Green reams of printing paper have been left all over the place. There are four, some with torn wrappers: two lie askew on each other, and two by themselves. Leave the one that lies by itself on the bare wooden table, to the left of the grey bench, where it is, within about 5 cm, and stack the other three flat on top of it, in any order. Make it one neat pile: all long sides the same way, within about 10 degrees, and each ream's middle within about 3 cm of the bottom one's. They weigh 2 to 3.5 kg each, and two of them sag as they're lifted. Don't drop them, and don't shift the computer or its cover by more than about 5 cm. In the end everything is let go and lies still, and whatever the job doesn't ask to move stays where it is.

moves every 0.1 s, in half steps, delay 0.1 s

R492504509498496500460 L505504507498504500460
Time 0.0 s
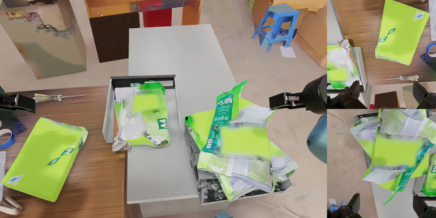C552 R584618345500587550400501499088 L403621345500588547400500501088

R485510516498490500460 L508508515498510502460
R478512523496486497460 L512510522498514502460
R485508516498490498460 L507508517498510502460
R485510518496490499460 L509508516498508500460
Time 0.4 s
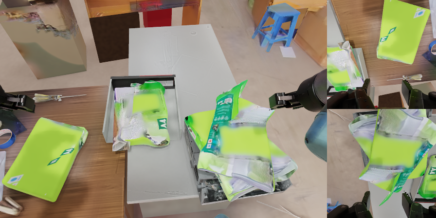C552 R581619348498587549400501494052 L404623347502589545400499506051

R485508518498490500460 L509508518498510500460
R478512525496486499466 L512510522498512502464
R478510523496486497481 L510512522496514501480
R480514523496486497492 L512510522496512501492
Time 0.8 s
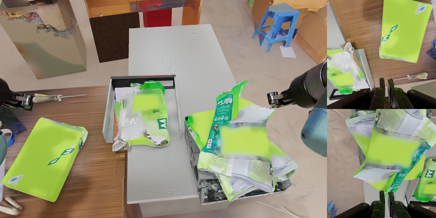C552 R578621351495588547401502487005 L406624351504590543401499513004

R480510521496486497500 L510510522498512500500
R480512523496486497500 L512510522498512502500
R478512523496486499500 L510510522498514502500
R478512523498486500500 L512512522496514501500
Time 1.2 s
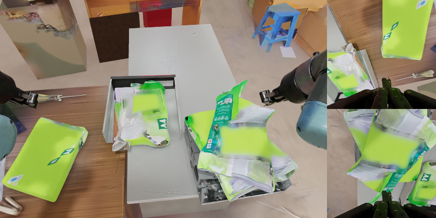C552 R574623355493590544402502478001 L408626354507591541402499520000

R480510523498486500500 L510510522496512501500
R480510525496486497500 L512510522498512502500
R480510525496486497500 L512510522498514502500
R483508517496490497500 L509508518498510500500
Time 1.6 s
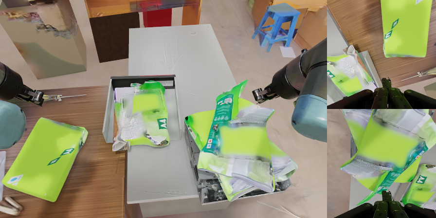C552 R571626359489590541405503470001 L410628358509592538404498528000

R483508517498490500500 L509508518496510499500
R483508519498488498500 L509508520498510502500
R480512523496486497500 L510512522498514502500
R480512523496486497500 L510512522498514502500
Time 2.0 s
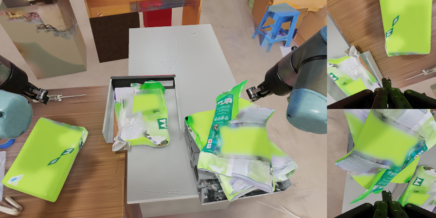C552 R567627362487591539407503463001 L412630362512593536406498535000

R480512523496486499500 L512510522496512499500
R478512525496486499500 L512510522496512501500
R483508519498488500500 L509508518498510502500
R483508517498490498500 L509508518498510502500
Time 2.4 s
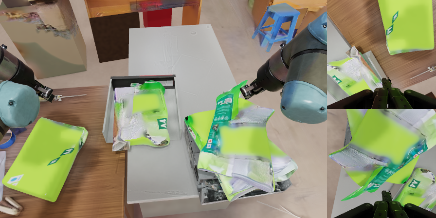C552 R564630366485592535411503455001 L414632365514593533409499542000

R483508517498488498500 L509508518498512500500
R478512523496486497500 L512510522498512502500
R480512525496486499500 L510512522498514502500
R480512523496486499500 L512510524498512502500
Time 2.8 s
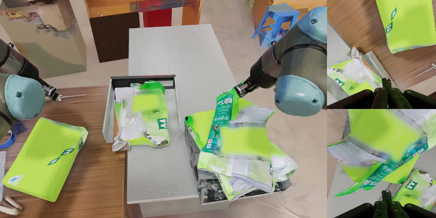C552 R560632370484593533414503449001 L416634369515594530413499549000

R478510523496486499500 L510510522496514501500
R483508517496490497500 L509508516498510502500
R483510517496490497500 L509510516498510502500
R483512519498488498500 L509510518498510500500
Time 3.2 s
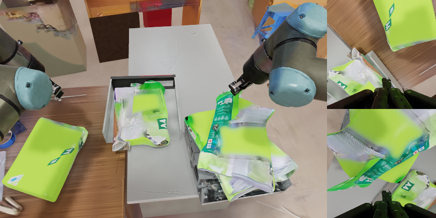C552 R557634373482594529418502442001 L418636372517595528416499555000

R478512523498486500500 L512514522496512499500
R478512523498486500500 L510512522496512501500
R480512523496486499500 L512512522496512501500
R478514523496486497500 L512512522498514502500
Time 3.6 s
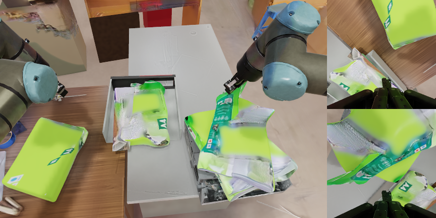C552 R553636377480595526423502436001 L420638376518595524420500561000

R483510519496490497500 L509510518498512500500
R483512517496490497500 L507512517498510502500
R484512520496488499500 L509512520498510502500
R480516521496486499500 L511516520496512501500
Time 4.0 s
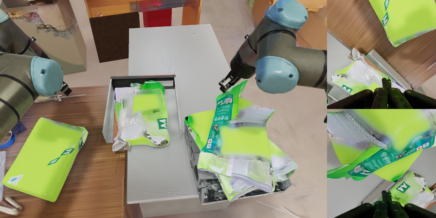C552 R550638380480595523428501431001 L422640379519596521425500566000

R478514523498488500500 L511516520496512501500
R478516523498488500500 L511514520496512501500
R480516523498488498500 L510514522498512502500
R480516521496486497500 L512514522498512500500
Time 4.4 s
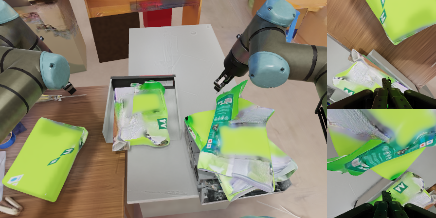C552 R547641384479596519434500425001 L423643383520596518430501572000

R480516521496488497500 L513516520498512500500
R480516521496488499500 L511518520498510502500
R480518521496488499500 L511518520498512502500
R480518521496488499500 L511518520496510501500
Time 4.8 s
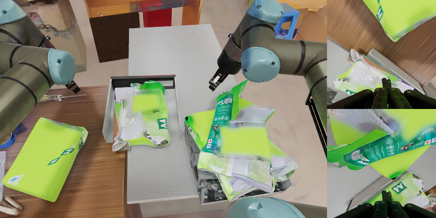C552 R543644388478596516440499420001 L425646386521597515435502576000

R480518521496488499500 L511518520496512499500
R480518521498488498500 L511518520496510501500
R481518519498488498500 L511518520498512502500
R483516517498490498500 L509514518498510502500
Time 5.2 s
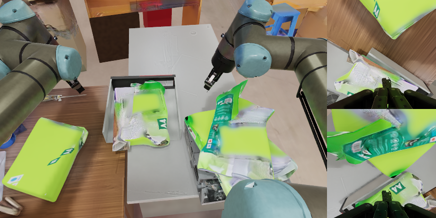C552 R540647391478597512446498416001 L427649390521597511441504581000

R485516518496492499500 L507516517498510500500
R483518517496490499500 L509518518498508500500
R483520519496490499500 L509520518498510502500
R481522519498488500500 L511520518498510502500
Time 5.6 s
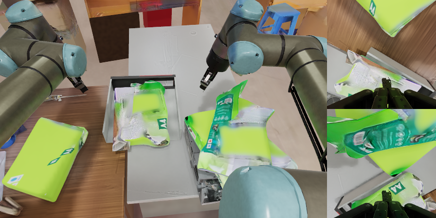C552 R537650394478597509451497413001 L429652393521597509446504584000

R482520521498490500500 L511518520498510502500
R480520521498488498500 L511520520498510502500
R482520521498490498500 L509520520498510502500
R483522517496490497500 L509520518498510502500
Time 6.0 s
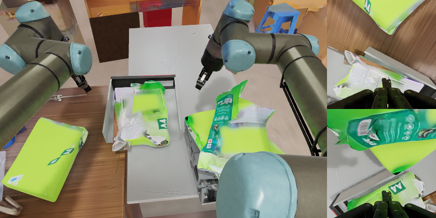C552 R533654398478597506457496410001 L431655396521598506451505587000

R483522517496490499500 L509520518498510500500
R483520519496490499500 L511520518498510500500
R483522519498490500500 L509522518496510499500
R483522519498490500500 L509522518498508502500
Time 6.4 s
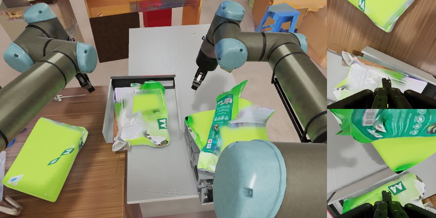C552 R530658401479598503462494408001 L432659399521598503456506590000

R483524519498490498500 L509522518498508502500
R483522519498490498500 L511522518498508502500
R483522517496490497500 L509522520498510502500
R483522519498490500500 L509522518498510502500
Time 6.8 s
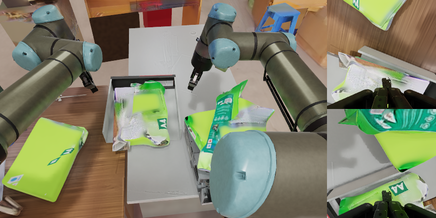C552 R527662404480598500468494406001 L434662402520598501461507592000

R483524519496490499500 L509522518498510500500
R483524517498492500500 L509524518498508500500
R483522517498492500500 L509524516498508500500
R483524515498492500500 L509524516498508502500
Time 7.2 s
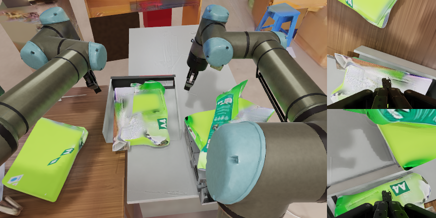C552 R524666408480598498473492404001 L436667405520598498466509594000

R483524519498490500500 L509522518498508502500
R483524517496490497500 L509524518498508502500
R483524517498490498500 L507524517498508502500
R483524517498492500500 L509524516498508502500
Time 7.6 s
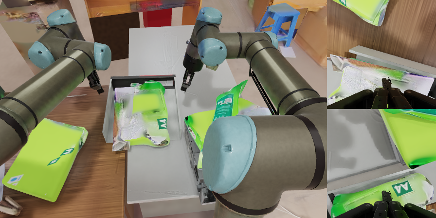C552 R521670411481598495479491403001 L437671408519598496471510595000

R485526518498492500500 L507524517498508502500
R484524520498492500500 L509524516498508500500
R483526515496492497500 L507524517498508500500
R483524517498492500500 L509524516498508500500
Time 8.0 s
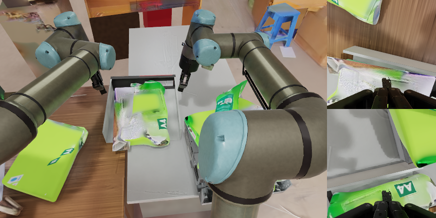C552 R519674414482598493483490402001 L439675411519598494475511596000

R483526517496492499500 L509524518498508502500
R485526518498490500500 L509526516498508502500
R483526517498490500500 L509524516498508502500
R485524516498492500500 L508524515498508502500
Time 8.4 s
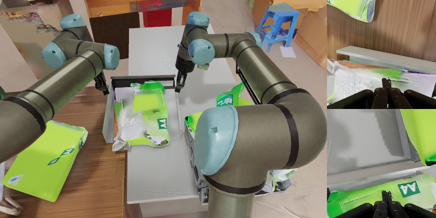C552 R516679417483598490489488401001 L440679414518598492480512597000

R483524517498492500500 L509524518498508502500
R483524515496492497500 L507524517498508500500
R485524516498492498500 L508524515498508500500
R487522514498492498500 L506520513498508500500
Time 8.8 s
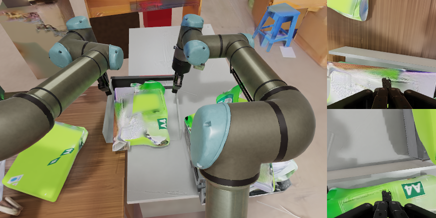C552 R513683420484598488494487401001 L442683417517598490485513598000

R488520512498494500500 L506520511498506502500
R488518512498494500500 L506516511498506502500
R490516510 L507516509
R490514509498494500500 L504514511500504500500
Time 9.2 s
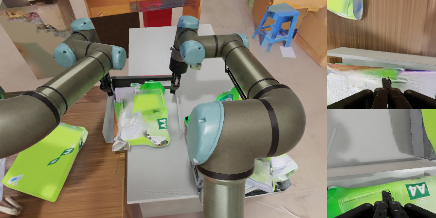C552 R511686422485598487497486401001 L443686419516598488489514598000

R492512509 L505514509500504500500
R492512509 L505512509
R493512507500496500500 L503510507498504500500
R493510507 L503510505
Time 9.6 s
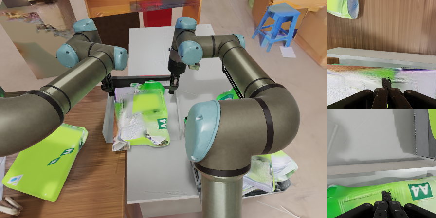C552 R510688423485598486499485401001 L444688420516598487491514599000

R493510505 L503508507
R495508505498498500500 L501508504500502502500
R495508505 L503508507
R495506505 L501508504
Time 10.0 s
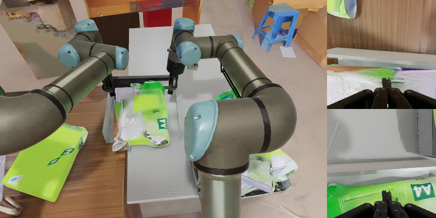C552 R509689424486598485501485401001 L444689421516598486492515599000

R495508503500498500500 L503506505500502500500
R495506503 L501506504
R497506504 L501506504
R497506504500498500500 L501506504500502500500
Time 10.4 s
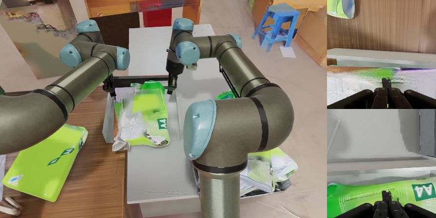C552 R508690425486598485502485401001 L444690422515598486493515599000

R497506506 L501504504
R497506504 L501504504
R495506503500498498500 L502506502
R495504503 L502506502498502500500
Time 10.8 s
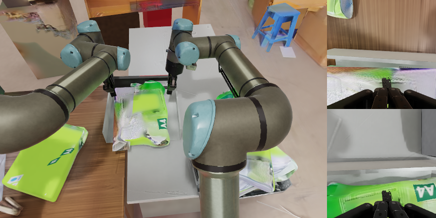C552 R508691425486598485503485401001 L445691422515598486494515599000

R495506503 L503506505
R497506504498498500500 L503504505
R497506504 L501506504
R497506504 L502504502500502500500
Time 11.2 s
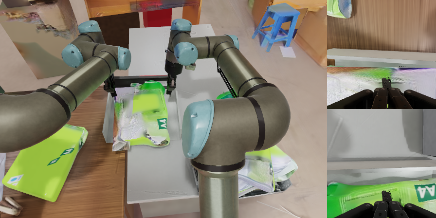C552 R507692426487598484504485401001 L445692423515598485495516599000

L500504500
hold
hold
hold
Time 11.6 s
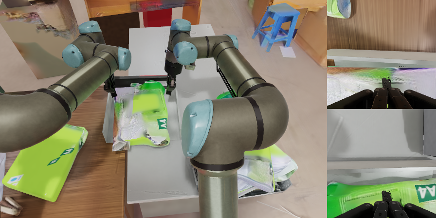C552 R507692426487598484504484401001 L445692423515598485495516599000

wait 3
R500512500 L500512500
R500524500 L502524500
R500534498 L502534500
R500524498 L502524500
R500524498 L500524500
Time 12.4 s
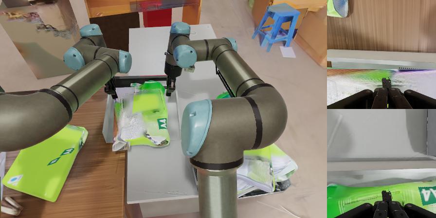C552 R507696426487598484504484401001 L445696423515598485496516599000

R502526498 L500526500
R502536498 L500536500
R502526498 L502526500
R502528498 L502526500
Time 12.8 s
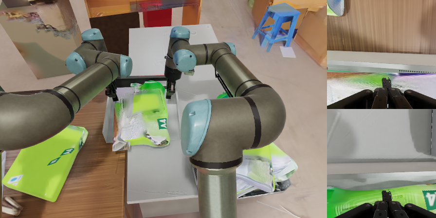C552 R507701426487598484504484401001 L445701423515598485496516599000

R502528498 L502528500
R502536498 L500536500
R502524498 L500524498
R502520498 L500518498
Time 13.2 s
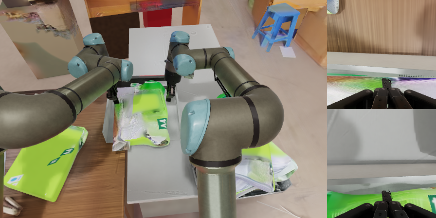C552 R507705426487598484504484401001 L445706423515598485496516599000

R502518498 L500516500
R502522498 L502520500
R502522498 L500522500
R502524498 L500524500
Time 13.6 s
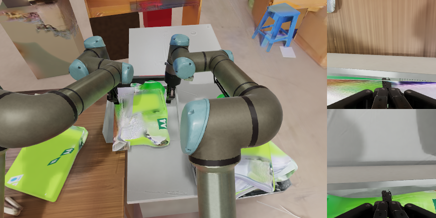C552 R507709426487598484504484401001 L445709423515598485496516599000

R500524498 L500524500
R500518498 L500516500
R500516498 L500514498
R502516498 L500516500
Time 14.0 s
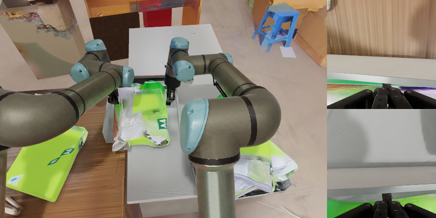C552 R507712426487598484504484401001 L445712423515598485496516599000

R502520498 L500520500
R500514498 L500514500
R500512498 L500512500
R500512498 L500510500
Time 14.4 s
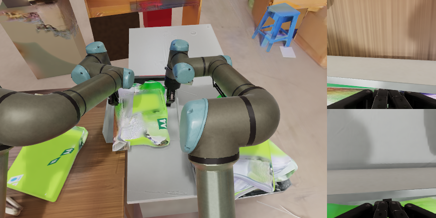C552 R507714426487598484505484401001 L445715423515598485496516599000

R500514498 L500514500
R502514498 L500512498
R503512496 L500512500
R501508496 L502506500
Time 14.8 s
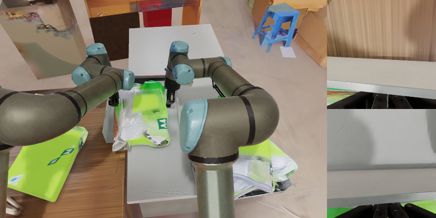C552 R507716426487598484505484401001 L445716423515598485496516599000

R498504498 L502504500
L504500501
R496500499 L504500501
L504500501
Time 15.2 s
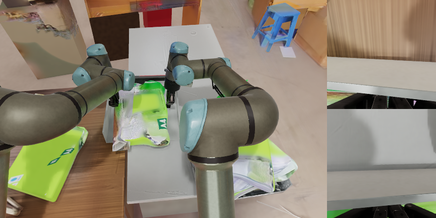C552 R507717426487598484504484401001 L446717423515598485496516599000

R496500499 L504500501
R496502497 L504500501
R496502497 L506500501
R496500497 L504500501
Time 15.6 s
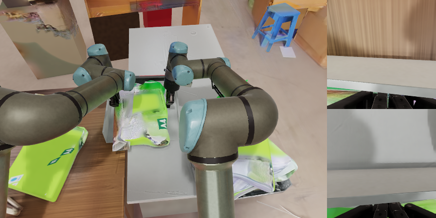C552 R506717426487598484504484401001 L446717423515598485496516599000

R496500499 L504500501
L504500501
R496500499 L504500501
L504500499
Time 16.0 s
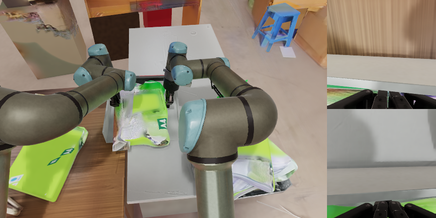C552 R506717426487598484504484401001 L447717423515598485496516599000

R496500497 L504500499
R496500499 L504500499
R496500499
R496500499 L502500500
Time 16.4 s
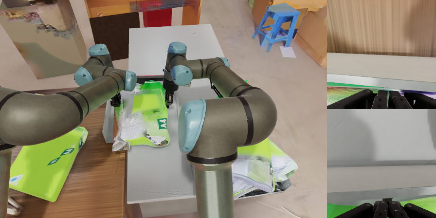C552 R505717426487598484504484401001 L448717423515598485496516599000

R496500499 L504500501
R494500499 L504500501
R494500499 L504500501
R494500499 L504500501
R494500499 L504500501
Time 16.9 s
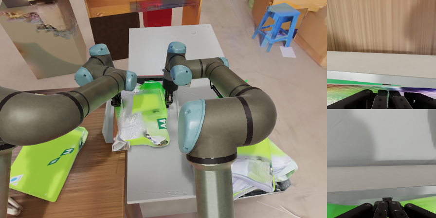C552 R505717426488598484504484401001 L448717423515598485495516599000

R492500499 L504500499
R492500499 L506500499
R490500498 L506498499
R488500498 L508498499
R488500498 L508498499
R490500496 L508498499
R490500496 L508498499
R490500496 L508498499
R490500496 L508498499
R490500496 L508498499
R490500496 L508498499
R490500496 L508498499
R490500496 L508498499
R490500496 L508498499
R490500496 L508498499
R490500496 L508498499
R490500496 L508498499
R490500496 L508498499
R489500496 L510498500
R489500496 L510498500
R489500496 L512498500
R489498496 L512496500
R489496496 L512494500
R489496496 L512494500
R488494498 L512492502
R488492498 L512490502
R488490498502498502500 L512490502502500498500
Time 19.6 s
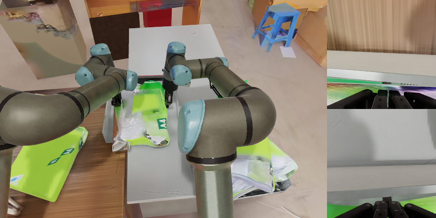C552 R505717426488598484504484401001 L448717423514598485495516599000

R488492500 L512490502
R488490500 L512488502
R486486498504500503500 L512486500504502499500
R487484496 L512484498
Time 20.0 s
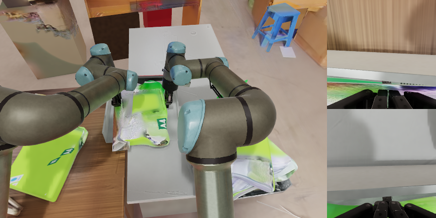C552 R505717426488598484504484401001 L448717423514598485495516599000

R487482492506500503500 L513482496506502499500
R488484490 L513482494505500497500
R488484486506498503500 L514484490507500497500
R488486488 L514486490
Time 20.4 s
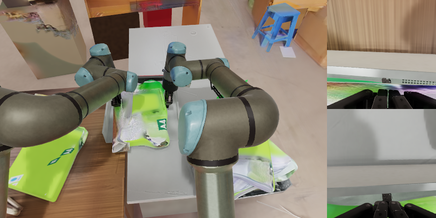C552 R505716425488598486504486401001 L448716422513598487495514599000

R488488486 L514486488
R488488486 L514488490
R489490484 L514488488
R489490484 L514488490
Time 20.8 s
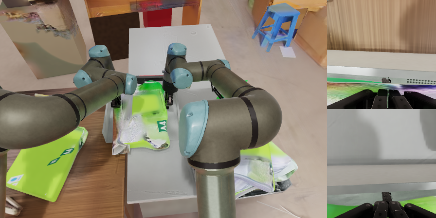C552 R505715423488598487504487401001 L448715420514598488495513599000

R488490486504500503500 L514488488
R489490484 L514488488
R489490484 L514490488
R488490486 L512490490504502499500
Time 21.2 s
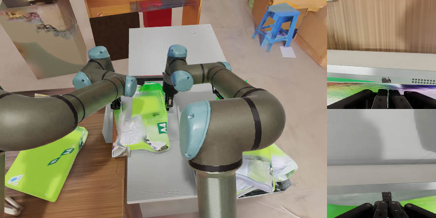C552 R505715420487598488504488401001 L449715417514598488495513599000

R488490486 L512490490
R488490486 L512488488
R489490484 L514488488
R489490484 L512488488
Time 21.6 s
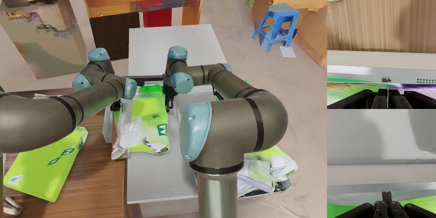C552 R505715418487598488504488401001 L449715415513599489495512599000

R489490484 L512490488
R488490486 L512490488
R490490486504498503500 L514490488
R490488486 L514490490
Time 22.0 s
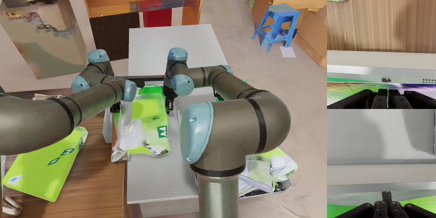C552 R505715415487598488504488401001 L449715412513599489495511599000

R490488486 L512488490505500497500
R488488486 L512488490
R488490486 L512488488
R491490484504500503500 L512488488
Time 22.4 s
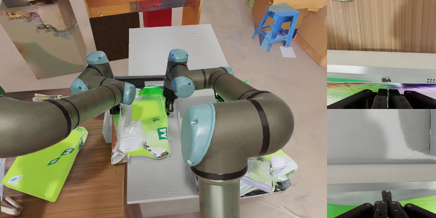C552 R505714413487599489505489401001 L449714410513599490495510599000

R490490486 L512488488
R491488484 L512488488
R488488488 L512488490505502497500
R488488486 L512488490
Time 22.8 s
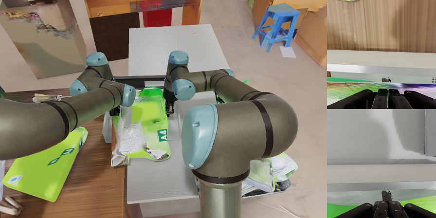C552 R506714410487599490504490401001 L449714408513599491495510599000

R488488488504498503500 L512488490
R490488486 L512488490
R490488486 L512488490504500499500
R490488486504500501500 L512488490
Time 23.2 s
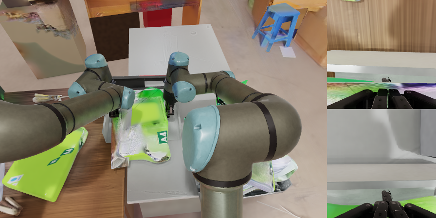C552 R506713408487599491505491400001 L449713405514599492495509599000

R488488486 L512488490
R488488486 L512486490
R490488488504498503500 L512486490505500497500
R490488488 L512486490
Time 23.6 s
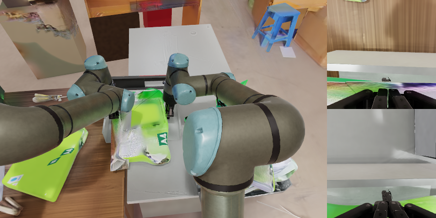C552 R506713406488599492504492400001 L449713403513599493495508600000

R490486488 L512488490
R488488486504498503500 L510488490
R488488486 L510486490504502499500
R488488486 L510486490
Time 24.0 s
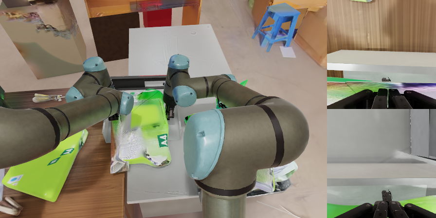C552 R506712404488599493505494400001 L449712401513599494494507600000

R490486488504500503500 L512486490
R490488486 L512488490505500497500
R490488486 L512488490
R490488486504498503500 L512488490
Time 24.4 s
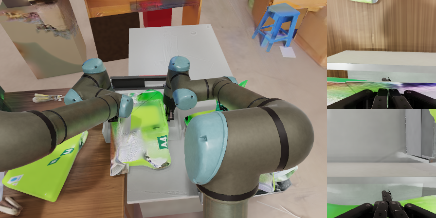C552 R506711402487599495505495400001 L449711399513599496494505600000

R490488486 L512486490
R490488486 L512486490504500499500
R490488488504498503500 L510486490
R490488488 L510488490
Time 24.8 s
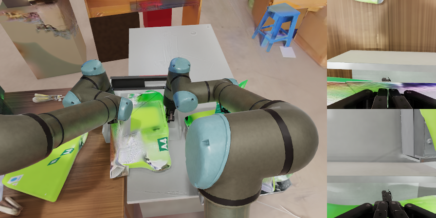C552 R506711399487599496505496400001 L449710396513599497494504600000

R490488488 L510488490505502497500
R490488486504500503500 L512488490
R490488486 L512488490
R490488486 L512486490504500499500
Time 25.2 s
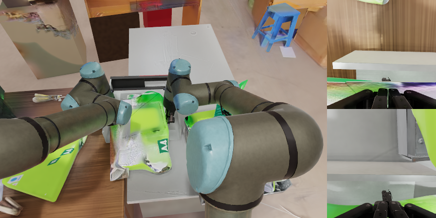C552 R506710397487599497505498400001 L449710394513599498494502600000

R490488488504498503500 L510486490
R490488486 L510486490
R490490490 L511490496
R490490490 L511490496
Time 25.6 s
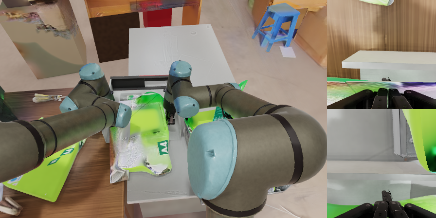C552 R506709395487599498505499400001 L449709392513599499494501600000

R491492492 L511490496505500497500
R490490490504498503500 L511488494
R491490492 L511488496
R489490492 L511488496
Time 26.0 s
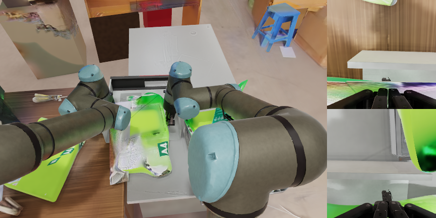C552 R506709394487599499506500400001 L449709391513599501493500600000

R489492492 L511490496
R489492492 L511490496
R491490494 L511490498
R491490494 L511490498504502499500
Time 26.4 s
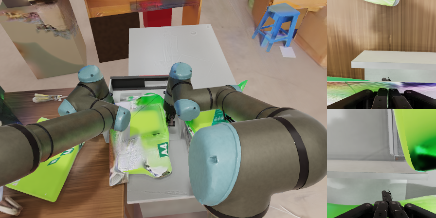C552 R506709393487599499506500400001 L449708390513599501493500600000

R489490494504500503500 L511490498
R489492492 L511490496
R489492494 L511488498
R491492494 L511490498
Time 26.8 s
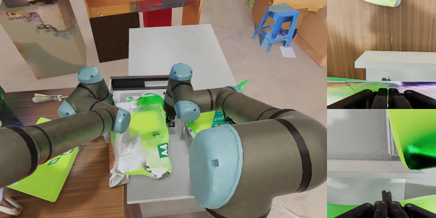C552 R506708392487599500505501400001 L449708389512599502494499600000

R491490494 L511490498
R489490492 L509490495503500496500
R489490494504498503500 L509488495
R489492494 L511490498
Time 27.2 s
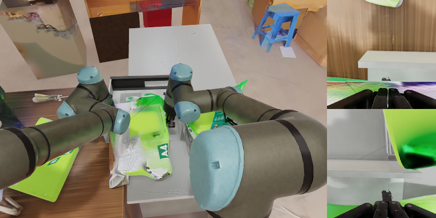C552 R506708391487599501506501400001 L449708388512599502494499600000

R490492496 L510490500
R490492496 L512492502
R490492498 L512492502
R490492498 L512492502
R490494498 L512492502
R490494498 L512492502
R490494498 L512492502
R490494498 L512492502
R490494498 L512492502
R490494498 L512492502
R490494498 L512492502
R490494498 L512492502
R490494498 L512492502
R491492494 L511490498
R489490492 L511490496505500497500
R488490488502498500500 L510488491
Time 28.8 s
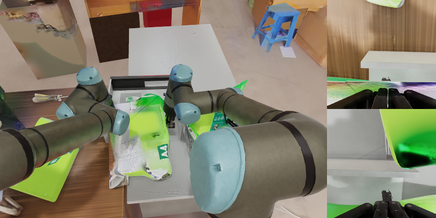C552 R505707391487599502506502400001 L449707387512599502493499600000

R488490488 L510488491
R488490488504498503500 L510486490504500499500
R488488488504498503500 L510486490
R488488488506498503500 L510486490
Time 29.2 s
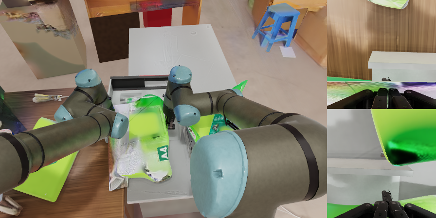C552 R505707389487599502506503400001 L449707385512599504493497600000

R488488488 L510486491505500497500
R488488488 L510488491505500497500
R488488490504498503500 L510488491507500497500
R488488488 L510486491
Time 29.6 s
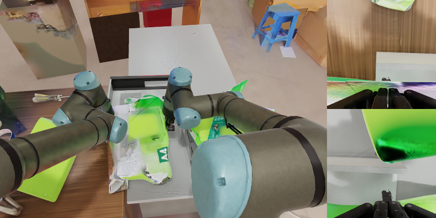C552 R505706387487599504507505400001 L449706383512599506492495600000

R488488488504496503500 L508486489
R486488489 L508486491505500497500
R486488489504496503500 L508488491
R486488489506498503500 L508486491
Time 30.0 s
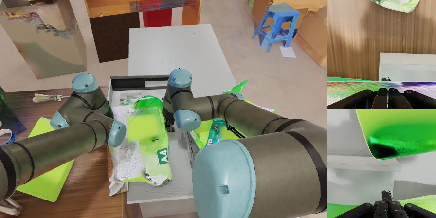C552 R504705385487599505508506401001 L448705380512599507491494599000

R488488488506498503500 L508486491504500499500
R486488489 L508486491
R486488489504498503500 L507486493507500497500
R485488491 L507486493505500497500
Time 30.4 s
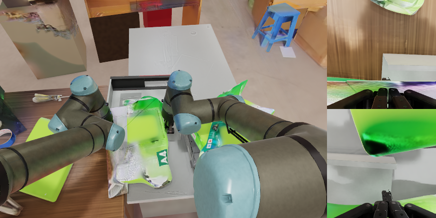C552 R504704384487599507509508401001 L448704378511599509491492599000

R486490489504496503500 L508486491507498497500
R485488491504496503500 L506486491
R484488489506496503500 L506486491
R483488491505498505500 L505486493505500497500
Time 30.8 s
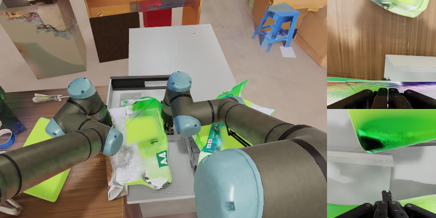C552 R503703382487599509510510401001 L447703376511599511489490599000

R484488489504498503500 L505486493
R483488491504496503500 L505486493507500497500
R485488491 L505486495
R485488491503496505500 L505486493506498499500
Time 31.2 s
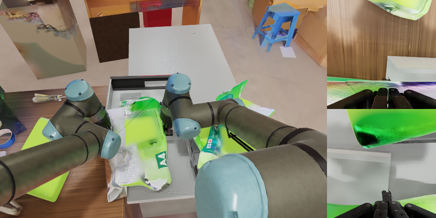C552 R502702381486599510511512401001 L446702375512599513489488599000

R483488491503498505500 L505486493
R484488489506498503500 L505486493506498499500
R485488491506496503500 L505486493505500497500
R486488489504496503500 L505486493507500497500
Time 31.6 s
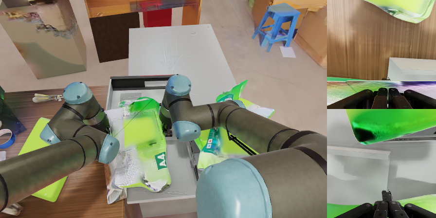C552 R501701380486598512512514402001 L445701373510598515488486598000

R483488491504496503500 L505486493
R483488491 L505486493505498497500
R483488491504496503500 L505486493505498497500
R483488491503496505500 L505486493505498497500
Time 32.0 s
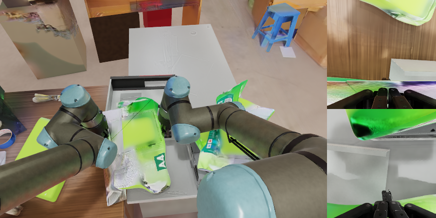C552 R500700379486598514513516402001 L444700371510598517486485598000

R483488491504496503500 L503486492506500499500
R483490491504496503500 L503486492
R483490491504496503500 L503486492504498499500
R483490491504496503500 L503488494505498497500
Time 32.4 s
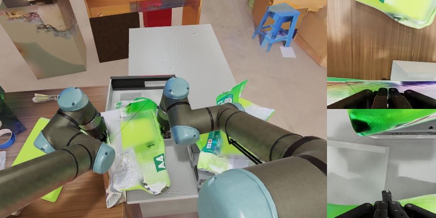C552 R499700378485598515514517403001 L443699369510598519485483597000

R481488493503496505500 L501488492505498497500
R481488493504496503500 L501488492505498497500
R481490493504494503500 L503486494504498499500
R481490493504494503500 L501488494504496499500
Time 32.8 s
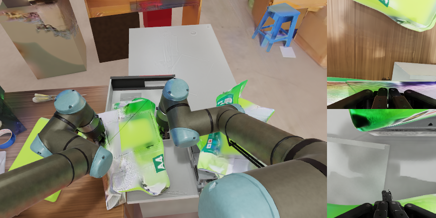C552 R498699377484597516516519403001 L442699367509597520483481597000

R481490493503494505500 L501488494
R479490494503496505500 L499488492505496497500
R479490494504496503500 L501488494
R479492494502494502500 L501488494504496499500
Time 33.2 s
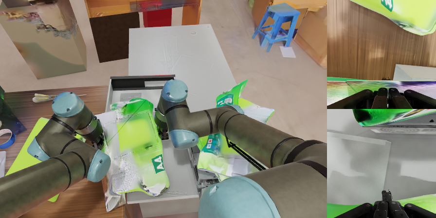C552 R496698376483597518518521404001 L441698365509597522481480596000

R481492495502494502500 L501488494
R479490494502494502500 L501490494504496499500
R476490496504494503500 L499490494
R478490498504494503500 L499490494505496497500
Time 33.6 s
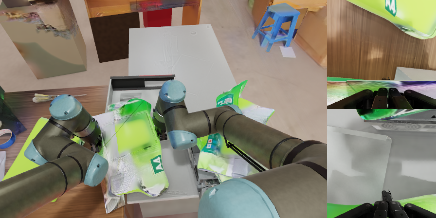C552 R494698376483597518521521404001 L439698363507597523479479595000

R478492498501492504500 L499488496505496497500
R476492496501494504500 L499490494503496496500
R476492498502494502500 L499490496502496498500
R478494498502494502500 L499490496502496498500
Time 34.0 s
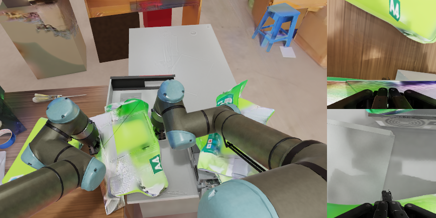C552 R492697376482597518523522405001 L438697362507597524476478595000

R478494498502494502500 L501490496504496499500
R476494496501494504500 L499490496504496499500
R478494496502494502500 L499490494
R478494496502492502500 L499490496503496496500
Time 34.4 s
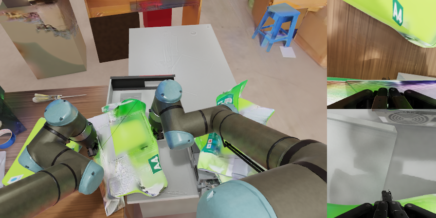C552 R490697376482596519526523406001 L436697360505597525474477594000

R478496498500494502500 L501490496
R478494498499494504500 L501490496503496496500
R476496498499494504500 L499492494502496498500
R476494496501492504500 L499492496504494499500
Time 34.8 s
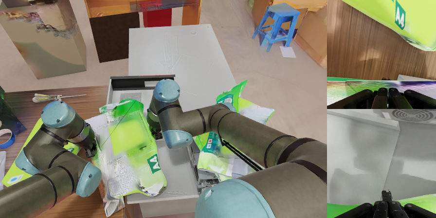C552 R489696376481596518529523407001 L435696359505597526471477593000

R476494496502494502500 L499492496
R478494496502494502500 L501490496502496498500
R478494498502494502500 L501490496503496496500
R478496498502492502500 L503490496503496496500
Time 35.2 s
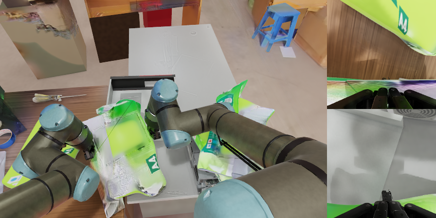C552 R487696376480596518531524408001 L433696357504596526468476592000

R478496498500494502500 L500492498505496497500
R478494498500494502500 L502490498
R478494498499494504500 L502490498502496498500
R480494499501494504500 L502490498
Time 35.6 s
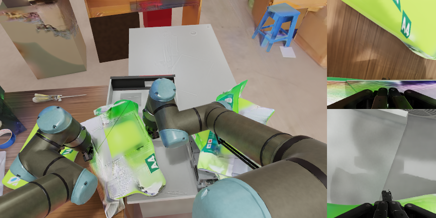C552 R485696376480596518534524409001 L432696356503596527466476591000

R480496497501494504500 L502492498502496498500
R482496497 L504490501
R482496497500494502500 L504492501503496496500
R482496497 L506492501
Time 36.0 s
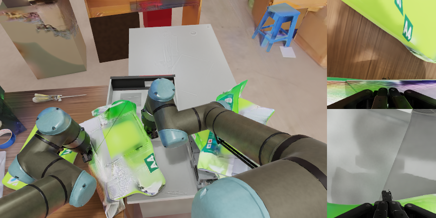C552 R483696376479596518536524410001 L431696355502596527463476590000

R482496497500494502500 L506492501
R482496497 L504492499502498498500
R482496497 L506492501
R482496497499496504500 L504492499502496498500
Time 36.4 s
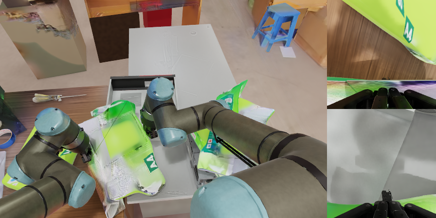C552 R483696377479596517538524411001 L431696354502596527462476589000

R484496497 L506492501
R484494497500494502500 L506492501
R484494497 L506492501
R482494497500494502500 L506492501503498496500
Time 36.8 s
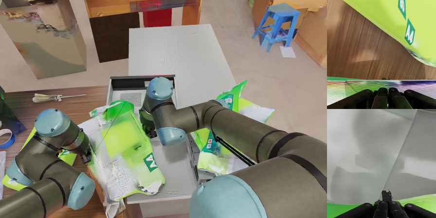C552 R482696377479596517539524411001 L430696354501596527460476589000

R484496497 L506492501
R484496497 L506494501
R484496497 L506492501502498498500
R482496497500496502500 L506492501
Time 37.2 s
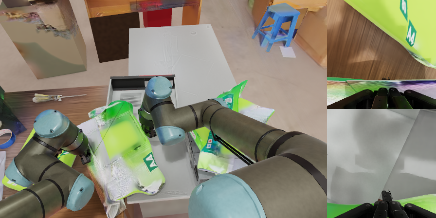C552 R481696377479596516541524412001 L430696353501596527459476588000

R485496495 L506492503
R487496496 L508492503
R489496494 L508492503
R489496494 L508492503
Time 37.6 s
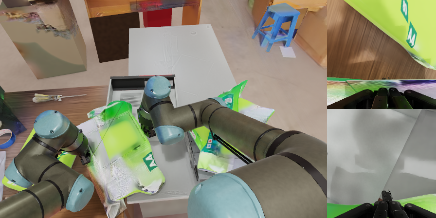C552 R480696377479596516542524412001 L429696353500596527458476587000

R489496494 L507492505
R489496496 L509492506
R489496496 L509492506
R489496496 L509492506
R489496494 L509492506
R489496494 L509492506
R489496496 L509492506
R489496496 L509492506
R489496496 L509492506
R489496494 L509492506
R487496496501496504500 L508492503503498496500
R482496497501494504500 L506492501
R480496497499492504500 L504492499503496496500
R480496497500494502500 L502492498502496498500
R478496496500494502500 L503492496
R478496496500494502500 L503492496500496498500
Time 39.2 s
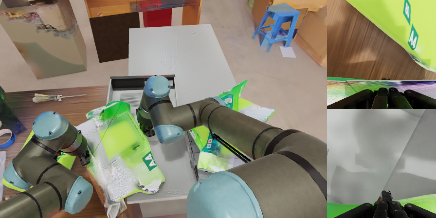C552 R479696377478596515544524413001 L429696352500596527456476586000

R480496497500494502500 L504492499
R478496496500494502500 L502494498503496496500
R480496497500494502500 L504492501503496496500
R478496498499492504500 L502492498503494496500
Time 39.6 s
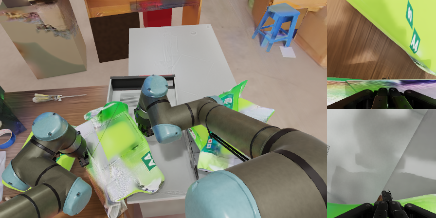C552 R477696378478596515546524415001 L428696350499596527453476585000

R480496497499492504500 L504492499
R478496496499492504500 L504490499502496498500
R480496497500494502500 L504492499502496498500
R478496496 L502492498502496498500
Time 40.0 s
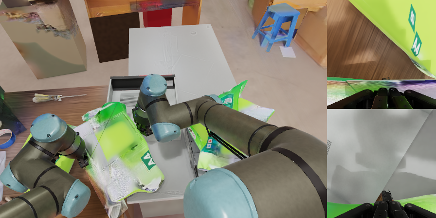C552 R476696378477596514549524416001 L427696349498596526451476584000

R478496496500494502500 L502494498503496496500
R478498496500494502500 L502494500
R480500497498494502500 L502496500501496496500
R480502497498494502500 L504496503
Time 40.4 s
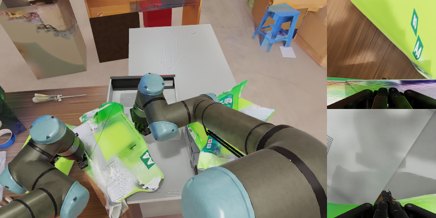C552 R474696378477596513552523418001 L426697348498597526448477582000

R482504497496496499500 L505498505499496496500
R484504497496496499500 L505500507
R486506498 L505502509499500494500
R486506498496498501500 L505500509499502494500
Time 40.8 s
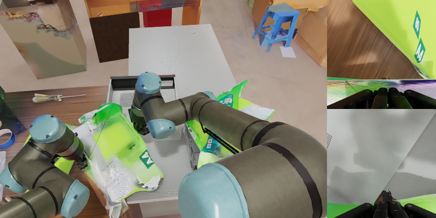C552 R473698379478597511553521418001 L425698348498597524446479582000

R486506498494498499500 L505500509499502494500
R488506498494498499500 L505500509499500496500
R489506496 L507500509499500496500
R490506496496500499500 L506500511499500494500
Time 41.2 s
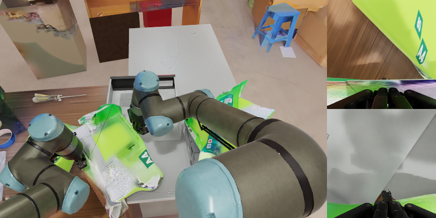C552 R472699379479598508554518418001 L425699348500598522446481582000

R490504496 L507498509
R492502497 L505496509
R494500497 L505496507
R494500499 L505498507501500496500
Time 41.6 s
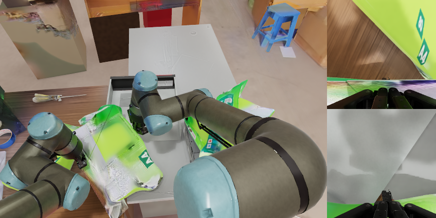C552 R472700380480598507554516417001 L425700349501598521446483582000

R494502499 L503498505
R496502499498498502500 L503498505
R496502499 L504498503
R498502500 L502500502500502498500
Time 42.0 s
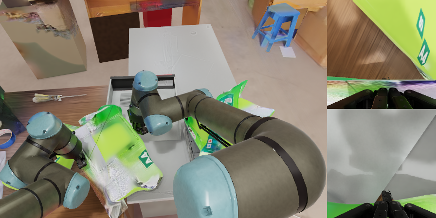C552 R472701380480598506554516417001 L424701349502598520446484582000

R498504500498500500500 L502502502
R500504500 L500504502
R502502502 L500502500
R504500503 L498500500
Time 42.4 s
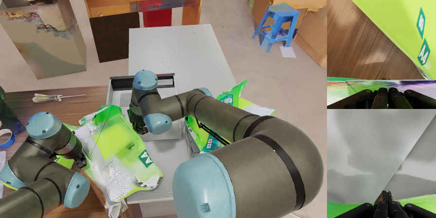C552 R472701380480598505554515417001 L424701349503598520446485583000

R506500503 L496498497
R508500503 L494498497
R506500503 L493498495
R506500503 L493500495
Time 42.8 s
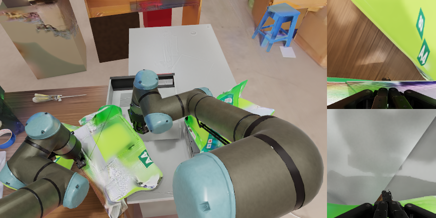C552 R472701381480598505554515417001 L424701349503598521446485583000

R506500503 L493500495
R508500503 L495500495
R506500503 L495500495
R506500503 L495500495
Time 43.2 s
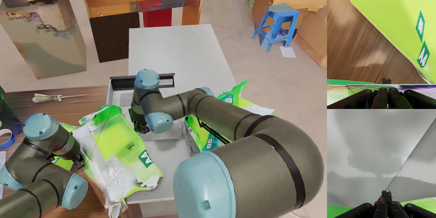C552 R473701381480598505554515417001 L423701348503598521446485583000

R506500503 L492500497
R506500503 L494500497
R504500501 L496500497
hold
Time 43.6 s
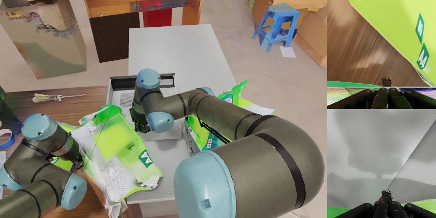C552 R474701381480598505554515417001 L422701348503598521446485583000

hold
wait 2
R506492503493500495540 L495492495493500495540
R511482506485500491540 L491484492485500491540
R516472511480500486540 L486474489482500487540
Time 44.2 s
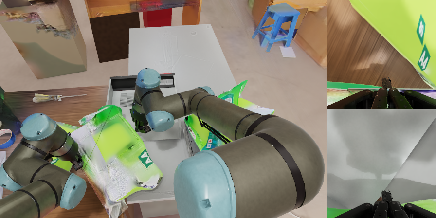C552 R474701381482598503554512417007 L422700347505598518446487583007

R519474509478502488540 L486474489482502487540
R515478509480502488540 L486476489484504487540
R508488501481512495540 L495484493498518489540
R501498494480518499536 L503496494512528492537
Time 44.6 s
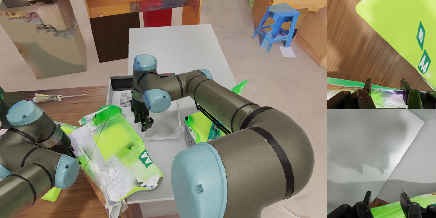C552 R477696383489599490554497416059 L419696345513599508447500585057

R498504488479526503523 L509500495522538492524
R498504489479524503510 L509500495524536492511
R498504488479526503500 L507500493524538492500
R498504489479524503500 L507500493524536492500
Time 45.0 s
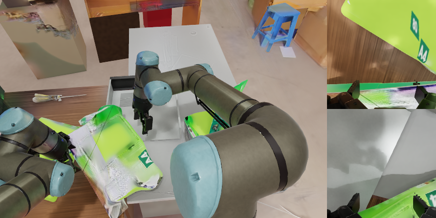C552 R477696381486597479541486410088 L421696344521597515467492594087

R498504488477526502500 L507500495522538492500
R498504489479524503500 L509500495522538492500
R498504489477526502500 L507500495522538492500
R498504489479524503500 L507502493522538492500
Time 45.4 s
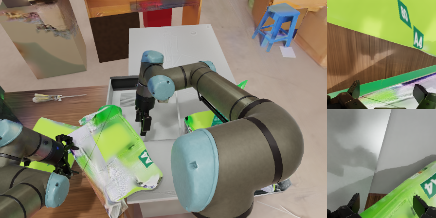C552 R477697378480593469527474407088 L422696343530593523489480597087

R498504489479526503500 L507502493522536492500
R498504489479524503500 L509502493521536493500
R498504489479524503500 L511502496523536494500
R498506488477524502500 L511504496525536494500
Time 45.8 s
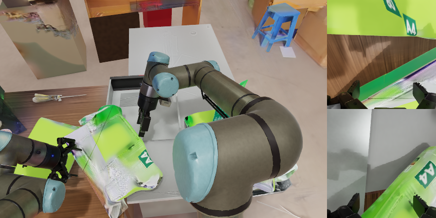C552 R476697376473588460513463408088 L424696342540587527509467594087

R498504489479524503500 L512506498527536494500
R498506488479524503500 L512506498527536496500
R498506489481522503500 L514506498527536498500
R498508488479524503500 L512506498527534498500
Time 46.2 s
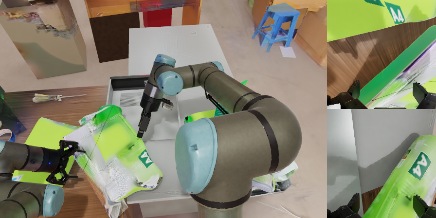C552 R476698374465582454501451413088 L426697341550581531529451582087

R498508489479522503500 L514508498529534499500
R498508488479522503500 L514508500529532499500
R498508489482522501500 L516510499529534499500
R498508488482524501500 L514508498527534498500
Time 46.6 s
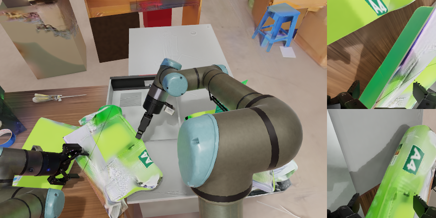C552 R476699372457575450490441420088 L429698341557575533544438565087

R498508489482522501500 L514508498529534499500
R498506489481522503500 L514508500529534499500
R498506489479522503500 L514510498529534497500
R498508488479522503500 L514508498527534498500
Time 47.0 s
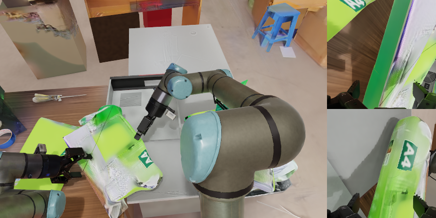C552 R475700370449569448480432429088 L431699341565569533555428542087

R498508489479522503500 L514508498527534498500
R498508489481522503500 L516506501529534499500
R493512491484518501500 L513512504523528498500
R489516492490512500500 L513514508516520499500
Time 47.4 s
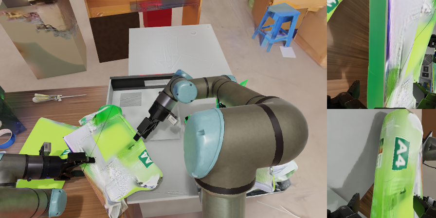C552 R475701368441561447473423442088 L434701340572562529560422517087

R489516496492508501500 L510516510510512500500
R487514494496506501500 L510514512506506499500
R487512496 L510512512
R487512496 L510510512
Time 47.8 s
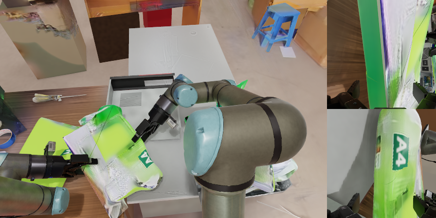C552 R473703367438558448470421447088 L436703342575560528561421507087

R489510496 L509508510
R489510496 L507508509
R492508497 L505506507
R490504496 L505504507
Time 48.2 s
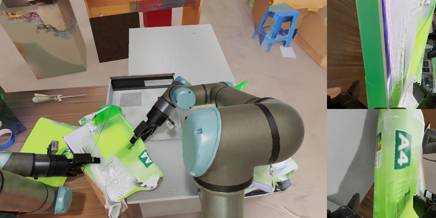C552 R471705366437558448470421447088 L438705343575560528560421508087

R493502495 L507502507
R491502494 L507502507
R493502495 L507502507
R492502497 L505502505
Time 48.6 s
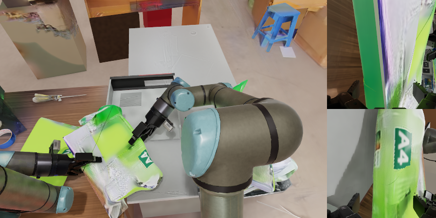C552 R470705366437558448470421447088 L439705344575560528560421508087

R493502495 L505502505
R494500497 L505502505
R494500497 L505502505
R494500497 L505500505
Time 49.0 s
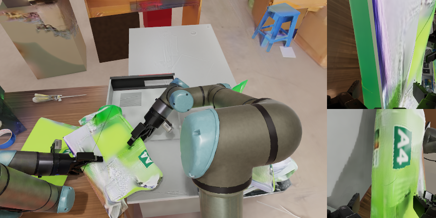C552 R469705365437558448470421447088 L440705345575560528560421508087

R494500497 L503500505
R494500497 L503500505
R494498497 L503502505
R492498497 L505502505
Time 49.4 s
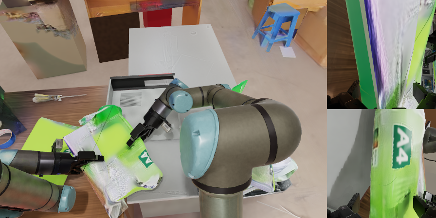C552 R468706365437558448470421447088 L441705345575560528560421508087

R494498497 L505502505
R494498497 L505500505
R494498497 L503502505
R494498497 L503502505
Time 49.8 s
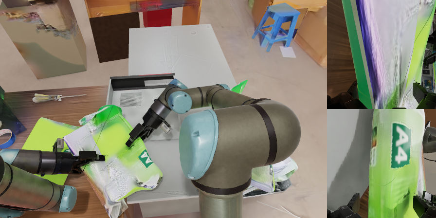C552 R467706364438558448470421447088 L441705346575560528561421508087

R496498499
hold
hold
hold
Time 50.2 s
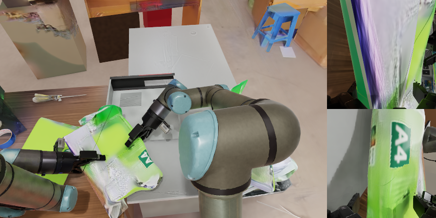C552 R466706364438558448470421447088 L442706346575560528561421508087

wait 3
R500500500500500500460 L500500500500500500460
R500500500500500500460 L500500500500500500460
R500500500500500500460 L500500500500500500460
R500500500500500500460 L498500500500500500460
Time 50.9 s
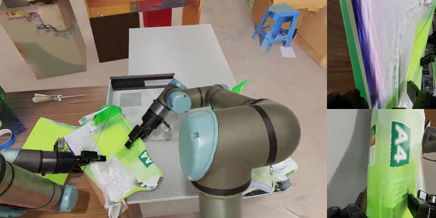C552 R466706364438558448470421447071 L442705346575560528560421507070

R502498500500500500460 L498496498500500500460
R500500500500500500460 L498498500500500500460
R500498500500498500460 L498496498500500500460
R500500500500498500460 L500498500500500500460
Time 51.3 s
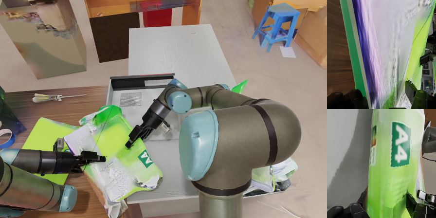C552 R467705364438559448470421447066 L442705346575560528561421508066

L500498500500500500460
R498502500500500500460 L500500500500500500460
R498502500500500500460
R498502500500500500460
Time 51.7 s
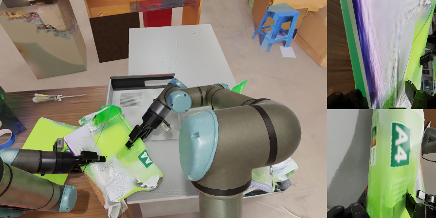C552 R467705364438559448470421446065 L441705346575560528561421508066

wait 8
R500498500 L500496500
R498496500 L500494500
R498494500 L502492500
R498492500 L502490502
R498490500 L502488502
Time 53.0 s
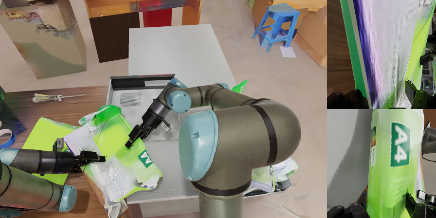C552 R467705364438559448470421446065 L441705346575560528561421508066

R498490500 L502488502
R498486500498500500490 L502484502
R498482502496500499490 L502480502500500498490
R498474502494500497490 L502474502497502495490
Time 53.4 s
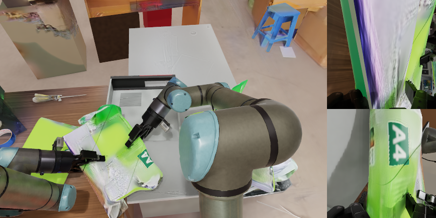C552 R467704364438559447470421447065 L441703346575560527561421508066

R498472502494500497490 L502470502495502495490
R496470501495502495490 L499468504495502495490
R496468501493502495490 L497466504495502495490
R494468501493504495490 L495466505495502493490
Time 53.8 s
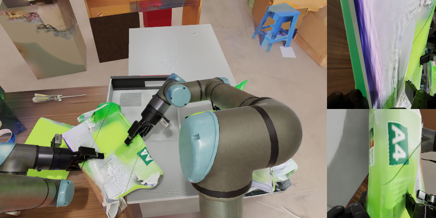C552 R467699364439558446468420450065 L441699346576560525559420511066

R494468499492502497490 L495466503493504493490
R492474499492504497490 L493470503493504495490
R492474499493504495490 L493472505495506495490
R490478498493506495490 L491476505495506495490
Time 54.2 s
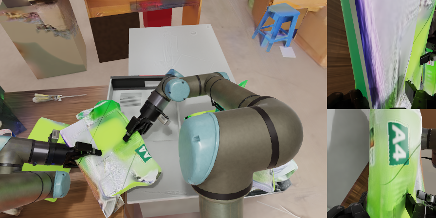C552 R466695364440557444465418455065 L440695347579558520557419514066

R490478498495506495490 L491476507495506493490
R490480498494506497490 L491476507495506495490
R490478498494506497490 L491476507495506495490
R490480496492506497490 L491476505497506495490
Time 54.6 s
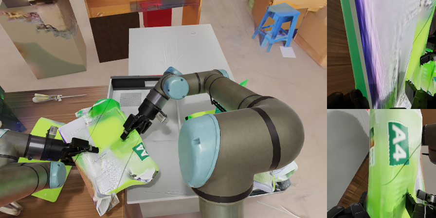C552 R464692364439557444460418460065 L438692347581557515555418516066

R490480496492506497490 L491478505495506495490
R490480496492506497490 L491478507495506495490
R488478498494506497490 L489478506495508495490
R486480498494508497490 L487478506497508495490
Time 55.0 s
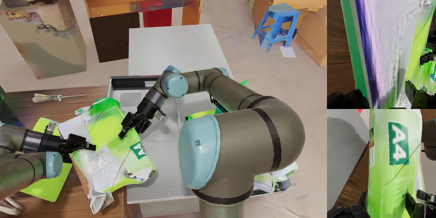C552 R463689363439555444457417465065 L436689348583556509554417517066

R485482495494508497490 L485480506497508495490
R484482497494508497490 L485480508497508495490
R482484497496508499490 L483482505497508495490
R483486495496508499490 L483484507497508495490
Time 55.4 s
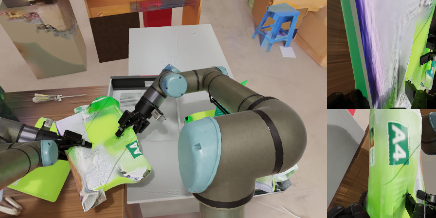C552 R461686363437555444454417470065 L433686349584554503553417517066

R481488495496510499490 L481486505496508497490
R479488494496510497490 L479488507496508497490
R477490494496510499490 L477488506498508498490
R483492495 L485492506498506498490
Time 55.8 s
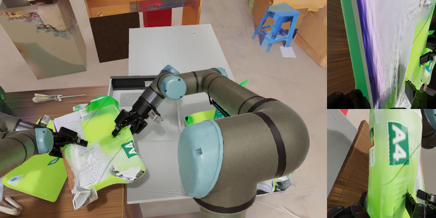C552 R458685362435554447451416475065 L429684349585553497553417516065

R485494495498504500490 L487494504498506498490
R483494495498504500490 L487494504498506498490
R481494495498506500490 L483494505
R483494495500506500490 L485494506500506498490
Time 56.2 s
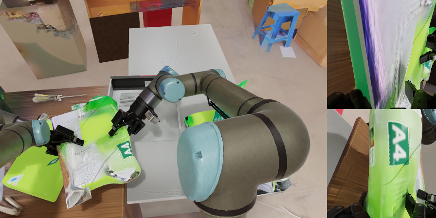C552 R455684362433554448450416478065 L426684349585552493553416516065

R485494495500506500490 L487496504
R485494495 L487496504500506500490
R485496493500504502490 L487496504
R487496496500504502490 L489496504500504500490
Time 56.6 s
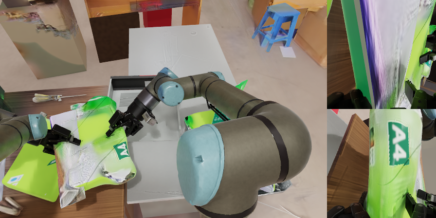C552 R453684361432554450449416480065 L423684350585552490553416514065

R487496494 L489498504
R489496496500504500490 L491496505500504498490
R489494496 L491496505
R489496496 L493496503
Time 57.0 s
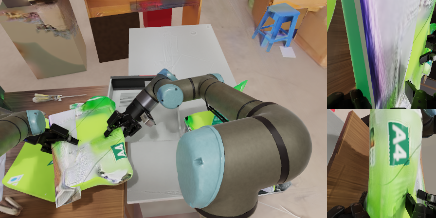C552 R451684361430553452449416481065 L421684350585552488553416513065

R490496496500502500490 L495496503500502500490
R490496496 L495498503
R492496497 L495498503
R492496497500502500490 L497498504500502498490
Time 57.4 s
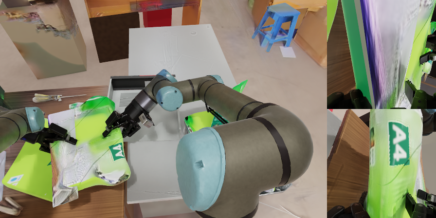C552 R450684360430554453448416482065 L420684350584552487554417513065

R490496496 L495496503
R490496496 L495496503
R490496496500502502490 L495496503
R492496497 L497496504502502498490
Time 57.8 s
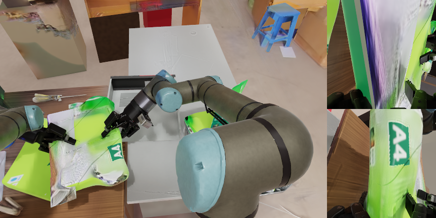C552 R449684360430554454448417483065 L419684350584552486554416512065

R492496497 L497496504
R492494499 L497496504
R490496498500502500490 L495496503500502500490
R490496498 L495496503
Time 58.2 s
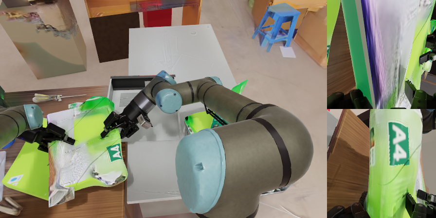C552 R448684360429554454448416483065 L418684350584552485554416511065

R492496499 L497496504
R494496497 L502496502
R496496497 L502496502
R496496497 L502496502
R496494497 L502496502
R496494499 L501496504
R496496499 L501496504
R496496499 L501496504
R496496497 L502498502
R496496497 L502498502
R496496497 L502498502
R496496497 L502496502
R496496497 L502496502
R496496497 L504496503
R487496496500504502490 L491498505500504498490
R477496494500508502490 L481498505500506498490
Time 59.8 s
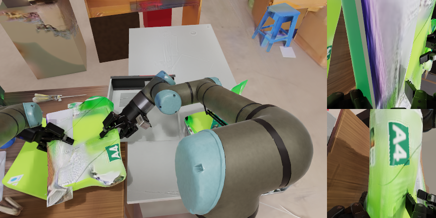C552 R447684360429554455447417484065 L417684350584552484554417511065

R469494493500512502490 L472496507500510498490
R471494491500510500490 L475496506498510500490
R471494493498510500490 L475496506498510500490
R469494491498508500490 L475498504498508498490
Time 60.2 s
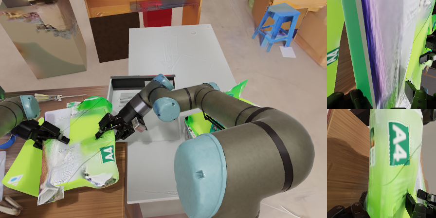C552 R443684359426554459446416488065 L412684351583552479554417508065

R469494491500510502490 L473498506500508498490
R469494491500510502490 L473498506500510498490
R469494493500510502490 L473496506500510500490
R469494493500508502490 L473498506500508500490
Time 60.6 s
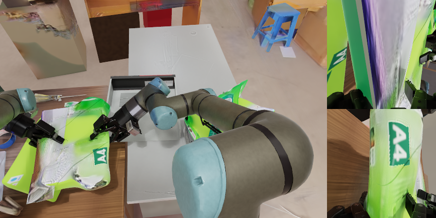C552 R438684357424553463446417492065 L407684352582551474555416505065

R469496493500508502490 L473498504498508500490
R467496492500508502490 L473500504498508498490
R467496492498510502490 L473500506498510498490
R467498492500510502490 L473500506500508500490
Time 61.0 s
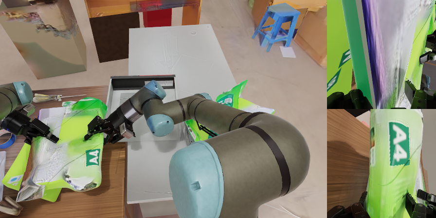C552 R433684356422553467445417495064 L402684352580551469555416503065

R467498492498508502490 L473500504500508500490
R467498492500508502490 L473500504500508500490
R467496492500506502490 L475500504498508498490
R469496493500508502490 L475500504498508500490
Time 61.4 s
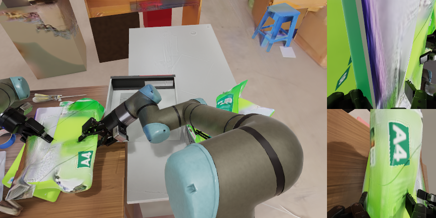C552 R428684355420553471445416499064 L397684353578551464555416500065

R467498492500506502490 L475500502498506500490
R467498492500508502490 L473500504500508500490
R466498494500506502490 L473502504500506498490
R467498492500506500490 L475502504500508498490
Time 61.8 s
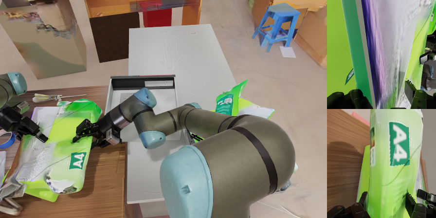C552 R423685354419553475445416502064 L391684353576551460555416498065

R468498495500506500490 L475502502498506498490
R466498494502506500490 L475500502498506500490
R466498494500506502490 L475500502498504500490
R466500494 L475500504500506500490
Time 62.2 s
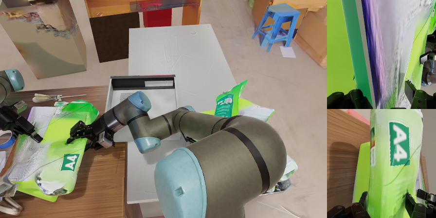C552 R418685353418553478445417504064 L386685354575551457555416496065

R468498495500504502490 L475502504
R468500495502504502490 L475502502500506498490
R466500494502506502490 L475502502
R466500496 L475502502500504500490
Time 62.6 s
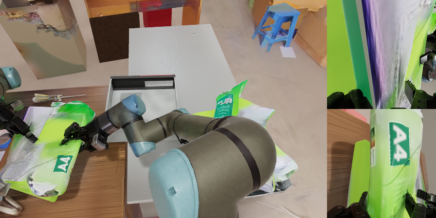C552 R413686352417553481445416506064 L381685354573551454554416494065

R468500497500504500490 L475502502500504500490
R468500497 L476502500
R466500494500504500490 L476502500498504498490
R466500496502504502490 L476502500498504498490
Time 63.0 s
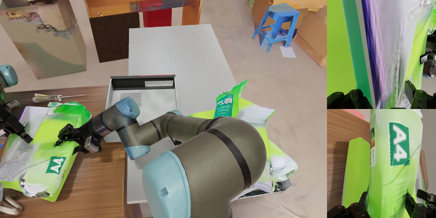C552 R407687351417553483445417508064 L376686354572551453554416492065

R468500497502506502490 L475502502
R468500497 L477502502500504500490
R468500497500504500490 L478502500500504500490
R468500497 L476502500
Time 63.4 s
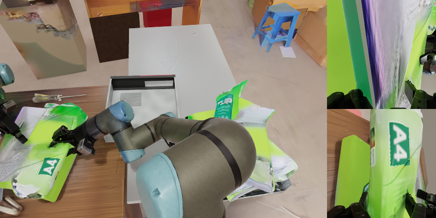C552 R402687351416553486446416509064 L371687354570551451554416491065

R478498496 L486502500
R480500499502502502490 L488504500498502498490
R482504497 L489506502
R480504497 L488506502
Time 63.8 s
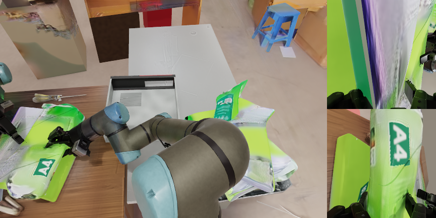C552 R399688350416553487446417511064 L368688354570551449554416490065

R484506499502502500490 L492508501500502500490
R486508498 L494510501
R486512498 L496514501
R490506500 L500510502
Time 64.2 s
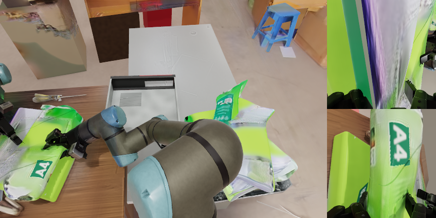C552 R396690350416553488446417511064 L365690354569551448554417489065

R492506499 L500508500
R494506499 L502508500
R494508499 L502510500
R496508499 L504510501
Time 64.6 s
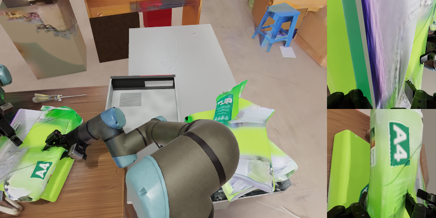C552 R396692350416553489446417511064 L365692354569551448554417489065

R496506499 L504508501
R496502499 L504506501
R496502499 L504506501
R496502499 L504506501
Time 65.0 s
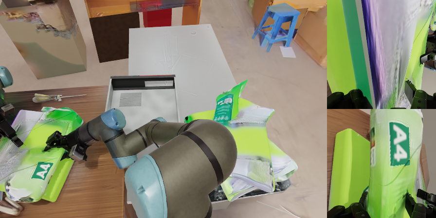C552 R396694350416553489446417511064 L365693354569551448554417489065

R496502499 L504506501
R496502499 L504504501
R496502499 L504504499
R496502497 L504504499
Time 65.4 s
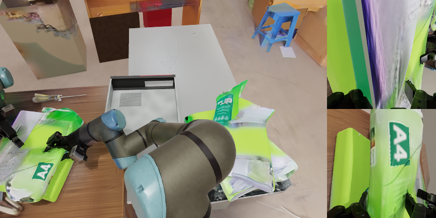C552 R396695350416553489446417511064 L365694355569551448554417489065

R496502497 L504504499
R496502499 L504504501
L504504501
R496500499 L506504501
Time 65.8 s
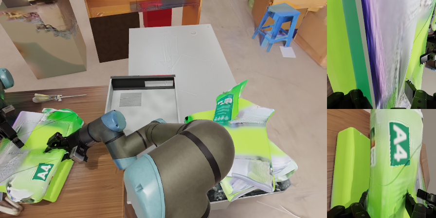C552 R395696350416553489446417511064 L365695354569551448554417489065

R496500499 L506502501
R496502499 L506504501
R496502499 L506504501
L506504501
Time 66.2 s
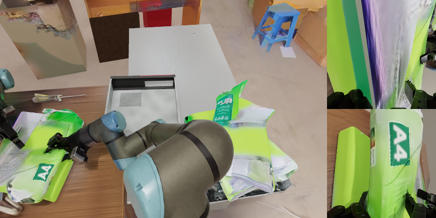C552 R395697350416553489446417511064 L364696354569551448554417489065

L506502501
R496498499 L506500501
R496496499 L506500501
R496496499 L506500501
R496496499 L506498499
R496496499 L506498499
R496496499 L506498501
R496494499 L506498501
R496494499 L506498501
R496494499 L506498501
R496494499 L506498501
R496494499 L506498501
R496494499 L506498501
R498496498502500502525 L504496501498500498523
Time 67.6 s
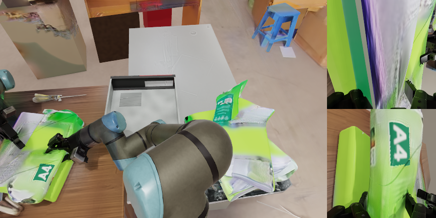C552 R395698350416553489446417511064 L364697354568551448554417489065

R498496498502500502525 L504496499498500498523
R498494498502500502525 L504494499498500498523
R500496500500500500519 L502494500500500500517
R500500500500500500506 L500500500500500500505
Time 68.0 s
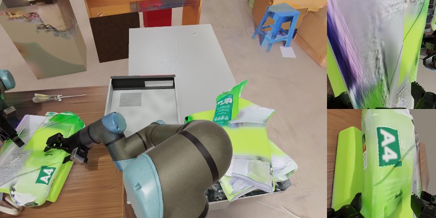C552 R395697350416553489446416511085 L365697354569550448553416489085

L500500500
hold
hold
hold
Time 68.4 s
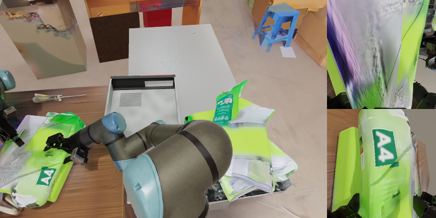C552 R395697349416553489446416511088 L365698355569551448554416489088

hold
R502498500 L500498500
R504498499 L498498500
R506498499 L496496501
R508496499 L491496503
R508494499 L491498503
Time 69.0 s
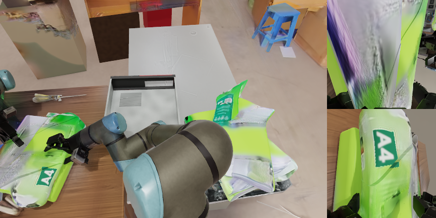C552 R396697349416553489446416511088 L364697355569550448553416489088

R508494499 L492498501
R508498499 L494500501
R510502500 L492498501
R512502498 L489500502
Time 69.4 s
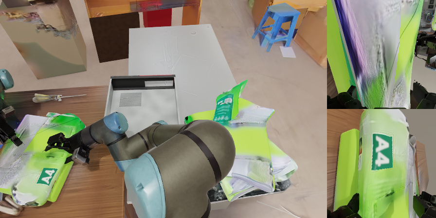C552 R397696349416552489447416510088 L363697355569550448553416489087

R512502498 L488498502
R514500498 L485498504
R517500497 L485498504
R519498497 L483496503
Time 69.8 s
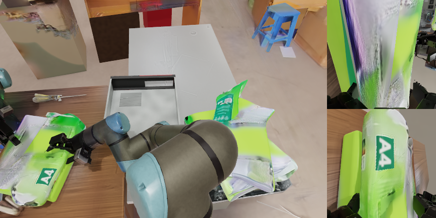C552 R399696349416552489447416510088 L361697355569550448553416489087

R519496497 L484494501
R516494499 L484494501
R511498498 L489498502
R513494496 L487492504
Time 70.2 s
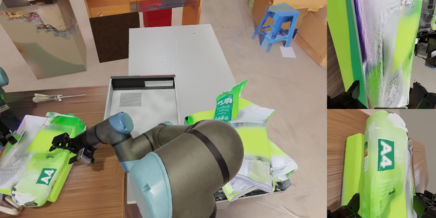C552 R402695348415552489447416510088 L358696356569550448553416489087

R519486497 L483486503
R523478496 L479476503
R521474497 L481474503
R512484498 L489480502
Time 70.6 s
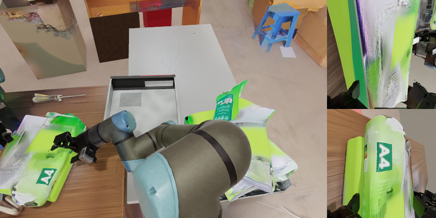C552 R404692348415552489447416510088 L355693356569550448553416489087

R506492499 L496492501
hold
hold
R502504500
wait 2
R510494500 L500490500
R518486499 L500478500
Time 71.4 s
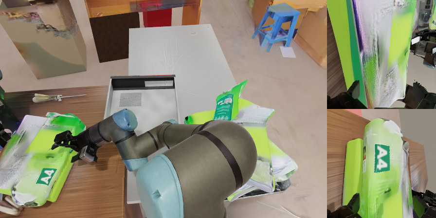C552 R406690347416553489446416511088 L355691356569550448553416489087

R526478500 L502468500
R524478500 L502466500
R526478500 L508468501
R526480500 L512470502
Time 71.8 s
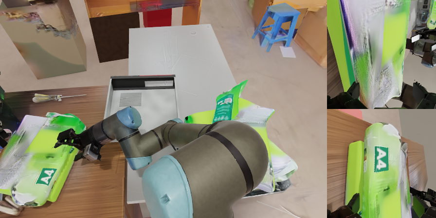C552 R410687347416553489446416511088 L355686356569550448553416490087

R528480501 L516472503
R528480501 L514472502
R528480501 L514474500
R528480501500500498500 L514474500502500502500
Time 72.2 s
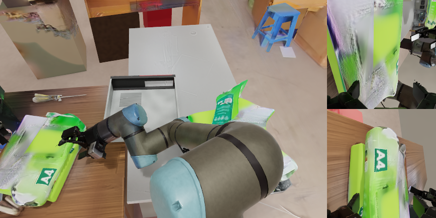C552 R415684347416553489446416511088 L357682357569550448553416489087

R526482500 L514472500
R520484499 L512478502
R522490502 L518482501
R524490500500502498500 L526486502502498500500
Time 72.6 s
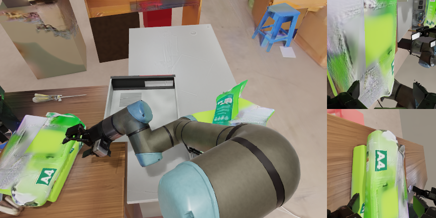C552 R419681348416553489446417511088 L359678357568551448554417489087

R530490501 L532486501
R530488501 L532488503
R530488503 L532488501502498502500
R530488501500502498500 L534486502
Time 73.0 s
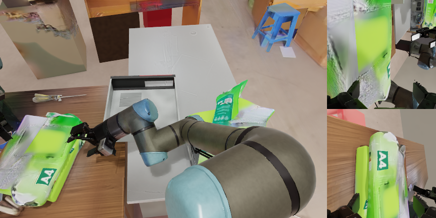C552 R424679348417554490445417511088 L365676357569552449554417489087

R528490501 L532486501
R528490501 L530488503502500500500
R526492502502502498500 L530490501
R526490500 L532490501504498503500
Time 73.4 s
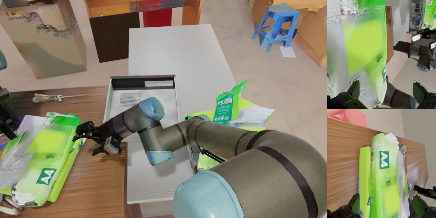C552 R429677348417555491444418511088 L370674357569553450555417488087

R526492500 L534490502
R528490501500500498500 L532490503
R528492501 L534490504
R528492501500502498500 L532490501502500502500
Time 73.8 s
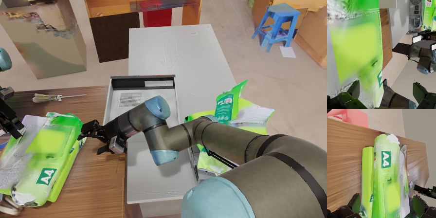C552 R434675348418556492443418511088 L376673357568554451556418488087

R528492501 L534490502
R526490500500502498500 L532490501504498503500
R528492503 L534490502
R526492502501502496500 L532490501
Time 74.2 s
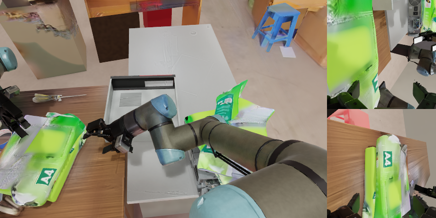C552 R439674348418557493443419512088 L382671358568555452557419487087

R528492501 L534492502502500502500
R528492501 L532492501
R528492501 L534490502504498503500
R528492503500500498500 L532490501
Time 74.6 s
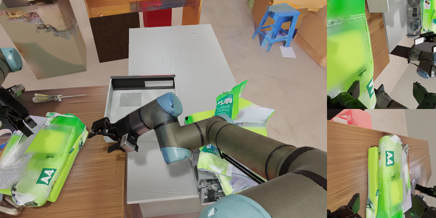C552 R444672348419558494441420512088 L387670358567557453558420486087

R526490500 L534490502
R528492501501502496500 L532492501
R526492500 L534490502502498502500
R528492501 L532490501
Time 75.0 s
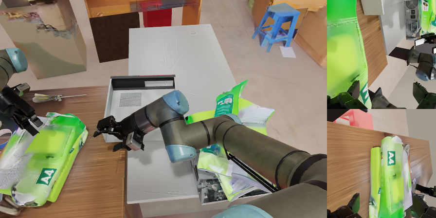C552 R449671348420559494440421512088 L393669358568557454558420486087

R528492501 L534490502
R528492501500502498500 L532490503502500500500
R526492500 L534490502
R528492503 L532490501504498503500
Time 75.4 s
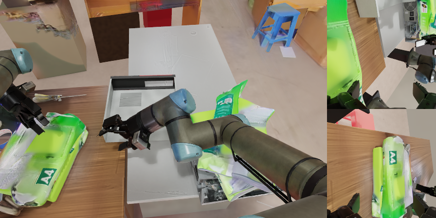C552 R454669349420560495440421513088 L399668358567559455559421486087

R528492501502502498500 L534492502
R528492501 L532492501
R526492500 L534490502
R528492503500500498500 L532490501502500500500
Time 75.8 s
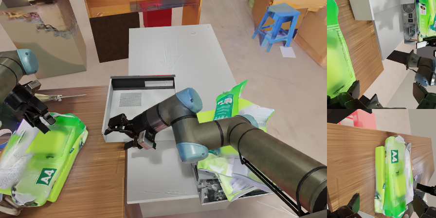C552 R459668349421561497439422513088 L405666358567560456560422485087

R526492500 L534490502504500503500
R528492501501502496500 L532492501
R528492501 L534490502
R528492503 L532490501502498500500
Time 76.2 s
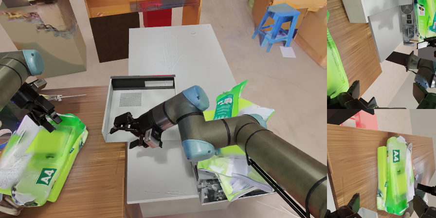C552 R463666349422562497438423513088 L411665359566561457561423484087

R528492501 L534490502
R526492500500502498500 L532492501
R526492500 L534492502502498502500
R528494503 L532492501
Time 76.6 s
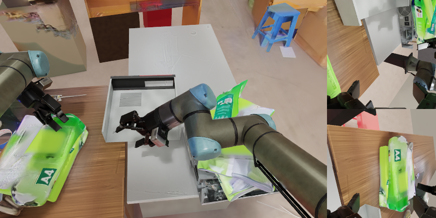C552 R468665349422563498437423513088 L416664359566562458562423484087

R528494503500500498500 L534490502
R528492501 L532490501502500500500
R528492501501502496500 L535490500
R528490503 L535492500504498503500
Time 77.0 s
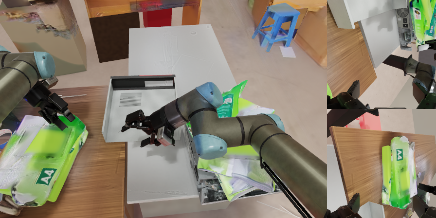C552 R473664349423564498436424514088 L422662359566563459563424484087

R528492503 L534492502
R528492501 L532492501
R528492503500502498500 L532492501
R528492503 L534492502502498500500
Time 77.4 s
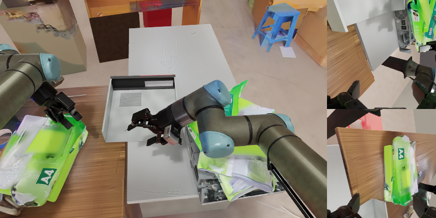C552 R478662349424565499436425514088 L428661359566564460564425483087

R528494503 L534492502
R530492501502500498500 L534492502504498503500
R528492503 L534492502
R528492503503502496500 L534492502
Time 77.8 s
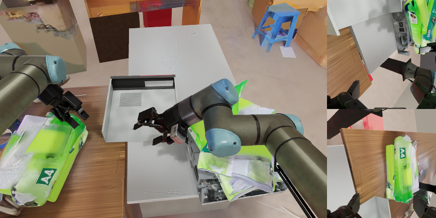C552 R484661349425566500435426514088 L434660360565565461564425483087

R528494503 L532492501
R528492503 L533494499502500500500
R530494501 L533494499
R528494503500502498500 L534494502502498502500
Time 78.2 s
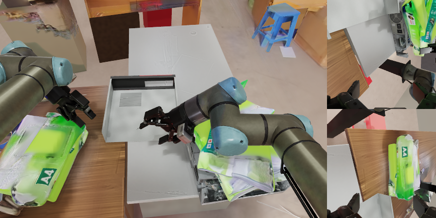C552 R489660350426567501434426514088 L440659360565566462565426482087

R530494503 L534492502
R528494503 L534494502502498502500
R530492503500502498500 L535494500
R530492503 L534494502504498501500
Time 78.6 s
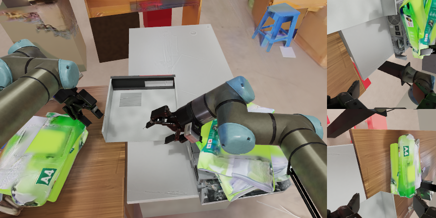C552 R494659350426568502433427515088 L446659360564567463566427482087

R530494503503502496500 L534492502
R530494503 L532492501
R528494503 L533494499502500502500
R530496501500502498500 L533496499
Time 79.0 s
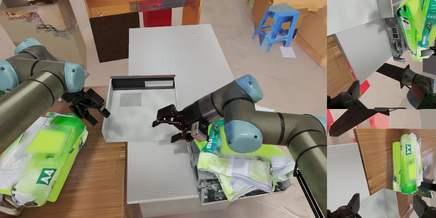C552 R499658350427569503432428515088 L452658360565568465566427482087

R530494503 L535496500
R530494501 L534496502502498502500
R530496501500500498500 L534494502
R530496503 L534494502
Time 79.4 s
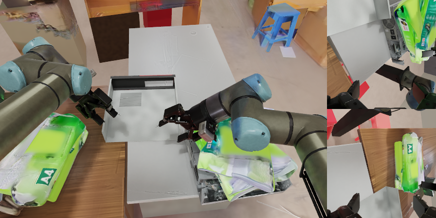C552 R504657350428569504432429516088 L458657361564569466567429481087

R530496503501502496500 L532494501502500500500
R530494503 L534494502
R530494501 L533496499504498501500
R530496503 L535496500
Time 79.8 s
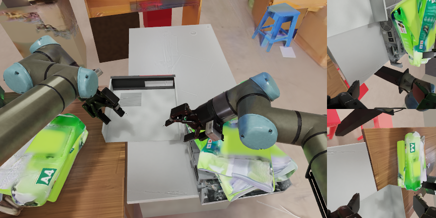C552 R509657350429571504431430516088 L463657361563570467568429481087

R530496503500502498500 L535496500
R530496503 L534496502502500502500
R532496503503502496500 L534496502
R532496503 L534498502
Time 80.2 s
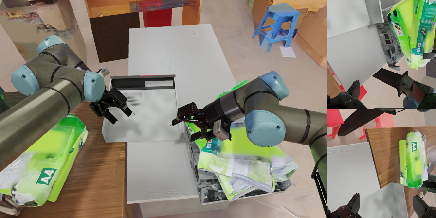C552 R515656350430571505430430517088 L469656361563571468569430480087

R532496503 L532496501502498502500
R530496501500502498500 L534498502
R530496501 L532498501
R530496501 L532498501
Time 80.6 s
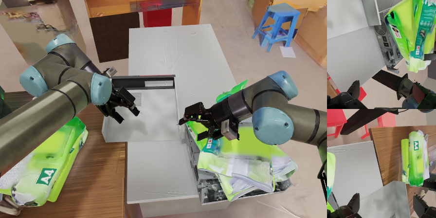C552 R520656350431572506429431517088 L475656361562572469570431480087

R530498503500500498500 L534498502502498500500
R530498503 L536498502
R532498503501502496500 L535498500502498502500
R532498503 L533498499
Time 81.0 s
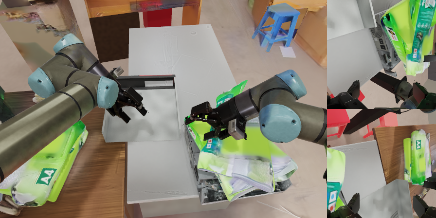C552 R526655351432573507429432517088 L481655361562572470570432480087

R532498503 L534498502502500502500
R530496503500500498500 L534498504
R532498503 L534498504504500503500
R532500501500502498500 L532500501
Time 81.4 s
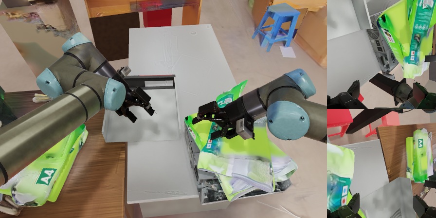C552 R531655351433574507428433518088 L487655362561573471571433480087

R532500501 L534500502
R532500501502502498500 L534500502502498500500
R530500501501502496500 L534500502
R532500503 L534500502
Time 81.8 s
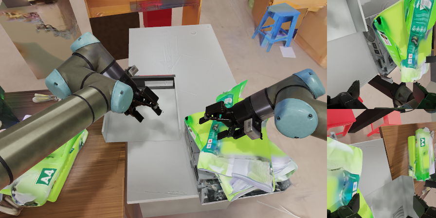C552 R537655351434575508427434518088 L493655362561574473572434479087

R530498503 L534500502502498502500
R532498503 L534500504
R532500501500502498500 L532500501
R532502501 L532502501
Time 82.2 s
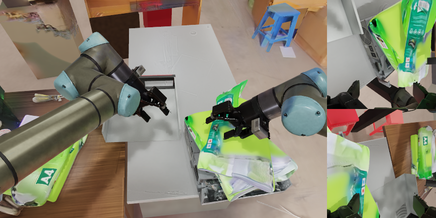C552 R542655351435576509427435519088 L499655362560575474573434479087

R532502503 L534502502502500502500
R532500503502500498500 L536502502
R532500503 L536500502
R532502501501502496500 L534500502502498500500
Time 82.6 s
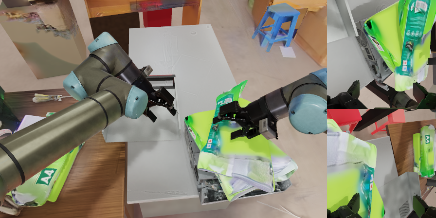C552 R548655351436576510426435519088 L505655362560576475573435479087

R532500501 L534500504
R532502501 L532502501502498502500
R532500503 L534502502
R532502503500502498500 L534502502502498502500
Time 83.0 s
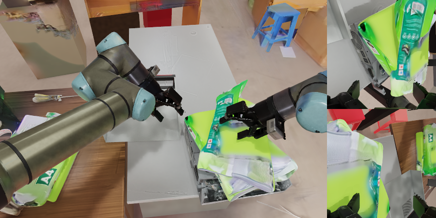C552 R553655351437577511425437520088 L511656362559577476574436479087

R534502504 L534502504
R534502502 L534502502504498503500
R534502502502500498500 L534502502
R532502501 L536500502
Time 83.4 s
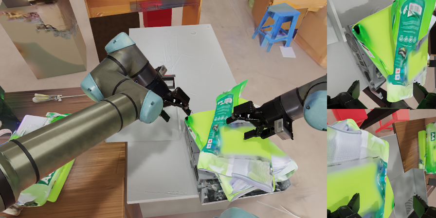C552 R559656352438578511425437520088 L517656363559578477575437479087

R532502503501502496500 L534502502
R532502503 L534502502502500500500
R532502503 L532502501
R534502502 L534502502502498502500
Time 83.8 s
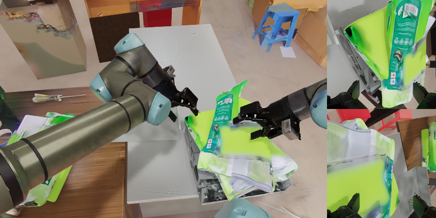C552 R564656352440579512424439520088 L523656363558578478575438478087

R534502502500502498500 L534502502
R534502502 L536502502502498502500
R532502503 L534502504
R532502503502500498500 L534500502
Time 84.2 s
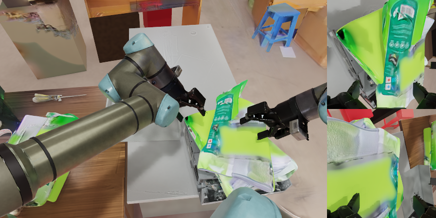C552 R570656352441579513423439521088 L529657363558579479576439478087

R532502501 L534502502502500502500
R532502501501502496500 L534502502
R534502502 L534502502504498503500
R532502503 L532502501
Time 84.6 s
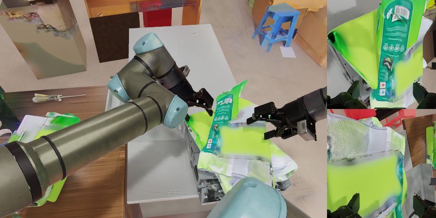C552 R575657352442580514423440521088 L534657363557580480577440478087

R532502503 L532500501
R528502503500502498500 L530502503
R526502502 L526500502
R524500502 L524502502502500502500
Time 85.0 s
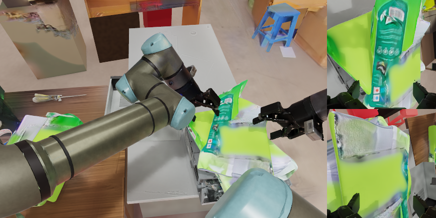C552 R581657352443581514422441522088 L540657364557580482577440478087

R520500501 L522500502
R518500501 L520502501
R516502503502500498500 L516502501
R516502503 L516502501
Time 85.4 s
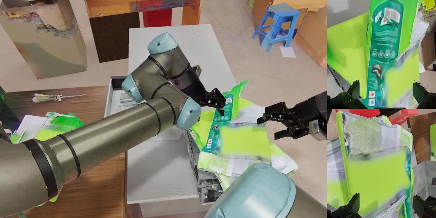C552 R584657352443581515422441522088 L543657364556581482578441477087

R514502502 L514500500502498500500
R512502500 L514500500
R512500500 L512500500
R512500502 L510498500
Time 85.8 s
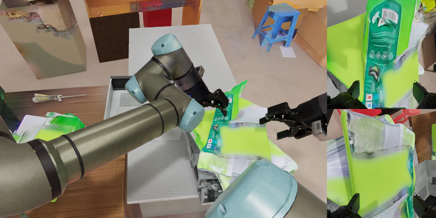C552 R586657352444581515422442522088 L546658364556581483578442478087

R510500502 L510502502
R510502502500502500500 L510502502
R508502501 L510502502
R508500501 L508500499
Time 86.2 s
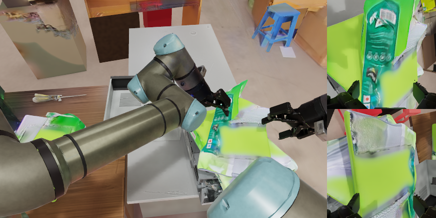C552 R588657353444581516422442522088 L547658364556581483578442478087

R506500501 L506500499
R508502501 L506500501
R508502501 L508500501
R508502501 L508500501
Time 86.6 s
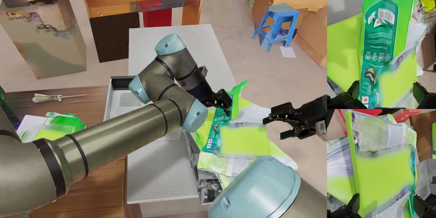C552 R589657353444581516422442522088 L548658364556581483578442477087

R508500501 L508500499
R506500501 L506500501
R506500501500500498500 L508500501502500502500
R508500501 L506500501
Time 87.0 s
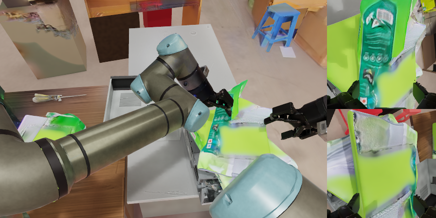C552 R590657353444581516422442522088 L549658364556581483578442477087

R508500501 L506502499
R506500501 L504502499
L504502501
hold
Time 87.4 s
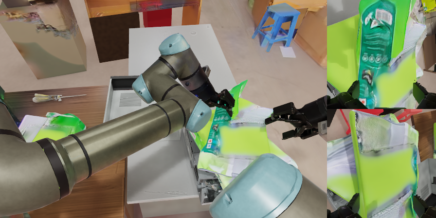C552 R590657353445582516421442522088 L550658364555582484579443477087

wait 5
R498512502 L502512498
R496524501 L506522499
R491534503 L509532497
R494524501 L505522497
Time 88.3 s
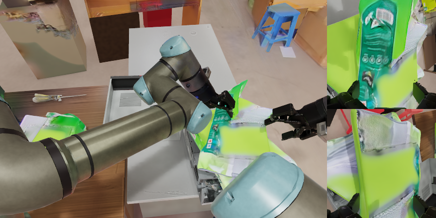C552 R590660353445582516421443522088 L551660364555582484579443477087

R492524501 L505524497
R494524501 L504526499
R492530501 L507532497
R494524501 L505526497
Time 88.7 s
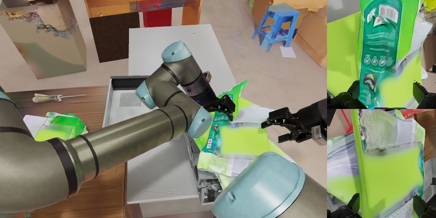C552 R590664353445582516421443522088 L552664364555582484579443477087

R494524501 L503522496
R496522501 L502520498
R496522501 L502522498
R496518499 L502520498
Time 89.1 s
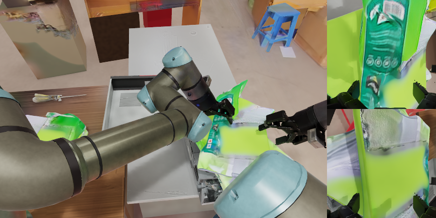C552 R589668353445582516421443522088 L553668364555582484579443477087

R496518501 L500518498
R496516499 L500516498
R496512499 L500512500
R496510499 L502512500
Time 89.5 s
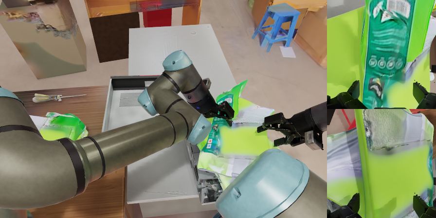C552 R589671353445582516421442522088 L553671363555582484579443477087

R498512502 L500512500
R498514502 L500512498
R496512499 L500512498
R496510499 L502510498
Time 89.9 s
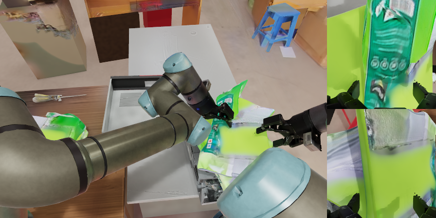C552 R589673354445582516421443522088 L553673363555582484579443477087

R496506499 L502508498
R496504501 L502504498
R494502501
R494502501 L502500498
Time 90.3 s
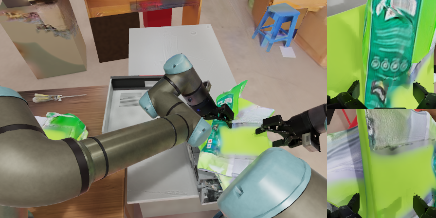C552 R588674354445582516421442522088 L553674363555582484579443477087

R494500499 L502500498
R496500499 L504500499
R494500499 L504500499
R494500501 L504500499
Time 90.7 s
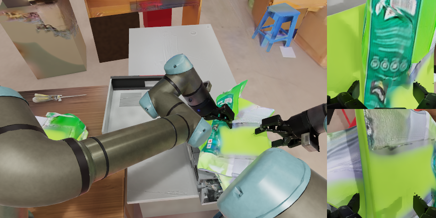C552 R588674354445582516421442522088 L554674363555582484579443477087

R494500501
R496500501 L504500499
R496500501 L504500499
R494500501 L504500499
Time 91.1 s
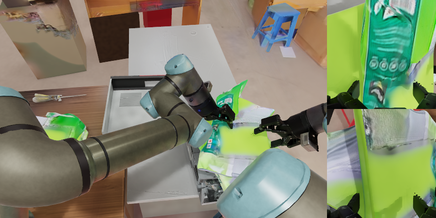C552 R587674354445582516421442522088 L554674363555582484579443477087

R494500501 L502500498
R496500499 L504500499
R496500499
L504500501
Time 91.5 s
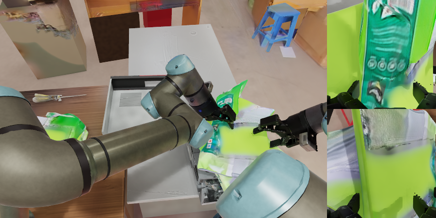C552 R586674354445582516421442522088 L555674363555582484579443477087

R496500501 L504500499
L504500499
R496500501 L505500497
L505500497
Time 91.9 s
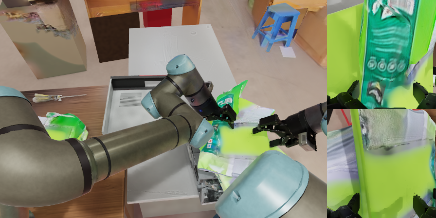C552 R586674354445582516421443522088 L555674363555582484579443477088

R496500501 L505498497
R496500501 L505498495
R494500501 L507498495
R494500501 L507498495
R494500501 L507498495
R494500501 L507498495
R494500501 L507498495
R494500501 L507498493
R494500499 L505498493
R494500499 L505498493
R494500501 L507498493
R494500501 L507498493
R494500501 L507498493
R494500501 L505498493
R494500501 L507498493
R494500501 L507498493
R494500501 L507498493
R494500499 L505496493
R494500499 L505496493
R494498499 L505494493
R494498501 L505492493
R494498501 L507490493
R494496501 L507490493
R495496505 L506490499
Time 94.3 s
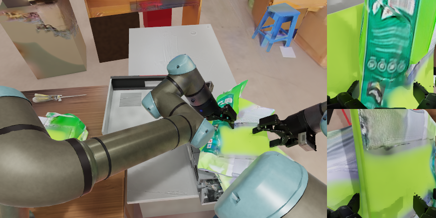C552 R586674354445582516421443522088 L555674363554582484579443478088

R494496509 L508490503
R494498513 L507490507
R493498515500502502500 L507492509
R493498517 L506492511
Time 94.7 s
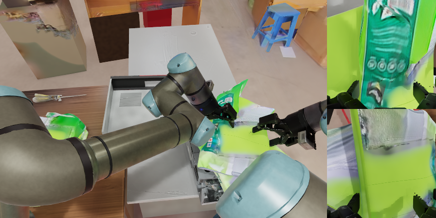C552 R586673355445582516421443522088 L555674364554583484579444478088

R493498519 L506492513498504498500
R493498519 L506492513
R493498519500502502500 L506492513
R493498517 L506492513
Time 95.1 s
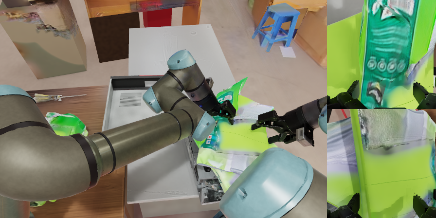C552 R586673358446582516421443523088 L555674367554583483579444477088

R493498519 L506492513501504496500
R493498519502502502500 L506492513
R493498519 L506492513
R493498517 L506494511
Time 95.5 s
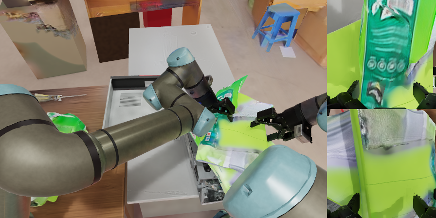C552 R586673361446582517421443524088 L555674370554582483579443476088

R493500517 L506494511
R493500519500502502500 L506494511500504498500
R493498519 L506492513
R493498519 L506492513
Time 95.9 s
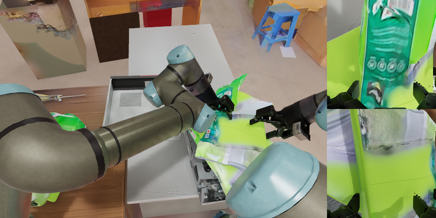C552 R585673364446582517422443525088 L555674373554582483578443475088

R493498519 L508492513
R493498519502502502500 L508494513
R493498519 L506494513498504498500
R493498519 L506492511
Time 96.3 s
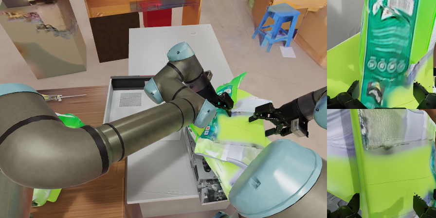C552 R585673366446582518422443526088 L555674377554582482578443475088

R493500519500502502500 L506494511
R493498519 L506492511
R493498519 L506494513500504498500
R493498519 L506492513
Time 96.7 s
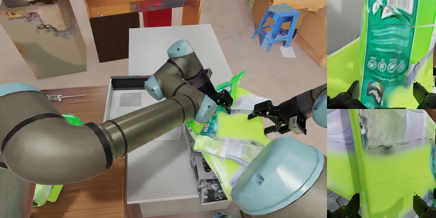C552 R585673369446582518422443527088 L555674379554582481578443474088

R493498519502502502500 L508494513
R493498519 L506494511
R493498519 L506494513
R491498519 L506494511500504498500
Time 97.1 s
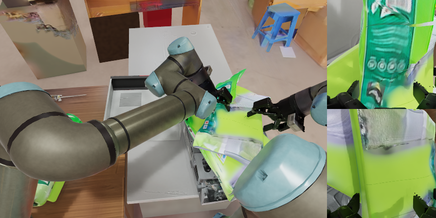C552 R585673372446582519423443528088 L555674383554582481578443473088

R493498519500502500500 L506494513
R493498519 L506494511
R493498519 L506494511
R493498519 L508494512498504498500
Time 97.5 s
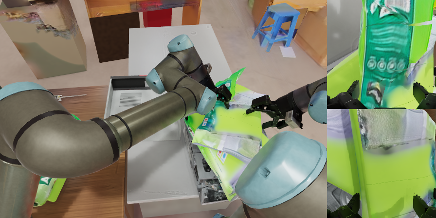C552 R585673375447582520423443529088 L555674386553582481578443472088

R493498519502502502500 L508494513
R493498519 L508494513
R491498519 L506494511
R491500519 L506494511
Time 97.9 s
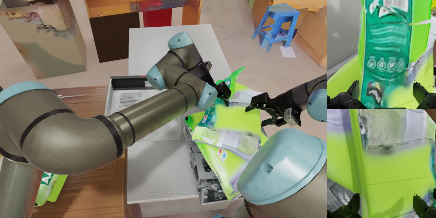C552 R585673377447582521423443529088 L555674389553582480577443471088

R491498519 L506494511500504498500
R493498519500502502500 L506494511
R493498519 L506494511
R493498519 L506494511
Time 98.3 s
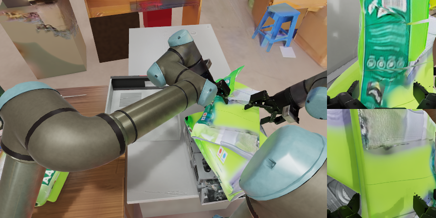C552 R585673380447582521423443530088 L555674392553582480577443470088

R493498519 L508494513
R493498519502502502500 L506494511498504498500
R493498519 L506494511
R491498515 L505494505
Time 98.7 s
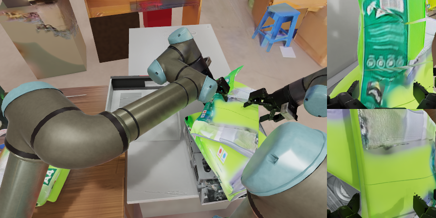C552 R585673383447582521424443531088 L555674395553582479577443470088

R492498513 L507494505
R492498511 L507494505
R492498513 L507494507
R492498509 L508494501
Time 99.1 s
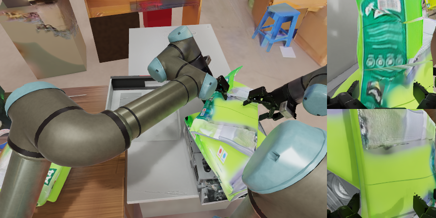C552 R584673385447582522424443531088 L555674397553582479576443470088

R492498511 L506494501
R492498509502502502500 L508494501
R492498511 L508494503500504498500
R492498509 L508494501
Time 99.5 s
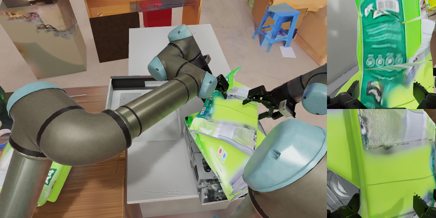C552 R584673386448582522424443531088 L555674398553582479576443470088

R492498509 L506494499
R492498509 L506494499
R492498509 L506494499
R492498509 L508494499
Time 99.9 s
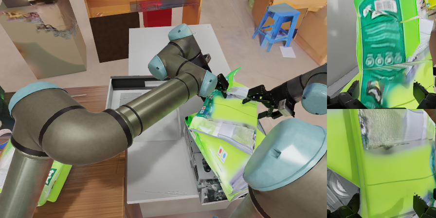C552 R584673387448582522424443532088 L555674399552582478576443468088

R492498509 L508494501
R492498509 L508494501
R492498509 L508494499
R492498509 L506494499
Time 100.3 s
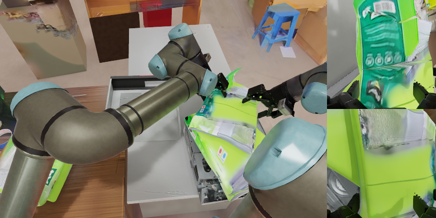C552 R584673388448582522424443532088 L555674400552582478576443469088

R492498509 L506494499
R492498509500502502500 L506494499
R492498509 L508494499
R492498509 L508494499
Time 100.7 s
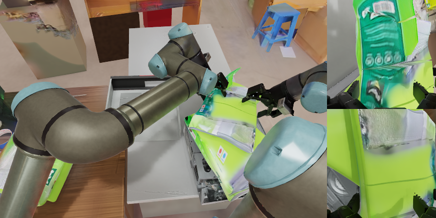C552 R584673388448582522424443532088 L555674401552582478576443469088

R493498507 L509494497
R493498505 L507494495
R493498503 L507494495
R493498503 L507494495
R493498503 L507494495
R493498503 L507494493
R493498503 L507494493
R493498503 L507494495
R493498503 L507494495
R493498503 L507494493
R493498503 L507494493
R493498503 L507494493
R493498503 L507494493
R495500503 L505496497
R498500502 L502498498
R500502500 L498500500
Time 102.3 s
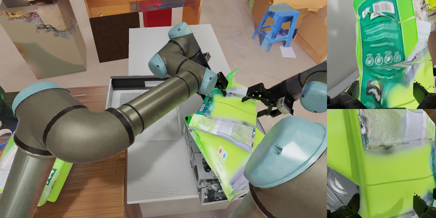C552 R584673389448582522425443533088 L555674401552582478576443468088

R502502500 L496502501
R507502497 L491502503
R513502494 L487502506
R513506496503500507500 L487504504497502493500
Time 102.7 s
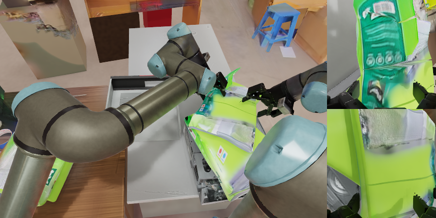C552 R585673389447582523425442532088 L554674402553582478575443468087

R508510499506500511500 L491506503494502489500
R503514505509500520500 L496512501491502480500
R504516503508500522500 L498516502489500480500
R504512503506500515500 L498512502492500485500
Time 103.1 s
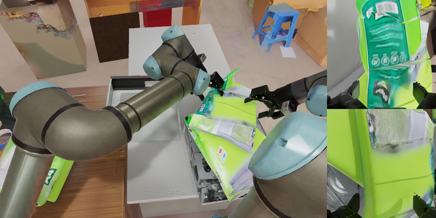C552 R586675389441576526430436530088 L553675402559577475570436470087

R504512501504500513500 L498510502494500487500
R504512503504500513500 L496510501494500487500
R504512503506500515500 L496512501494500487500
R504510503506500513500 L496510501494500487500
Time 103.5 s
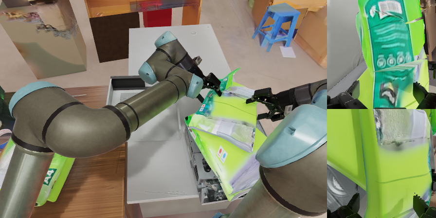C552 R587676389434570528436428527088 L553677403566570472564428473087

R504510501506500513500 L498510502494500487500
R504512501504500513500 L496510501494500487500
R502510500504500511500 L498508502496500489500
R500508502503500509500 L500506500497500493500
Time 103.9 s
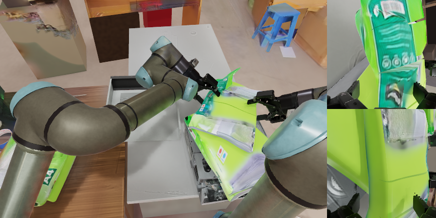C552 R588678390429564531441423525088 L552678403571563469558423475087

R497504504503500507500 L502506498497500493500
R495506503501500506500 L505504497497500495500
R495504503501500506500 L505504497497500493500
R495506503 L502504498
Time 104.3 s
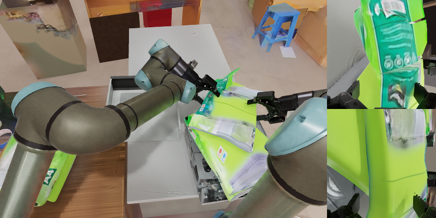C552 R587679390427560532445420523088 L553679403574560468555420476087

R495504503 L502504498
R497502504 L502502498
R496502501 L504502499
R496502501 L505502497
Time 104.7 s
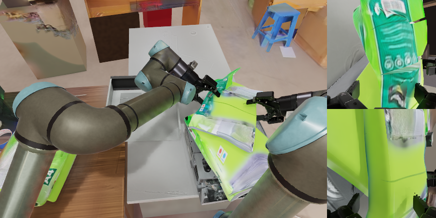C552 R586679391426559532446419523088 L554679402574559468554419477087

R493502503 L507502497
R493500503 L505500497
R493500503 L505500497
R494502501 L504500499
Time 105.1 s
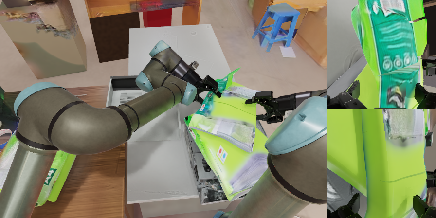C552 R586679391426559532446419523088 L555679402574559468554419477087

R494502501 L504500499
hold
hold
hold
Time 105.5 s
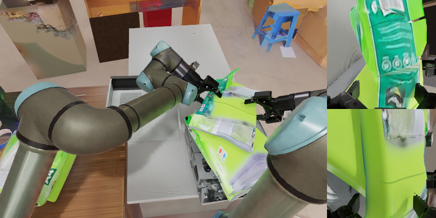C552 R585679391426559532446419523088 L555679402574559468554419477087

hold
R500500500500500500460 L500500500500500500460
R500500500500500500460 L500500500500500500460
R500500500500500500460 L500500500500500500460
R500498502502500500460 L500504498500500500460
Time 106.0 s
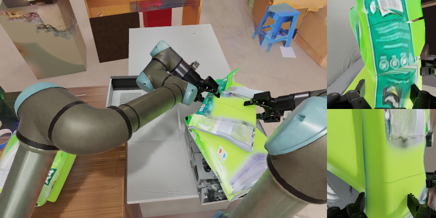C552 R585679391426559532446419524071 L555679402575558468554419477070

R502500500502500500460 L498502498500500502460
R502500500500500500460 L498500500500500502460
R502498500500500500460 L498500500498500502460
hold
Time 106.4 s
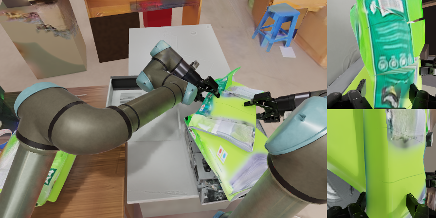C552 R585679391426559532446419523070 L555679402574559468554419477069

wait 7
R502498500 L498498500
R502496500 L498494500
R502492500 L500492500
R502490502 L500488500
R502490502 L500486500
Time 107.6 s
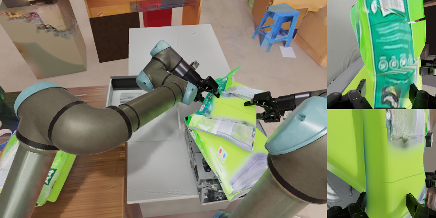C552 R585679391426559532446419523070 L555678402574558467554419478069

R502490502 L500486500
R502486500 L500482500
R502482500 L500478500
R500474500 L500472500
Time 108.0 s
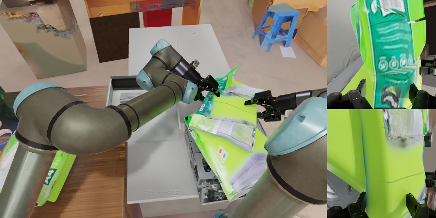C552 R585678391426559532446419523070 L555677402574559467554419478069

R502472500 L500468500
R502468500 L500464500
R502468500 L500464500
R498466500 L498462500
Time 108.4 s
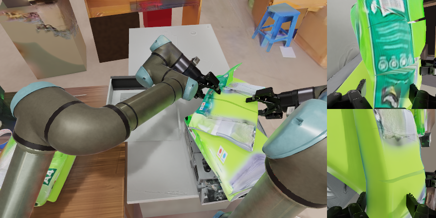C552 R585673391426559532446419523069 L555673402574558467554419478069

R496468499 L496462499
R488472498 L488466498
R482476499 L482470497
R476480496 L474476496
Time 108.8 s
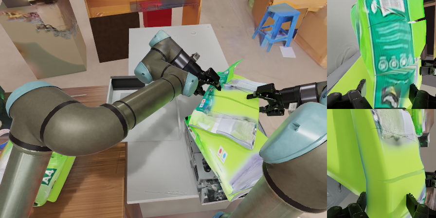C552 R584668391426559532446419523069 L554668401574559467554419478069

R474486496 L473482493
R473490493500498502490 L471486493
R472494495 L473488493502498498490
R481496495 L481490495
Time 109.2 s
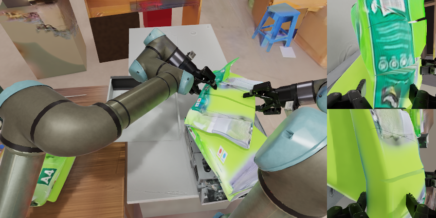C552 R580666390425559531446419523069 L549666400574559467554419478069

R482496497 L485490495
R482498497 L485490495
R478498496 L480492497
R480498497 L483492495
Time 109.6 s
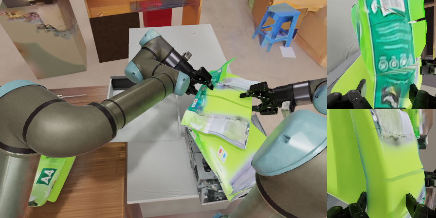C552 R576666390425559531446419523068 L546666400575559468554419478069

R482498497 L485490495
R482498497 L485492495
R487498496 L489492496
R487498496 L489492496
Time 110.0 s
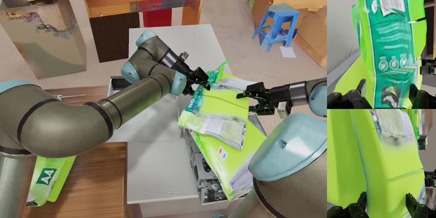C552 R574666389425559531446419523068 L543666399575559468554419478069

R488498498 L490490496
R488498498 L489492496
R490498498 L490492496
R490498496 L492492497
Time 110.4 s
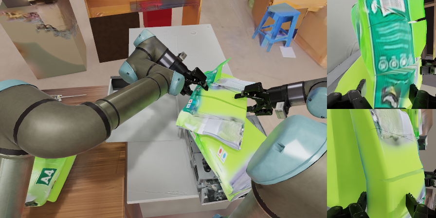C552 R572666389425559531446419523068 L541666399575559468554419478069

R490498498 L492492497
R492498499 L494492497
R492498499 L494492497500498500490
R494498499 L496492497
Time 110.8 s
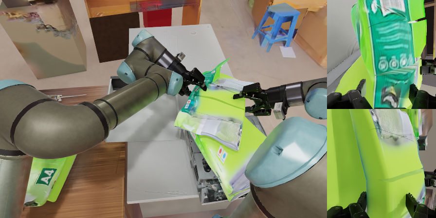C552 R570666388425559531446419523068 L540666399575559468554419478069

R492498499 L494492497
R492498499500498500490 L494492499
R492498499 L494492499
R492498497 L494492499
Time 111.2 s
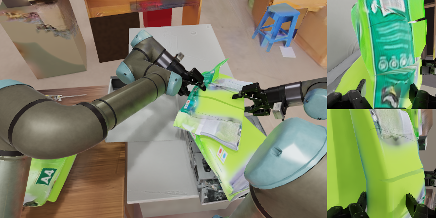C552 R570665388425559531446419523068 L539665398575559469555419479069

R492500497 L494494497
R492500497 L494492497
R492500499 L494492499
R492500499 L496492499
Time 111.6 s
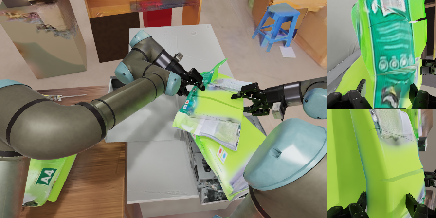C552 R569665388425559530446419522068 L538665398575559469555419479069

R494500499 L496492499
R494498497 L498492498
R496498497 L498492498
L500492498
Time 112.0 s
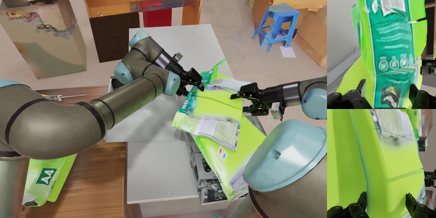C552 R568665388425559530446419522068 L537665398575559469555419479069

L500492498
L502492500
L502494500
L502494500
L502496498
L502496498
L502496498
L502496498
L502496498
L502496498
L502496498
L502496498
L502496498
R488502498 L490496496
R478502496 L481496495
R470500495 L473496493
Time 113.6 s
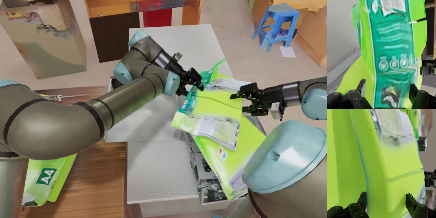C552 R567665388425559531446419522068 L536665398575559469555419478069

R470500495 L473494491
R470500495 L473494491
R470500495 L473496491500498500490
R473500493500498500490 L473494491
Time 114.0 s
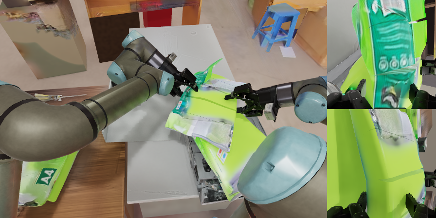C552 R562665387425559530446419522068 L531665397575559469555419478069

R470500495 L473494491
R470500495 L473496493
R470500495 L473496493
R471500493 L473496491
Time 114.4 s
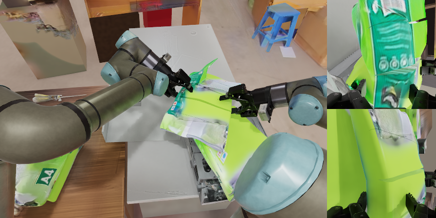C552 R557665386425559530446419522068 L526665396575559470555419479069

R471500493 L473496491
R470500495500498500490 L473496491
R470500495 L473496491500498498490
R470500495 L471496491
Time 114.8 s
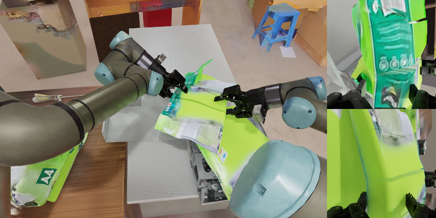C552 R552665385425559529445419522068 L520664395575559470555419479068

R470500495 L473496491
R470498495 L473496493
R470500495 L473496491
R470498495500498500490 L473496491
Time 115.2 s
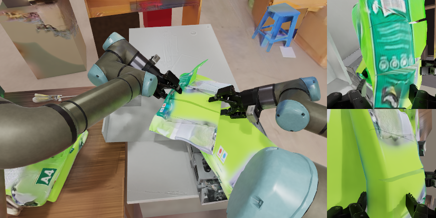C552 R546665384424559529445419521068 L515664394575559471555419479068

R470500495 L473496491
R470498495 L473496491
R470500495 L473498491500498500490
R470500495 L473498491
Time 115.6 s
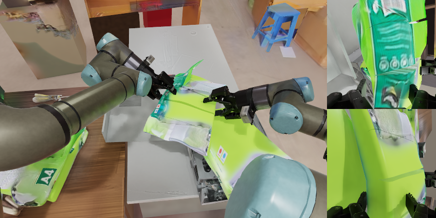C552 R541664383424559529445419521068 L510664392575559471555419479068

R470500495 L473498491
R470498495 L473496491
R470498495500498500490 L473498491
R470498495 L473498491
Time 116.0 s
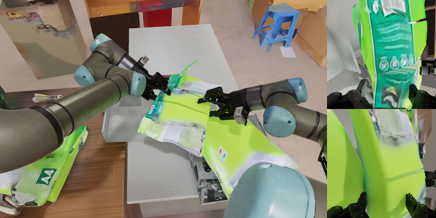C552 R536664382424559528445419521068 L505664391576559472555419479068

R470500495 L473498491
R470500495 L473498491498498500490
R470500495 L473498491
R470498495 L473498491
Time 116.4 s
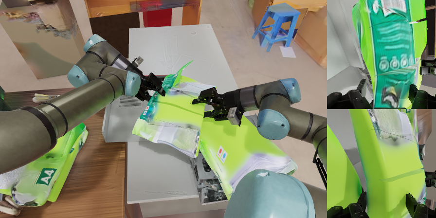C552 R531664381424559528445419520068 L500664390576559472556419480068

R468498495500498500490 L473498493
R470500495 L473498493
R470500495 L473498491
R471500493 L473500491
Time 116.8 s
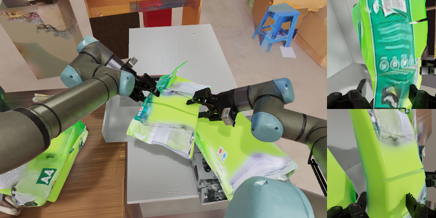C552 R526664380424559527445419520068 L495664389576559473556419480068

R469500493 L473498491
R470500495 L473500491500498498490
R468500495500498500490 L473500491
R470500495 L473500491
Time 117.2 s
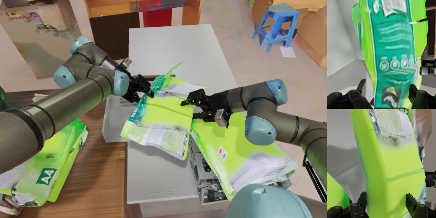C552 R521664379424559527445419520068 L489664388576559473556419481068

R470500495 L473500493
R468502495 L473500491
R470502495 L473500493
R470502495 L473500491
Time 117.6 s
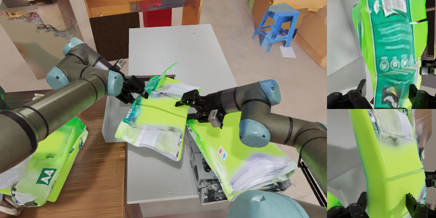C552 R516664378424559527444419520068 L484664387577559474555419481068

R470502495500498500490 L473500491
R468502495 L473502491
R470502495 L473502491500498500490
R470502495 L473502491
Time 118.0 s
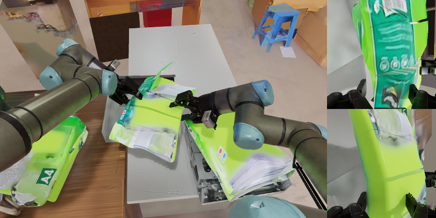C552 R511664377424559527444419519068 L479664386577559474555419481068

R468502495 L473502491
R468504495500498502490 L473502493
R468504495 L473504491
R470502495 L473502491
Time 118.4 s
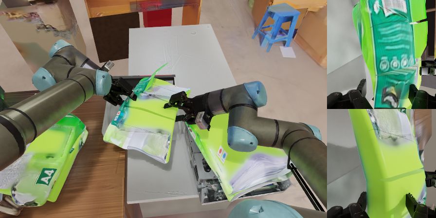C552 R505664376424559526444419519068 L474664385577559475556419481068

R468502495 L473502491
R470502495 L473502491
R468502495 L473504491498498500490
R470502495500498500490 L473502491
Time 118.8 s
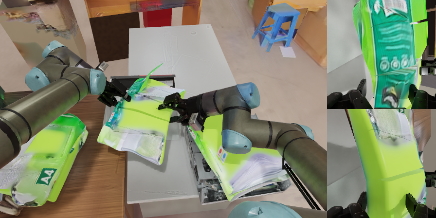C552 R500665375423559526444419519068 L469664384577559475556419481067

R468502495 L473504491
R468502495 L473504491
R468502497 L473502491
R468502495 L473504491
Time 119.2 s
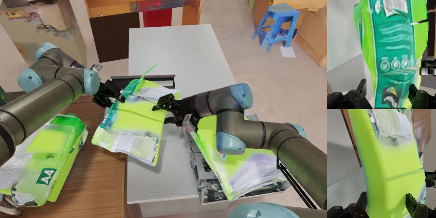C552 R495665374423559525444419518068 L463664383577559475556419482067

R470504495 L473504491
R470504495500498500490 L473504491
R470502495 L473504491500498500490
R470502495 L473504491
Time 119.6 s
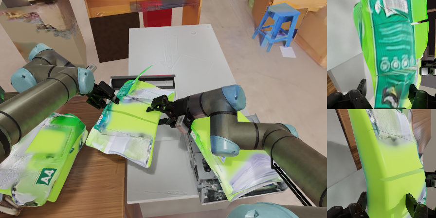C552 R490665373423559525444419518068 L458665381577559475556419482067

R470502497 L473504491
R478502498 L483504495
R482502499 L485502495
R482500499500498500490 L487502496
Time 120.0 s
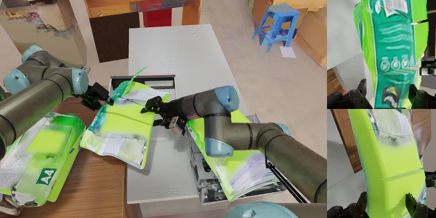C552 R486666372423559525444419518068 L454665380577559476556419482067

R480502499 L483502493
R482500499 L485502495
R482500499 L487502496
R482500499 L487502496
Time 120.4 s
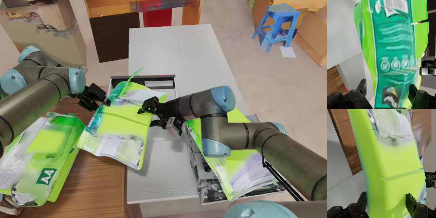C552 R483666372423559524444419518068 L451666380577559476556419482067

R484500499 L489502496
R486500500 L491502494
R488500500 L490500496
R488500500 L490502496
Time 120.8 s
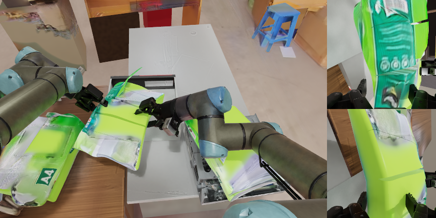C552 R480666371423559524444419518068 L449666379577559476556419482067

R490500500 L492502497
R490500500 L494502497
R492500501 L494502497498498500490
R492500501 L494502497
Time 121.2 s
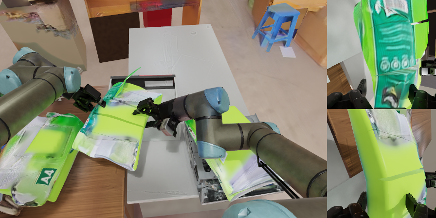C552 R479666371423559524444419518068 L447666379577559476556419482067

R494500501 L496502497
R494500501 L496500497
R492500501 L496500497
R492500501 L494500497
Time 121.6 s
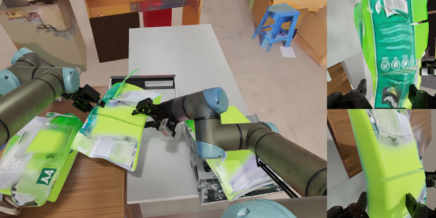C552 R478667371423559524444419518068 L446666379578559477556419483067

R492500501500498500490 L496502497
R494500501 L496502497
R494500501 L496502497
R492500501 L496502497
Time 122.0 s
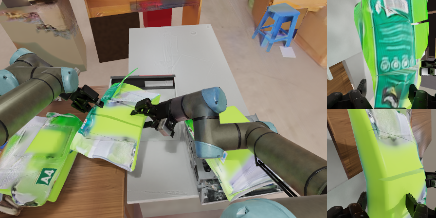C552 R477667371423559523443419517068 L445666378578559477556419483067

R492500501 L496500497
R492500501 L494500497
R494500501
R496500501
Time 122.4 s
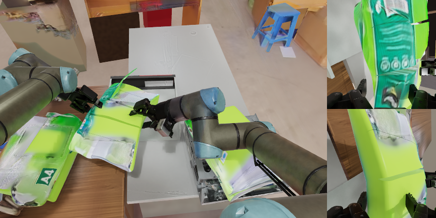C552 R476667370423559523443419517068 L444666378578559477556419483067

hold
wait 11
R488500500 L492502497
R478500498 L481502495
R470502497 L473504493
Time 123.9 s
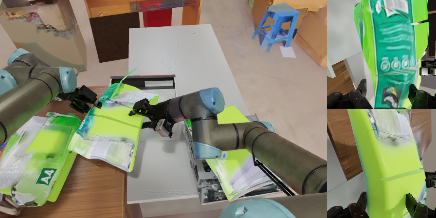C552 R475667370423559523443419517068 L443666378578559477556419483067

R470500497 L473502493
R470502497502498500490 L473504493
R470502499 L473504493500498500490
R470502499 L473504493
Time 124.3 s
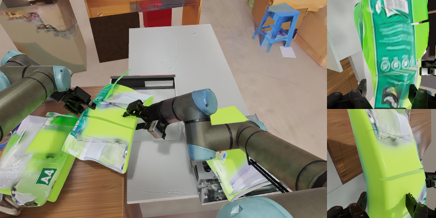C552 R470667369423559523443419517068 L438667377578559477556419483067

R470502497 L473504491
R470502495 L473504491
R470502497500498502490 L473504491
R470502497 L473504493
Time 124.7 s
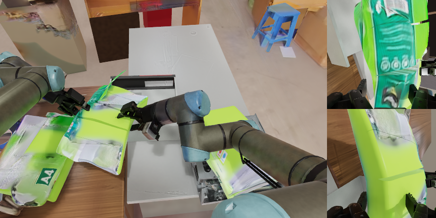C552 R464668368423559523443419516068 L433667376578559478557419483067

R470502497 L473506493
R470502497 L473506493498498500490
R468502497 L473506493
R468502497 L473506493
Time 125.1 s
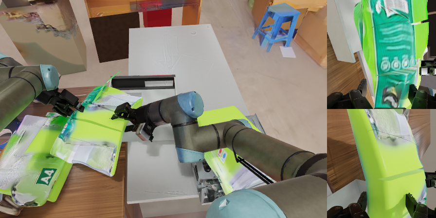C552 R459668367422559522444419516068 L427667375578559478557419484067

R468502497500498500490 L473506491
R470500497 L473506493
R470502497 L473506491
R470502497 L473506491
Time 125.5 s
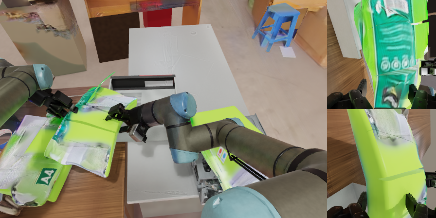C552 R454669366422559522443419516068 L422668374578559479557419484067

R468502497 L473506491
R470502497500498500490 L473506493498498500490
R470502497 L473506493
R470502497 L473506493
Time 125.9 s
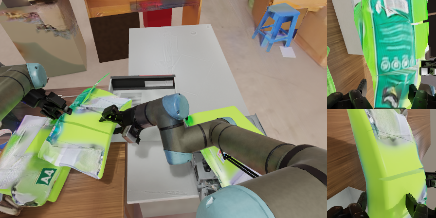C552 R449669366422559521443419516068 L417668372578559479557419484067

R468502497 L473506491
R468502497 L473506493
R468502497 L473506493
R470502497 L473508493
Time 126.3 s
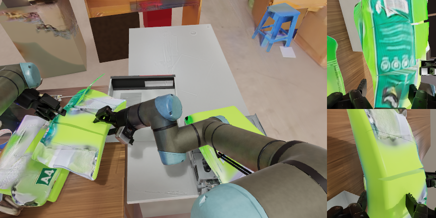C552 R444670365422559521443419516068 L412669371578559480557419485067

R470502497502498500490 L473508491
R470502497 L473506491498498498490
R468500497 L473506491
R468500497 L473506493
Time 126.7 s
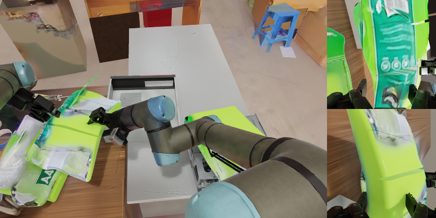C552 R439670364422559520443419515068 L407669370578559480557419485067

R468502497 L473506493
R468502497 L473506493
R468502497500498500490 L473506491
R470500497 L475506494
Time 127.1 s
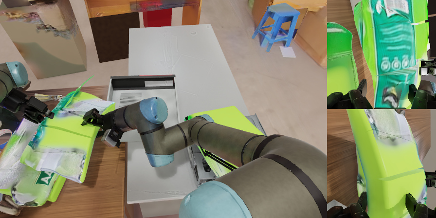C552 R434671363422559520443419515068 L401670369579559480557419485067

R468502497 L473506491498498500490
R468502497 L473506491
R468502497 L473506491
R470500495502498500490 L475506492
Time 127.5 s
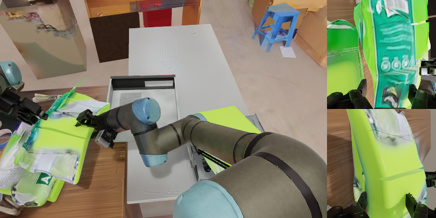C552 R429671362422559520443419515068 L396670368579559481557419486067

R470502497 L473506491
R468502497 L473506491
R468502497 L473506493
R468502497 L473506493
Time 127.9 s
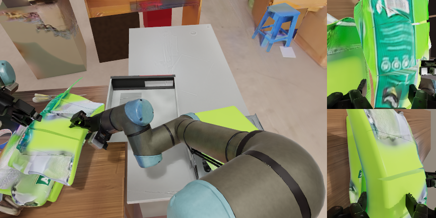C552 R424672361422559519443419514068 L391671367579559481557419486067

R468500497500498502490 L473506493498498500490
R468500497 L473506491
R468500495 L473506491
R468500495 L473508491
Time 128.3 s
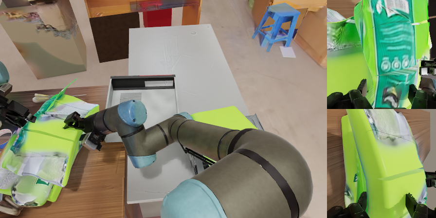C552 R419672360421559519443419514068 L386671366579559482557419486067

R468500495 L473508493
R468500497 L473508493
R468500497 L473506493
R468500497502498500490 L473506491
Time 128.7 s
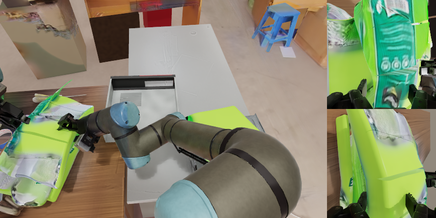C552 R413673359421559519443419514068 L381672365579559482557419486067

R468500497 L473506491498498500490
R468500497 L473506491
R468502495 L473508491
R468502495 L473508493
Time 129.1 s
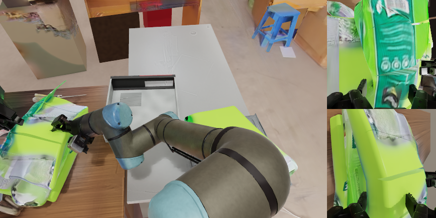C552 R408673358421559518443419513068 L376672363579559483558419487067

R468502495500498500490 L473508493
R468502497 L473510493
R468504495 L473512491
R468508495 L473514491
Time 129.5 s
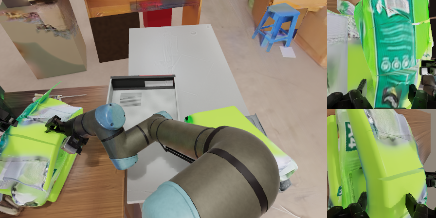C552 R403674357421559518442419513067 L371673362579559483558419487067

R470508495 L475514492498498498490
R480506499 L485512495
R482508499 L489514496
R484508499 L490514498
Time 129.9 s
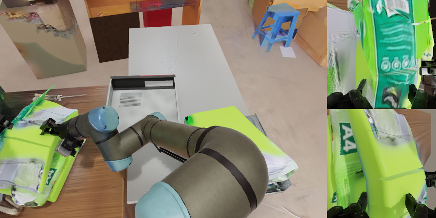C552 R399676356421559517442419513067 L367675361579559483557419488067

R482510499500498502490 L489514496
R486510500 L492516497
R488512500 L494518497
R490514500 L496520497
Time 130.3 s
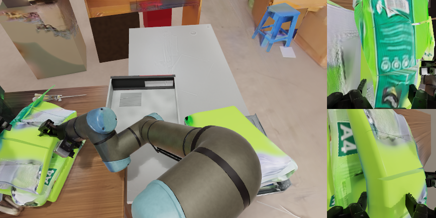C552 R397678356421559517442419513067 L364677361579559483557419488066

R492510499 L497516495
R494510499 L501516496
R496510499 L503516496
R496512501 L502518498
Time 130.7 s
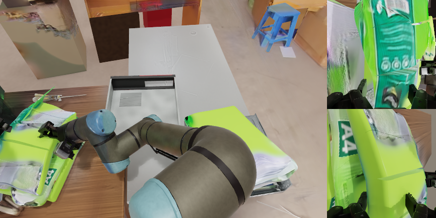C552 R396680356421559517442419513067 L363679361579559484557419487066

R498510500 L503516496
R498508500 L503514496
R498506500 L503512496
R496506501 L502512498
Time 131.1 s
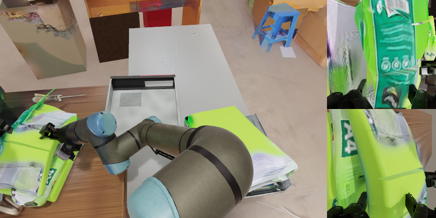C552 R396682356421559517442419513067 L363681361579559484557419488066

R496506501 L502512498
R498506500 L503512496
R498504500 L503510496
R498504500 L505510497
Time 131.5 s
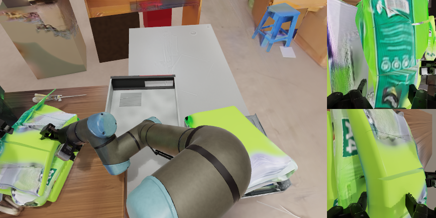C552 R396683356421559517442419513067 L363682361579559484557419488066

R498504502 L502510498
R498506502 L502512498
R498506502 L503512496
R498504500 L505510497
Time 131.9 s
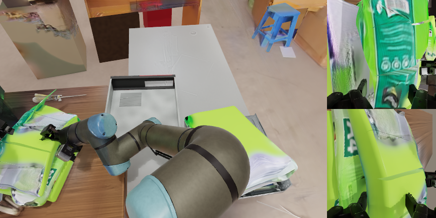C552 R396684356421559517442419513067 L363683361579559484557419488066

R498502500 L505508497
R498502500 L505508497
R498504502 L502510498
R498506502 L502512498
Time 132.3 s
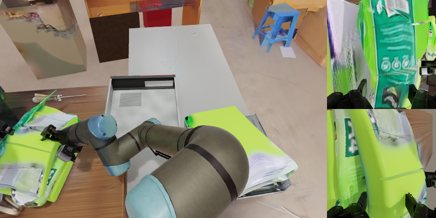C552 R396685356421559517442419513067 L363684361579559484557419488066

R498506502 L503512496
R498502500 L505508497
L505506497
L505506497
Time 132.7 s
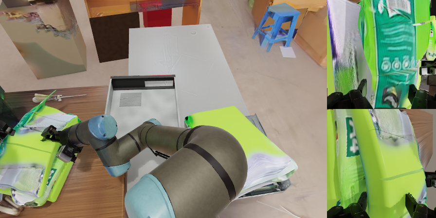C552 R396685356421559517442419513067 L363685361579559484557419488066

L505504497
L505504497
L504504499
L504504499
L504504499
L505504497
L505504497
L505504497
L502504498
L502504498
L505504497
L505504497
L504504499
R496498501 L502502498
R496498501 L502502498
R498502500502500500522 L502504498500500500521
R500506500502500500522 L500506498498500500521
R502506500502500500522 L500506498498500500521
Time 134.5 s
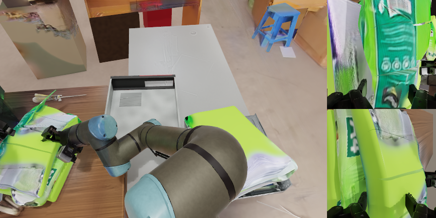C552 R396686356421559517442419513069 L363685361579559484557419488069

R502506500500500500517 L498504500498500500516
R506506499 L494504499
R508506499 L492504501
R511506498 L490502500
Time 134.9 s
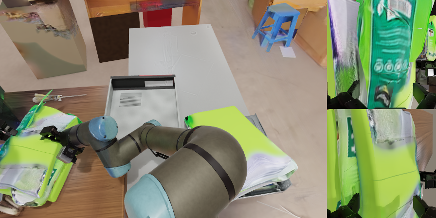C552 R397686356421559517443419512088 L363685361579559483557419488087

R510502500 L490504500
R510502500 L490504500
R510500500 L490504500
R510502500 L490504500
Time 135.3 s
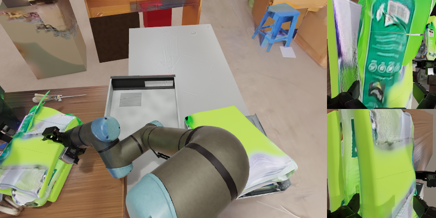C552 R398686355421559517443419512088 L361685361579559483557419488087

R510502500 L490504500
R510502500 L490504500
R511502498 L490504500
R511502498 L490506500
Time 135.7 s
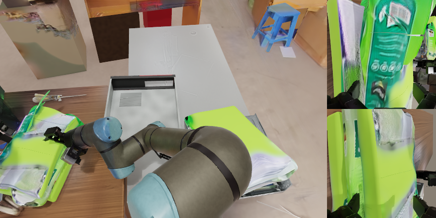C552 R400686355421559517443419512088 L360685362579559483557419488087

R510502500 L490506500
R514498498 L486502500
R519494497 L482496501
R517494497 L484496501
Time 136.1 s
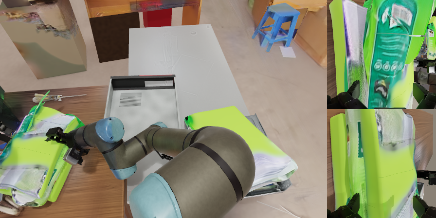C552 R402686354421559517443419512088 L358685362579559483557419488087

R516488499 L482492501
R519484497 L482486501
R518484499 L482488501
R516482499 L486486502
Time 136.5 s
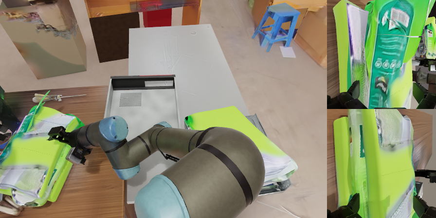C552 R405684354421559517443419512088 L355682363579559483557419488087

R514480498 L486482500
R517474497 L484474501
R514480498 L486482500
R508490499 L492492501
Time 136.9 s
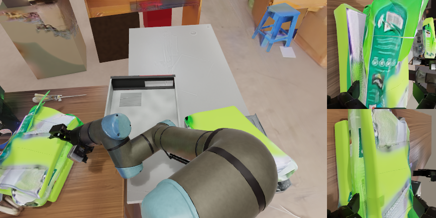C552 R407679353421559517443419512088 L352678363579559483557419488087

L496502497
L498504498
L498506498
L500504498
L500504498
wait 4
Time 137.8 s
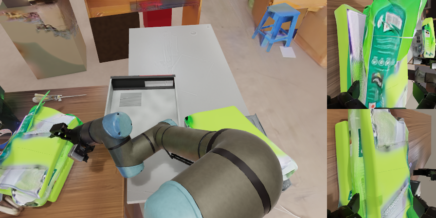C552 R408679353421559517443419512088 L352678363579558483557419488087

hold
R510494500 L500490500
R520486501 L502478500
R528478501 L502466500
R526476502 L502464500
R526480500 L506466503
R528480503 L511470504
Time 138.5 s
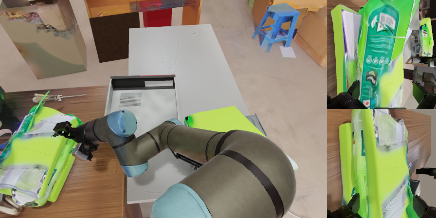C552 R412676353421559517442419513088 L352673363580558483557419489087

R530480503500498500500 L516470503
R532480505 L514470502
R530480505 L514470500
R530480503 L514470502502498500500
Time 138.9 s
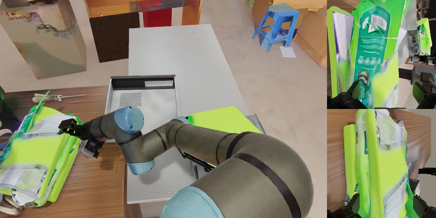C552 R418673354421559516442419512088 L354669363580558483557419489087

R530480503502498500500 L516470503
R522484502 L512478502
R521488506 L518484503500498502500
R523490506500498500500 L526490502
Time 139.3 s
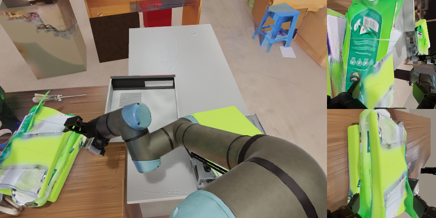C552 R422671354421559516442419511088 L356665363580558484557419489087

R531490509500496500500 L534490504502496502500
R531490507 L534490504
R531490507500496500500 L534488504502496502500
R531490507500496498500 L534490504
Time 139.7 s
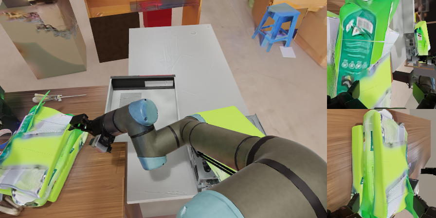C552 R427670355421559514442420510088 L362664363579559485558419490087

R531490509 L534490504
R525490508502496500500 L528492503500498500500
R525492506 L530492503
R525492506502496500500 L530494503500496502500
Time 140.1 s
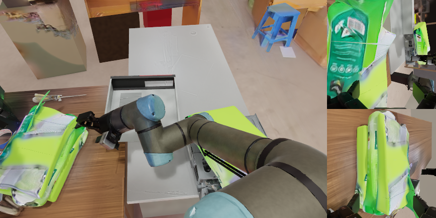C552 R432669357421560512441420509088 L367663364579559486559419491087

R527492507 L534494504
R527492509500496498500 L534494504502496502500
R527492509 L536494504
R529492509500496500500 L536494504502496500500
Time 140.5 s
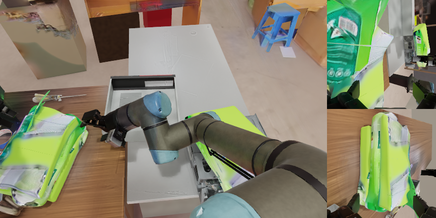C552 R437668358421561511440420508088 L373663364579560487559420492087

R527490511502496500500 L534494504
R525494508 L532494503502496502500
R525494508502496498500 L532494503
R527492509 L532494501500496502500
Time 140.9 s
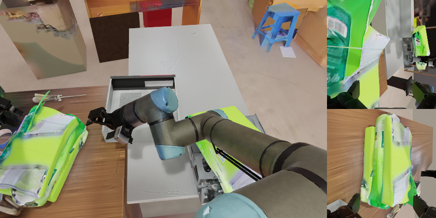C552 R442668359421561509439421506088 L379662365579560489560420493087

R529492509500496500500 L534494502
R527492509500496500500 L534494504500496500500
R527492507 L536494504
R527490509502496498500 L534494504502496502500
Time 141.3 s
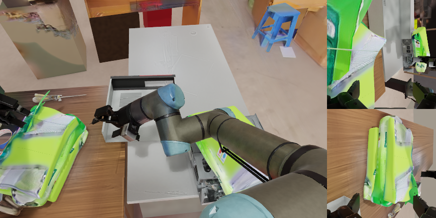C552 R447667360421561507439421505088 L384662365579561490560421495087

R529490509 L536494502
R527494509500496500500 L532494503502496502500
R525492508500496500500 L532494503
R525494508 L532494503500496500500
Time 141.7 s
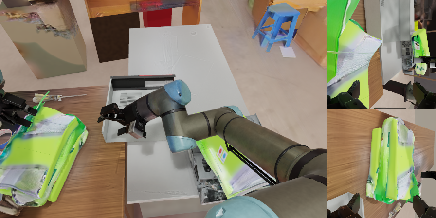C552 R451666362422562505438421503088 L390662365578562492561421495087

R527490511502496500500 L534494504
R529490511 L536494502500496500500
R529490509502496500500 L534494504502496502500
R527490509502496498500 L536494502
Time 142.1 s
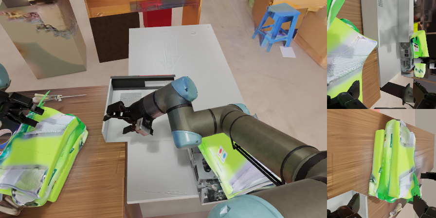C552 R456666363422562503438421502088 L396661366579562493562421497087

R527492509 L534496504
R525492510502496498500 L532496501502498500500
R527492511 L532496503502496500500
R525490508500496500500 L532494503
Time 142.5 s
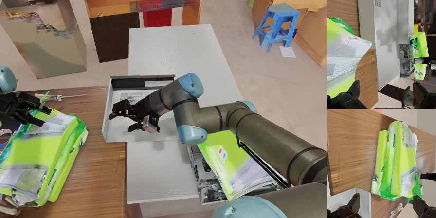C552 R461665364422563502437422500088 L402661366578562495562422498087

R527490509500496500500 L536494504500496500500
R527492509 L534494502
R529492511502496500500 L536494502500496502500
R529492511 L534494502
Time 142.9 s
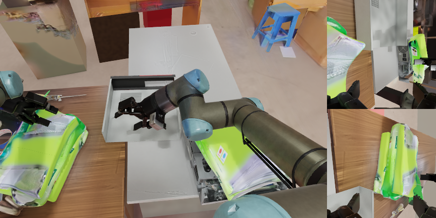C552 R466665365422563500437422499088 L408661366578562496562422499087

R529490511502496500500 L534494504502496502500
R525492508 L532494503
R525492508502496498500 L532494503
R527492509 L534496502500498500500
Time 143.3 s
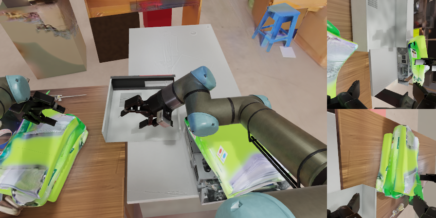C552 R470664367422563498437422497088 L413661367577563498563423500087

R529492511500496498500 L534496502
R529492511500496500500 L536496502500496500500
R529492511502494498500 L534494502502496500500
R529496509 L536496502
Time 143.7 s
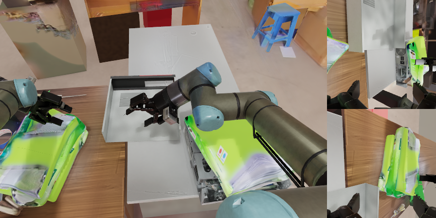C552 R475663368423564496436423496088 L419661367577563499563423502087

R529494511 L534494502502496502500
R527494509500498500500 L532496503
R527492511500496500500 L532496501
R527494509 L532498503500498500500
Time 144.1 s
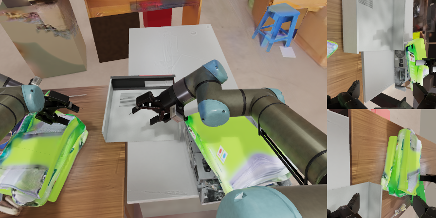C552 R480663369423564495436423494088 L425661367577564501564423503087

R529496511502496498500 L534496502
R531498509 L534494502500496500500
R529494511502496498500 L536494502
R529496509 L536496502502496502500
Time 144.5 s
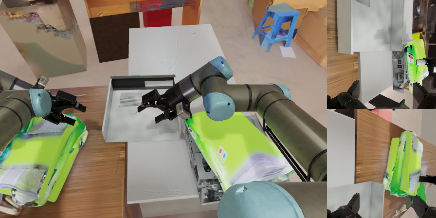C552 R485663371424565493436424492088 L431661368576564502564424504087

R529494511500496500500 L534496502
R529498509500496500500 L530496501502496502500
R529496511 L532496503
R529498509502496498500 L532498501500496500500
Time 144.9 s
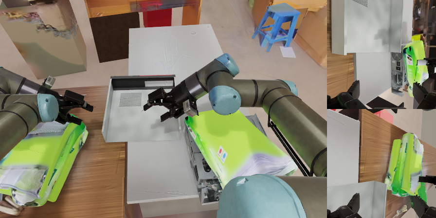C552 R490662372424565491436424491088 L437660368576565504565424505087

R529498511 L534498502
R529498511500496498500 L534498502500496500500
R529498511500496500500 L534496502
R531498511 L534496502502496502500
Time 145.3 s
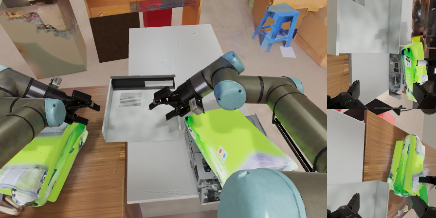C552 R495662373425565490435424489088 L443661369576565505565424507087

R531500509500496500500 L534496502
R529500509 L532498501
R529498509500496498500 L532498501500498500500
R529498509 L532498501
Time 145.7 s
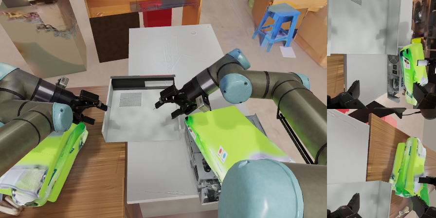C552 R500662375425566488436424488088 L448661369575566506566425507087

R531498511502496498500 L534498502500496500500
R531500511 L534498502
R531500511500496498500 L534498502500496500500
R531500509500496498500 L534496502502496502500
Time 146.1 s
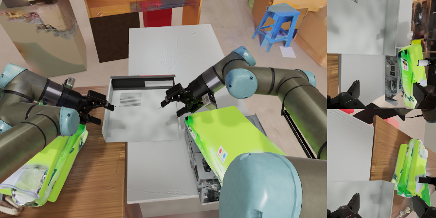C552 R505662376426566487435425486088 L454661369575566507566425509087

R531498509 L534498502
R529498509500496500500 L532498501
R529498509 L532498503500498500500
R529500511500496500500 L532500501
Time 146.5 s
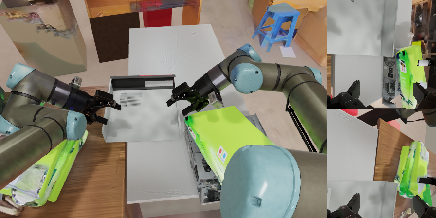C552 R510662377427567485435425485088 L460661370574567509566426510087

R531500509502496498500 L534500502500496500500
R531500511 L534502502
R531500509500496498500 L534502502500496500500
R531500509 L534502502
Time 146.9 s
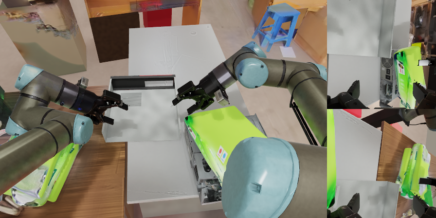C552 R515662379428567483435426483088 L466661370573567510566426511087

R531500509500496500500 L534500502500496502500
R529500509 L532500503
R529502511502496498500 L532500501
R529502509 L532500501500496500500
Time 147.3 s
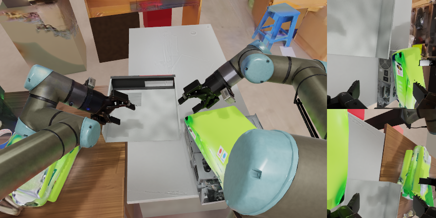C552 R521662380428567482435426482088 L472662370573568512567426513087

R531502509500496498500 L534500502
R533500510 L534502502
R533500512500496500500 L534502502500498500500
R533502510500496500500 L536500502502496500500
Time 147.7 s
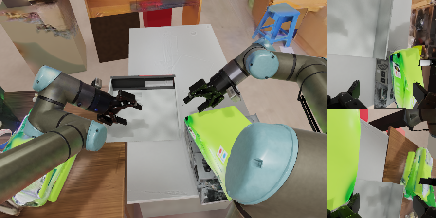C552 R526663381429568480435427480088 L477662371572568513566427514087

R531502509500494498500 L536500502
R529502509 L532500501500498502500
R529500509 L530502503
R531502509502498500500 L532500503500496502500
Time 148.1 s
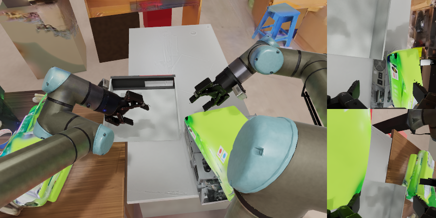C552 R531663382430568478435427479088 L483663371571568514567427515087

R533502510502496500500 L534502502
R533502512 L536500502
R533502510500496498500 L534500502500498500500
R533502510 L536498504
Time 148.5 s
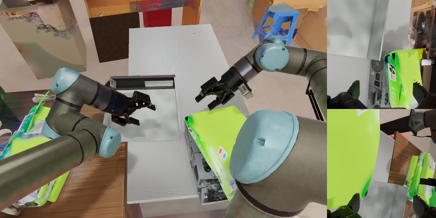C552 R536664384431569477435427477088 L489663371571569515567428516087

R533502510500496498500 L534498502500496500500
R529502509 L532500503
R529502509500496500500 L532500501502496500500
R531502509500496500500 L534502504
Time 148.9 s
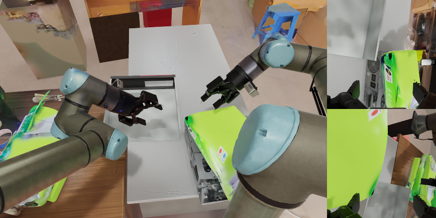C552 R542664385432569476435428476088 L495664372570569517567428518087

R533502510 L536500502500496500500
R533504510500496498500 L534502502
R533504510 L534500502500496500500
R533504510500496498500 L534500504
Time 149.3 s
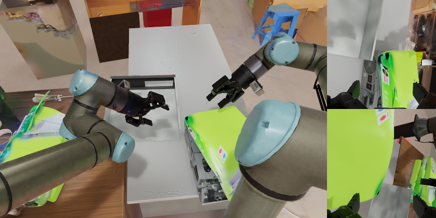C552 R547665386433569474436428474088 L501664372569570518567428519087

R533502510502496498500 L536500504502496502500
R529502509 L532500501
R531502509500496500500 L534500502
R531504509 L532500501500498500500
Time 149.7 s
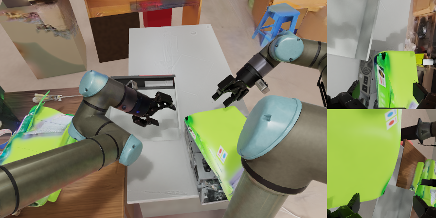C552 R552665388434570473436429472088 L506665372568570520567429520087

R533504510500496500500 L536500502
R533504510 L534500502500496500500
R533504510502496498500 L536500504
R533504510 L536500504500496500500
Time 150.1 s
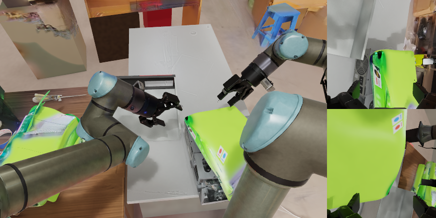C552 R558666389435570471436429471088 L512666373568571521567429521087

R533504508500496498500 L536500502
R531502507 L532500501500496500500
R531502509500496498500 L532500501
R529502509 L532500503
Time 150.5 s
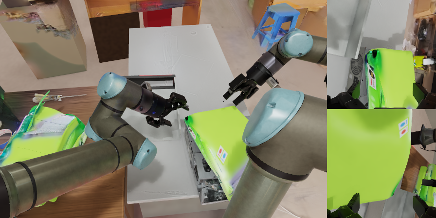C552 R563667390436571470436429470088 L518666373567571522567430523087

R529504509500496498500 L532500501500498500500
R527504507 L528500503
R525502508500496500500 L526500500500496500500
R523502506 L524500502
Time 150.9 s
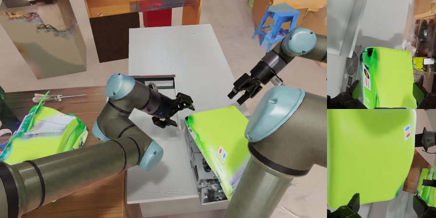C552 R568667391437571469436430468088 L523667373566571523567430524087

R519502507 L522498500
R517502505500498498500 L520498501
R517502507 L518498501502498500500
R515502505 L516498503
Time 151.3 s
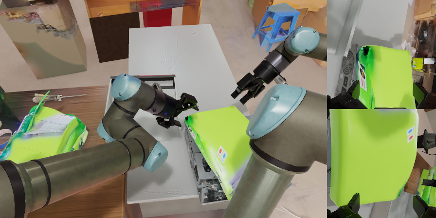C552 R571668392438571468437430467088 L526667373566571523567430525087

R513502504 L514498500
R511500504 L514498500
R511500504500498500500 L512498500
R511500504 L512496502
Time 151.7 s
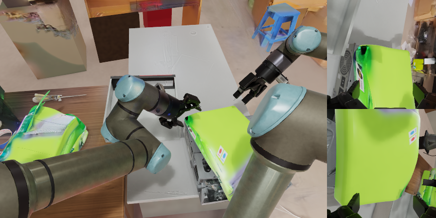C552 R573668393438571468437430467088 L529668374566572524567430525087

R511500504 L510496502500498500500
R510500504 L510498500
R508502503 L510498500
R508502503 L508498499
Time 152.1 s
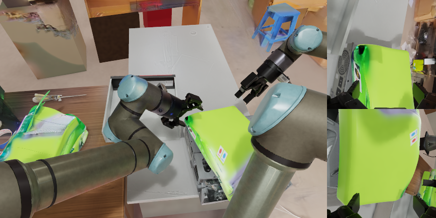C552 R575668393438571467437430467088 L530668374565572525567430526087

R508502503 L508496501
R508500503 L508498501
R508500501502498500500 L508498501
R508500501 L508498499
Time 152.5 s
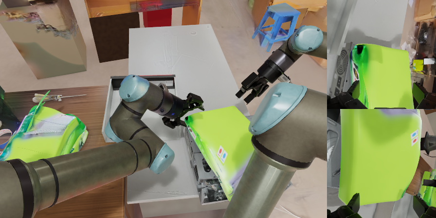C552 R576668393438571467437430466088 L531668374565572525567430525087

R508500503 L508498499
R508500503 L508498499
R508500503 L508498501
R508500501 L508498501
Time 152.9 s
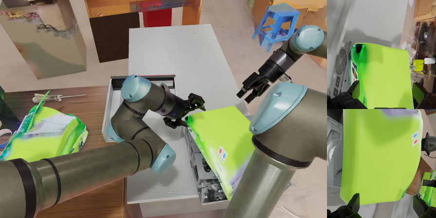C552 R577668394438572467437430466088 L532668374565572525567430526087

R508500503 L508498501500498500500
R506500503 L506498499
R504500503 L504496499
L502496498
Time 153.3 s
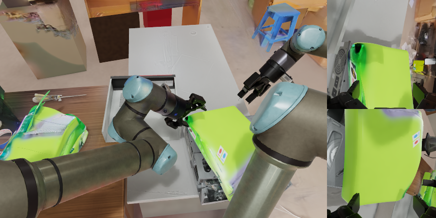C552 R578668394438572467437430466088 L533668374565572525567431526087

L502496500
L502494500
L502496500
hold
hold
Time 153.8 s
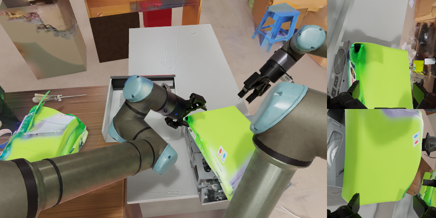C552 R578668394438572467437430465088 L533668374565572525567431526087

hold
R500512500 L500510500
R500524500 L500522500
R500536500 L500534500
R500524500 L500526500
R500524498 L500526500
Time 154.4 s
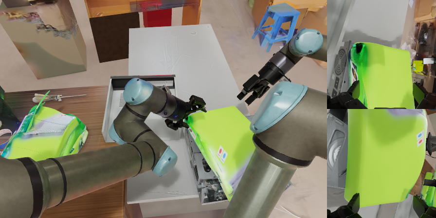C552 R578672394439572467437430465088 L533671374565572525567430526087

R498524498 L502530500
R498534498 L502540500
R498528500 L502532500
R498530500 L500532500
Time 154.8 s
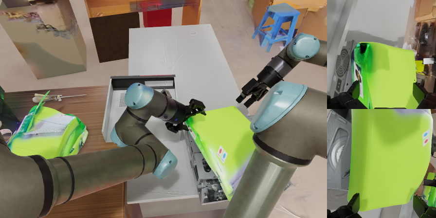C552 R578677394439572467437430465088 L534676374565572525567430526087

R498530500 L500532500
R498532498 L500538500
R498526498 L502530500
R496522497 L504526503
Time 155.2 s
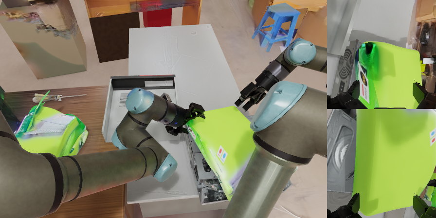C552 R578682394439572467437430465088 L534681374565572525567430526087

R496522497 L506524503
R496522497 L506524503
R496520499 L508522503
R496516499 L508520503
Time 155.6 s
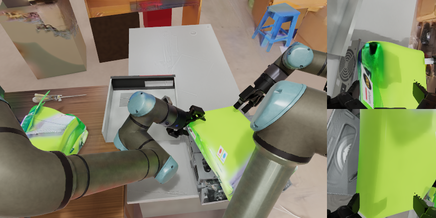C552 R578685394439572467437430465088 L535684375565572525567430526087

R496514499 L508518503
R496510497 L504512503
R496510497 L504510503
R496510497 L504510503
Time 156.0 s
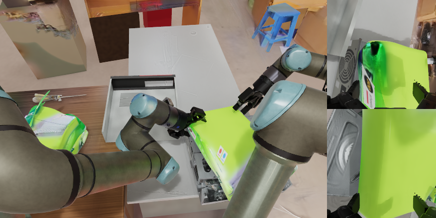C552 R578687394439572467437430465088 L536687375565572525567430526087

R498510500 L506514503
R498510500 L506512503
R496508499 L504510503
R496504497 L502506502
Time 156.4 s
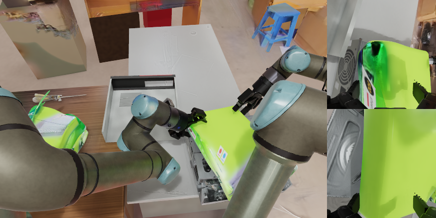C552 R577689394439572467437430465088 L537688375565572525567430526087

R494502497 L502504502
R494500497 L502504502
R494500497 L504504503
R494498497 L502504500
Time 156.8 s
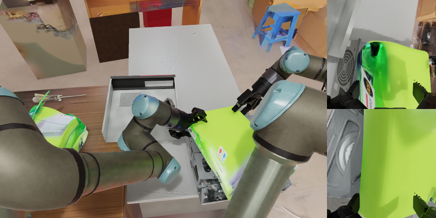C552 R577690394438572467437430465088 L537688376565572525567430526087

R496498497 L504500501
R494496499 L504502501
R494496499 L504500503
R494496497 L504502503
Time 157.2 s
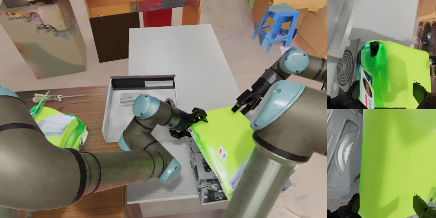C552 R576690393438571467437430466088 L538689376565572525567430526087

R496498497
R496498497 L502502500
R494498499 L504502501
R494496497 L504502501
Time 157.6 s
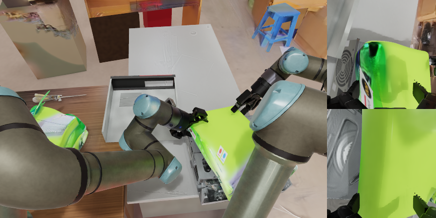C552 R576690393438572467437430466088 L538689376565572525567430526087

R494496499 L504500503
R496498497 L502500502
R496498497 L504500503
R496498497 L504502501
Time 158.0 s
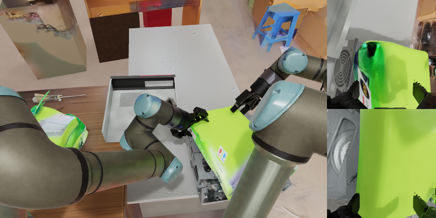C552 R575690393438572467437430466088 L539689376565572525567430526087

R496498499 L504502501
R494498499 L504502501
R494498497
R496498497 L504500503
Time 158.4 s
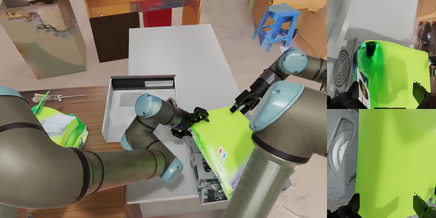C552 R575689393438572467437430466088 L539689377565572525567430526087

R496500497
hold
R496500499 L502502500
L502500500
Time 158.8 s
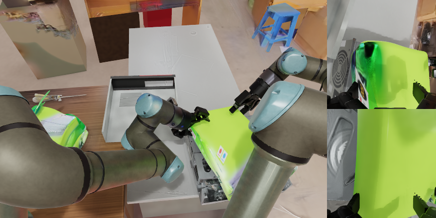C552 R574690392438572467437430466088 L540689377565572525567430526087

R496498499
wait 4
R500500500498498498500 L502500500
R498502500 L502502500
R498502502 L502504500
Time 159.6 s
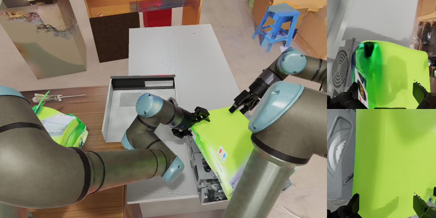C552 R574689392439572467437431465088 L540689377565572525567430526087

R498504502 L502506500
R498504500 L502504500
R496502499 L504502501
R496502499
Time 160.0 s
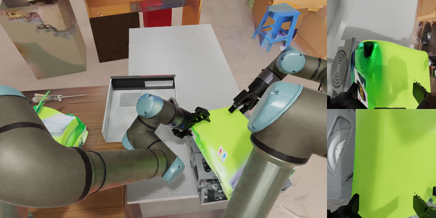C552 R573689392439572466437431465088 L540689377565572525567430526087

R496500499 L504502503
R498500498 L502504502
R496500497 L502504502
L502504500
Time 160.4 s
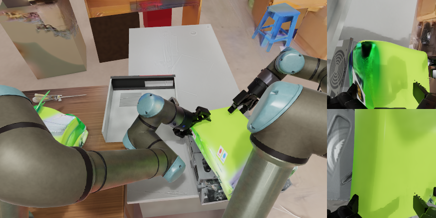C552 R573690392439572466437430466088 L541689377565572525567430526087

hold
R498498500
L502502500
R496500499
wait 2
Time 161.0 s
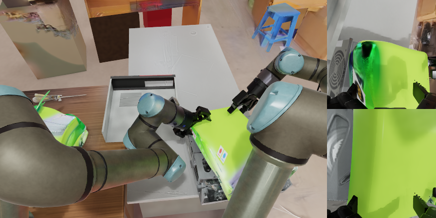C552 R572690392439572466437431465088 L541689378565572525567430526087

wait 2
L502502500
R498498500 L504504501
L504504501
R498500498 L504504501
L504502501
R496500497 L504502501
R496500497 L504502499
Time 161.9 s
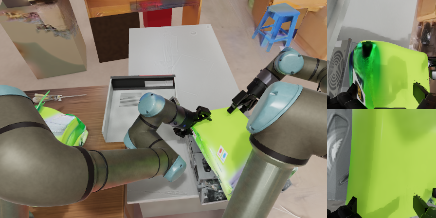C552 R572689392440572466437431465088 L541689378565572525567430526087

R500500500 L500500500
hold
L490504496
L492504499
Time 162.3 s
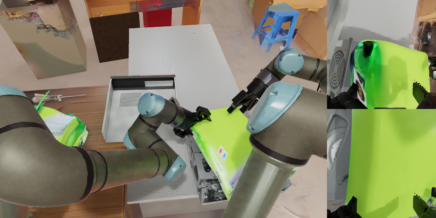C552 R572689392440572466437431465088 L541689377565572525567431526087

L492504499
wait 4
R498502500
R498504500 L500502500
R498504500
R498504500
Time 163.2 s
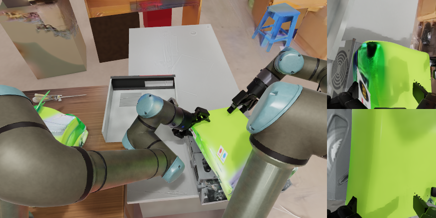C552 R572689392440572466437431465088 L540690377565572525567430526087

hold
L500502500
R498504500
R498504500 L502502500
R496504497 L502500500
R496504497
R496502497
hold
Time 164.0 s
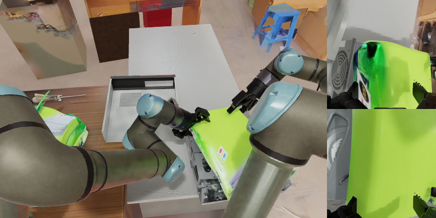C552 R572690392440572466437431465088 L540690377565572525567431526087

hold
R496500497
R496500497
R496500497
R496500497
R496500497
R496500497
R496500497
R496500497
R496500497
R496500497
R496500497
R496500497
R496500497
R496500497
R496500497
hold
L502498500
hold
hold
hold
hold
L500500498
L502500498
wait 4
L502500500
hold
hold
L500500500
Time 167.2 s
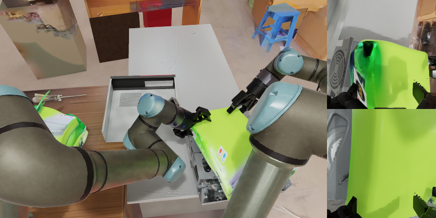C552 R572690392440572466437431465088 L541689377565572525567430526087

L502500500
hold
hold
hold
hold
hold
hold
L502500500
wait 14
R496500497
R496500497
R496500497 L502498500
R496500497
R496500497
R496500497
R496500497
R494500497 L504498501
R494500497
R494500497
R494500497 L504498501
R494500497 L504498501
R494500497 L504498501
R494500497 L504498501
R494500497 L504498501
R494500497 L504498501
R494500497 L504498501
R494500497 L504498501
R494500497 L504498501
R494500497 L504498501
R495500495 L504498501
R494500497 L504498501
R494500497 L504498501
R494500497 L504498501
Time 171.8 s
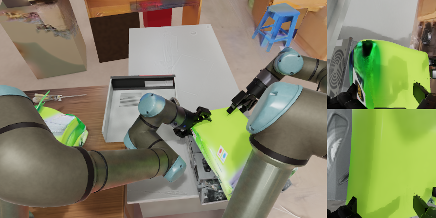C552 R572690392440573467436431465088 L541689377565572525567431526088

R494500497 L504498501
R494500497 L504498501
R494500497 L504498501
R494500497 L504498501
R494500497 L504498501
R494500497 L504496501
R494500497 L504496501
R494500497 L504494501
R494500497 L506494501
R500500500 L500500500
R500500500 L500500500500500500500
R500500500 L493502495
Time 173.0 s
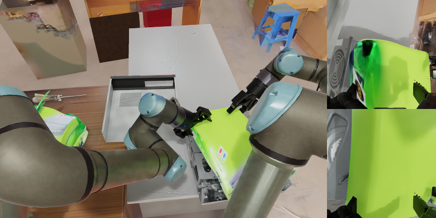C552 R572690392440572466437431465088 L541689377564573525567431527087

L496508499
L496508499
L496506499
hold
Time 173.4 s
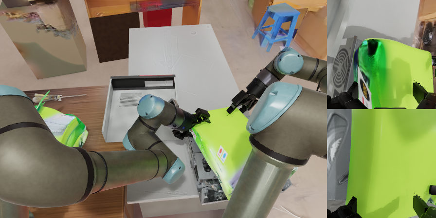C552 R572689392440572466437431465088 L540691376564573525567431527087

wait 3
R498502500502502502500 L500498502502500498500
L502496502
L502496502
L502500502
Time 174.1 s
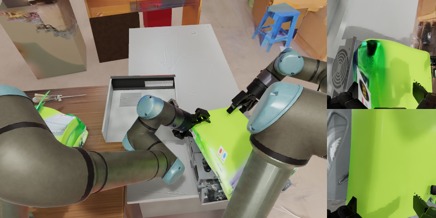C552 R572690392439572467437431465088 L540690377565572525567430526087

R498500498
L504498503
L502500502
R496498497 L501500504
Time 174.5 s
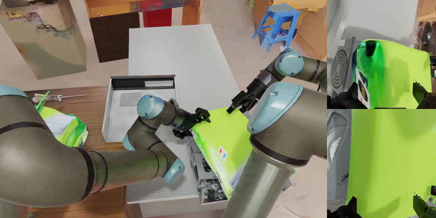C552 R572690392439572467437431465088 L541690377565572525567430526087

R496498497 L501500504
R496498497
R498500498
L502502500
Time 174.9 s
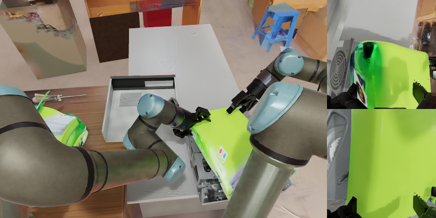C552 R571690392439572468437431465088 L541689378565572526567430526087

R499500496 L502500500
R499500496
R498500498
R496500497 L502498498
R497500495
R497498495
R497498495 L502498500
R496498497 L504496501
R496498497 L504496501
R496498497 L504496499
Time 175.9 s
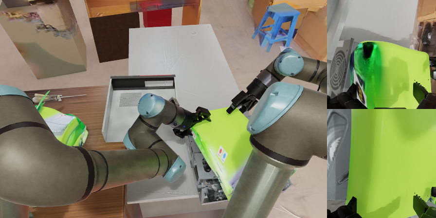C552 R571690392439572468437431465088 L541690378564572525567431526088

R496498497 L504496499
R496498497 L504494501
R496498497 L504494501
R496498497 L504494499
R496498497 L504494499
R496498497 L504492499
R496498497 L504492499
R496498497 L504492499
R496498497 L506492501
R494498497 L506492501
R494498497 L506490501
R494498497 L506490499
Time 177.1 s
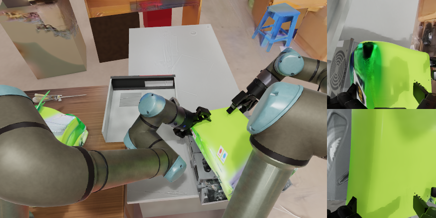C552 R571690392439572468437431465088 L541690378564573525568431527088

R494498497 L506490499
R494496497 L506488499
R494494497 L506488499
R494494497 L506486499
R494492497 L506484499
R495492495 L506484499502502498500
R495492495502500502500 L506484499
R494492497 L506484499504502499500
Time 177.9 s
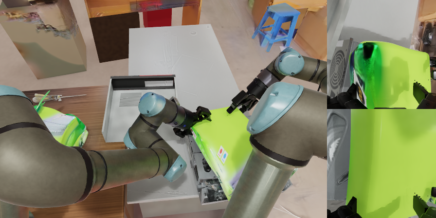C552 R571689392439572468437431465088 L541689378564573525568431526088

R494490497 L506484501
R494488497502500502500 L506482501506500501500
R494486497 L506480501506500501500
R494484497506500503500 L506478501508500501500
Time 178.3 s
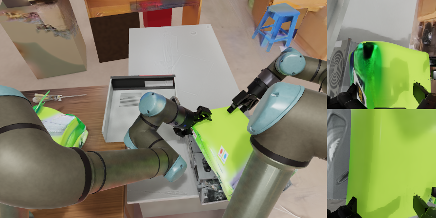C552 R572688391438572469437431464088 L541688377563573526568431525088

R492486499 L504478501506500499500
R492484499506500503500 L504478503506500499500
R492484501 L503480505
R491484505503500505500 L501480506506500501500
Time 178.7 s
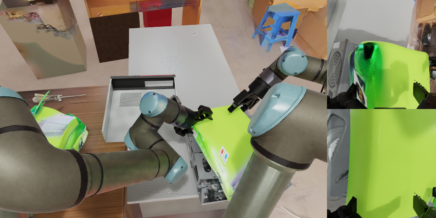C552 R572687391438573471438432462088 L542686377563573528569431523088

R500500500500500500500 L500500500500500500500
L500500500
R506510499 L500502498
R507514495 L505508495
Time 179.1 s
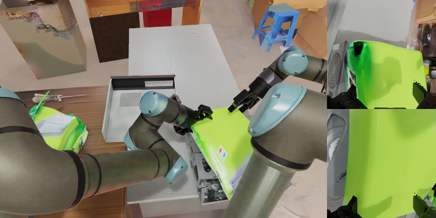C552 R572686392438573471438432462088 L541685378562573529569432523087

R505512495 L506516487
R505508495 L509522483
L506516487
L503508492
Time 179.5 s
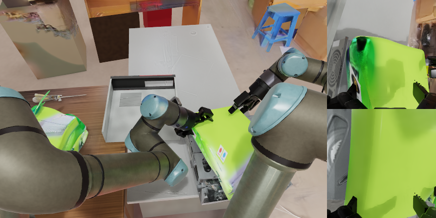C552 R573688391438573471438431462088 L542687376563572529569431523087

hold
L505502497
hold
hold
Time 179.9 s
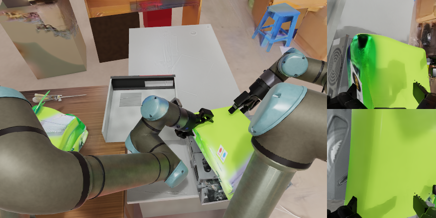C552 R573688391438573471438431462088 L542688375563573528569431523087

R509498506 L493500495
R519494509 L484496489
R524486512 L478486488
R523482510 L477474490
R518478511 L479470490
R518478511 L480472488
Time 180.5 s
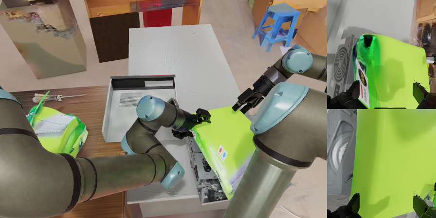C552 R576685393438573471438432462088 L539685374563573528569431523087

R518480501 L489474484
R520482489 L495478479
R521482481 L500478474
R519478481 L500478474
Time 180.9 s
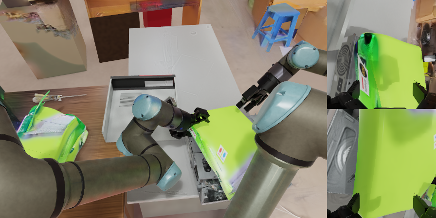C552 R580681392438573471438431462088 L537681371563573528569431523087

R519480481 L501478472
R517482485 L500482476
R516488480498500500500 L504488474
R514494476 L509492473
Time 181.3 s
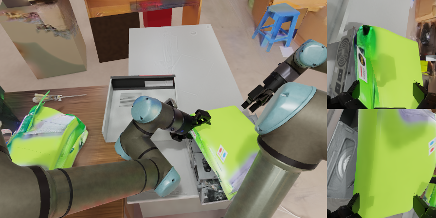C552 R583678389438573470438431462088 L537678366563573528569431523087

R515496470 L513494470
R515496470 L511494469
R517496470 L511494469498500498500
R517496470 L511494469
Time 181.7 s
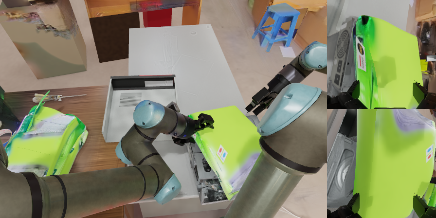C552 R586677384438572470438431463088 L539677361563573528569432523087

R515498470498500500500 L513494472
R515496472 L513494472
R515498472 L511496471
R515496470 L511496469
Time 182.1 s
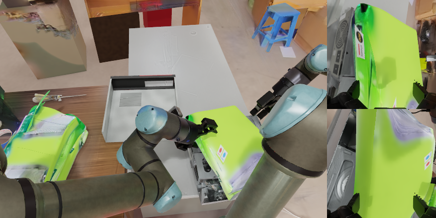C552 R589677379438572469438431464088 L541677356563573528569431523087

R515498470 L511496469
R515496470 L513494470
R515498472 L513494472498500498500
R515496470498500498500 L513494470
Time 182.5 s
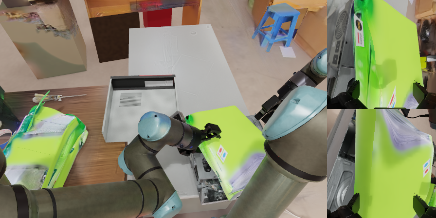C552 R591676374438572469438431464088 L544676350563572527569431523087

R515498470 L511494469
R515496470 L511494469
R515498472 L511494471
R515496472 L513496472
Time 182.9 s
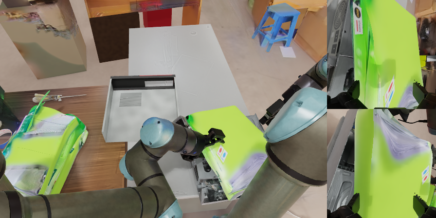C552 R594676369439572469437431464088 L546676345564572527568431524087

R515498470 L513496470
R513496470 L513496470498500500500
R515498470498498500500 L511494469
R515496470 L511496469
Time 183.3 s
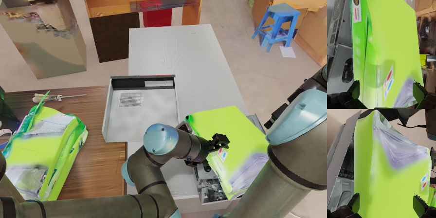C552 R597675363439572469437431464088 L548675340564572526568431524087

R516498468 L511496469
R513498470 L511496469
R515498470 L511494471
R515498472 L511496471498498498500
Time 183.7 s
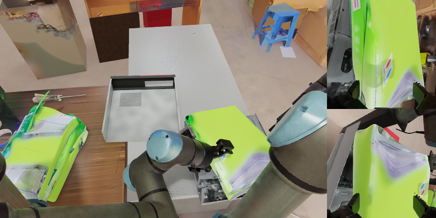C552 R599675358439572467437431464088 L550675335564572526568431524087

R515496472 L511498473
R512498476 L511496473
R512498478498500500500 L510496477
R510498479 L508496479
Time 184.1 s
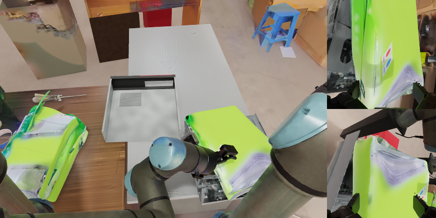C552 R602674353439572468437431464088 L552675330564572526567431526087

R507498481 L507498483
R507498483 L505496483
R507500485 L505498485
R508498487 L504498487
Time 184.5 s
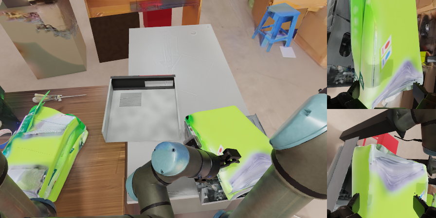C552 R603674350439572467437431465088 L554674327564572526567431525087

R506498489 L504498489
R506498489 L504496490
R504500489 L504496490
R504500490 L504498490
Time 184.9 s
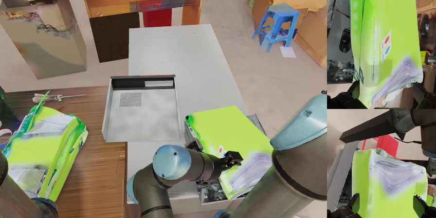C552 R605674348439572467437431465088 L555674325564572526567431525087

R503500492 L504498490
R503500492 L501498492
R503500492 L501498494
R503500494 L501498494
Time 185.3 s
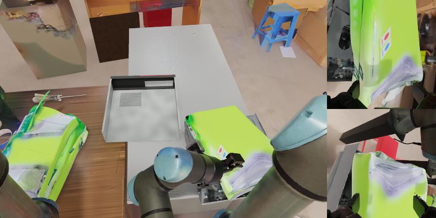C552 R605674347439572467437431465088 L555674323564572526567431525087

R503500494 L501498494
R503500494 L501498494
R503498494 L501498494498500500500
R503498494 L501498494
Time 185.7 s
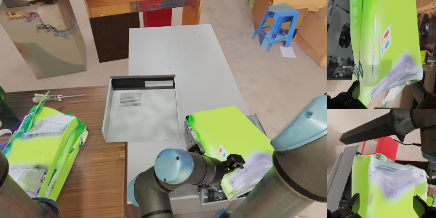C552 R606674346439572467437431465088 L556674322564572526567431526087

R501498494 L501498494
R501500494 L503496496
R501500494 L503498494
R503500494 L501498494
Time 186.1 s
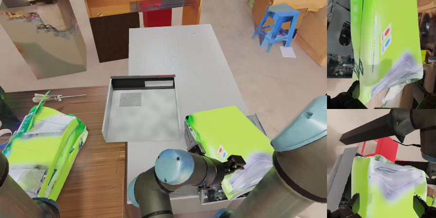C552 R606673345439572467437431465088 L556674321564572525567431526087

R503500494 L501498494
R503500496 L501498496
hold
hold
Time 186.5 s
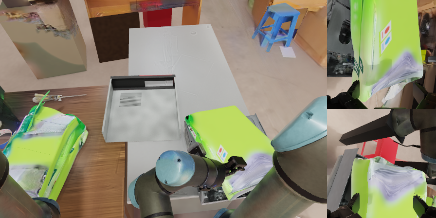C552 R606673344439572467437431465088 L556674320564572525567431526087

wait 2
R496512497 L502508502
R494524497 L502518502
R492532497 L504530503
R494522499 L502522502
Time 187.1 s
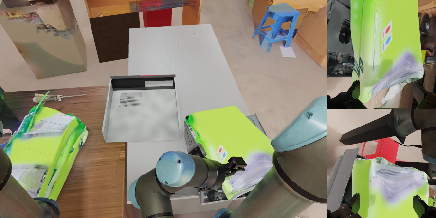C552 R606676343439572467437431465088 L557675321564572526567431526087

R492524497 L504524503
R492526497 L504524503
R492532497 L506532503
R494526499 L506528503
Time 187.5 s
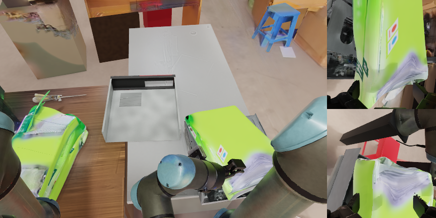C552 R605680343439572467437431465088 L557680321564572526567431526087

R492524499 L506524503
R490522496 L508522503
R490522496 L507520505
R494514499 L505514505
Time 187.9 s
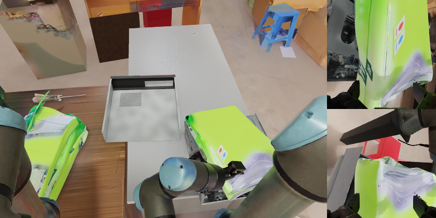C552 R604684342439572467437431465088 L559684321564572526567431526087

R494512499 L506510503
R492512499 L508512503
R492516497 L508514503
R494510499 L506512503
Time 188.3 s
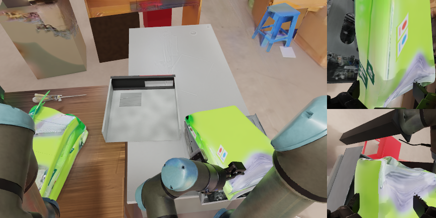C552 R602686342439572467437431465088 L560686322564572526567431526087

R496510499 L506508503
R494510499 L506510503
R494512499 L506510503
R494510497 L506510503
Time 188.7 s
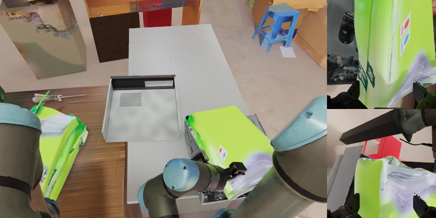C552 R602687341439572467437431465088 L561687323564572526567431526087

R496508499 L504508503
R496506499 L504504503
L502504502
R500500500 L500500500
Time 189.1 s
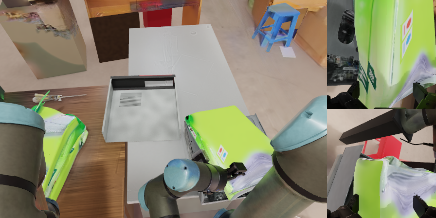C552 R601688341439572467437431465088 L561688323564572525567431526087

L500500500
L496498497
hold
hold
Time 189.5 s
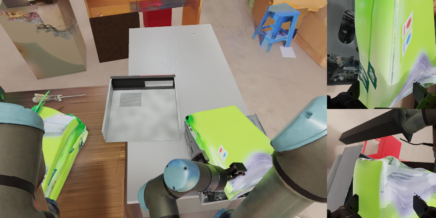C552 R601688341439572467437431465088 L561688323564572525567431526087

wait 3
R498498500
hold
hold
R496498499
R496498499
R496498497
R496500497
R496500497
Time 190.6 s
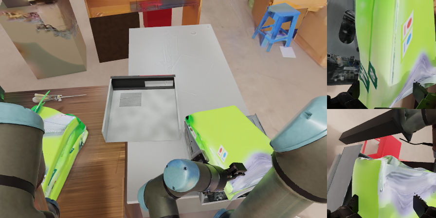C552 R601688341439572467437431465088 L561688322564572526567431526087

R496500497
R496500497
R496500497
R496500499
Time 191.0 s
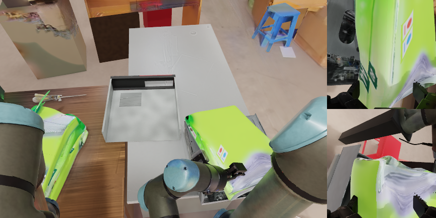C552 R600688341439572467437431465088 L561688322564572526567431526087

L500500502
R496502499
R496502497
R496500497 L502500500
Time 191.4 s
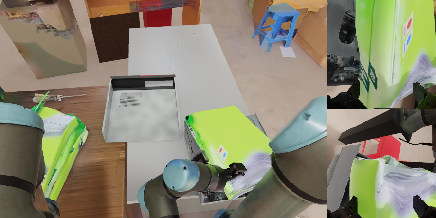C552 R600688341439572467437431465088 L561688323564572526567431526087

R496500499
R496500499
R496500499
R496500497
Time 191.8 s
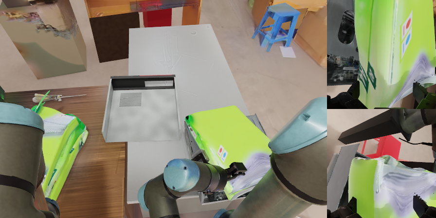C552 R599688340439572467437431465088 L561688323564572526567431526087

hold
hold
hold
hold
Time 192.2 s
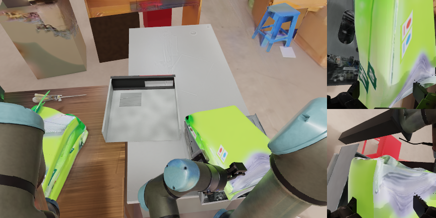C552 R599688340439572467437431465088 L561688323564572526567431526087

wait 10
R496500497
R496500497
R494500497
R494500497
R494500497
R494500499
R494500499 L500498500
R494500497
R494500497
R494500497
R492500497
R492500497
R492500497
R492500497
R492500497
R492500497
R494500499
R494500499
R492500497
R492500497
R494500497
R494500497
R494500497
R492500497
R494500497
R492500497
R492500497
R492500497
R492500497
R490500496
R490500496
R490500496
R490500496
R490500496
R489500496
R489500496
R489500496 L500496500
R489500496 L500496500
R490498496
R490498496 L502496498
R490500496 L502496498
R490500496 L502496498
R490500496 L502496498
R490500496 L502496498
R490500496 L502496498
R490500496 L502496498
R490500496 L502496498
R490500496 L502496498
R490498496 L502496498
R490498496 L504496501
R490498496 L504496501
R490498496 L504494501
R492498497 L504494499
R492498497 L504494499
R492498497 L504494499
R492498497 L504494501
R492498497 L506492501
R492498497 L506492501
R492498497 L506492499
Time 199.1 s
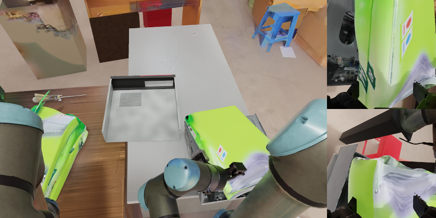C552 R598688340440573467436432464088 L561688323564573525568431526088

R492498497 L506492501
R492498497 L506490501
R492498497 L506490501
R492498497 L506488501499500496500
R492498497496500501500 L506486501
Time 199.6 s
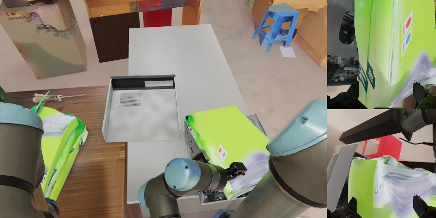C552 R598688340440573468436432464088 L561688323563573525568432526088

R492496497 L506486501
R492496499 L506484501
R492496497 L506484501
R492496497 L506484501499500496500
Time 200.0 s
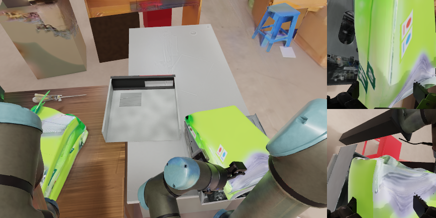C552 R598688340440573467436432465088 L561687323564573525568431527088

R490496496496500501500 L504484503
R490496496 L504482503497502495500
R488494498494502501500 L502480502
R488492498 L501480504497502495500
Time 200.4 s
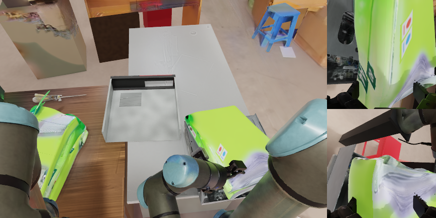C552 R598687340441573466435432466088 L560686323565573523567431527088

R486490498494502501500 L499480504
R486490498 L497480506497502495500
R484490497494502501500 L497480506497502495500
R484488497496504501500 L495480507497504495500
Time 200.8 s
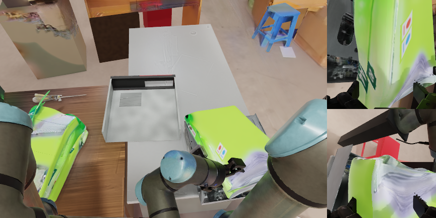C552 R598686340441573465435431469088 L560684323566572521567431528088

R482490497496506501500 L495482507498504498500
R482490497496506501500 L493482507498504498500
R481494495496504501500 L491486507498504498500
R481494495498504502500 L490488509499504496500
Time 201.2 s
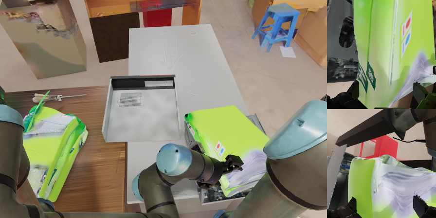C552 R596685340440572465433431472088 L558683324567572518567431528088

R479496494498504502500 L488490508500506498500
R481496495498506502500 L490490509500506498500
R481496495498506502500 L488490508502506498500
R481496495500506502500 L490492509501504496500
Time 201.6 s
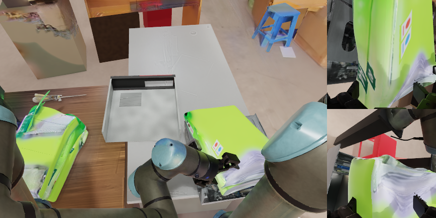C552 R594684340439572466432431474088 L555682325567572514568432526088

R479496494498506502500 L488490508501504496500
R481496495498506502500 L490490509501506496500
R481496495498506502500 L490490509500506498500
R479496494500506502500 L488492508500506498500
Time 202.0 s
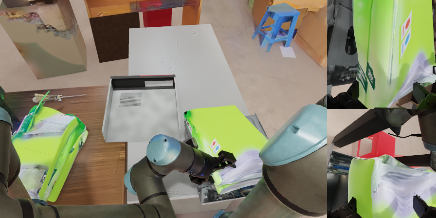C552 R592684340438572468431431477088 L553682326568572512568431524088

R479498494500506502500 L488492508
R481498495500506502500 L490490509502506498500
R481498495497506504500 L490490509500506498500
R481496495498506502500 L490490509500506498500
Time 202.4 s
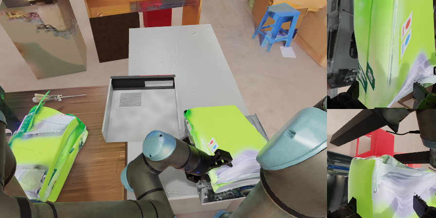C552 R590684339437572471430431479088 L550682327568572510569431522088

R480496497498506502500 L490490509501504496500
R480498497 L490492509503504496500
R478498496499506504500 L490492509503506496500
R480498497500506502500 L490492509500506498500
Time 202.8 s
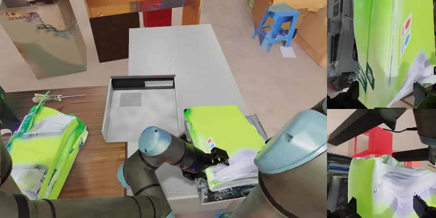C552 R588684339436572472430431482088 L548682328569572507570431520088

R480498497500506502500 L492490509500506498500
R480498497498506502500 L492490509500506498500
R480498497498506502500 L492492509500506498500
R480498497498506502500 L490492509500506498500
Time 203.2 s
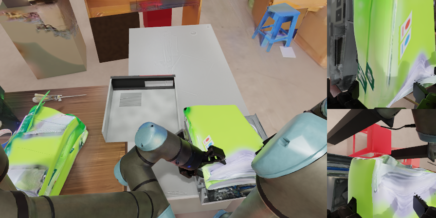C552 R586683339435572475429431485088 L545682329569572504571431517088

R480498497500506502500 L492492509500506498500
R480498497 L490492509503506496500
R480498497500506502500 L492492509503506496500
R480498497500506502500 L492492509503506496500
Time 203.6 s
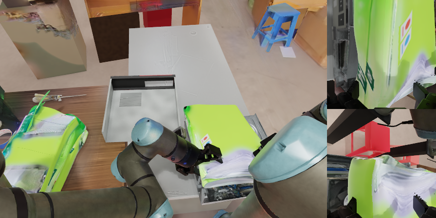C552 R584683339435572477429431487088 L543682331569572502571431515088

R478498496500506502500 L492492509
R480498499499506504500 L492492509500506498500
R478498498498506502500 L492494509
R478496498498506502500 L492492509500506498500
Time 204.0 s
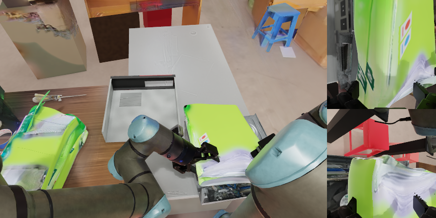C552 R582683338434572479428431490088 L540682332570572500571431513088

R478496496498506502500 L492494509500506498500
R478498496499506504500 L492494509500506498500
R478498498500506502500 L492494509500506498500
R480498499500506502500 L494494509500506498500
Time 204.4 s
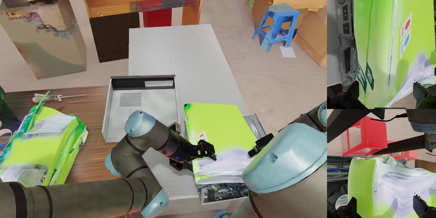C552 R579683338433572481428431493088 L538682334570572497572431511088

R480498501500506502500 L492494509500506498500
R480498501499506504500 L492496509500506498500
R480498501500506502500 L492494509500506498500
R480496501500506502500 L494496511500508498500
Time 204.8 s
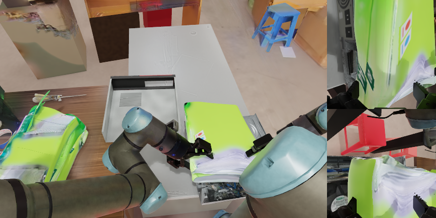C552 R577683338432572484428431495088 L536682335570572495572431508088

R480498501 L494496511500506498500
R479498503500506502500 L494496511502506498500
R479498503498506502500 L494494511500506498500
R481498503498506502500 L494494511500506498500
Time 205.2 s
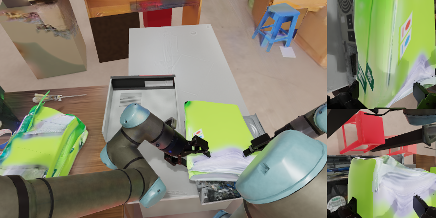C552 R575683339432572486428431498088 L534683337569572492572431506088

R486498502 L499494508
R486498502500502502500 L499494506500504498500
R486498502500504502500 L501494506
R485498504 L499496508
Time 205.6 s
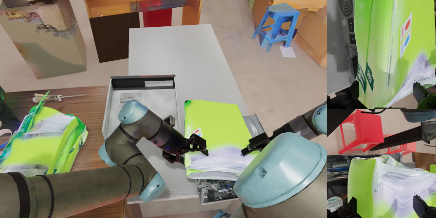C552 R574683339432572487427431500088 L532682338569571490572431504088

R488498502 L501496504
R488498502 L501494504502504498500
R488498502500502502500 L501494504
R488498502 L501494506
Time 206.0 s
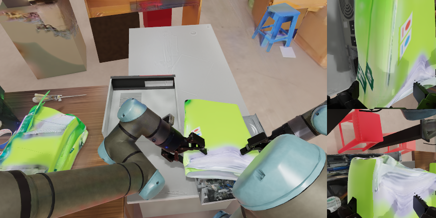C552 R573683340432572488427431501088 L531683339569572490572431503088

R488500502500504502500 L501494504500502498500
R490500500 L504494503
R490500500 L504496503
R489498502 L504496503500504498500
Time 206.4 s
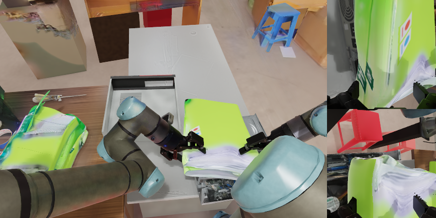C552 R572683340432572489427431502088 L530683340569572489572431502088

R488498502 L503496505
R488498502500502502500 L501494504
R489498502 L503494505
R488498502 L503494505
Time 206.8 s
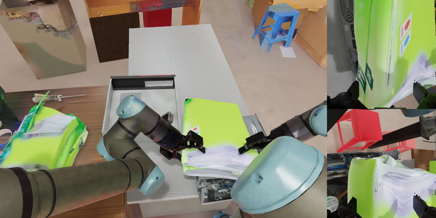C552 R572683340431572489427431502088 L530683341569572488572431502088

R489498502500502502500 L504494503500502498500
R488498502 L504494503
R488498502 L502494502498504498500
R488498502500502502500 L503494505
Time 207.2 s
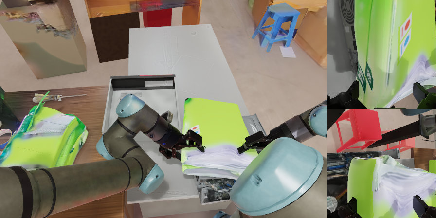C552 R571683341431572490427431503088 L529683342569572488572431501088

R489498502 L504496503
R492500501 L506496501
R492500501 L506494499
R492500501 L506494499
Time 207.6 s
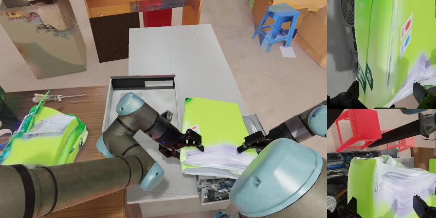C552 R571683341431572490427431504088 L529683342569571486572431501088

R492498501 L506494499
R492498501 L506494499
R492498499 L506494499
R492498499 L506494499
R492498499 L506494499
R492500501 L506494499
R492500501 L506494499
R492500499 L506494499
R492500499 L506494499
R492500499 L506494499
R491498503 L506494503
R491500507 L505494505
R492500513 L506494511
R491500515 L506496513
R493500517 L506496515
R491500515 L506496513
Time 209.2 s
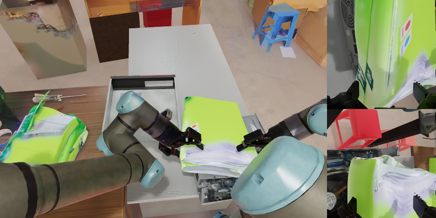C552 R570683343431572490427431504088 L529683344569571487572431501088

R493500517 L506496513
R493500517 L506496513
R491500517 L506496515
R491500517 L506496515
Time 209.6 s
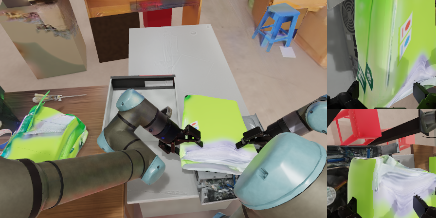C552 R570683346431572490427431504088 L529683347569571487572431501088

R491500517 L506496515
R493502517 L506496513
R493502517 L508496513
R493500517 L508496515
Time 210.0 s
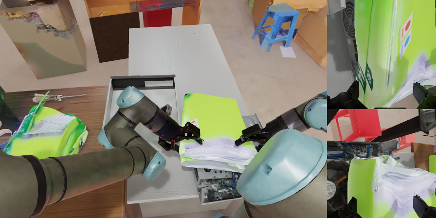C552 R570683348431572490427431504088 L529683350569571487572431501088

R493500517 L506498515
R491500515 L506496515
R491502515 L506498513
R491502515 L506498513
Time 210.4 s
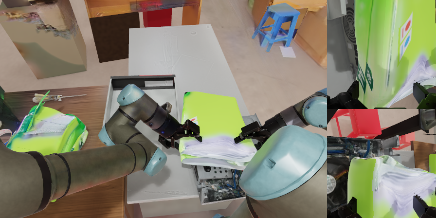C552 R570683351431572490427431504088 L529684353569571487572431501088

R492504513502500502500 L507500509502502498500
R492506511504500503500 L507500507
R493508505 L506500503504502499500
R491508503504500503500 L506500501506500499500
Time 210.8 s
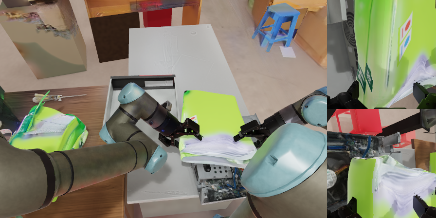C552 R570684353432572491427431503088 L529684354569571487572431500088

R492508499 L506500499506500499500
R494506499504502503500 L506500499
R492504499504502503500 L506498499505502497500
R492504501506500503500 L506498499505502497500
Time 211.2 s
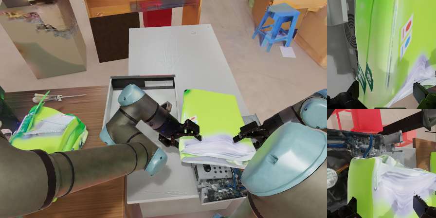C552 R570686353431572493427431502088 L529685355568572489572431499088

R492506501 L506500499507502497500
R494506501504500503500 L509500497
R494506499 L507502497504502499500
R492506499504500503500 L507500497
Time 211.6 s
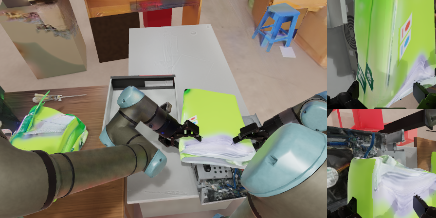C552 R570687353431572494428431500088 L529686355569572491572431497088

R492502499 L506500499
R494502499 L506500499504500499500
R494502501 L504502499
R494504499 L504500499
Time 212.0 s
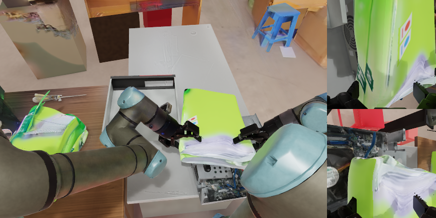C552 R570687353431572495428431499088 L529686355569572491572431496088

R500500500500500500500 L500500500
R500500500 L500500500
R502496498
R492492499
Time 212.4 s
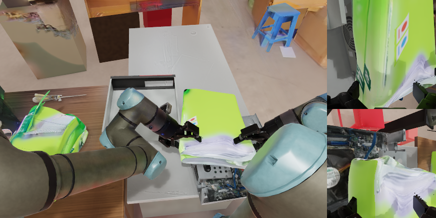C552 R571687353431572495428431499088 L529686355569572492572430495087

R494492499
R494494501
R496498501
R496498501
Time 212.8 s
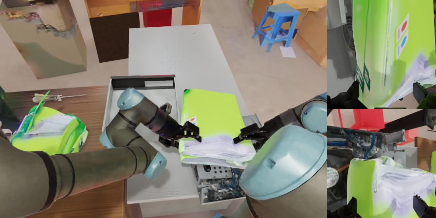C552 R570686353431573495427431499088 L529686355569572492572430495087

hold
R498500502 L498500500
hold
R500502500 L496502499
R502502500 L494502499
R506502501 L492500499
R516496503 L484498501
R525490506500500502500 L475500502
R525490508 L473502502
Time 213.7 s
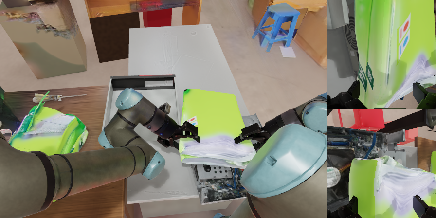C552 R572686353431572496428431498088 L527686355569572492572430495087

R517494517499498506500 L484502499498500498500
R508498526499498508500 L492500501499500496500
R506498534498498510500 L496502501499500494500
R505500533498498510500 L496504501499500494500
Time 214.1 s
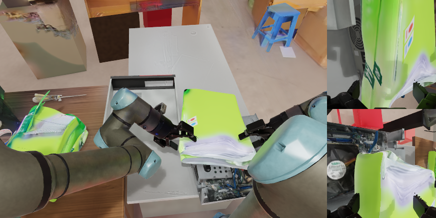C552 R575684357429570495430428498088 L524686355571570492570429495087

R505500533496498510500 L496506501
R505500533498498510500 L496504501499500496500
R502500523499500506500 L496504501
R504500523499498506500 L496504499499502496500
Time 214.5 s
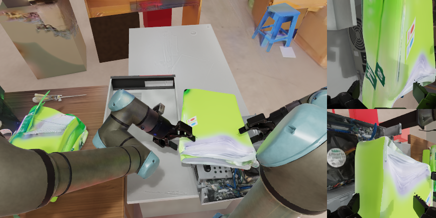C552 R576684362425566493434425499088 L524686355573568491568427496087

R502500525497498508500 L496504501
R505500533498498510500 L496506501499500496500
R505500533498498510500 L496506501499500496500
R505500533499498508500 L496506501499500494500
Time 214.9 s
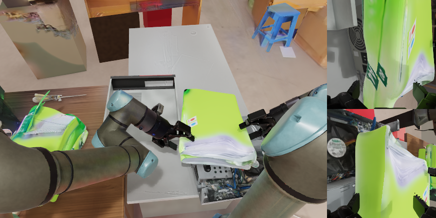C552 R576684367422562492438422499088 L523687355574566491566425495087

R505498533498498510500 L496504501
R504500527499498508500 L496504501499500496500
R505500529499498508500 L496504499499500496500
R503500531499498508500 L496506501499500494500
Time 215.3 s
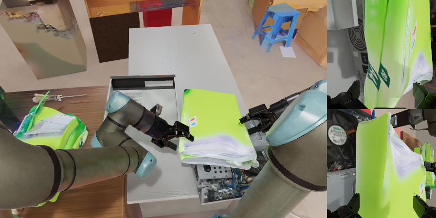C552 R577683373419558491442418499088 L523687356576564490564423495087

R505500533498498510500 L496506501499500494500
R505500533498498510500 L496506501
R505500533498498510500 L494504501499502496500
R505500533498498510500 L496504501499502496500
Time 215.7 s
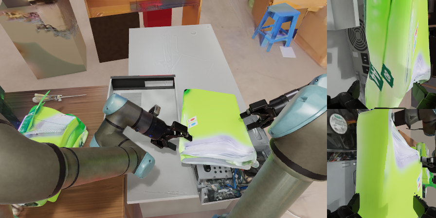C552 R578683378416553489447415499088 L522687356578561490561421496087

R503500529499498508500 L496504501
R503500529499498508500 L498504502499500496500
R503500529499500508500 L496504501499500496500
R505500533498498510500 L496504501497500493500
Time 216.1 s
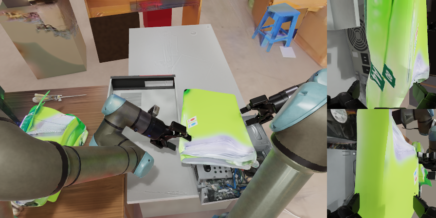C552 R579683384414549488451413499088 L522688356580559489559419495087

R505500533498498510500 L496504501
R505500533498498510500 L496504501499500496500
R505500533498498510500 L496504501499500496500
R505502529497498508500 L496504501
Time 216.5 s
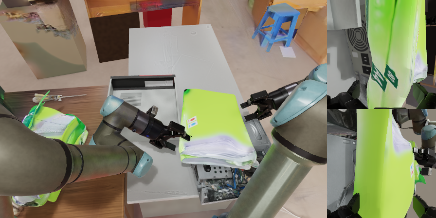C552 R580682390411543487456410499088 L521688356582556488556417496087

R505502529499498508500 L496506501499500496500
R503502529499500508500 L496504501499500496500
R505500533498498510500 L496506501499500494500
R505500533496498510500 L496504501499500494500
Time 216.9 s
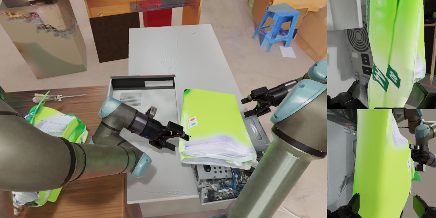C552 R580682395409539486461408500088 L521688357583554488554416496087

R505500533498498510500 L496506501
R503500533499498508500 L496504499499502496500
R503502529499498508500 L496504499
R503506529499498508500 L494504501497502493500
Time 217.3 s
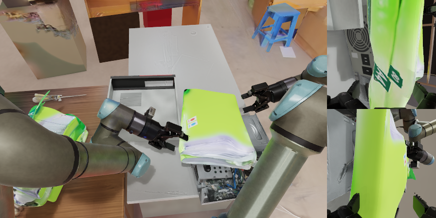C552 R581681401407534484466406500088 L520689357585551487551414496087

R504508527499498508500 L493504503497500491500
R503510529499498508500 L493506505498500489500
R504508527499498508500 L495506503499500492500
R502508525499500508500 L493506503499500492500
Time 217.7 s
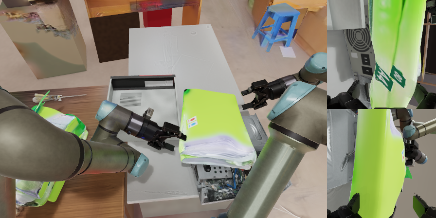C552 R582682406406529483470405500088 L519689357588546486546412497087

R501508518 L496504501499500494500
R500514510 L493504503497500493500
R499516504 L493504503497502491500
R498518502 L493506503498502489500
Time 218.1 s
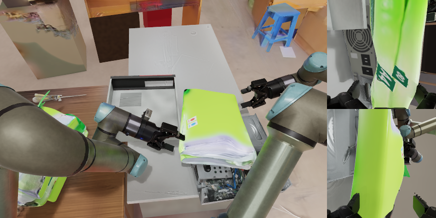C552 R582683409405527483473404501088 L518690357589542486542410498087

R498518502 L494506501499502492500
R498514500 L496504501
R498514500 L495502503499500496500
R498512500 L497504504499500494500
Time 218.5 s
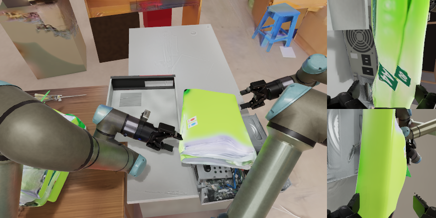C552 R582686409405527483473404501088 L517690358591538485538408498087

R498514500 L496504501497500493500
R498514500 L496504501499500494500
R498514500 L496502501
R498512500 L496504501499500496500
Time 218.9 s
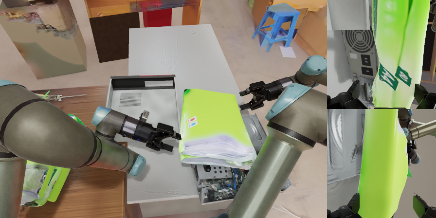C552 R582687409405527483473404501088 L517690358593534484535406498087

R498512500 L498504502
R498510500 L498504502499500496500
R498510500
R498508500 L496502501
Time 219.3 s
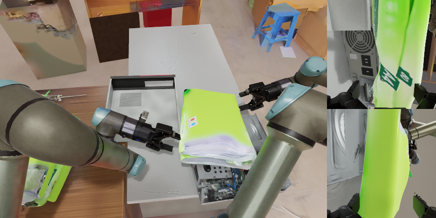C552 R582688409405527483473404501088 L516691358593532484533405499087

R498510500 L498502502498500498500
R500510500 L496504501
R500510500 L498504502499502496500
R498510500 L496504501
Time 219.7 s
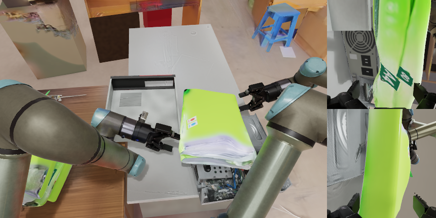C552 R582689409405527483473404501088 L516691358594531484531405499087

R498510500 L498502502499500496500
R498510500 L498502502
R498510500 L498504502499500496500
R498510500 L498504502
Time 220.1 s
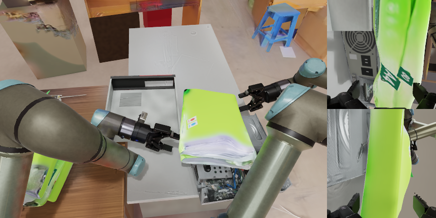C552 R582690409405527483473404501088 L516691359594529483529404499087

R498508500
R500506500
R500504498
R500504498
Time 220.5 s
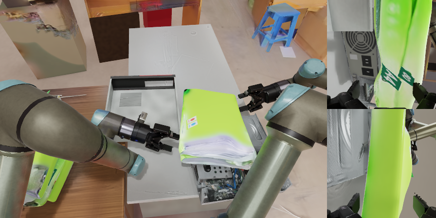C552 R582691409405527483473404501088 L515691359595528483528404499087

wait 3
R498502500 L502500498
R494502501 L506500499
R492502501 L508500499
R490500500 L510500500
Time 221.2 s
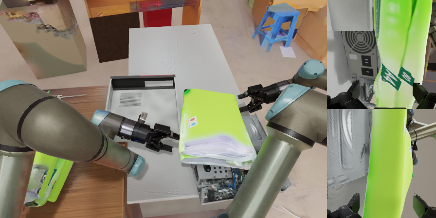C552 R581692409405527482473404501088 L516691359595528483528404499087

R492500501 L510500500
R490498500 L510500500
R491496503 L510500500
R492496501 L508500499
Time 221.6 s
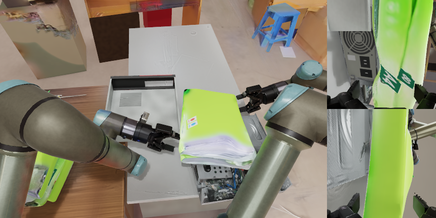C552 R580692409405526482473404501088 L518691359595528483528404499087

R494494501 L506500499
R494494501 L506500501
R494494501 L506500499
R494496501 L506500499
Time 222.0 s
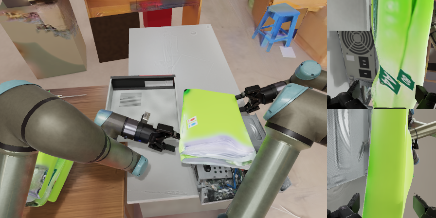C552 R579692409405526482473404501088 L519691359595528483528404499087

R494496501 L506500499
R494496501 L506500499
R494496501 L506500501
R496494501 L504500501
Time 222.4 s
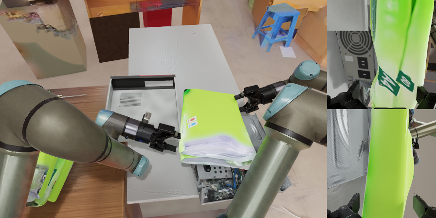C552 R578693409405526482473404501088 L520691359595528483528404499087

R496494501 L504502501
R496494501 L506502499
R494494501 L506500499
R496496501 L506500499
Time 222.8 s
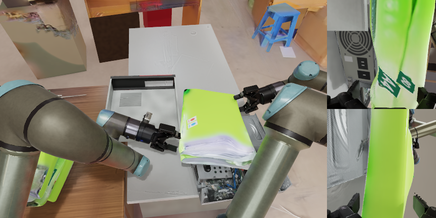C552 R577693409405526482473404501088 L520691359595528483528404499087

R496496501 L504500501
R496496501 L506500501
R494496501 L506500501
R496494501 L506500499
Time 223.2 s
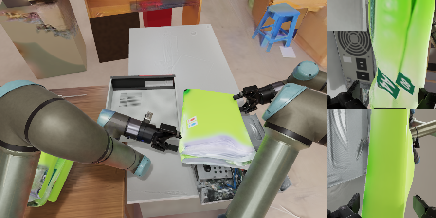C552 R576693409405526482473404501088 L521691359595528483528404499087

R498494500
R498494500
R498494500
R500494502
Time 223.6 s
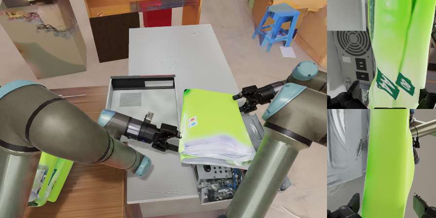C552 R576693409405526482473404501088 L522691359595528483528404499087

R500496502
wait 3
R498500500 L504500501
R496500499 L506500499
R494500499 L510500500
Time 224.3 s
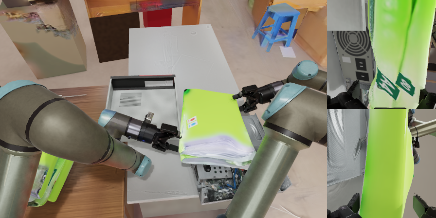C552 R576692409405527483473404501088 L522691359595528483528404499087

R492500501 L510502500
R492500501 L512502500
R494502501 L510502500
R494502499 L510502500
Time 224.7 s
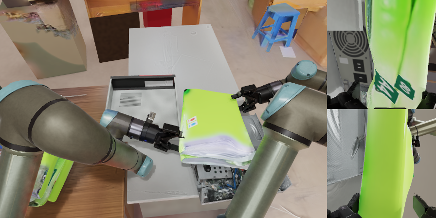C552 R574692409405527483473404501088 L524691359595528483528404499087

R494502499 L510502500
R492500499 L510502500
R494500501 L510502500
R496500499 L506502499
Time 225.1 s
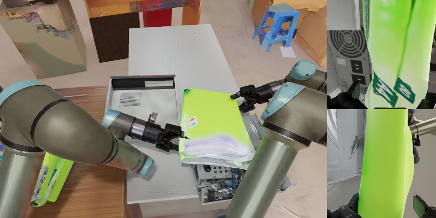C552 R573692409405527483473404501088 L526691358595528483528404499087

R496502499 L508502499
R496502499 L506502499
R496502499 L506502501
R496500499 L506500501
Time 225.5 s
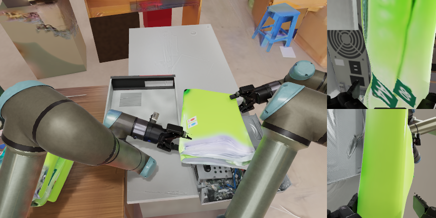C552 R573692409405527483473404501088 L527691358595528483528404499087

R496500499 L506500501
R496500501 L508502499
R496502499 L504502499
L504502499
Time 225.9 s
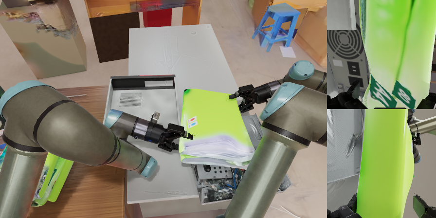C552 R572692409405527483473404501088 L528691358595528483528404499087

R496502499 L504502501
L506502499
L506502501
R498500500 L504502499
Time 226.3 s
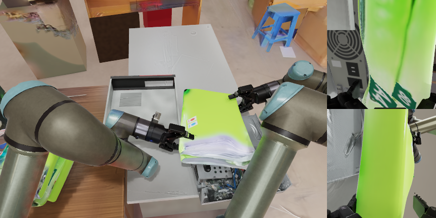C552 R571692409405527483473404501088 L529691358595528483528404499087

R496500499 L504502501
L504502499
R496502499 L504502501
L504500501
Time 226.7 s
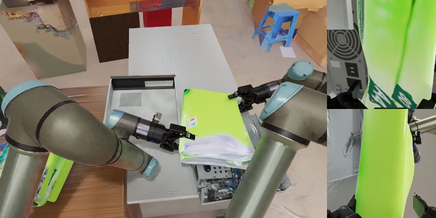C552 R571692409405527483473404501088 L530691358595528483528404499087

R496500499 L504500501
L506500499
L504500499
hold
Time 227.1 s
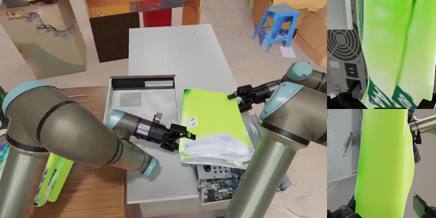C552 R570692409405527483473404501088 L531691358595528483528404499087

hold
hold
R500502502500500502460 L500500500500500500460
R500502502500500502460 L500500500500500500460
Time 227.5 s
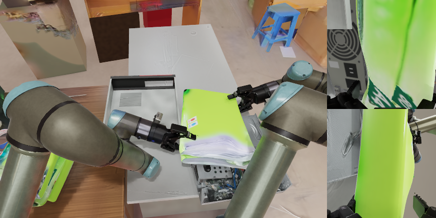C552 R570692409405527483473404501088 L531691358595528483528404499087

R500502500500500502460 L500500500500500500460
R504506501498500500460 L496504499500500500460
R504502501500500500460 L498502500500500500460
R504502501498498500460 L498502500500500500460
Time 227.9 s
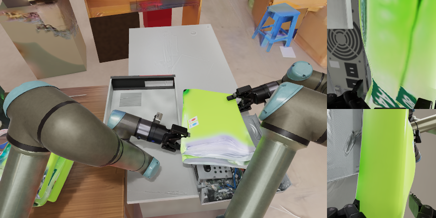C552 R571693409405526483473404501077 L531692358595528483528404499077

R504502503
R504504503
R502504502
R502504502
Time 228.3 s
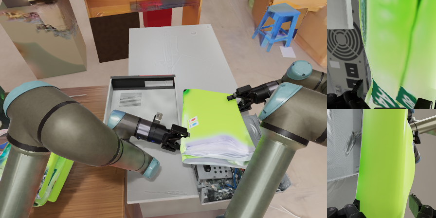C552 R571693409405526481473404501077 L530692358595528483528404499077

R502502502
R504502503
R504504503
R502504502
R502502502
R502502502
R504502503
R502504502
R502504502
R502502502
R504502503
R502502502
R502502502
L498500498
R504500503 L498498498
R504498503 L498496498
R502496502 L498494498
R504494503 L500492498
R503492505 L500490498
R503492505 L500490500
R503492505 L500490500
R504490503 L500488498
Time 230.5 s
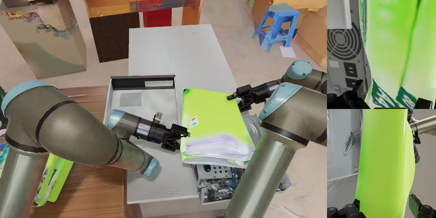C552 R571692409405526481474404502077 L530691358595528483528404499077

R504486503 L500484498
R504478503 L498478498
R504474503 L500474498
R504472503 L500470498
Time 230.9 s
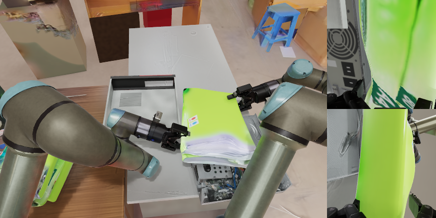C552 R571691409405526481474404502077 L530689358594528483528404500077

R504472503 L500472498
R504470501 L500470498
R504470501 L501470496
R504472501 L501470496
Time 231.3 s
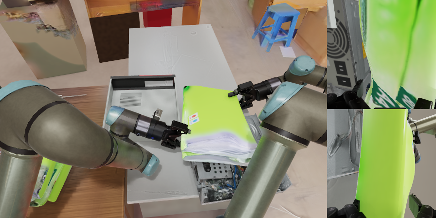C552 R571687409405526481474404502077 L530685358594528483528404500077

R504474503 L500472498
R504482503 L500480498
R504488503 L500488498
R504494503 L500494498
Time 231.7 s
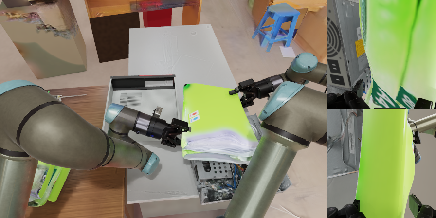C552 R571683409405525481474404502077 L530682358594528483529404500077

R504494503 L498494498
R504494503 L498494498
R504494503 L498494498
R504494503 L500494498
R504494503 L500494498
R504494503 L500494498
R504494503 L500494498
R504494503 L500494498
R504494503 L500494500
R504494503 L500494498
R502486502 L498486498
R500480500 L497478495
R498470498 L495470493
R496468497 L493466493
R496466497 L493466493
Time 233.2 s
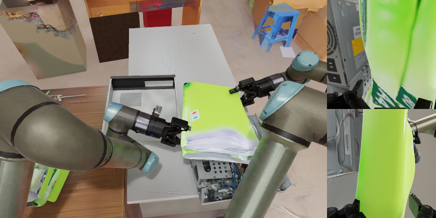C552 R570680408405526481474404502077 L530679357594528483528404500077

R494466497 L491466492
R494468497 L489466492
R490468496 L487466492
R489470496 L485468491
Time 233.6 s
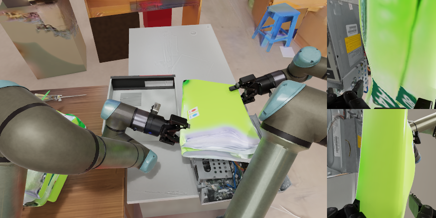C552 R569675407405526481474404502077 L529674356594528483529404500077

R487470496 L483470491
R485474495 L481472491
R485476495 L479474492
R481478495 L475476492
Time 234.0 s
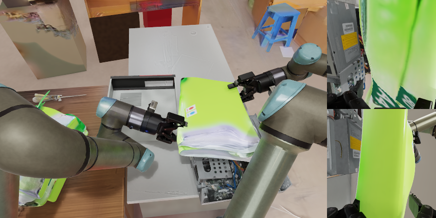C552 R566671406405526481474404502077 L526670355594528483528404500077

R479478494 L473478491
R477482494502502498490 L473480491
R478484496 L473482493
R478486496 L471484493
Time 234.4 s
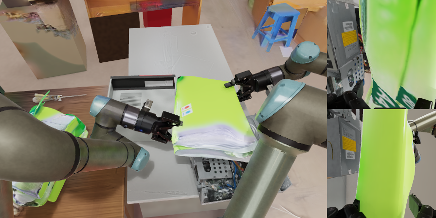C552 R562669405405526482473404502077 L521667354594528483528404500077

R476486496 L470484495500502498490
R476486496502502500490 L471484493
R476486496 L471484493
R474486496 L471484491
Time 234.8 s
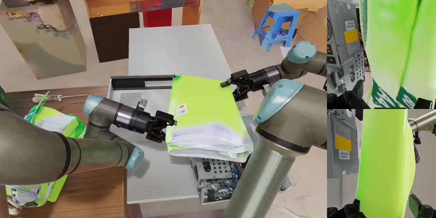C552 R557667404405526482473404502077 L516665353594528482528404499077

R476486496 L471484493
R476486496 L471486493
R476488496 L471486493
R474490498500504500490 L471488493
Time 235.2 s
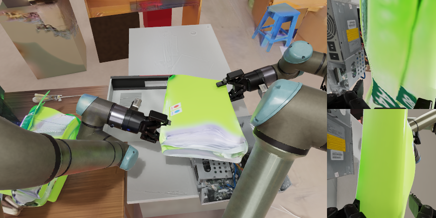C552 R553665402405526482474404502077 L511664352594528482528404499077

R474490498 L470488495500502500490
R474490498 L470488495
R474488498 L470490495
R474492498 L471490493
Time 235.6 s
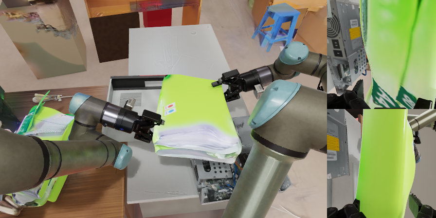C552 R548664402405526483474404502077 L506663351594528482528404499077

R472492497 L471492493
R472492497 L470492495
R474492498 L470492495
R474494498 L468492495500502498490
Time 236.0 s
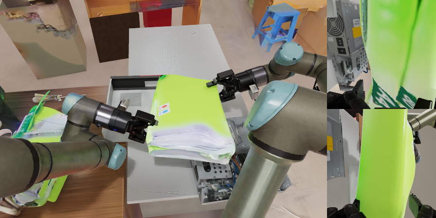C552 R543664401405526483474404502077 L501662350594528482528404499077

R472496497 L468494495
R472496499 L468494497
R474494500502502498490 L470494495
R474494500 L470494495
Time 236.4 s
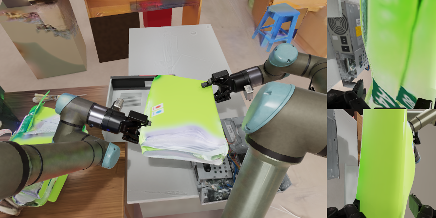C552 R538664400405526483474404502077 L496662350594528481528404499077

R474496498 L470494495
R474496500 L470494497
R474496498 L470494497500502500490
R474496498502502500490 L470494497
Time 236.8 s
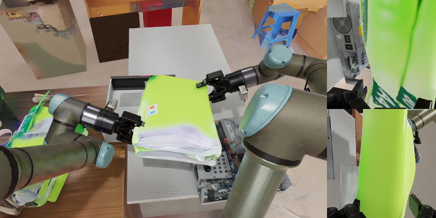C552 R533663399405526484473404502077 L491662349594527481528404499077

R474496498 L470494497
R474496500 L470494497
R472494499 L470494497
R472496497 L470494497
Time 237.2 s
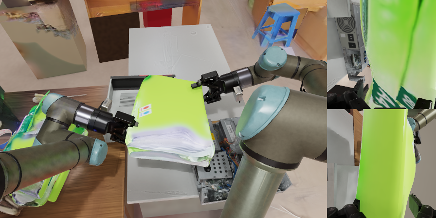C552 R528663399405526485473404502077 L485662349594528480528404499077

R472494497 L470494497
R472496497500502500490 L470494497
R472496497 L470494497500502498490
R474496498 L470494497
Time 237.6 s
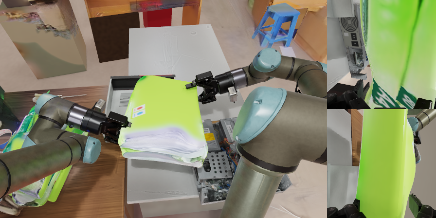C552 R522663398405526485473404502077 L480662348594528480528404499077

R474494498 L470494497
R472494499 L470494497
R472496499 L470494497
R472496499 L470494499
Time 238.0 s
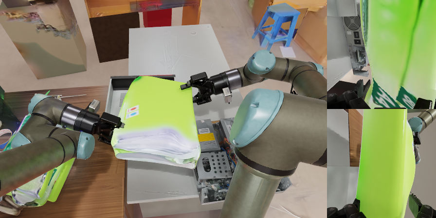C552 R517663397405526485473404502077 L475662348594527479528404499077

R474494500502504500490 L470492499
R474494500 L470492499
R474494500 L470494497
R474496500 L472496497502502500490
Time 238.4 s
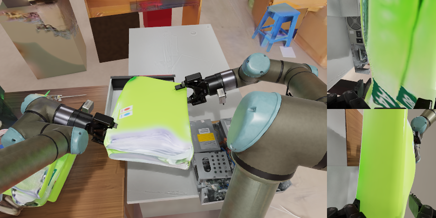C552 R512663397404526486473404502077 L469662347594527479528404499077

R474496500 L470496499
R474496500 L470494499
R472496497 L470494499
R472494497 L470494497
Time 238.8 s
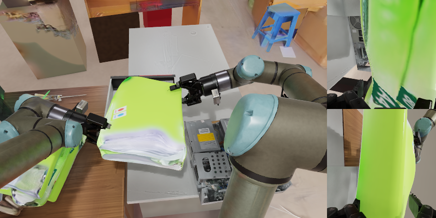C552 R507663396404526486473404502077 L464662347594527478528404499077

R472496497 L470496499
R472496499 L470496499
R474496500500502500490 L472496499
R484496499 L482496499
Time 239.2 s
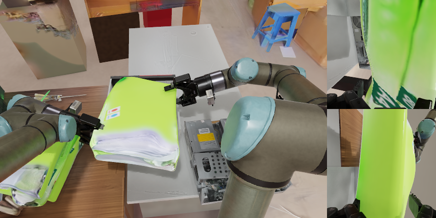C552 R502663395404526487473404502077 L459662346594527478528404498077

R486496500 L484496499
R486496500 L484496499
R482494501 L480496501
R484496499 L482496499
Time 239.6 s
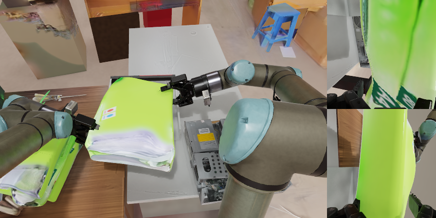C552 R499663395404526487473404503077 L456662346594527478528404498077

R486496500 L484498499
R486496500 L484498499
R488494502 L486496502500502500490
R488496502 L486496502
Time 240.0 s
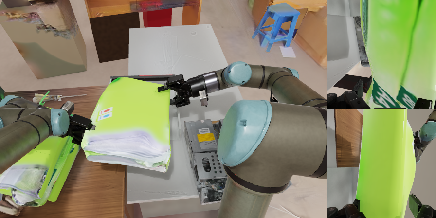C552 R496663395404526487473404503077 L453662346594527478528404498077

R490496500 L488498500
R490496500 L488498498
R492496501 L490498500
R494496501 L492498501
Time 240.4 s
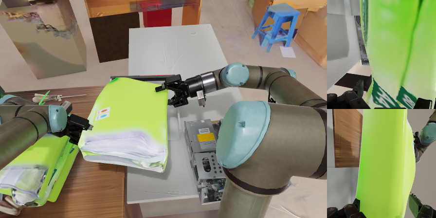C552 R494663394404526487473404503077 L451662345593527477528404498077

R494496501 L492498501
R496496501 L494496501
R496494501500502500490 L494496501
R496496501 L494498501
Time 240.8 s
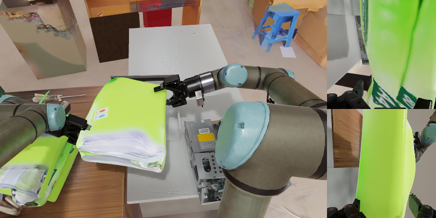C552 R493663394404526487473404503077 L449662345593527477528404498077

R496496501 L494498499
R494496501 L494498499
R496496501 L494498499
R494494501 L492498501
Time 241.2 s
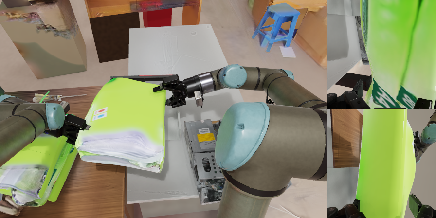C552 R492663394404526487473404503077 L449662345593527477528404498077

R496494501 L494498501
R496494501 L494498501
R496496501 L494498499
R494494501 L494498499
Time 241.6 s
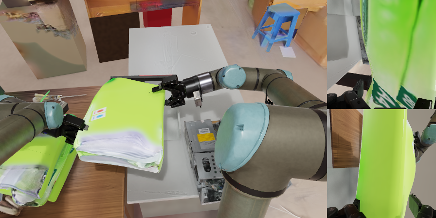C552 R491663394404526487473404503077 L447662345593527477528404498077

R496496501 L494498499
R498494502 L496498501
R500496502
R500494502
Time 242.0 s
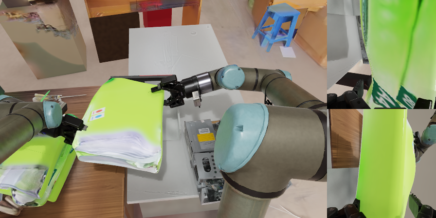C552 R491663394404526487473404503077 L447662345593527477528404498077

R500496502
R500496502
R500496502
R500496502
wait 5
R490498500 L490500498
R480498499 L480500497
R472498497 L470500497
R472500495500502500490 L470502497
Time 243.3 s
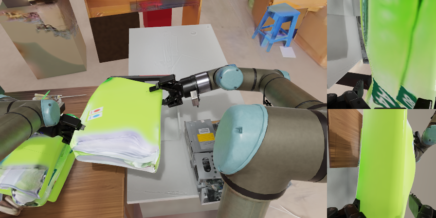C552 R488663394404526488473404503077 L444661345594527477528404498077

R472500495 L470502497500502500490
R472502495 L470504497
R472500497 L470504497
R472502497 L470504497
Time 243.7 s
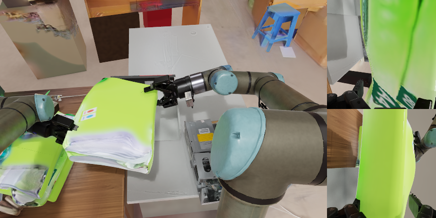C552 R483663393404526489473404503077 L439661344593527477527404498077

R472500497 L470502497
R472502495 L470502497
R472500495 L470504495500502500490
R472502495500502500490 L470504495
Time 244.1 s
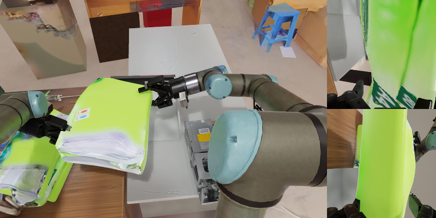C552 R478663392404526488473404503077 L434661344593527477527404498077

R472500497 L470504497
R472500497 L470502497
R472500497 L470502497
R472502495 L470502495
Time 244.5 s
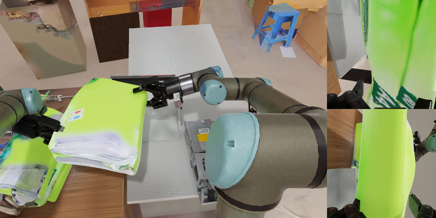C552 R473662392404526489473404503077 L429661344593527476527404497077

R470504495 L470504497
R470504497 L470504497500502500490
R470504497500502500490 L470504497
R472504497 L470502497
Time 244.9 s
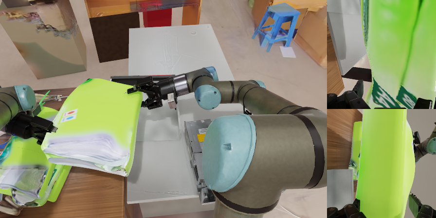C552 R468662391404526490473404503077 L423661343593527476527404497077

R472506495 L470502495
R472504497 L470502497
R470506495 L470504495
R472504497 L470502497
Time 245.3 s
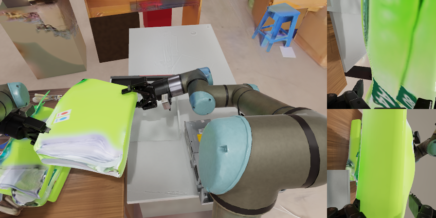C552 R463662390404526490473404503077 L418661342593527476527404497077

R472506495 L470502497500502500490
R472504497 L470502497
R472506497 L470504497
R470506497500502500490 L470502497
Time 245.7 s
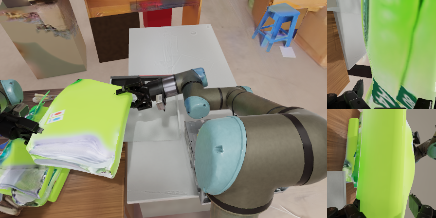C552 R458662389404526490473404503077 L413661342593527475527404497077

R472506495 L470502497
R470504495 L470502495
R472506495 L470504497500502500490
R472506497 L470502497
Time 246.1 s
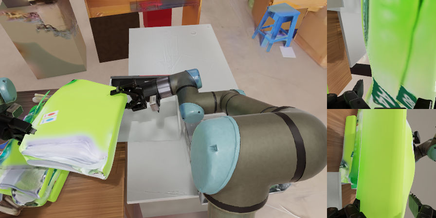C552 R453662389404526491473404503077 L408661341593527475527404497077

R472504497 L470502497
R470504497 L470502495
R470504497 L470502497
R472506497 L470502497
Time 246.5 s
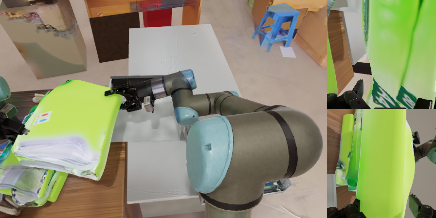C552 R448662388404526491473404504077 L402661341593527475527404497077

R472504497500502500490 L470502497500502500490
R472506497 L470502497
R470504499 L470502497
R470506497 L470502497
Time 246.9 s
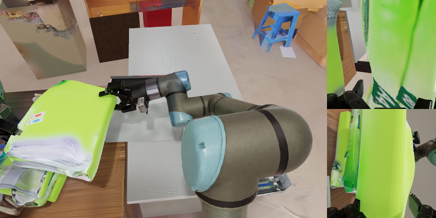C552 R443662387404526492473404504077 L397661340593527474527404496077

R470504497 L470502497
R472506497 L470502497
R472504497 L472502497500502500490
R472506497 L472502497
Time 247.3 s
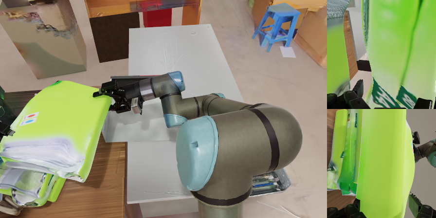C552 R438662386404526492474404504077 L392661340593527474527404496077

R470504497 L470502497
R470506497500502500490 L470502497
R470506497 L470502497
R472506497 L470502497
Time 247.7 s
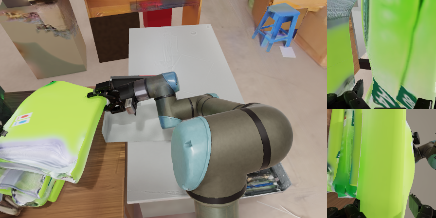C552 R433662386404526492474404504077 L386661339592528473528404496077

R470504497 L470502497
R472504497 L470502497
R470506499 L470502497500502500490
R472506499 L470502497
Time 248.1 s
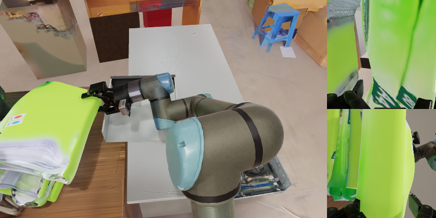C552 R428662385404526493474404504077 L381661339592528473528404496077

R470506499 L470502497
R472506497500502498490 L472502497
R472506497 L470502497
R472506497 L470502497
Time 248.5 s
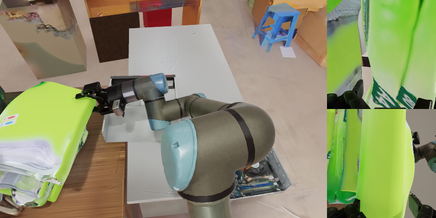C552 R423662384404526493474404504077 L376661338592528473528404496077

R470506497 L470502497500502500490
R470506499 L470502497
R470506497 L470502497
R470506497500502500490 L470502497
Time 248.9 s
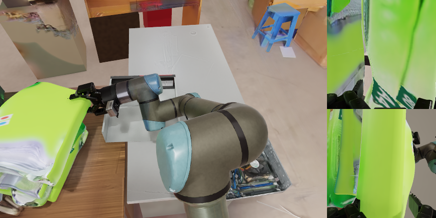C552 R417662384404526493473404504077 L371661338592528472528404496077

R472508497 L470504497
R472508499 L472506497
R472510499 L472508497
R474510500 L474506498
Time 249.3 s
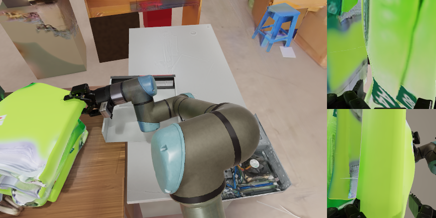C552 R412662383404526494473404505077 L365662337592528472528404496077

R480510499 L480506497
R484510499 L484506497
R484510499 L484508497500502500490
R482512499 L482508499
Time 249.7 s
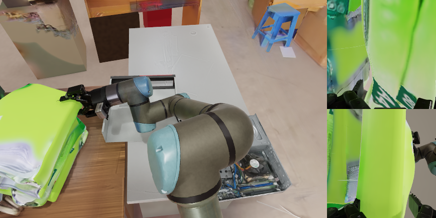C552 R409663382404526494473404505077 L362663337592528472528404496077

R488510500 L488506498
R490510500 L490506498
R490510500 L490506498
R486512500 L488508498
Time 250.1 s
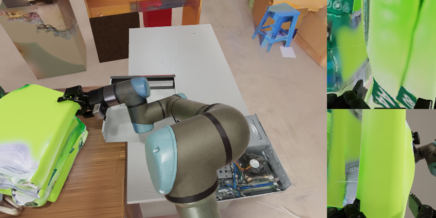C552 R407664382404526494473404504077 L360663336592528471528404496077

R488512500 L488508498
R489510502 L490508498
R492510501 L492506501
R492510501 L492506499
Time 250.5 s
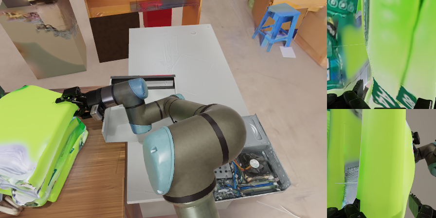C552 R405665382404526494473404504077 L358664336592528471528404496077

R492510501 L494506499
R492510501 L494506499
R493508503 L494506501
R494508501 L494504499
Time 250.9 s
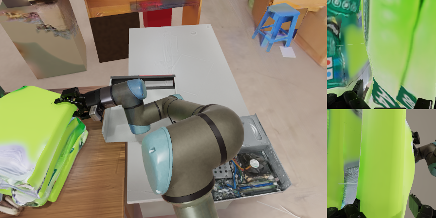C552 R404665382404526494473404504077 L357665336592528471528404496077

R494508501 L494504499
R494508501 L494504499
R496508501 L496504499
R496508501 L496504499
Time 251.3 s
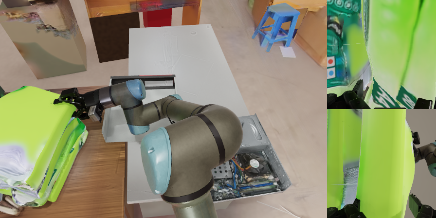C552 R403666382404526494473404504077 L356665336592528471528404496077

R496508501 L496504499
R494510501 L494506499
R494508501 L494506499
R494508501 L494506499
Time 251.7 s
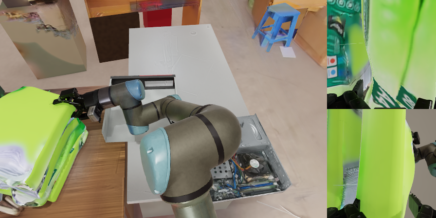C552 R402666382404526494473404505077 L355666336592528471528404496077

R494508501 L496504499
R496508501 L496504499
R498506502
R500506502
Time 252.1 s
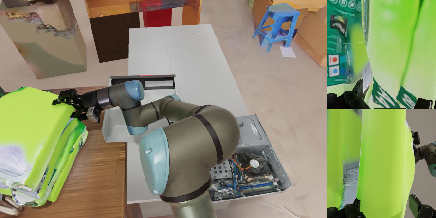C552 R401667382404526494473404504077 L354666336592528471528404496077

R500506502
R500506502
R500504502
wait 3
R500506500 L502502500
R500508502 L502506502
R500510502 L502508502
R500508502 L502510502
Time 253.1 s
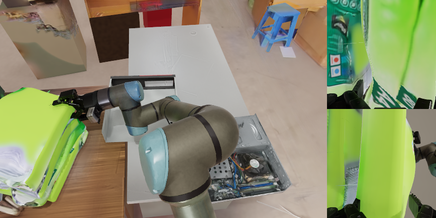C552 R401668382404526494473404504077 L354667336592528471528404495077

R500508500 L502508500
R500506500 L502508502
R500506500 L502506502
R500504500 L502506502
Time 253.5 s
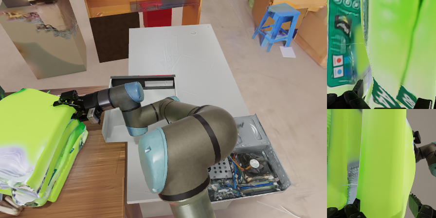C552 R401669382404527494473404504077 L354668336592528471528404495077

R500504500 L502504502
R500504500 L502506502
R500504500 L502506502
R500504500 L502506502
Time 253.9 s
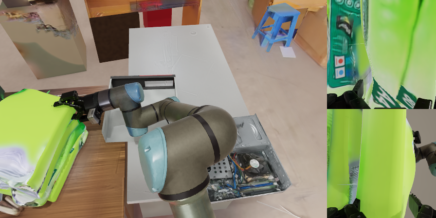C552 R401670382404527494473404504077 L354669336592528471528404495077

R500504500 L502506502
R500504500 L502506502
R500506500 L502506500
R500504502 L502506502
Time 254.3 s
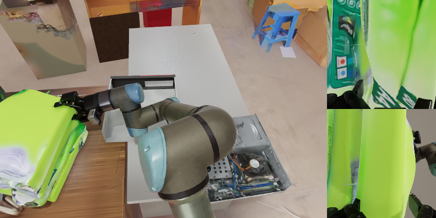C552 R401671382404527494473404504077 L354670336592528471528404495077

R500504502 L502506502
L502504502
hold
hold
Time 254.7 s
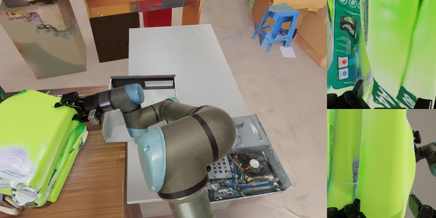C552 R401672383404527494473404504077 L354671336592528471528404495077

hold
L502502500498498500514
R500498498 L500500500498498500511
R500496498 L500500500500500500511
R498494498 L498500500500500500508
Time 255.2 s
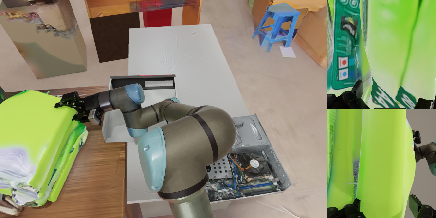C552 R401672383404527494473404505077 L355671337592527472528404496084

R500500500 L500500500
L500500500
hold
hold
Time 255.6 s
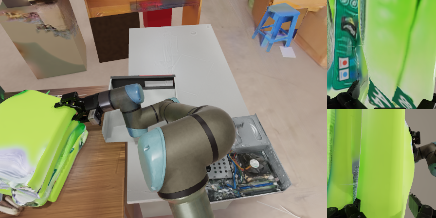C552 R401672383404526494473404504076 L355671337592527472528404496088

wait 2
L500500500
L498498498
L495498495
L491498492
L487498492
R502502502 L486498489
R501502504 L486500489
R501500504 L500500500
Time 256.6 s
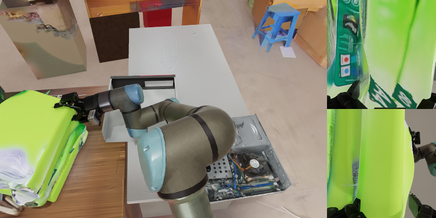C552 R401672382404526494473404504076 L353671336592527472527404496088

L500500500
L516502511
R500492500 L512498510
R498490498 L516498513
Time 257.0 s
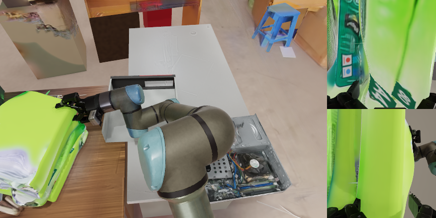C552 R401673383404527495473404505076 L354672336592527471527404497088

R499490496 L510498510
R500490500 L514494513
R495490493 L510496510
R497492493 L520494516
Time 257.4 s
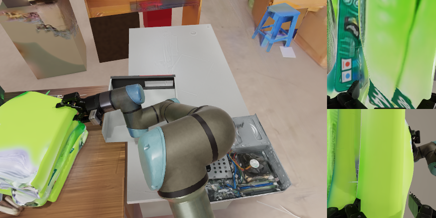C552 R402673383404527495473404505076 L355673337592527471527404497088

R499492496 L526492525
R495492493 L525494522
R500492500 L532492526
R497492495 L529492521
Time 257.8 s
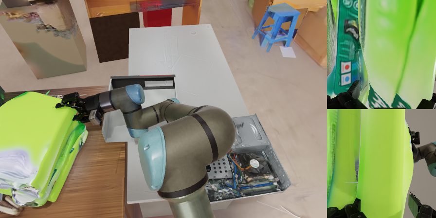C552 R401673383404527494473404505076 L356673337592527471528404497088

R500492500 L530490525
R497492495 L527490519
R496494497 L524488524
R500494500 L531486521
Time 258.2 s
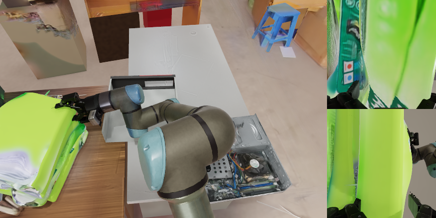C552 R401673383404527494473404505075 L356674338592527471528404497088

R497494495 L529486519
R502496500 L536482526
R497496495 L542476527
R497496495 L537476531
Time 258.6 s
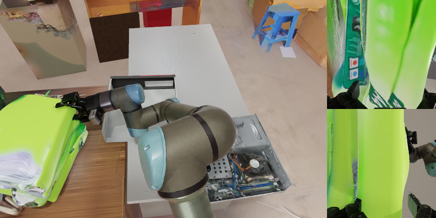C552 R402673383404527495473404505074 L354676336591527470528404498088

R495496493 L547470532
R495498491 L505496507
R492496488
R491496490
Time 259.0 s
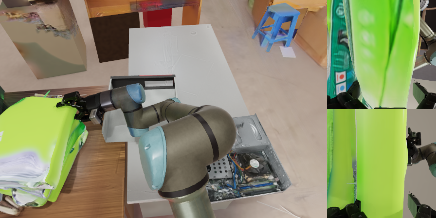C552 R402673384404527495473404505074 L359672341592527472528404496087

R493496493
R495496493
R495498493
R495498493
R497496493 L489500504
R501496492500502500490 L478500508
R501496492 L474500508
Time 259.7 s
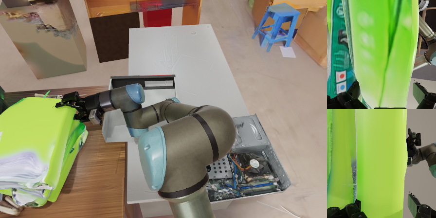C552 R402672383404527495473404505074 L358672341592527472528404496087

R505496495500506500490 L472498507
R507494497500506500490 L472496507
R509494497500508500490 L470496509
R508494499500508500490 L472494507
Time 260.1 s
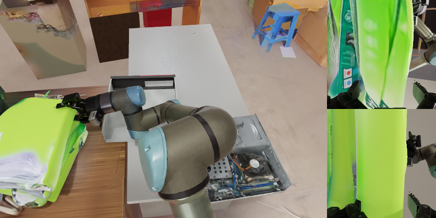C552 R403672382404527498473404506074 L354671342592527472528404496087

R510496502500508500490 L472490507
R512496502500510500490 L470486507
R510496502502506500490 L481492505
R510496502502508500490 L483490505
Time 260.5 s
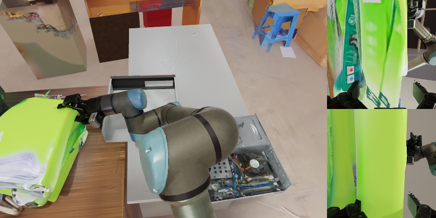C552 R404672382404527502473404507073 L349669344592527472528404496087

R508494501502506500490 L483486505
R512496502500508500490 L477478506
R510496502500506500490 L481482505
R510496502500506500490 L483482505
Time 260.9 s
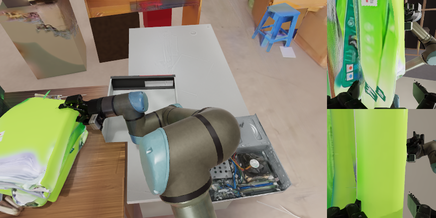C552 R405672382404527506474404508073 L346666345592527472528404496087

R510496504500506500490 L483480505
R508496503 L481478505
R508498503500506500490 L483480503
R508498503 L488486502
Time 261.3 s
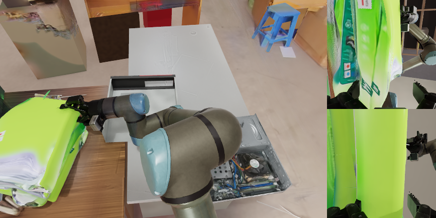C552 R407672382404527508474404509073 L343662346592527472528404496087

R508500503 L489486502
R506500503 L489488502
R506502503 L487486504
R506502503 L489488502
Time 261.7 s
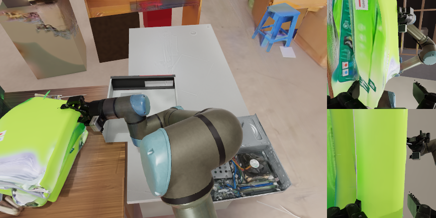C552 R407672382404527510474404509073 L341659346592527472528404496087

R504504503 L489490502
R504504503 L492492501
R504508503 L494496501
R504512503
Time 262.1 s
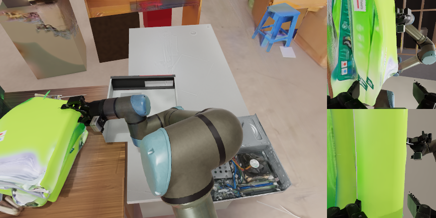C552 R408672382404527510474404509073 L339657347592527472528404496087

R504514503
R504514503
R504514503
R502516502
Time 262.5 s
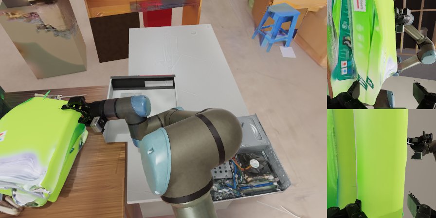C552 R408673382404526510475404509073 L339657347592527472528404496087

R502518502
R502518502
R502516502
R502516502
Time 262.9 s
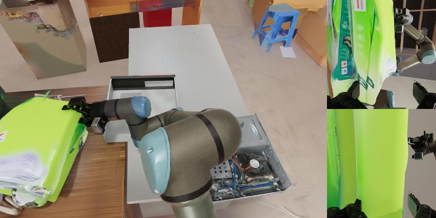C552 R408674382404526510475404508074 L339657347592527472528404496087

R502516502
R500516500
R500516500
R500518500
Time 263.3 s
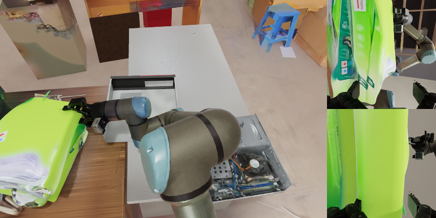C552 R408675382404526510475404508074 L339657347592527472528404496087

R500518500
R500518500
R500516500
R500514500
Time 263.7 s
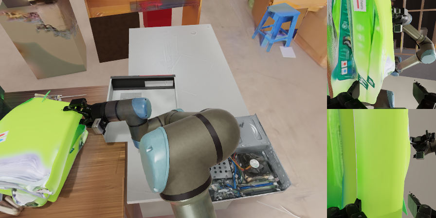C552 R408676382404526510475404508074 L339657347592527472528404496087

R500514500
R500514500
R498514500
R498512498
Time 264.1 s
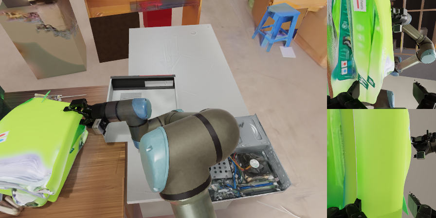C552 R408677382404526510475404508075 L339657347592527472528404496087

R498510498
R498510498
R498510498
R498510498
R498508498
R498508498
R498508498
R498508498
R498508498
R498508498
R498508498
R498506498
R498506498
R498506498498502500514
R498504498498502500514
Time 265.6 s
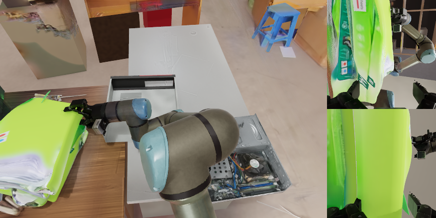C552 R408677382404526511474404509075 L339657347592527472528404496087

R500504498498502500514
R504502499500500500511
R512502502
R516500499
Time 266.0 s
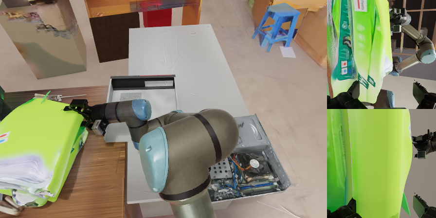C552 R408678382404526511474404509088 L339657347592527472528404496087

R521496497
R523494498
R520494499
R518494499
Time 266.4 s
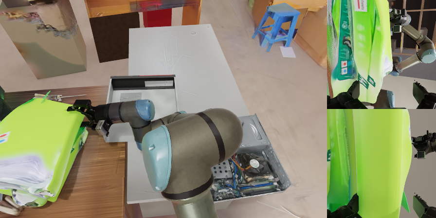C552 R412677381404526511475404509088 L339657347592527472528404496087

R518494499
R518494499
R516494499
R514494498
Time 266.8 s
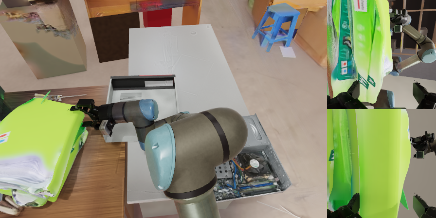C552 R415677381404526511475404509088 L339657347592527472528404496087

R510496500
R508498499
R508498499
R510496500
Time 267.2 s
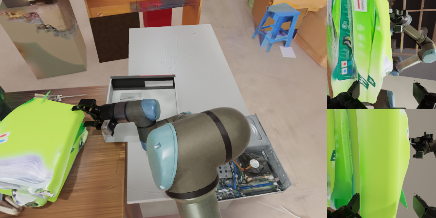C552 R416676381404526511475404509088 L339657347592527472528404496087

R510494500
R508496499
R508498499
R508498501
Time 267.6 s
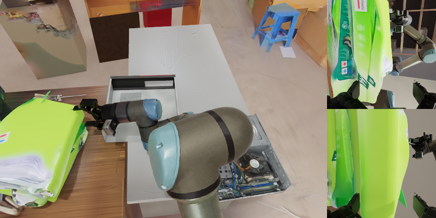C552 R418675381404526511475404509088 L339657347592527472528404496087

R508496501
R506496501
R504498499
R504498499
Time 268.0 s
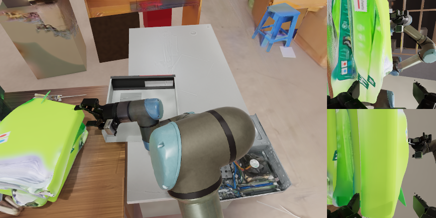C552 R419675381404526511475404509088 L339657347592527472528404496087

R506498499
R506496501
R506498501
R506496501
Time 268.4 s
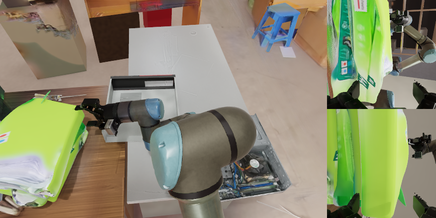C552 R420675381404526511475404509088 L339657347592527472528404496087

R508498499
R506496499
R506498499
R504498501
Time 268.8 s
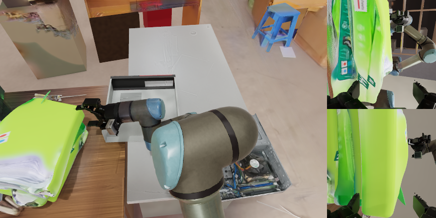C552 R421674380404526511475404509088 L339657347592527472528404496087

hold
hold
hold
R506500491500500500460
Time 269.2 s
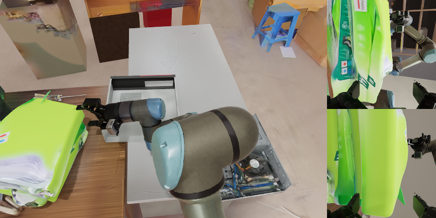C552 R421674380404526511475404509088 L339657347592527472528404496087

R510500479500500500460
R515500470500500500460
R513502472500500500460
R511502471500500500460
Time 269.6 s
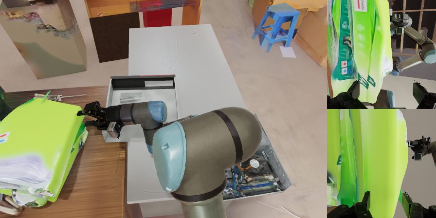C552 R423675377404526511475404510052 L339657347592527472528404496087

R509502471500500500460
R508500467500500500465
R508502467500500500481
R506502466502500500492
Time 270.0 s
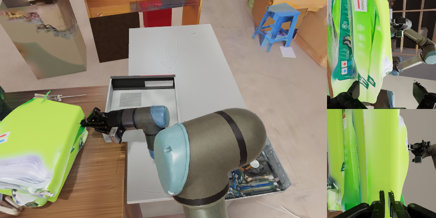C552 R425675372404527511474404510005 L339657347592527472528404496087

R505502468
R501502468
R500502465
R498502465
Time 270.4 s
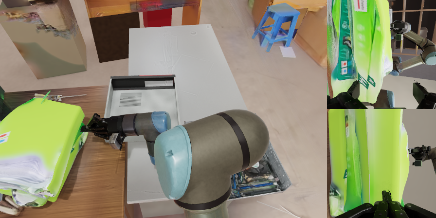C552 R425675366404526511475404509000 L339657347592527472528404496087

R498502465
R497502467
R497502467
R497502467
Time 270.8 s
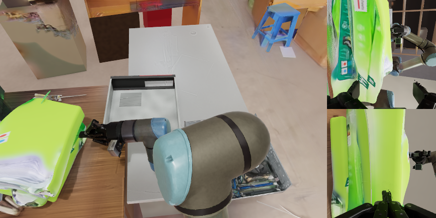C552 R425676360404526511475404509000 L339657347592527472528404496087

R498502475
R498502475
R496500473
R495502467
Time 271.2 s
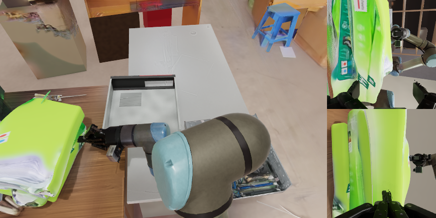C552 R425676355404526511475404509000 L339657347592527472528404496087

R495502467
R497502467
R498502465
R498502465
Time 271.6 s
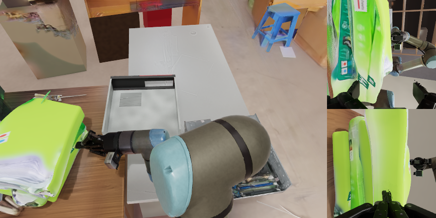C552 R424677349404526511475404509000 L339657347592527472528404496087

R498502475
R496500477
R494502475
R494502466
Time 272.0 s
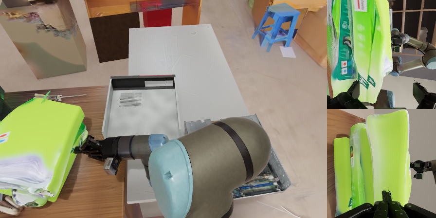C552 R424677345404526511475404509000 L339657347592527472528404496087

R494502466
R494502466
R493502468
R488502474
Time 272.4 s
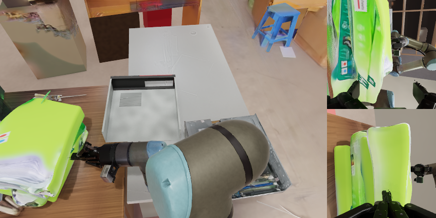C552 R423677339404526511475404509000 L339657347592527472528404496087

R479502478
R475502480
R472504485
R471504491
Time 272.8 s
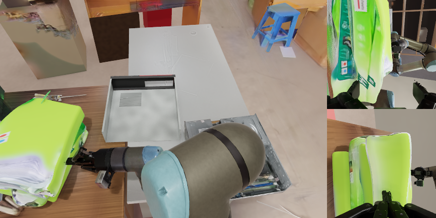C552 R419677335404526511475404509000 L339657347592527472528404496087

R478504496
R482504497
R486504498
R480504497
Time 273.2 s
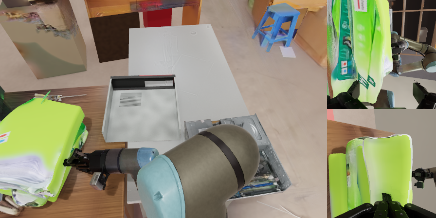C552 R416678334404526511475404509000 L339657347592527472528404496087

R481504495
R479502494
R481502495
R486504498
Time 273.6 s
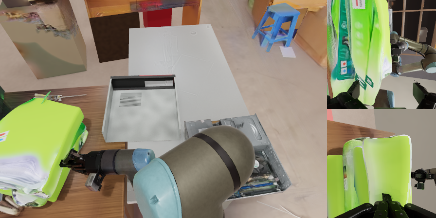C552 R413677333404526511475404509000 L339657347592527472528404496087

R488504498
R488504498
R487504496
R487504496
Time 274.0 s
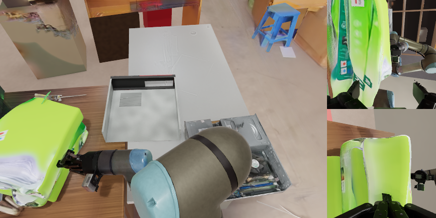C552 R410677333404526511475404509000 L339657347592527472528404496087

R487504496
R488504498
R490506498
R490506498
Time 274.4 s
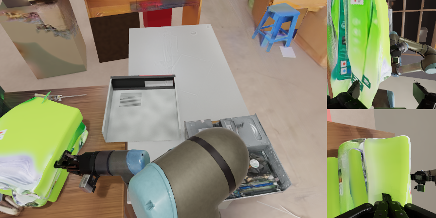C552 R409677332404526511475404509000 L339657347592527472528404496087

R490506498
R492504499
R492504499
R492504499
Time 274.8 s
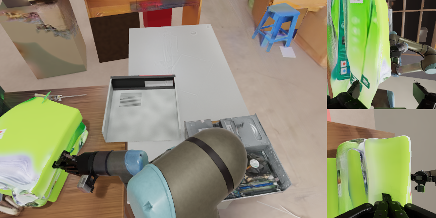C552 R407677332404526511475404509000 L339657347592527472528404496087

R492504499
R494506499
R494506497
R494506497
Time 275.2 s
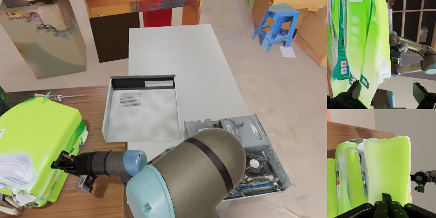C552 R406677332404526511475404509000 L339657347592527472528404496087

R492504497
R492504499
R492504499
R494504499
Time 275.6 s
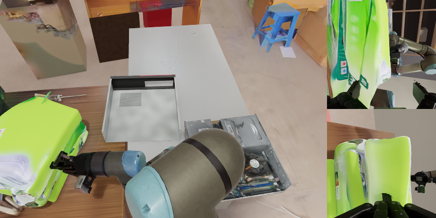C552 R406677331404526511475404509000 L339657347592527472528404496087

R494504499
R496504499
R496504499
R498504500
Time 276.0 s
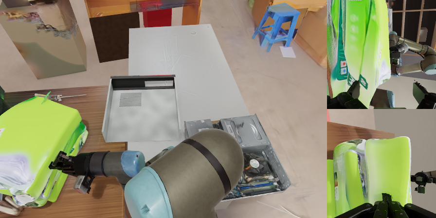C552 R405677331404526511475404509000 L339657347592527472528404496087

R498504500
R498506500
R498506500
R498504500
R498504500
R498504500
R498504500
R498504500
R498504500
R498504500
R511502498498500500540
R523500496498500500540
R531498495498500500540
R531492497500500500540
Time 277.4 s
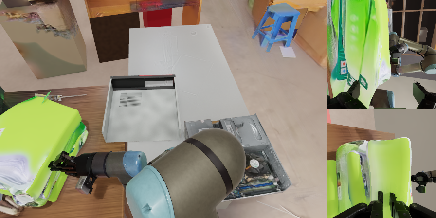C552 R407678331404526511475404510020 L339657347592527472528404496087

R531490497500500500540
R531486497502500500540
R529488497500500500536
R525484496500500500523
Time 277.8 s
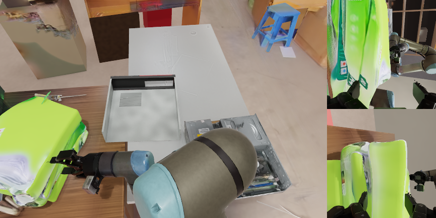C552 R413676330404526511475404509072 L339657347592527472528404496087

R525480496500500500510
R523476498
R525476498
R519480497
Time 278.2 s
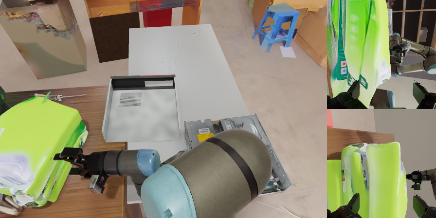C552 R417672330404526511475404509088 L339657347592527472528404496087

R517478497
R514476498
R516470499
R516470499
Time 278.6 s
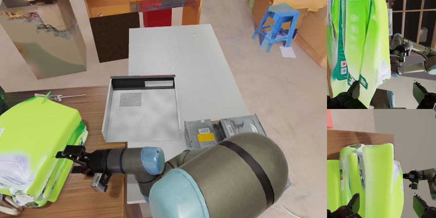C552 R420668329404526511475404509088 L339657347592527472528404496087

R516472499
R516472499
R517472497
R514476498
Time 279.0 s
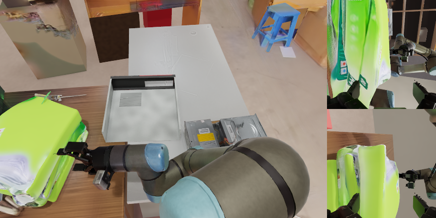C552 R423663329404526511475404509088 L339657347592527472528404496087

R508486499
R502496500
hold
hold
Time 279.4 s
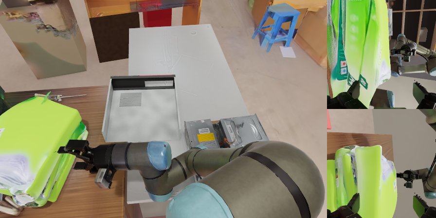C552 R425660329404526511475404509088 L339657347592527472528404496087

hold
hold
hold
hold
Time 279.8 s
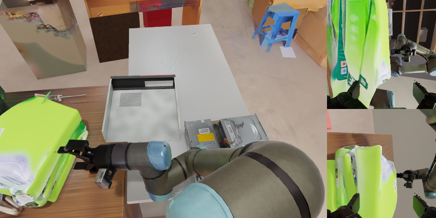C552 R425660329404526511475404509088 L339657347592527472528404496087

hold
hold
hold
hold
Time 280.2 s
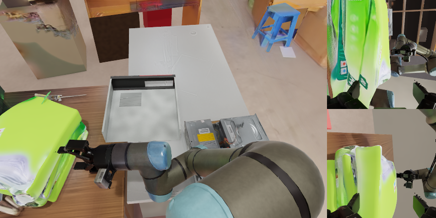C552 R425660329404526511475404509088 L339657347592527472528404496087

hold
hold
hold
hold
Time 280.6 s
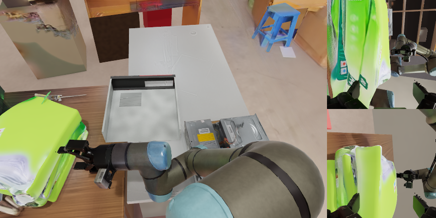C552 R425660329404526511475404509088 L339657347592527472528404496087

done
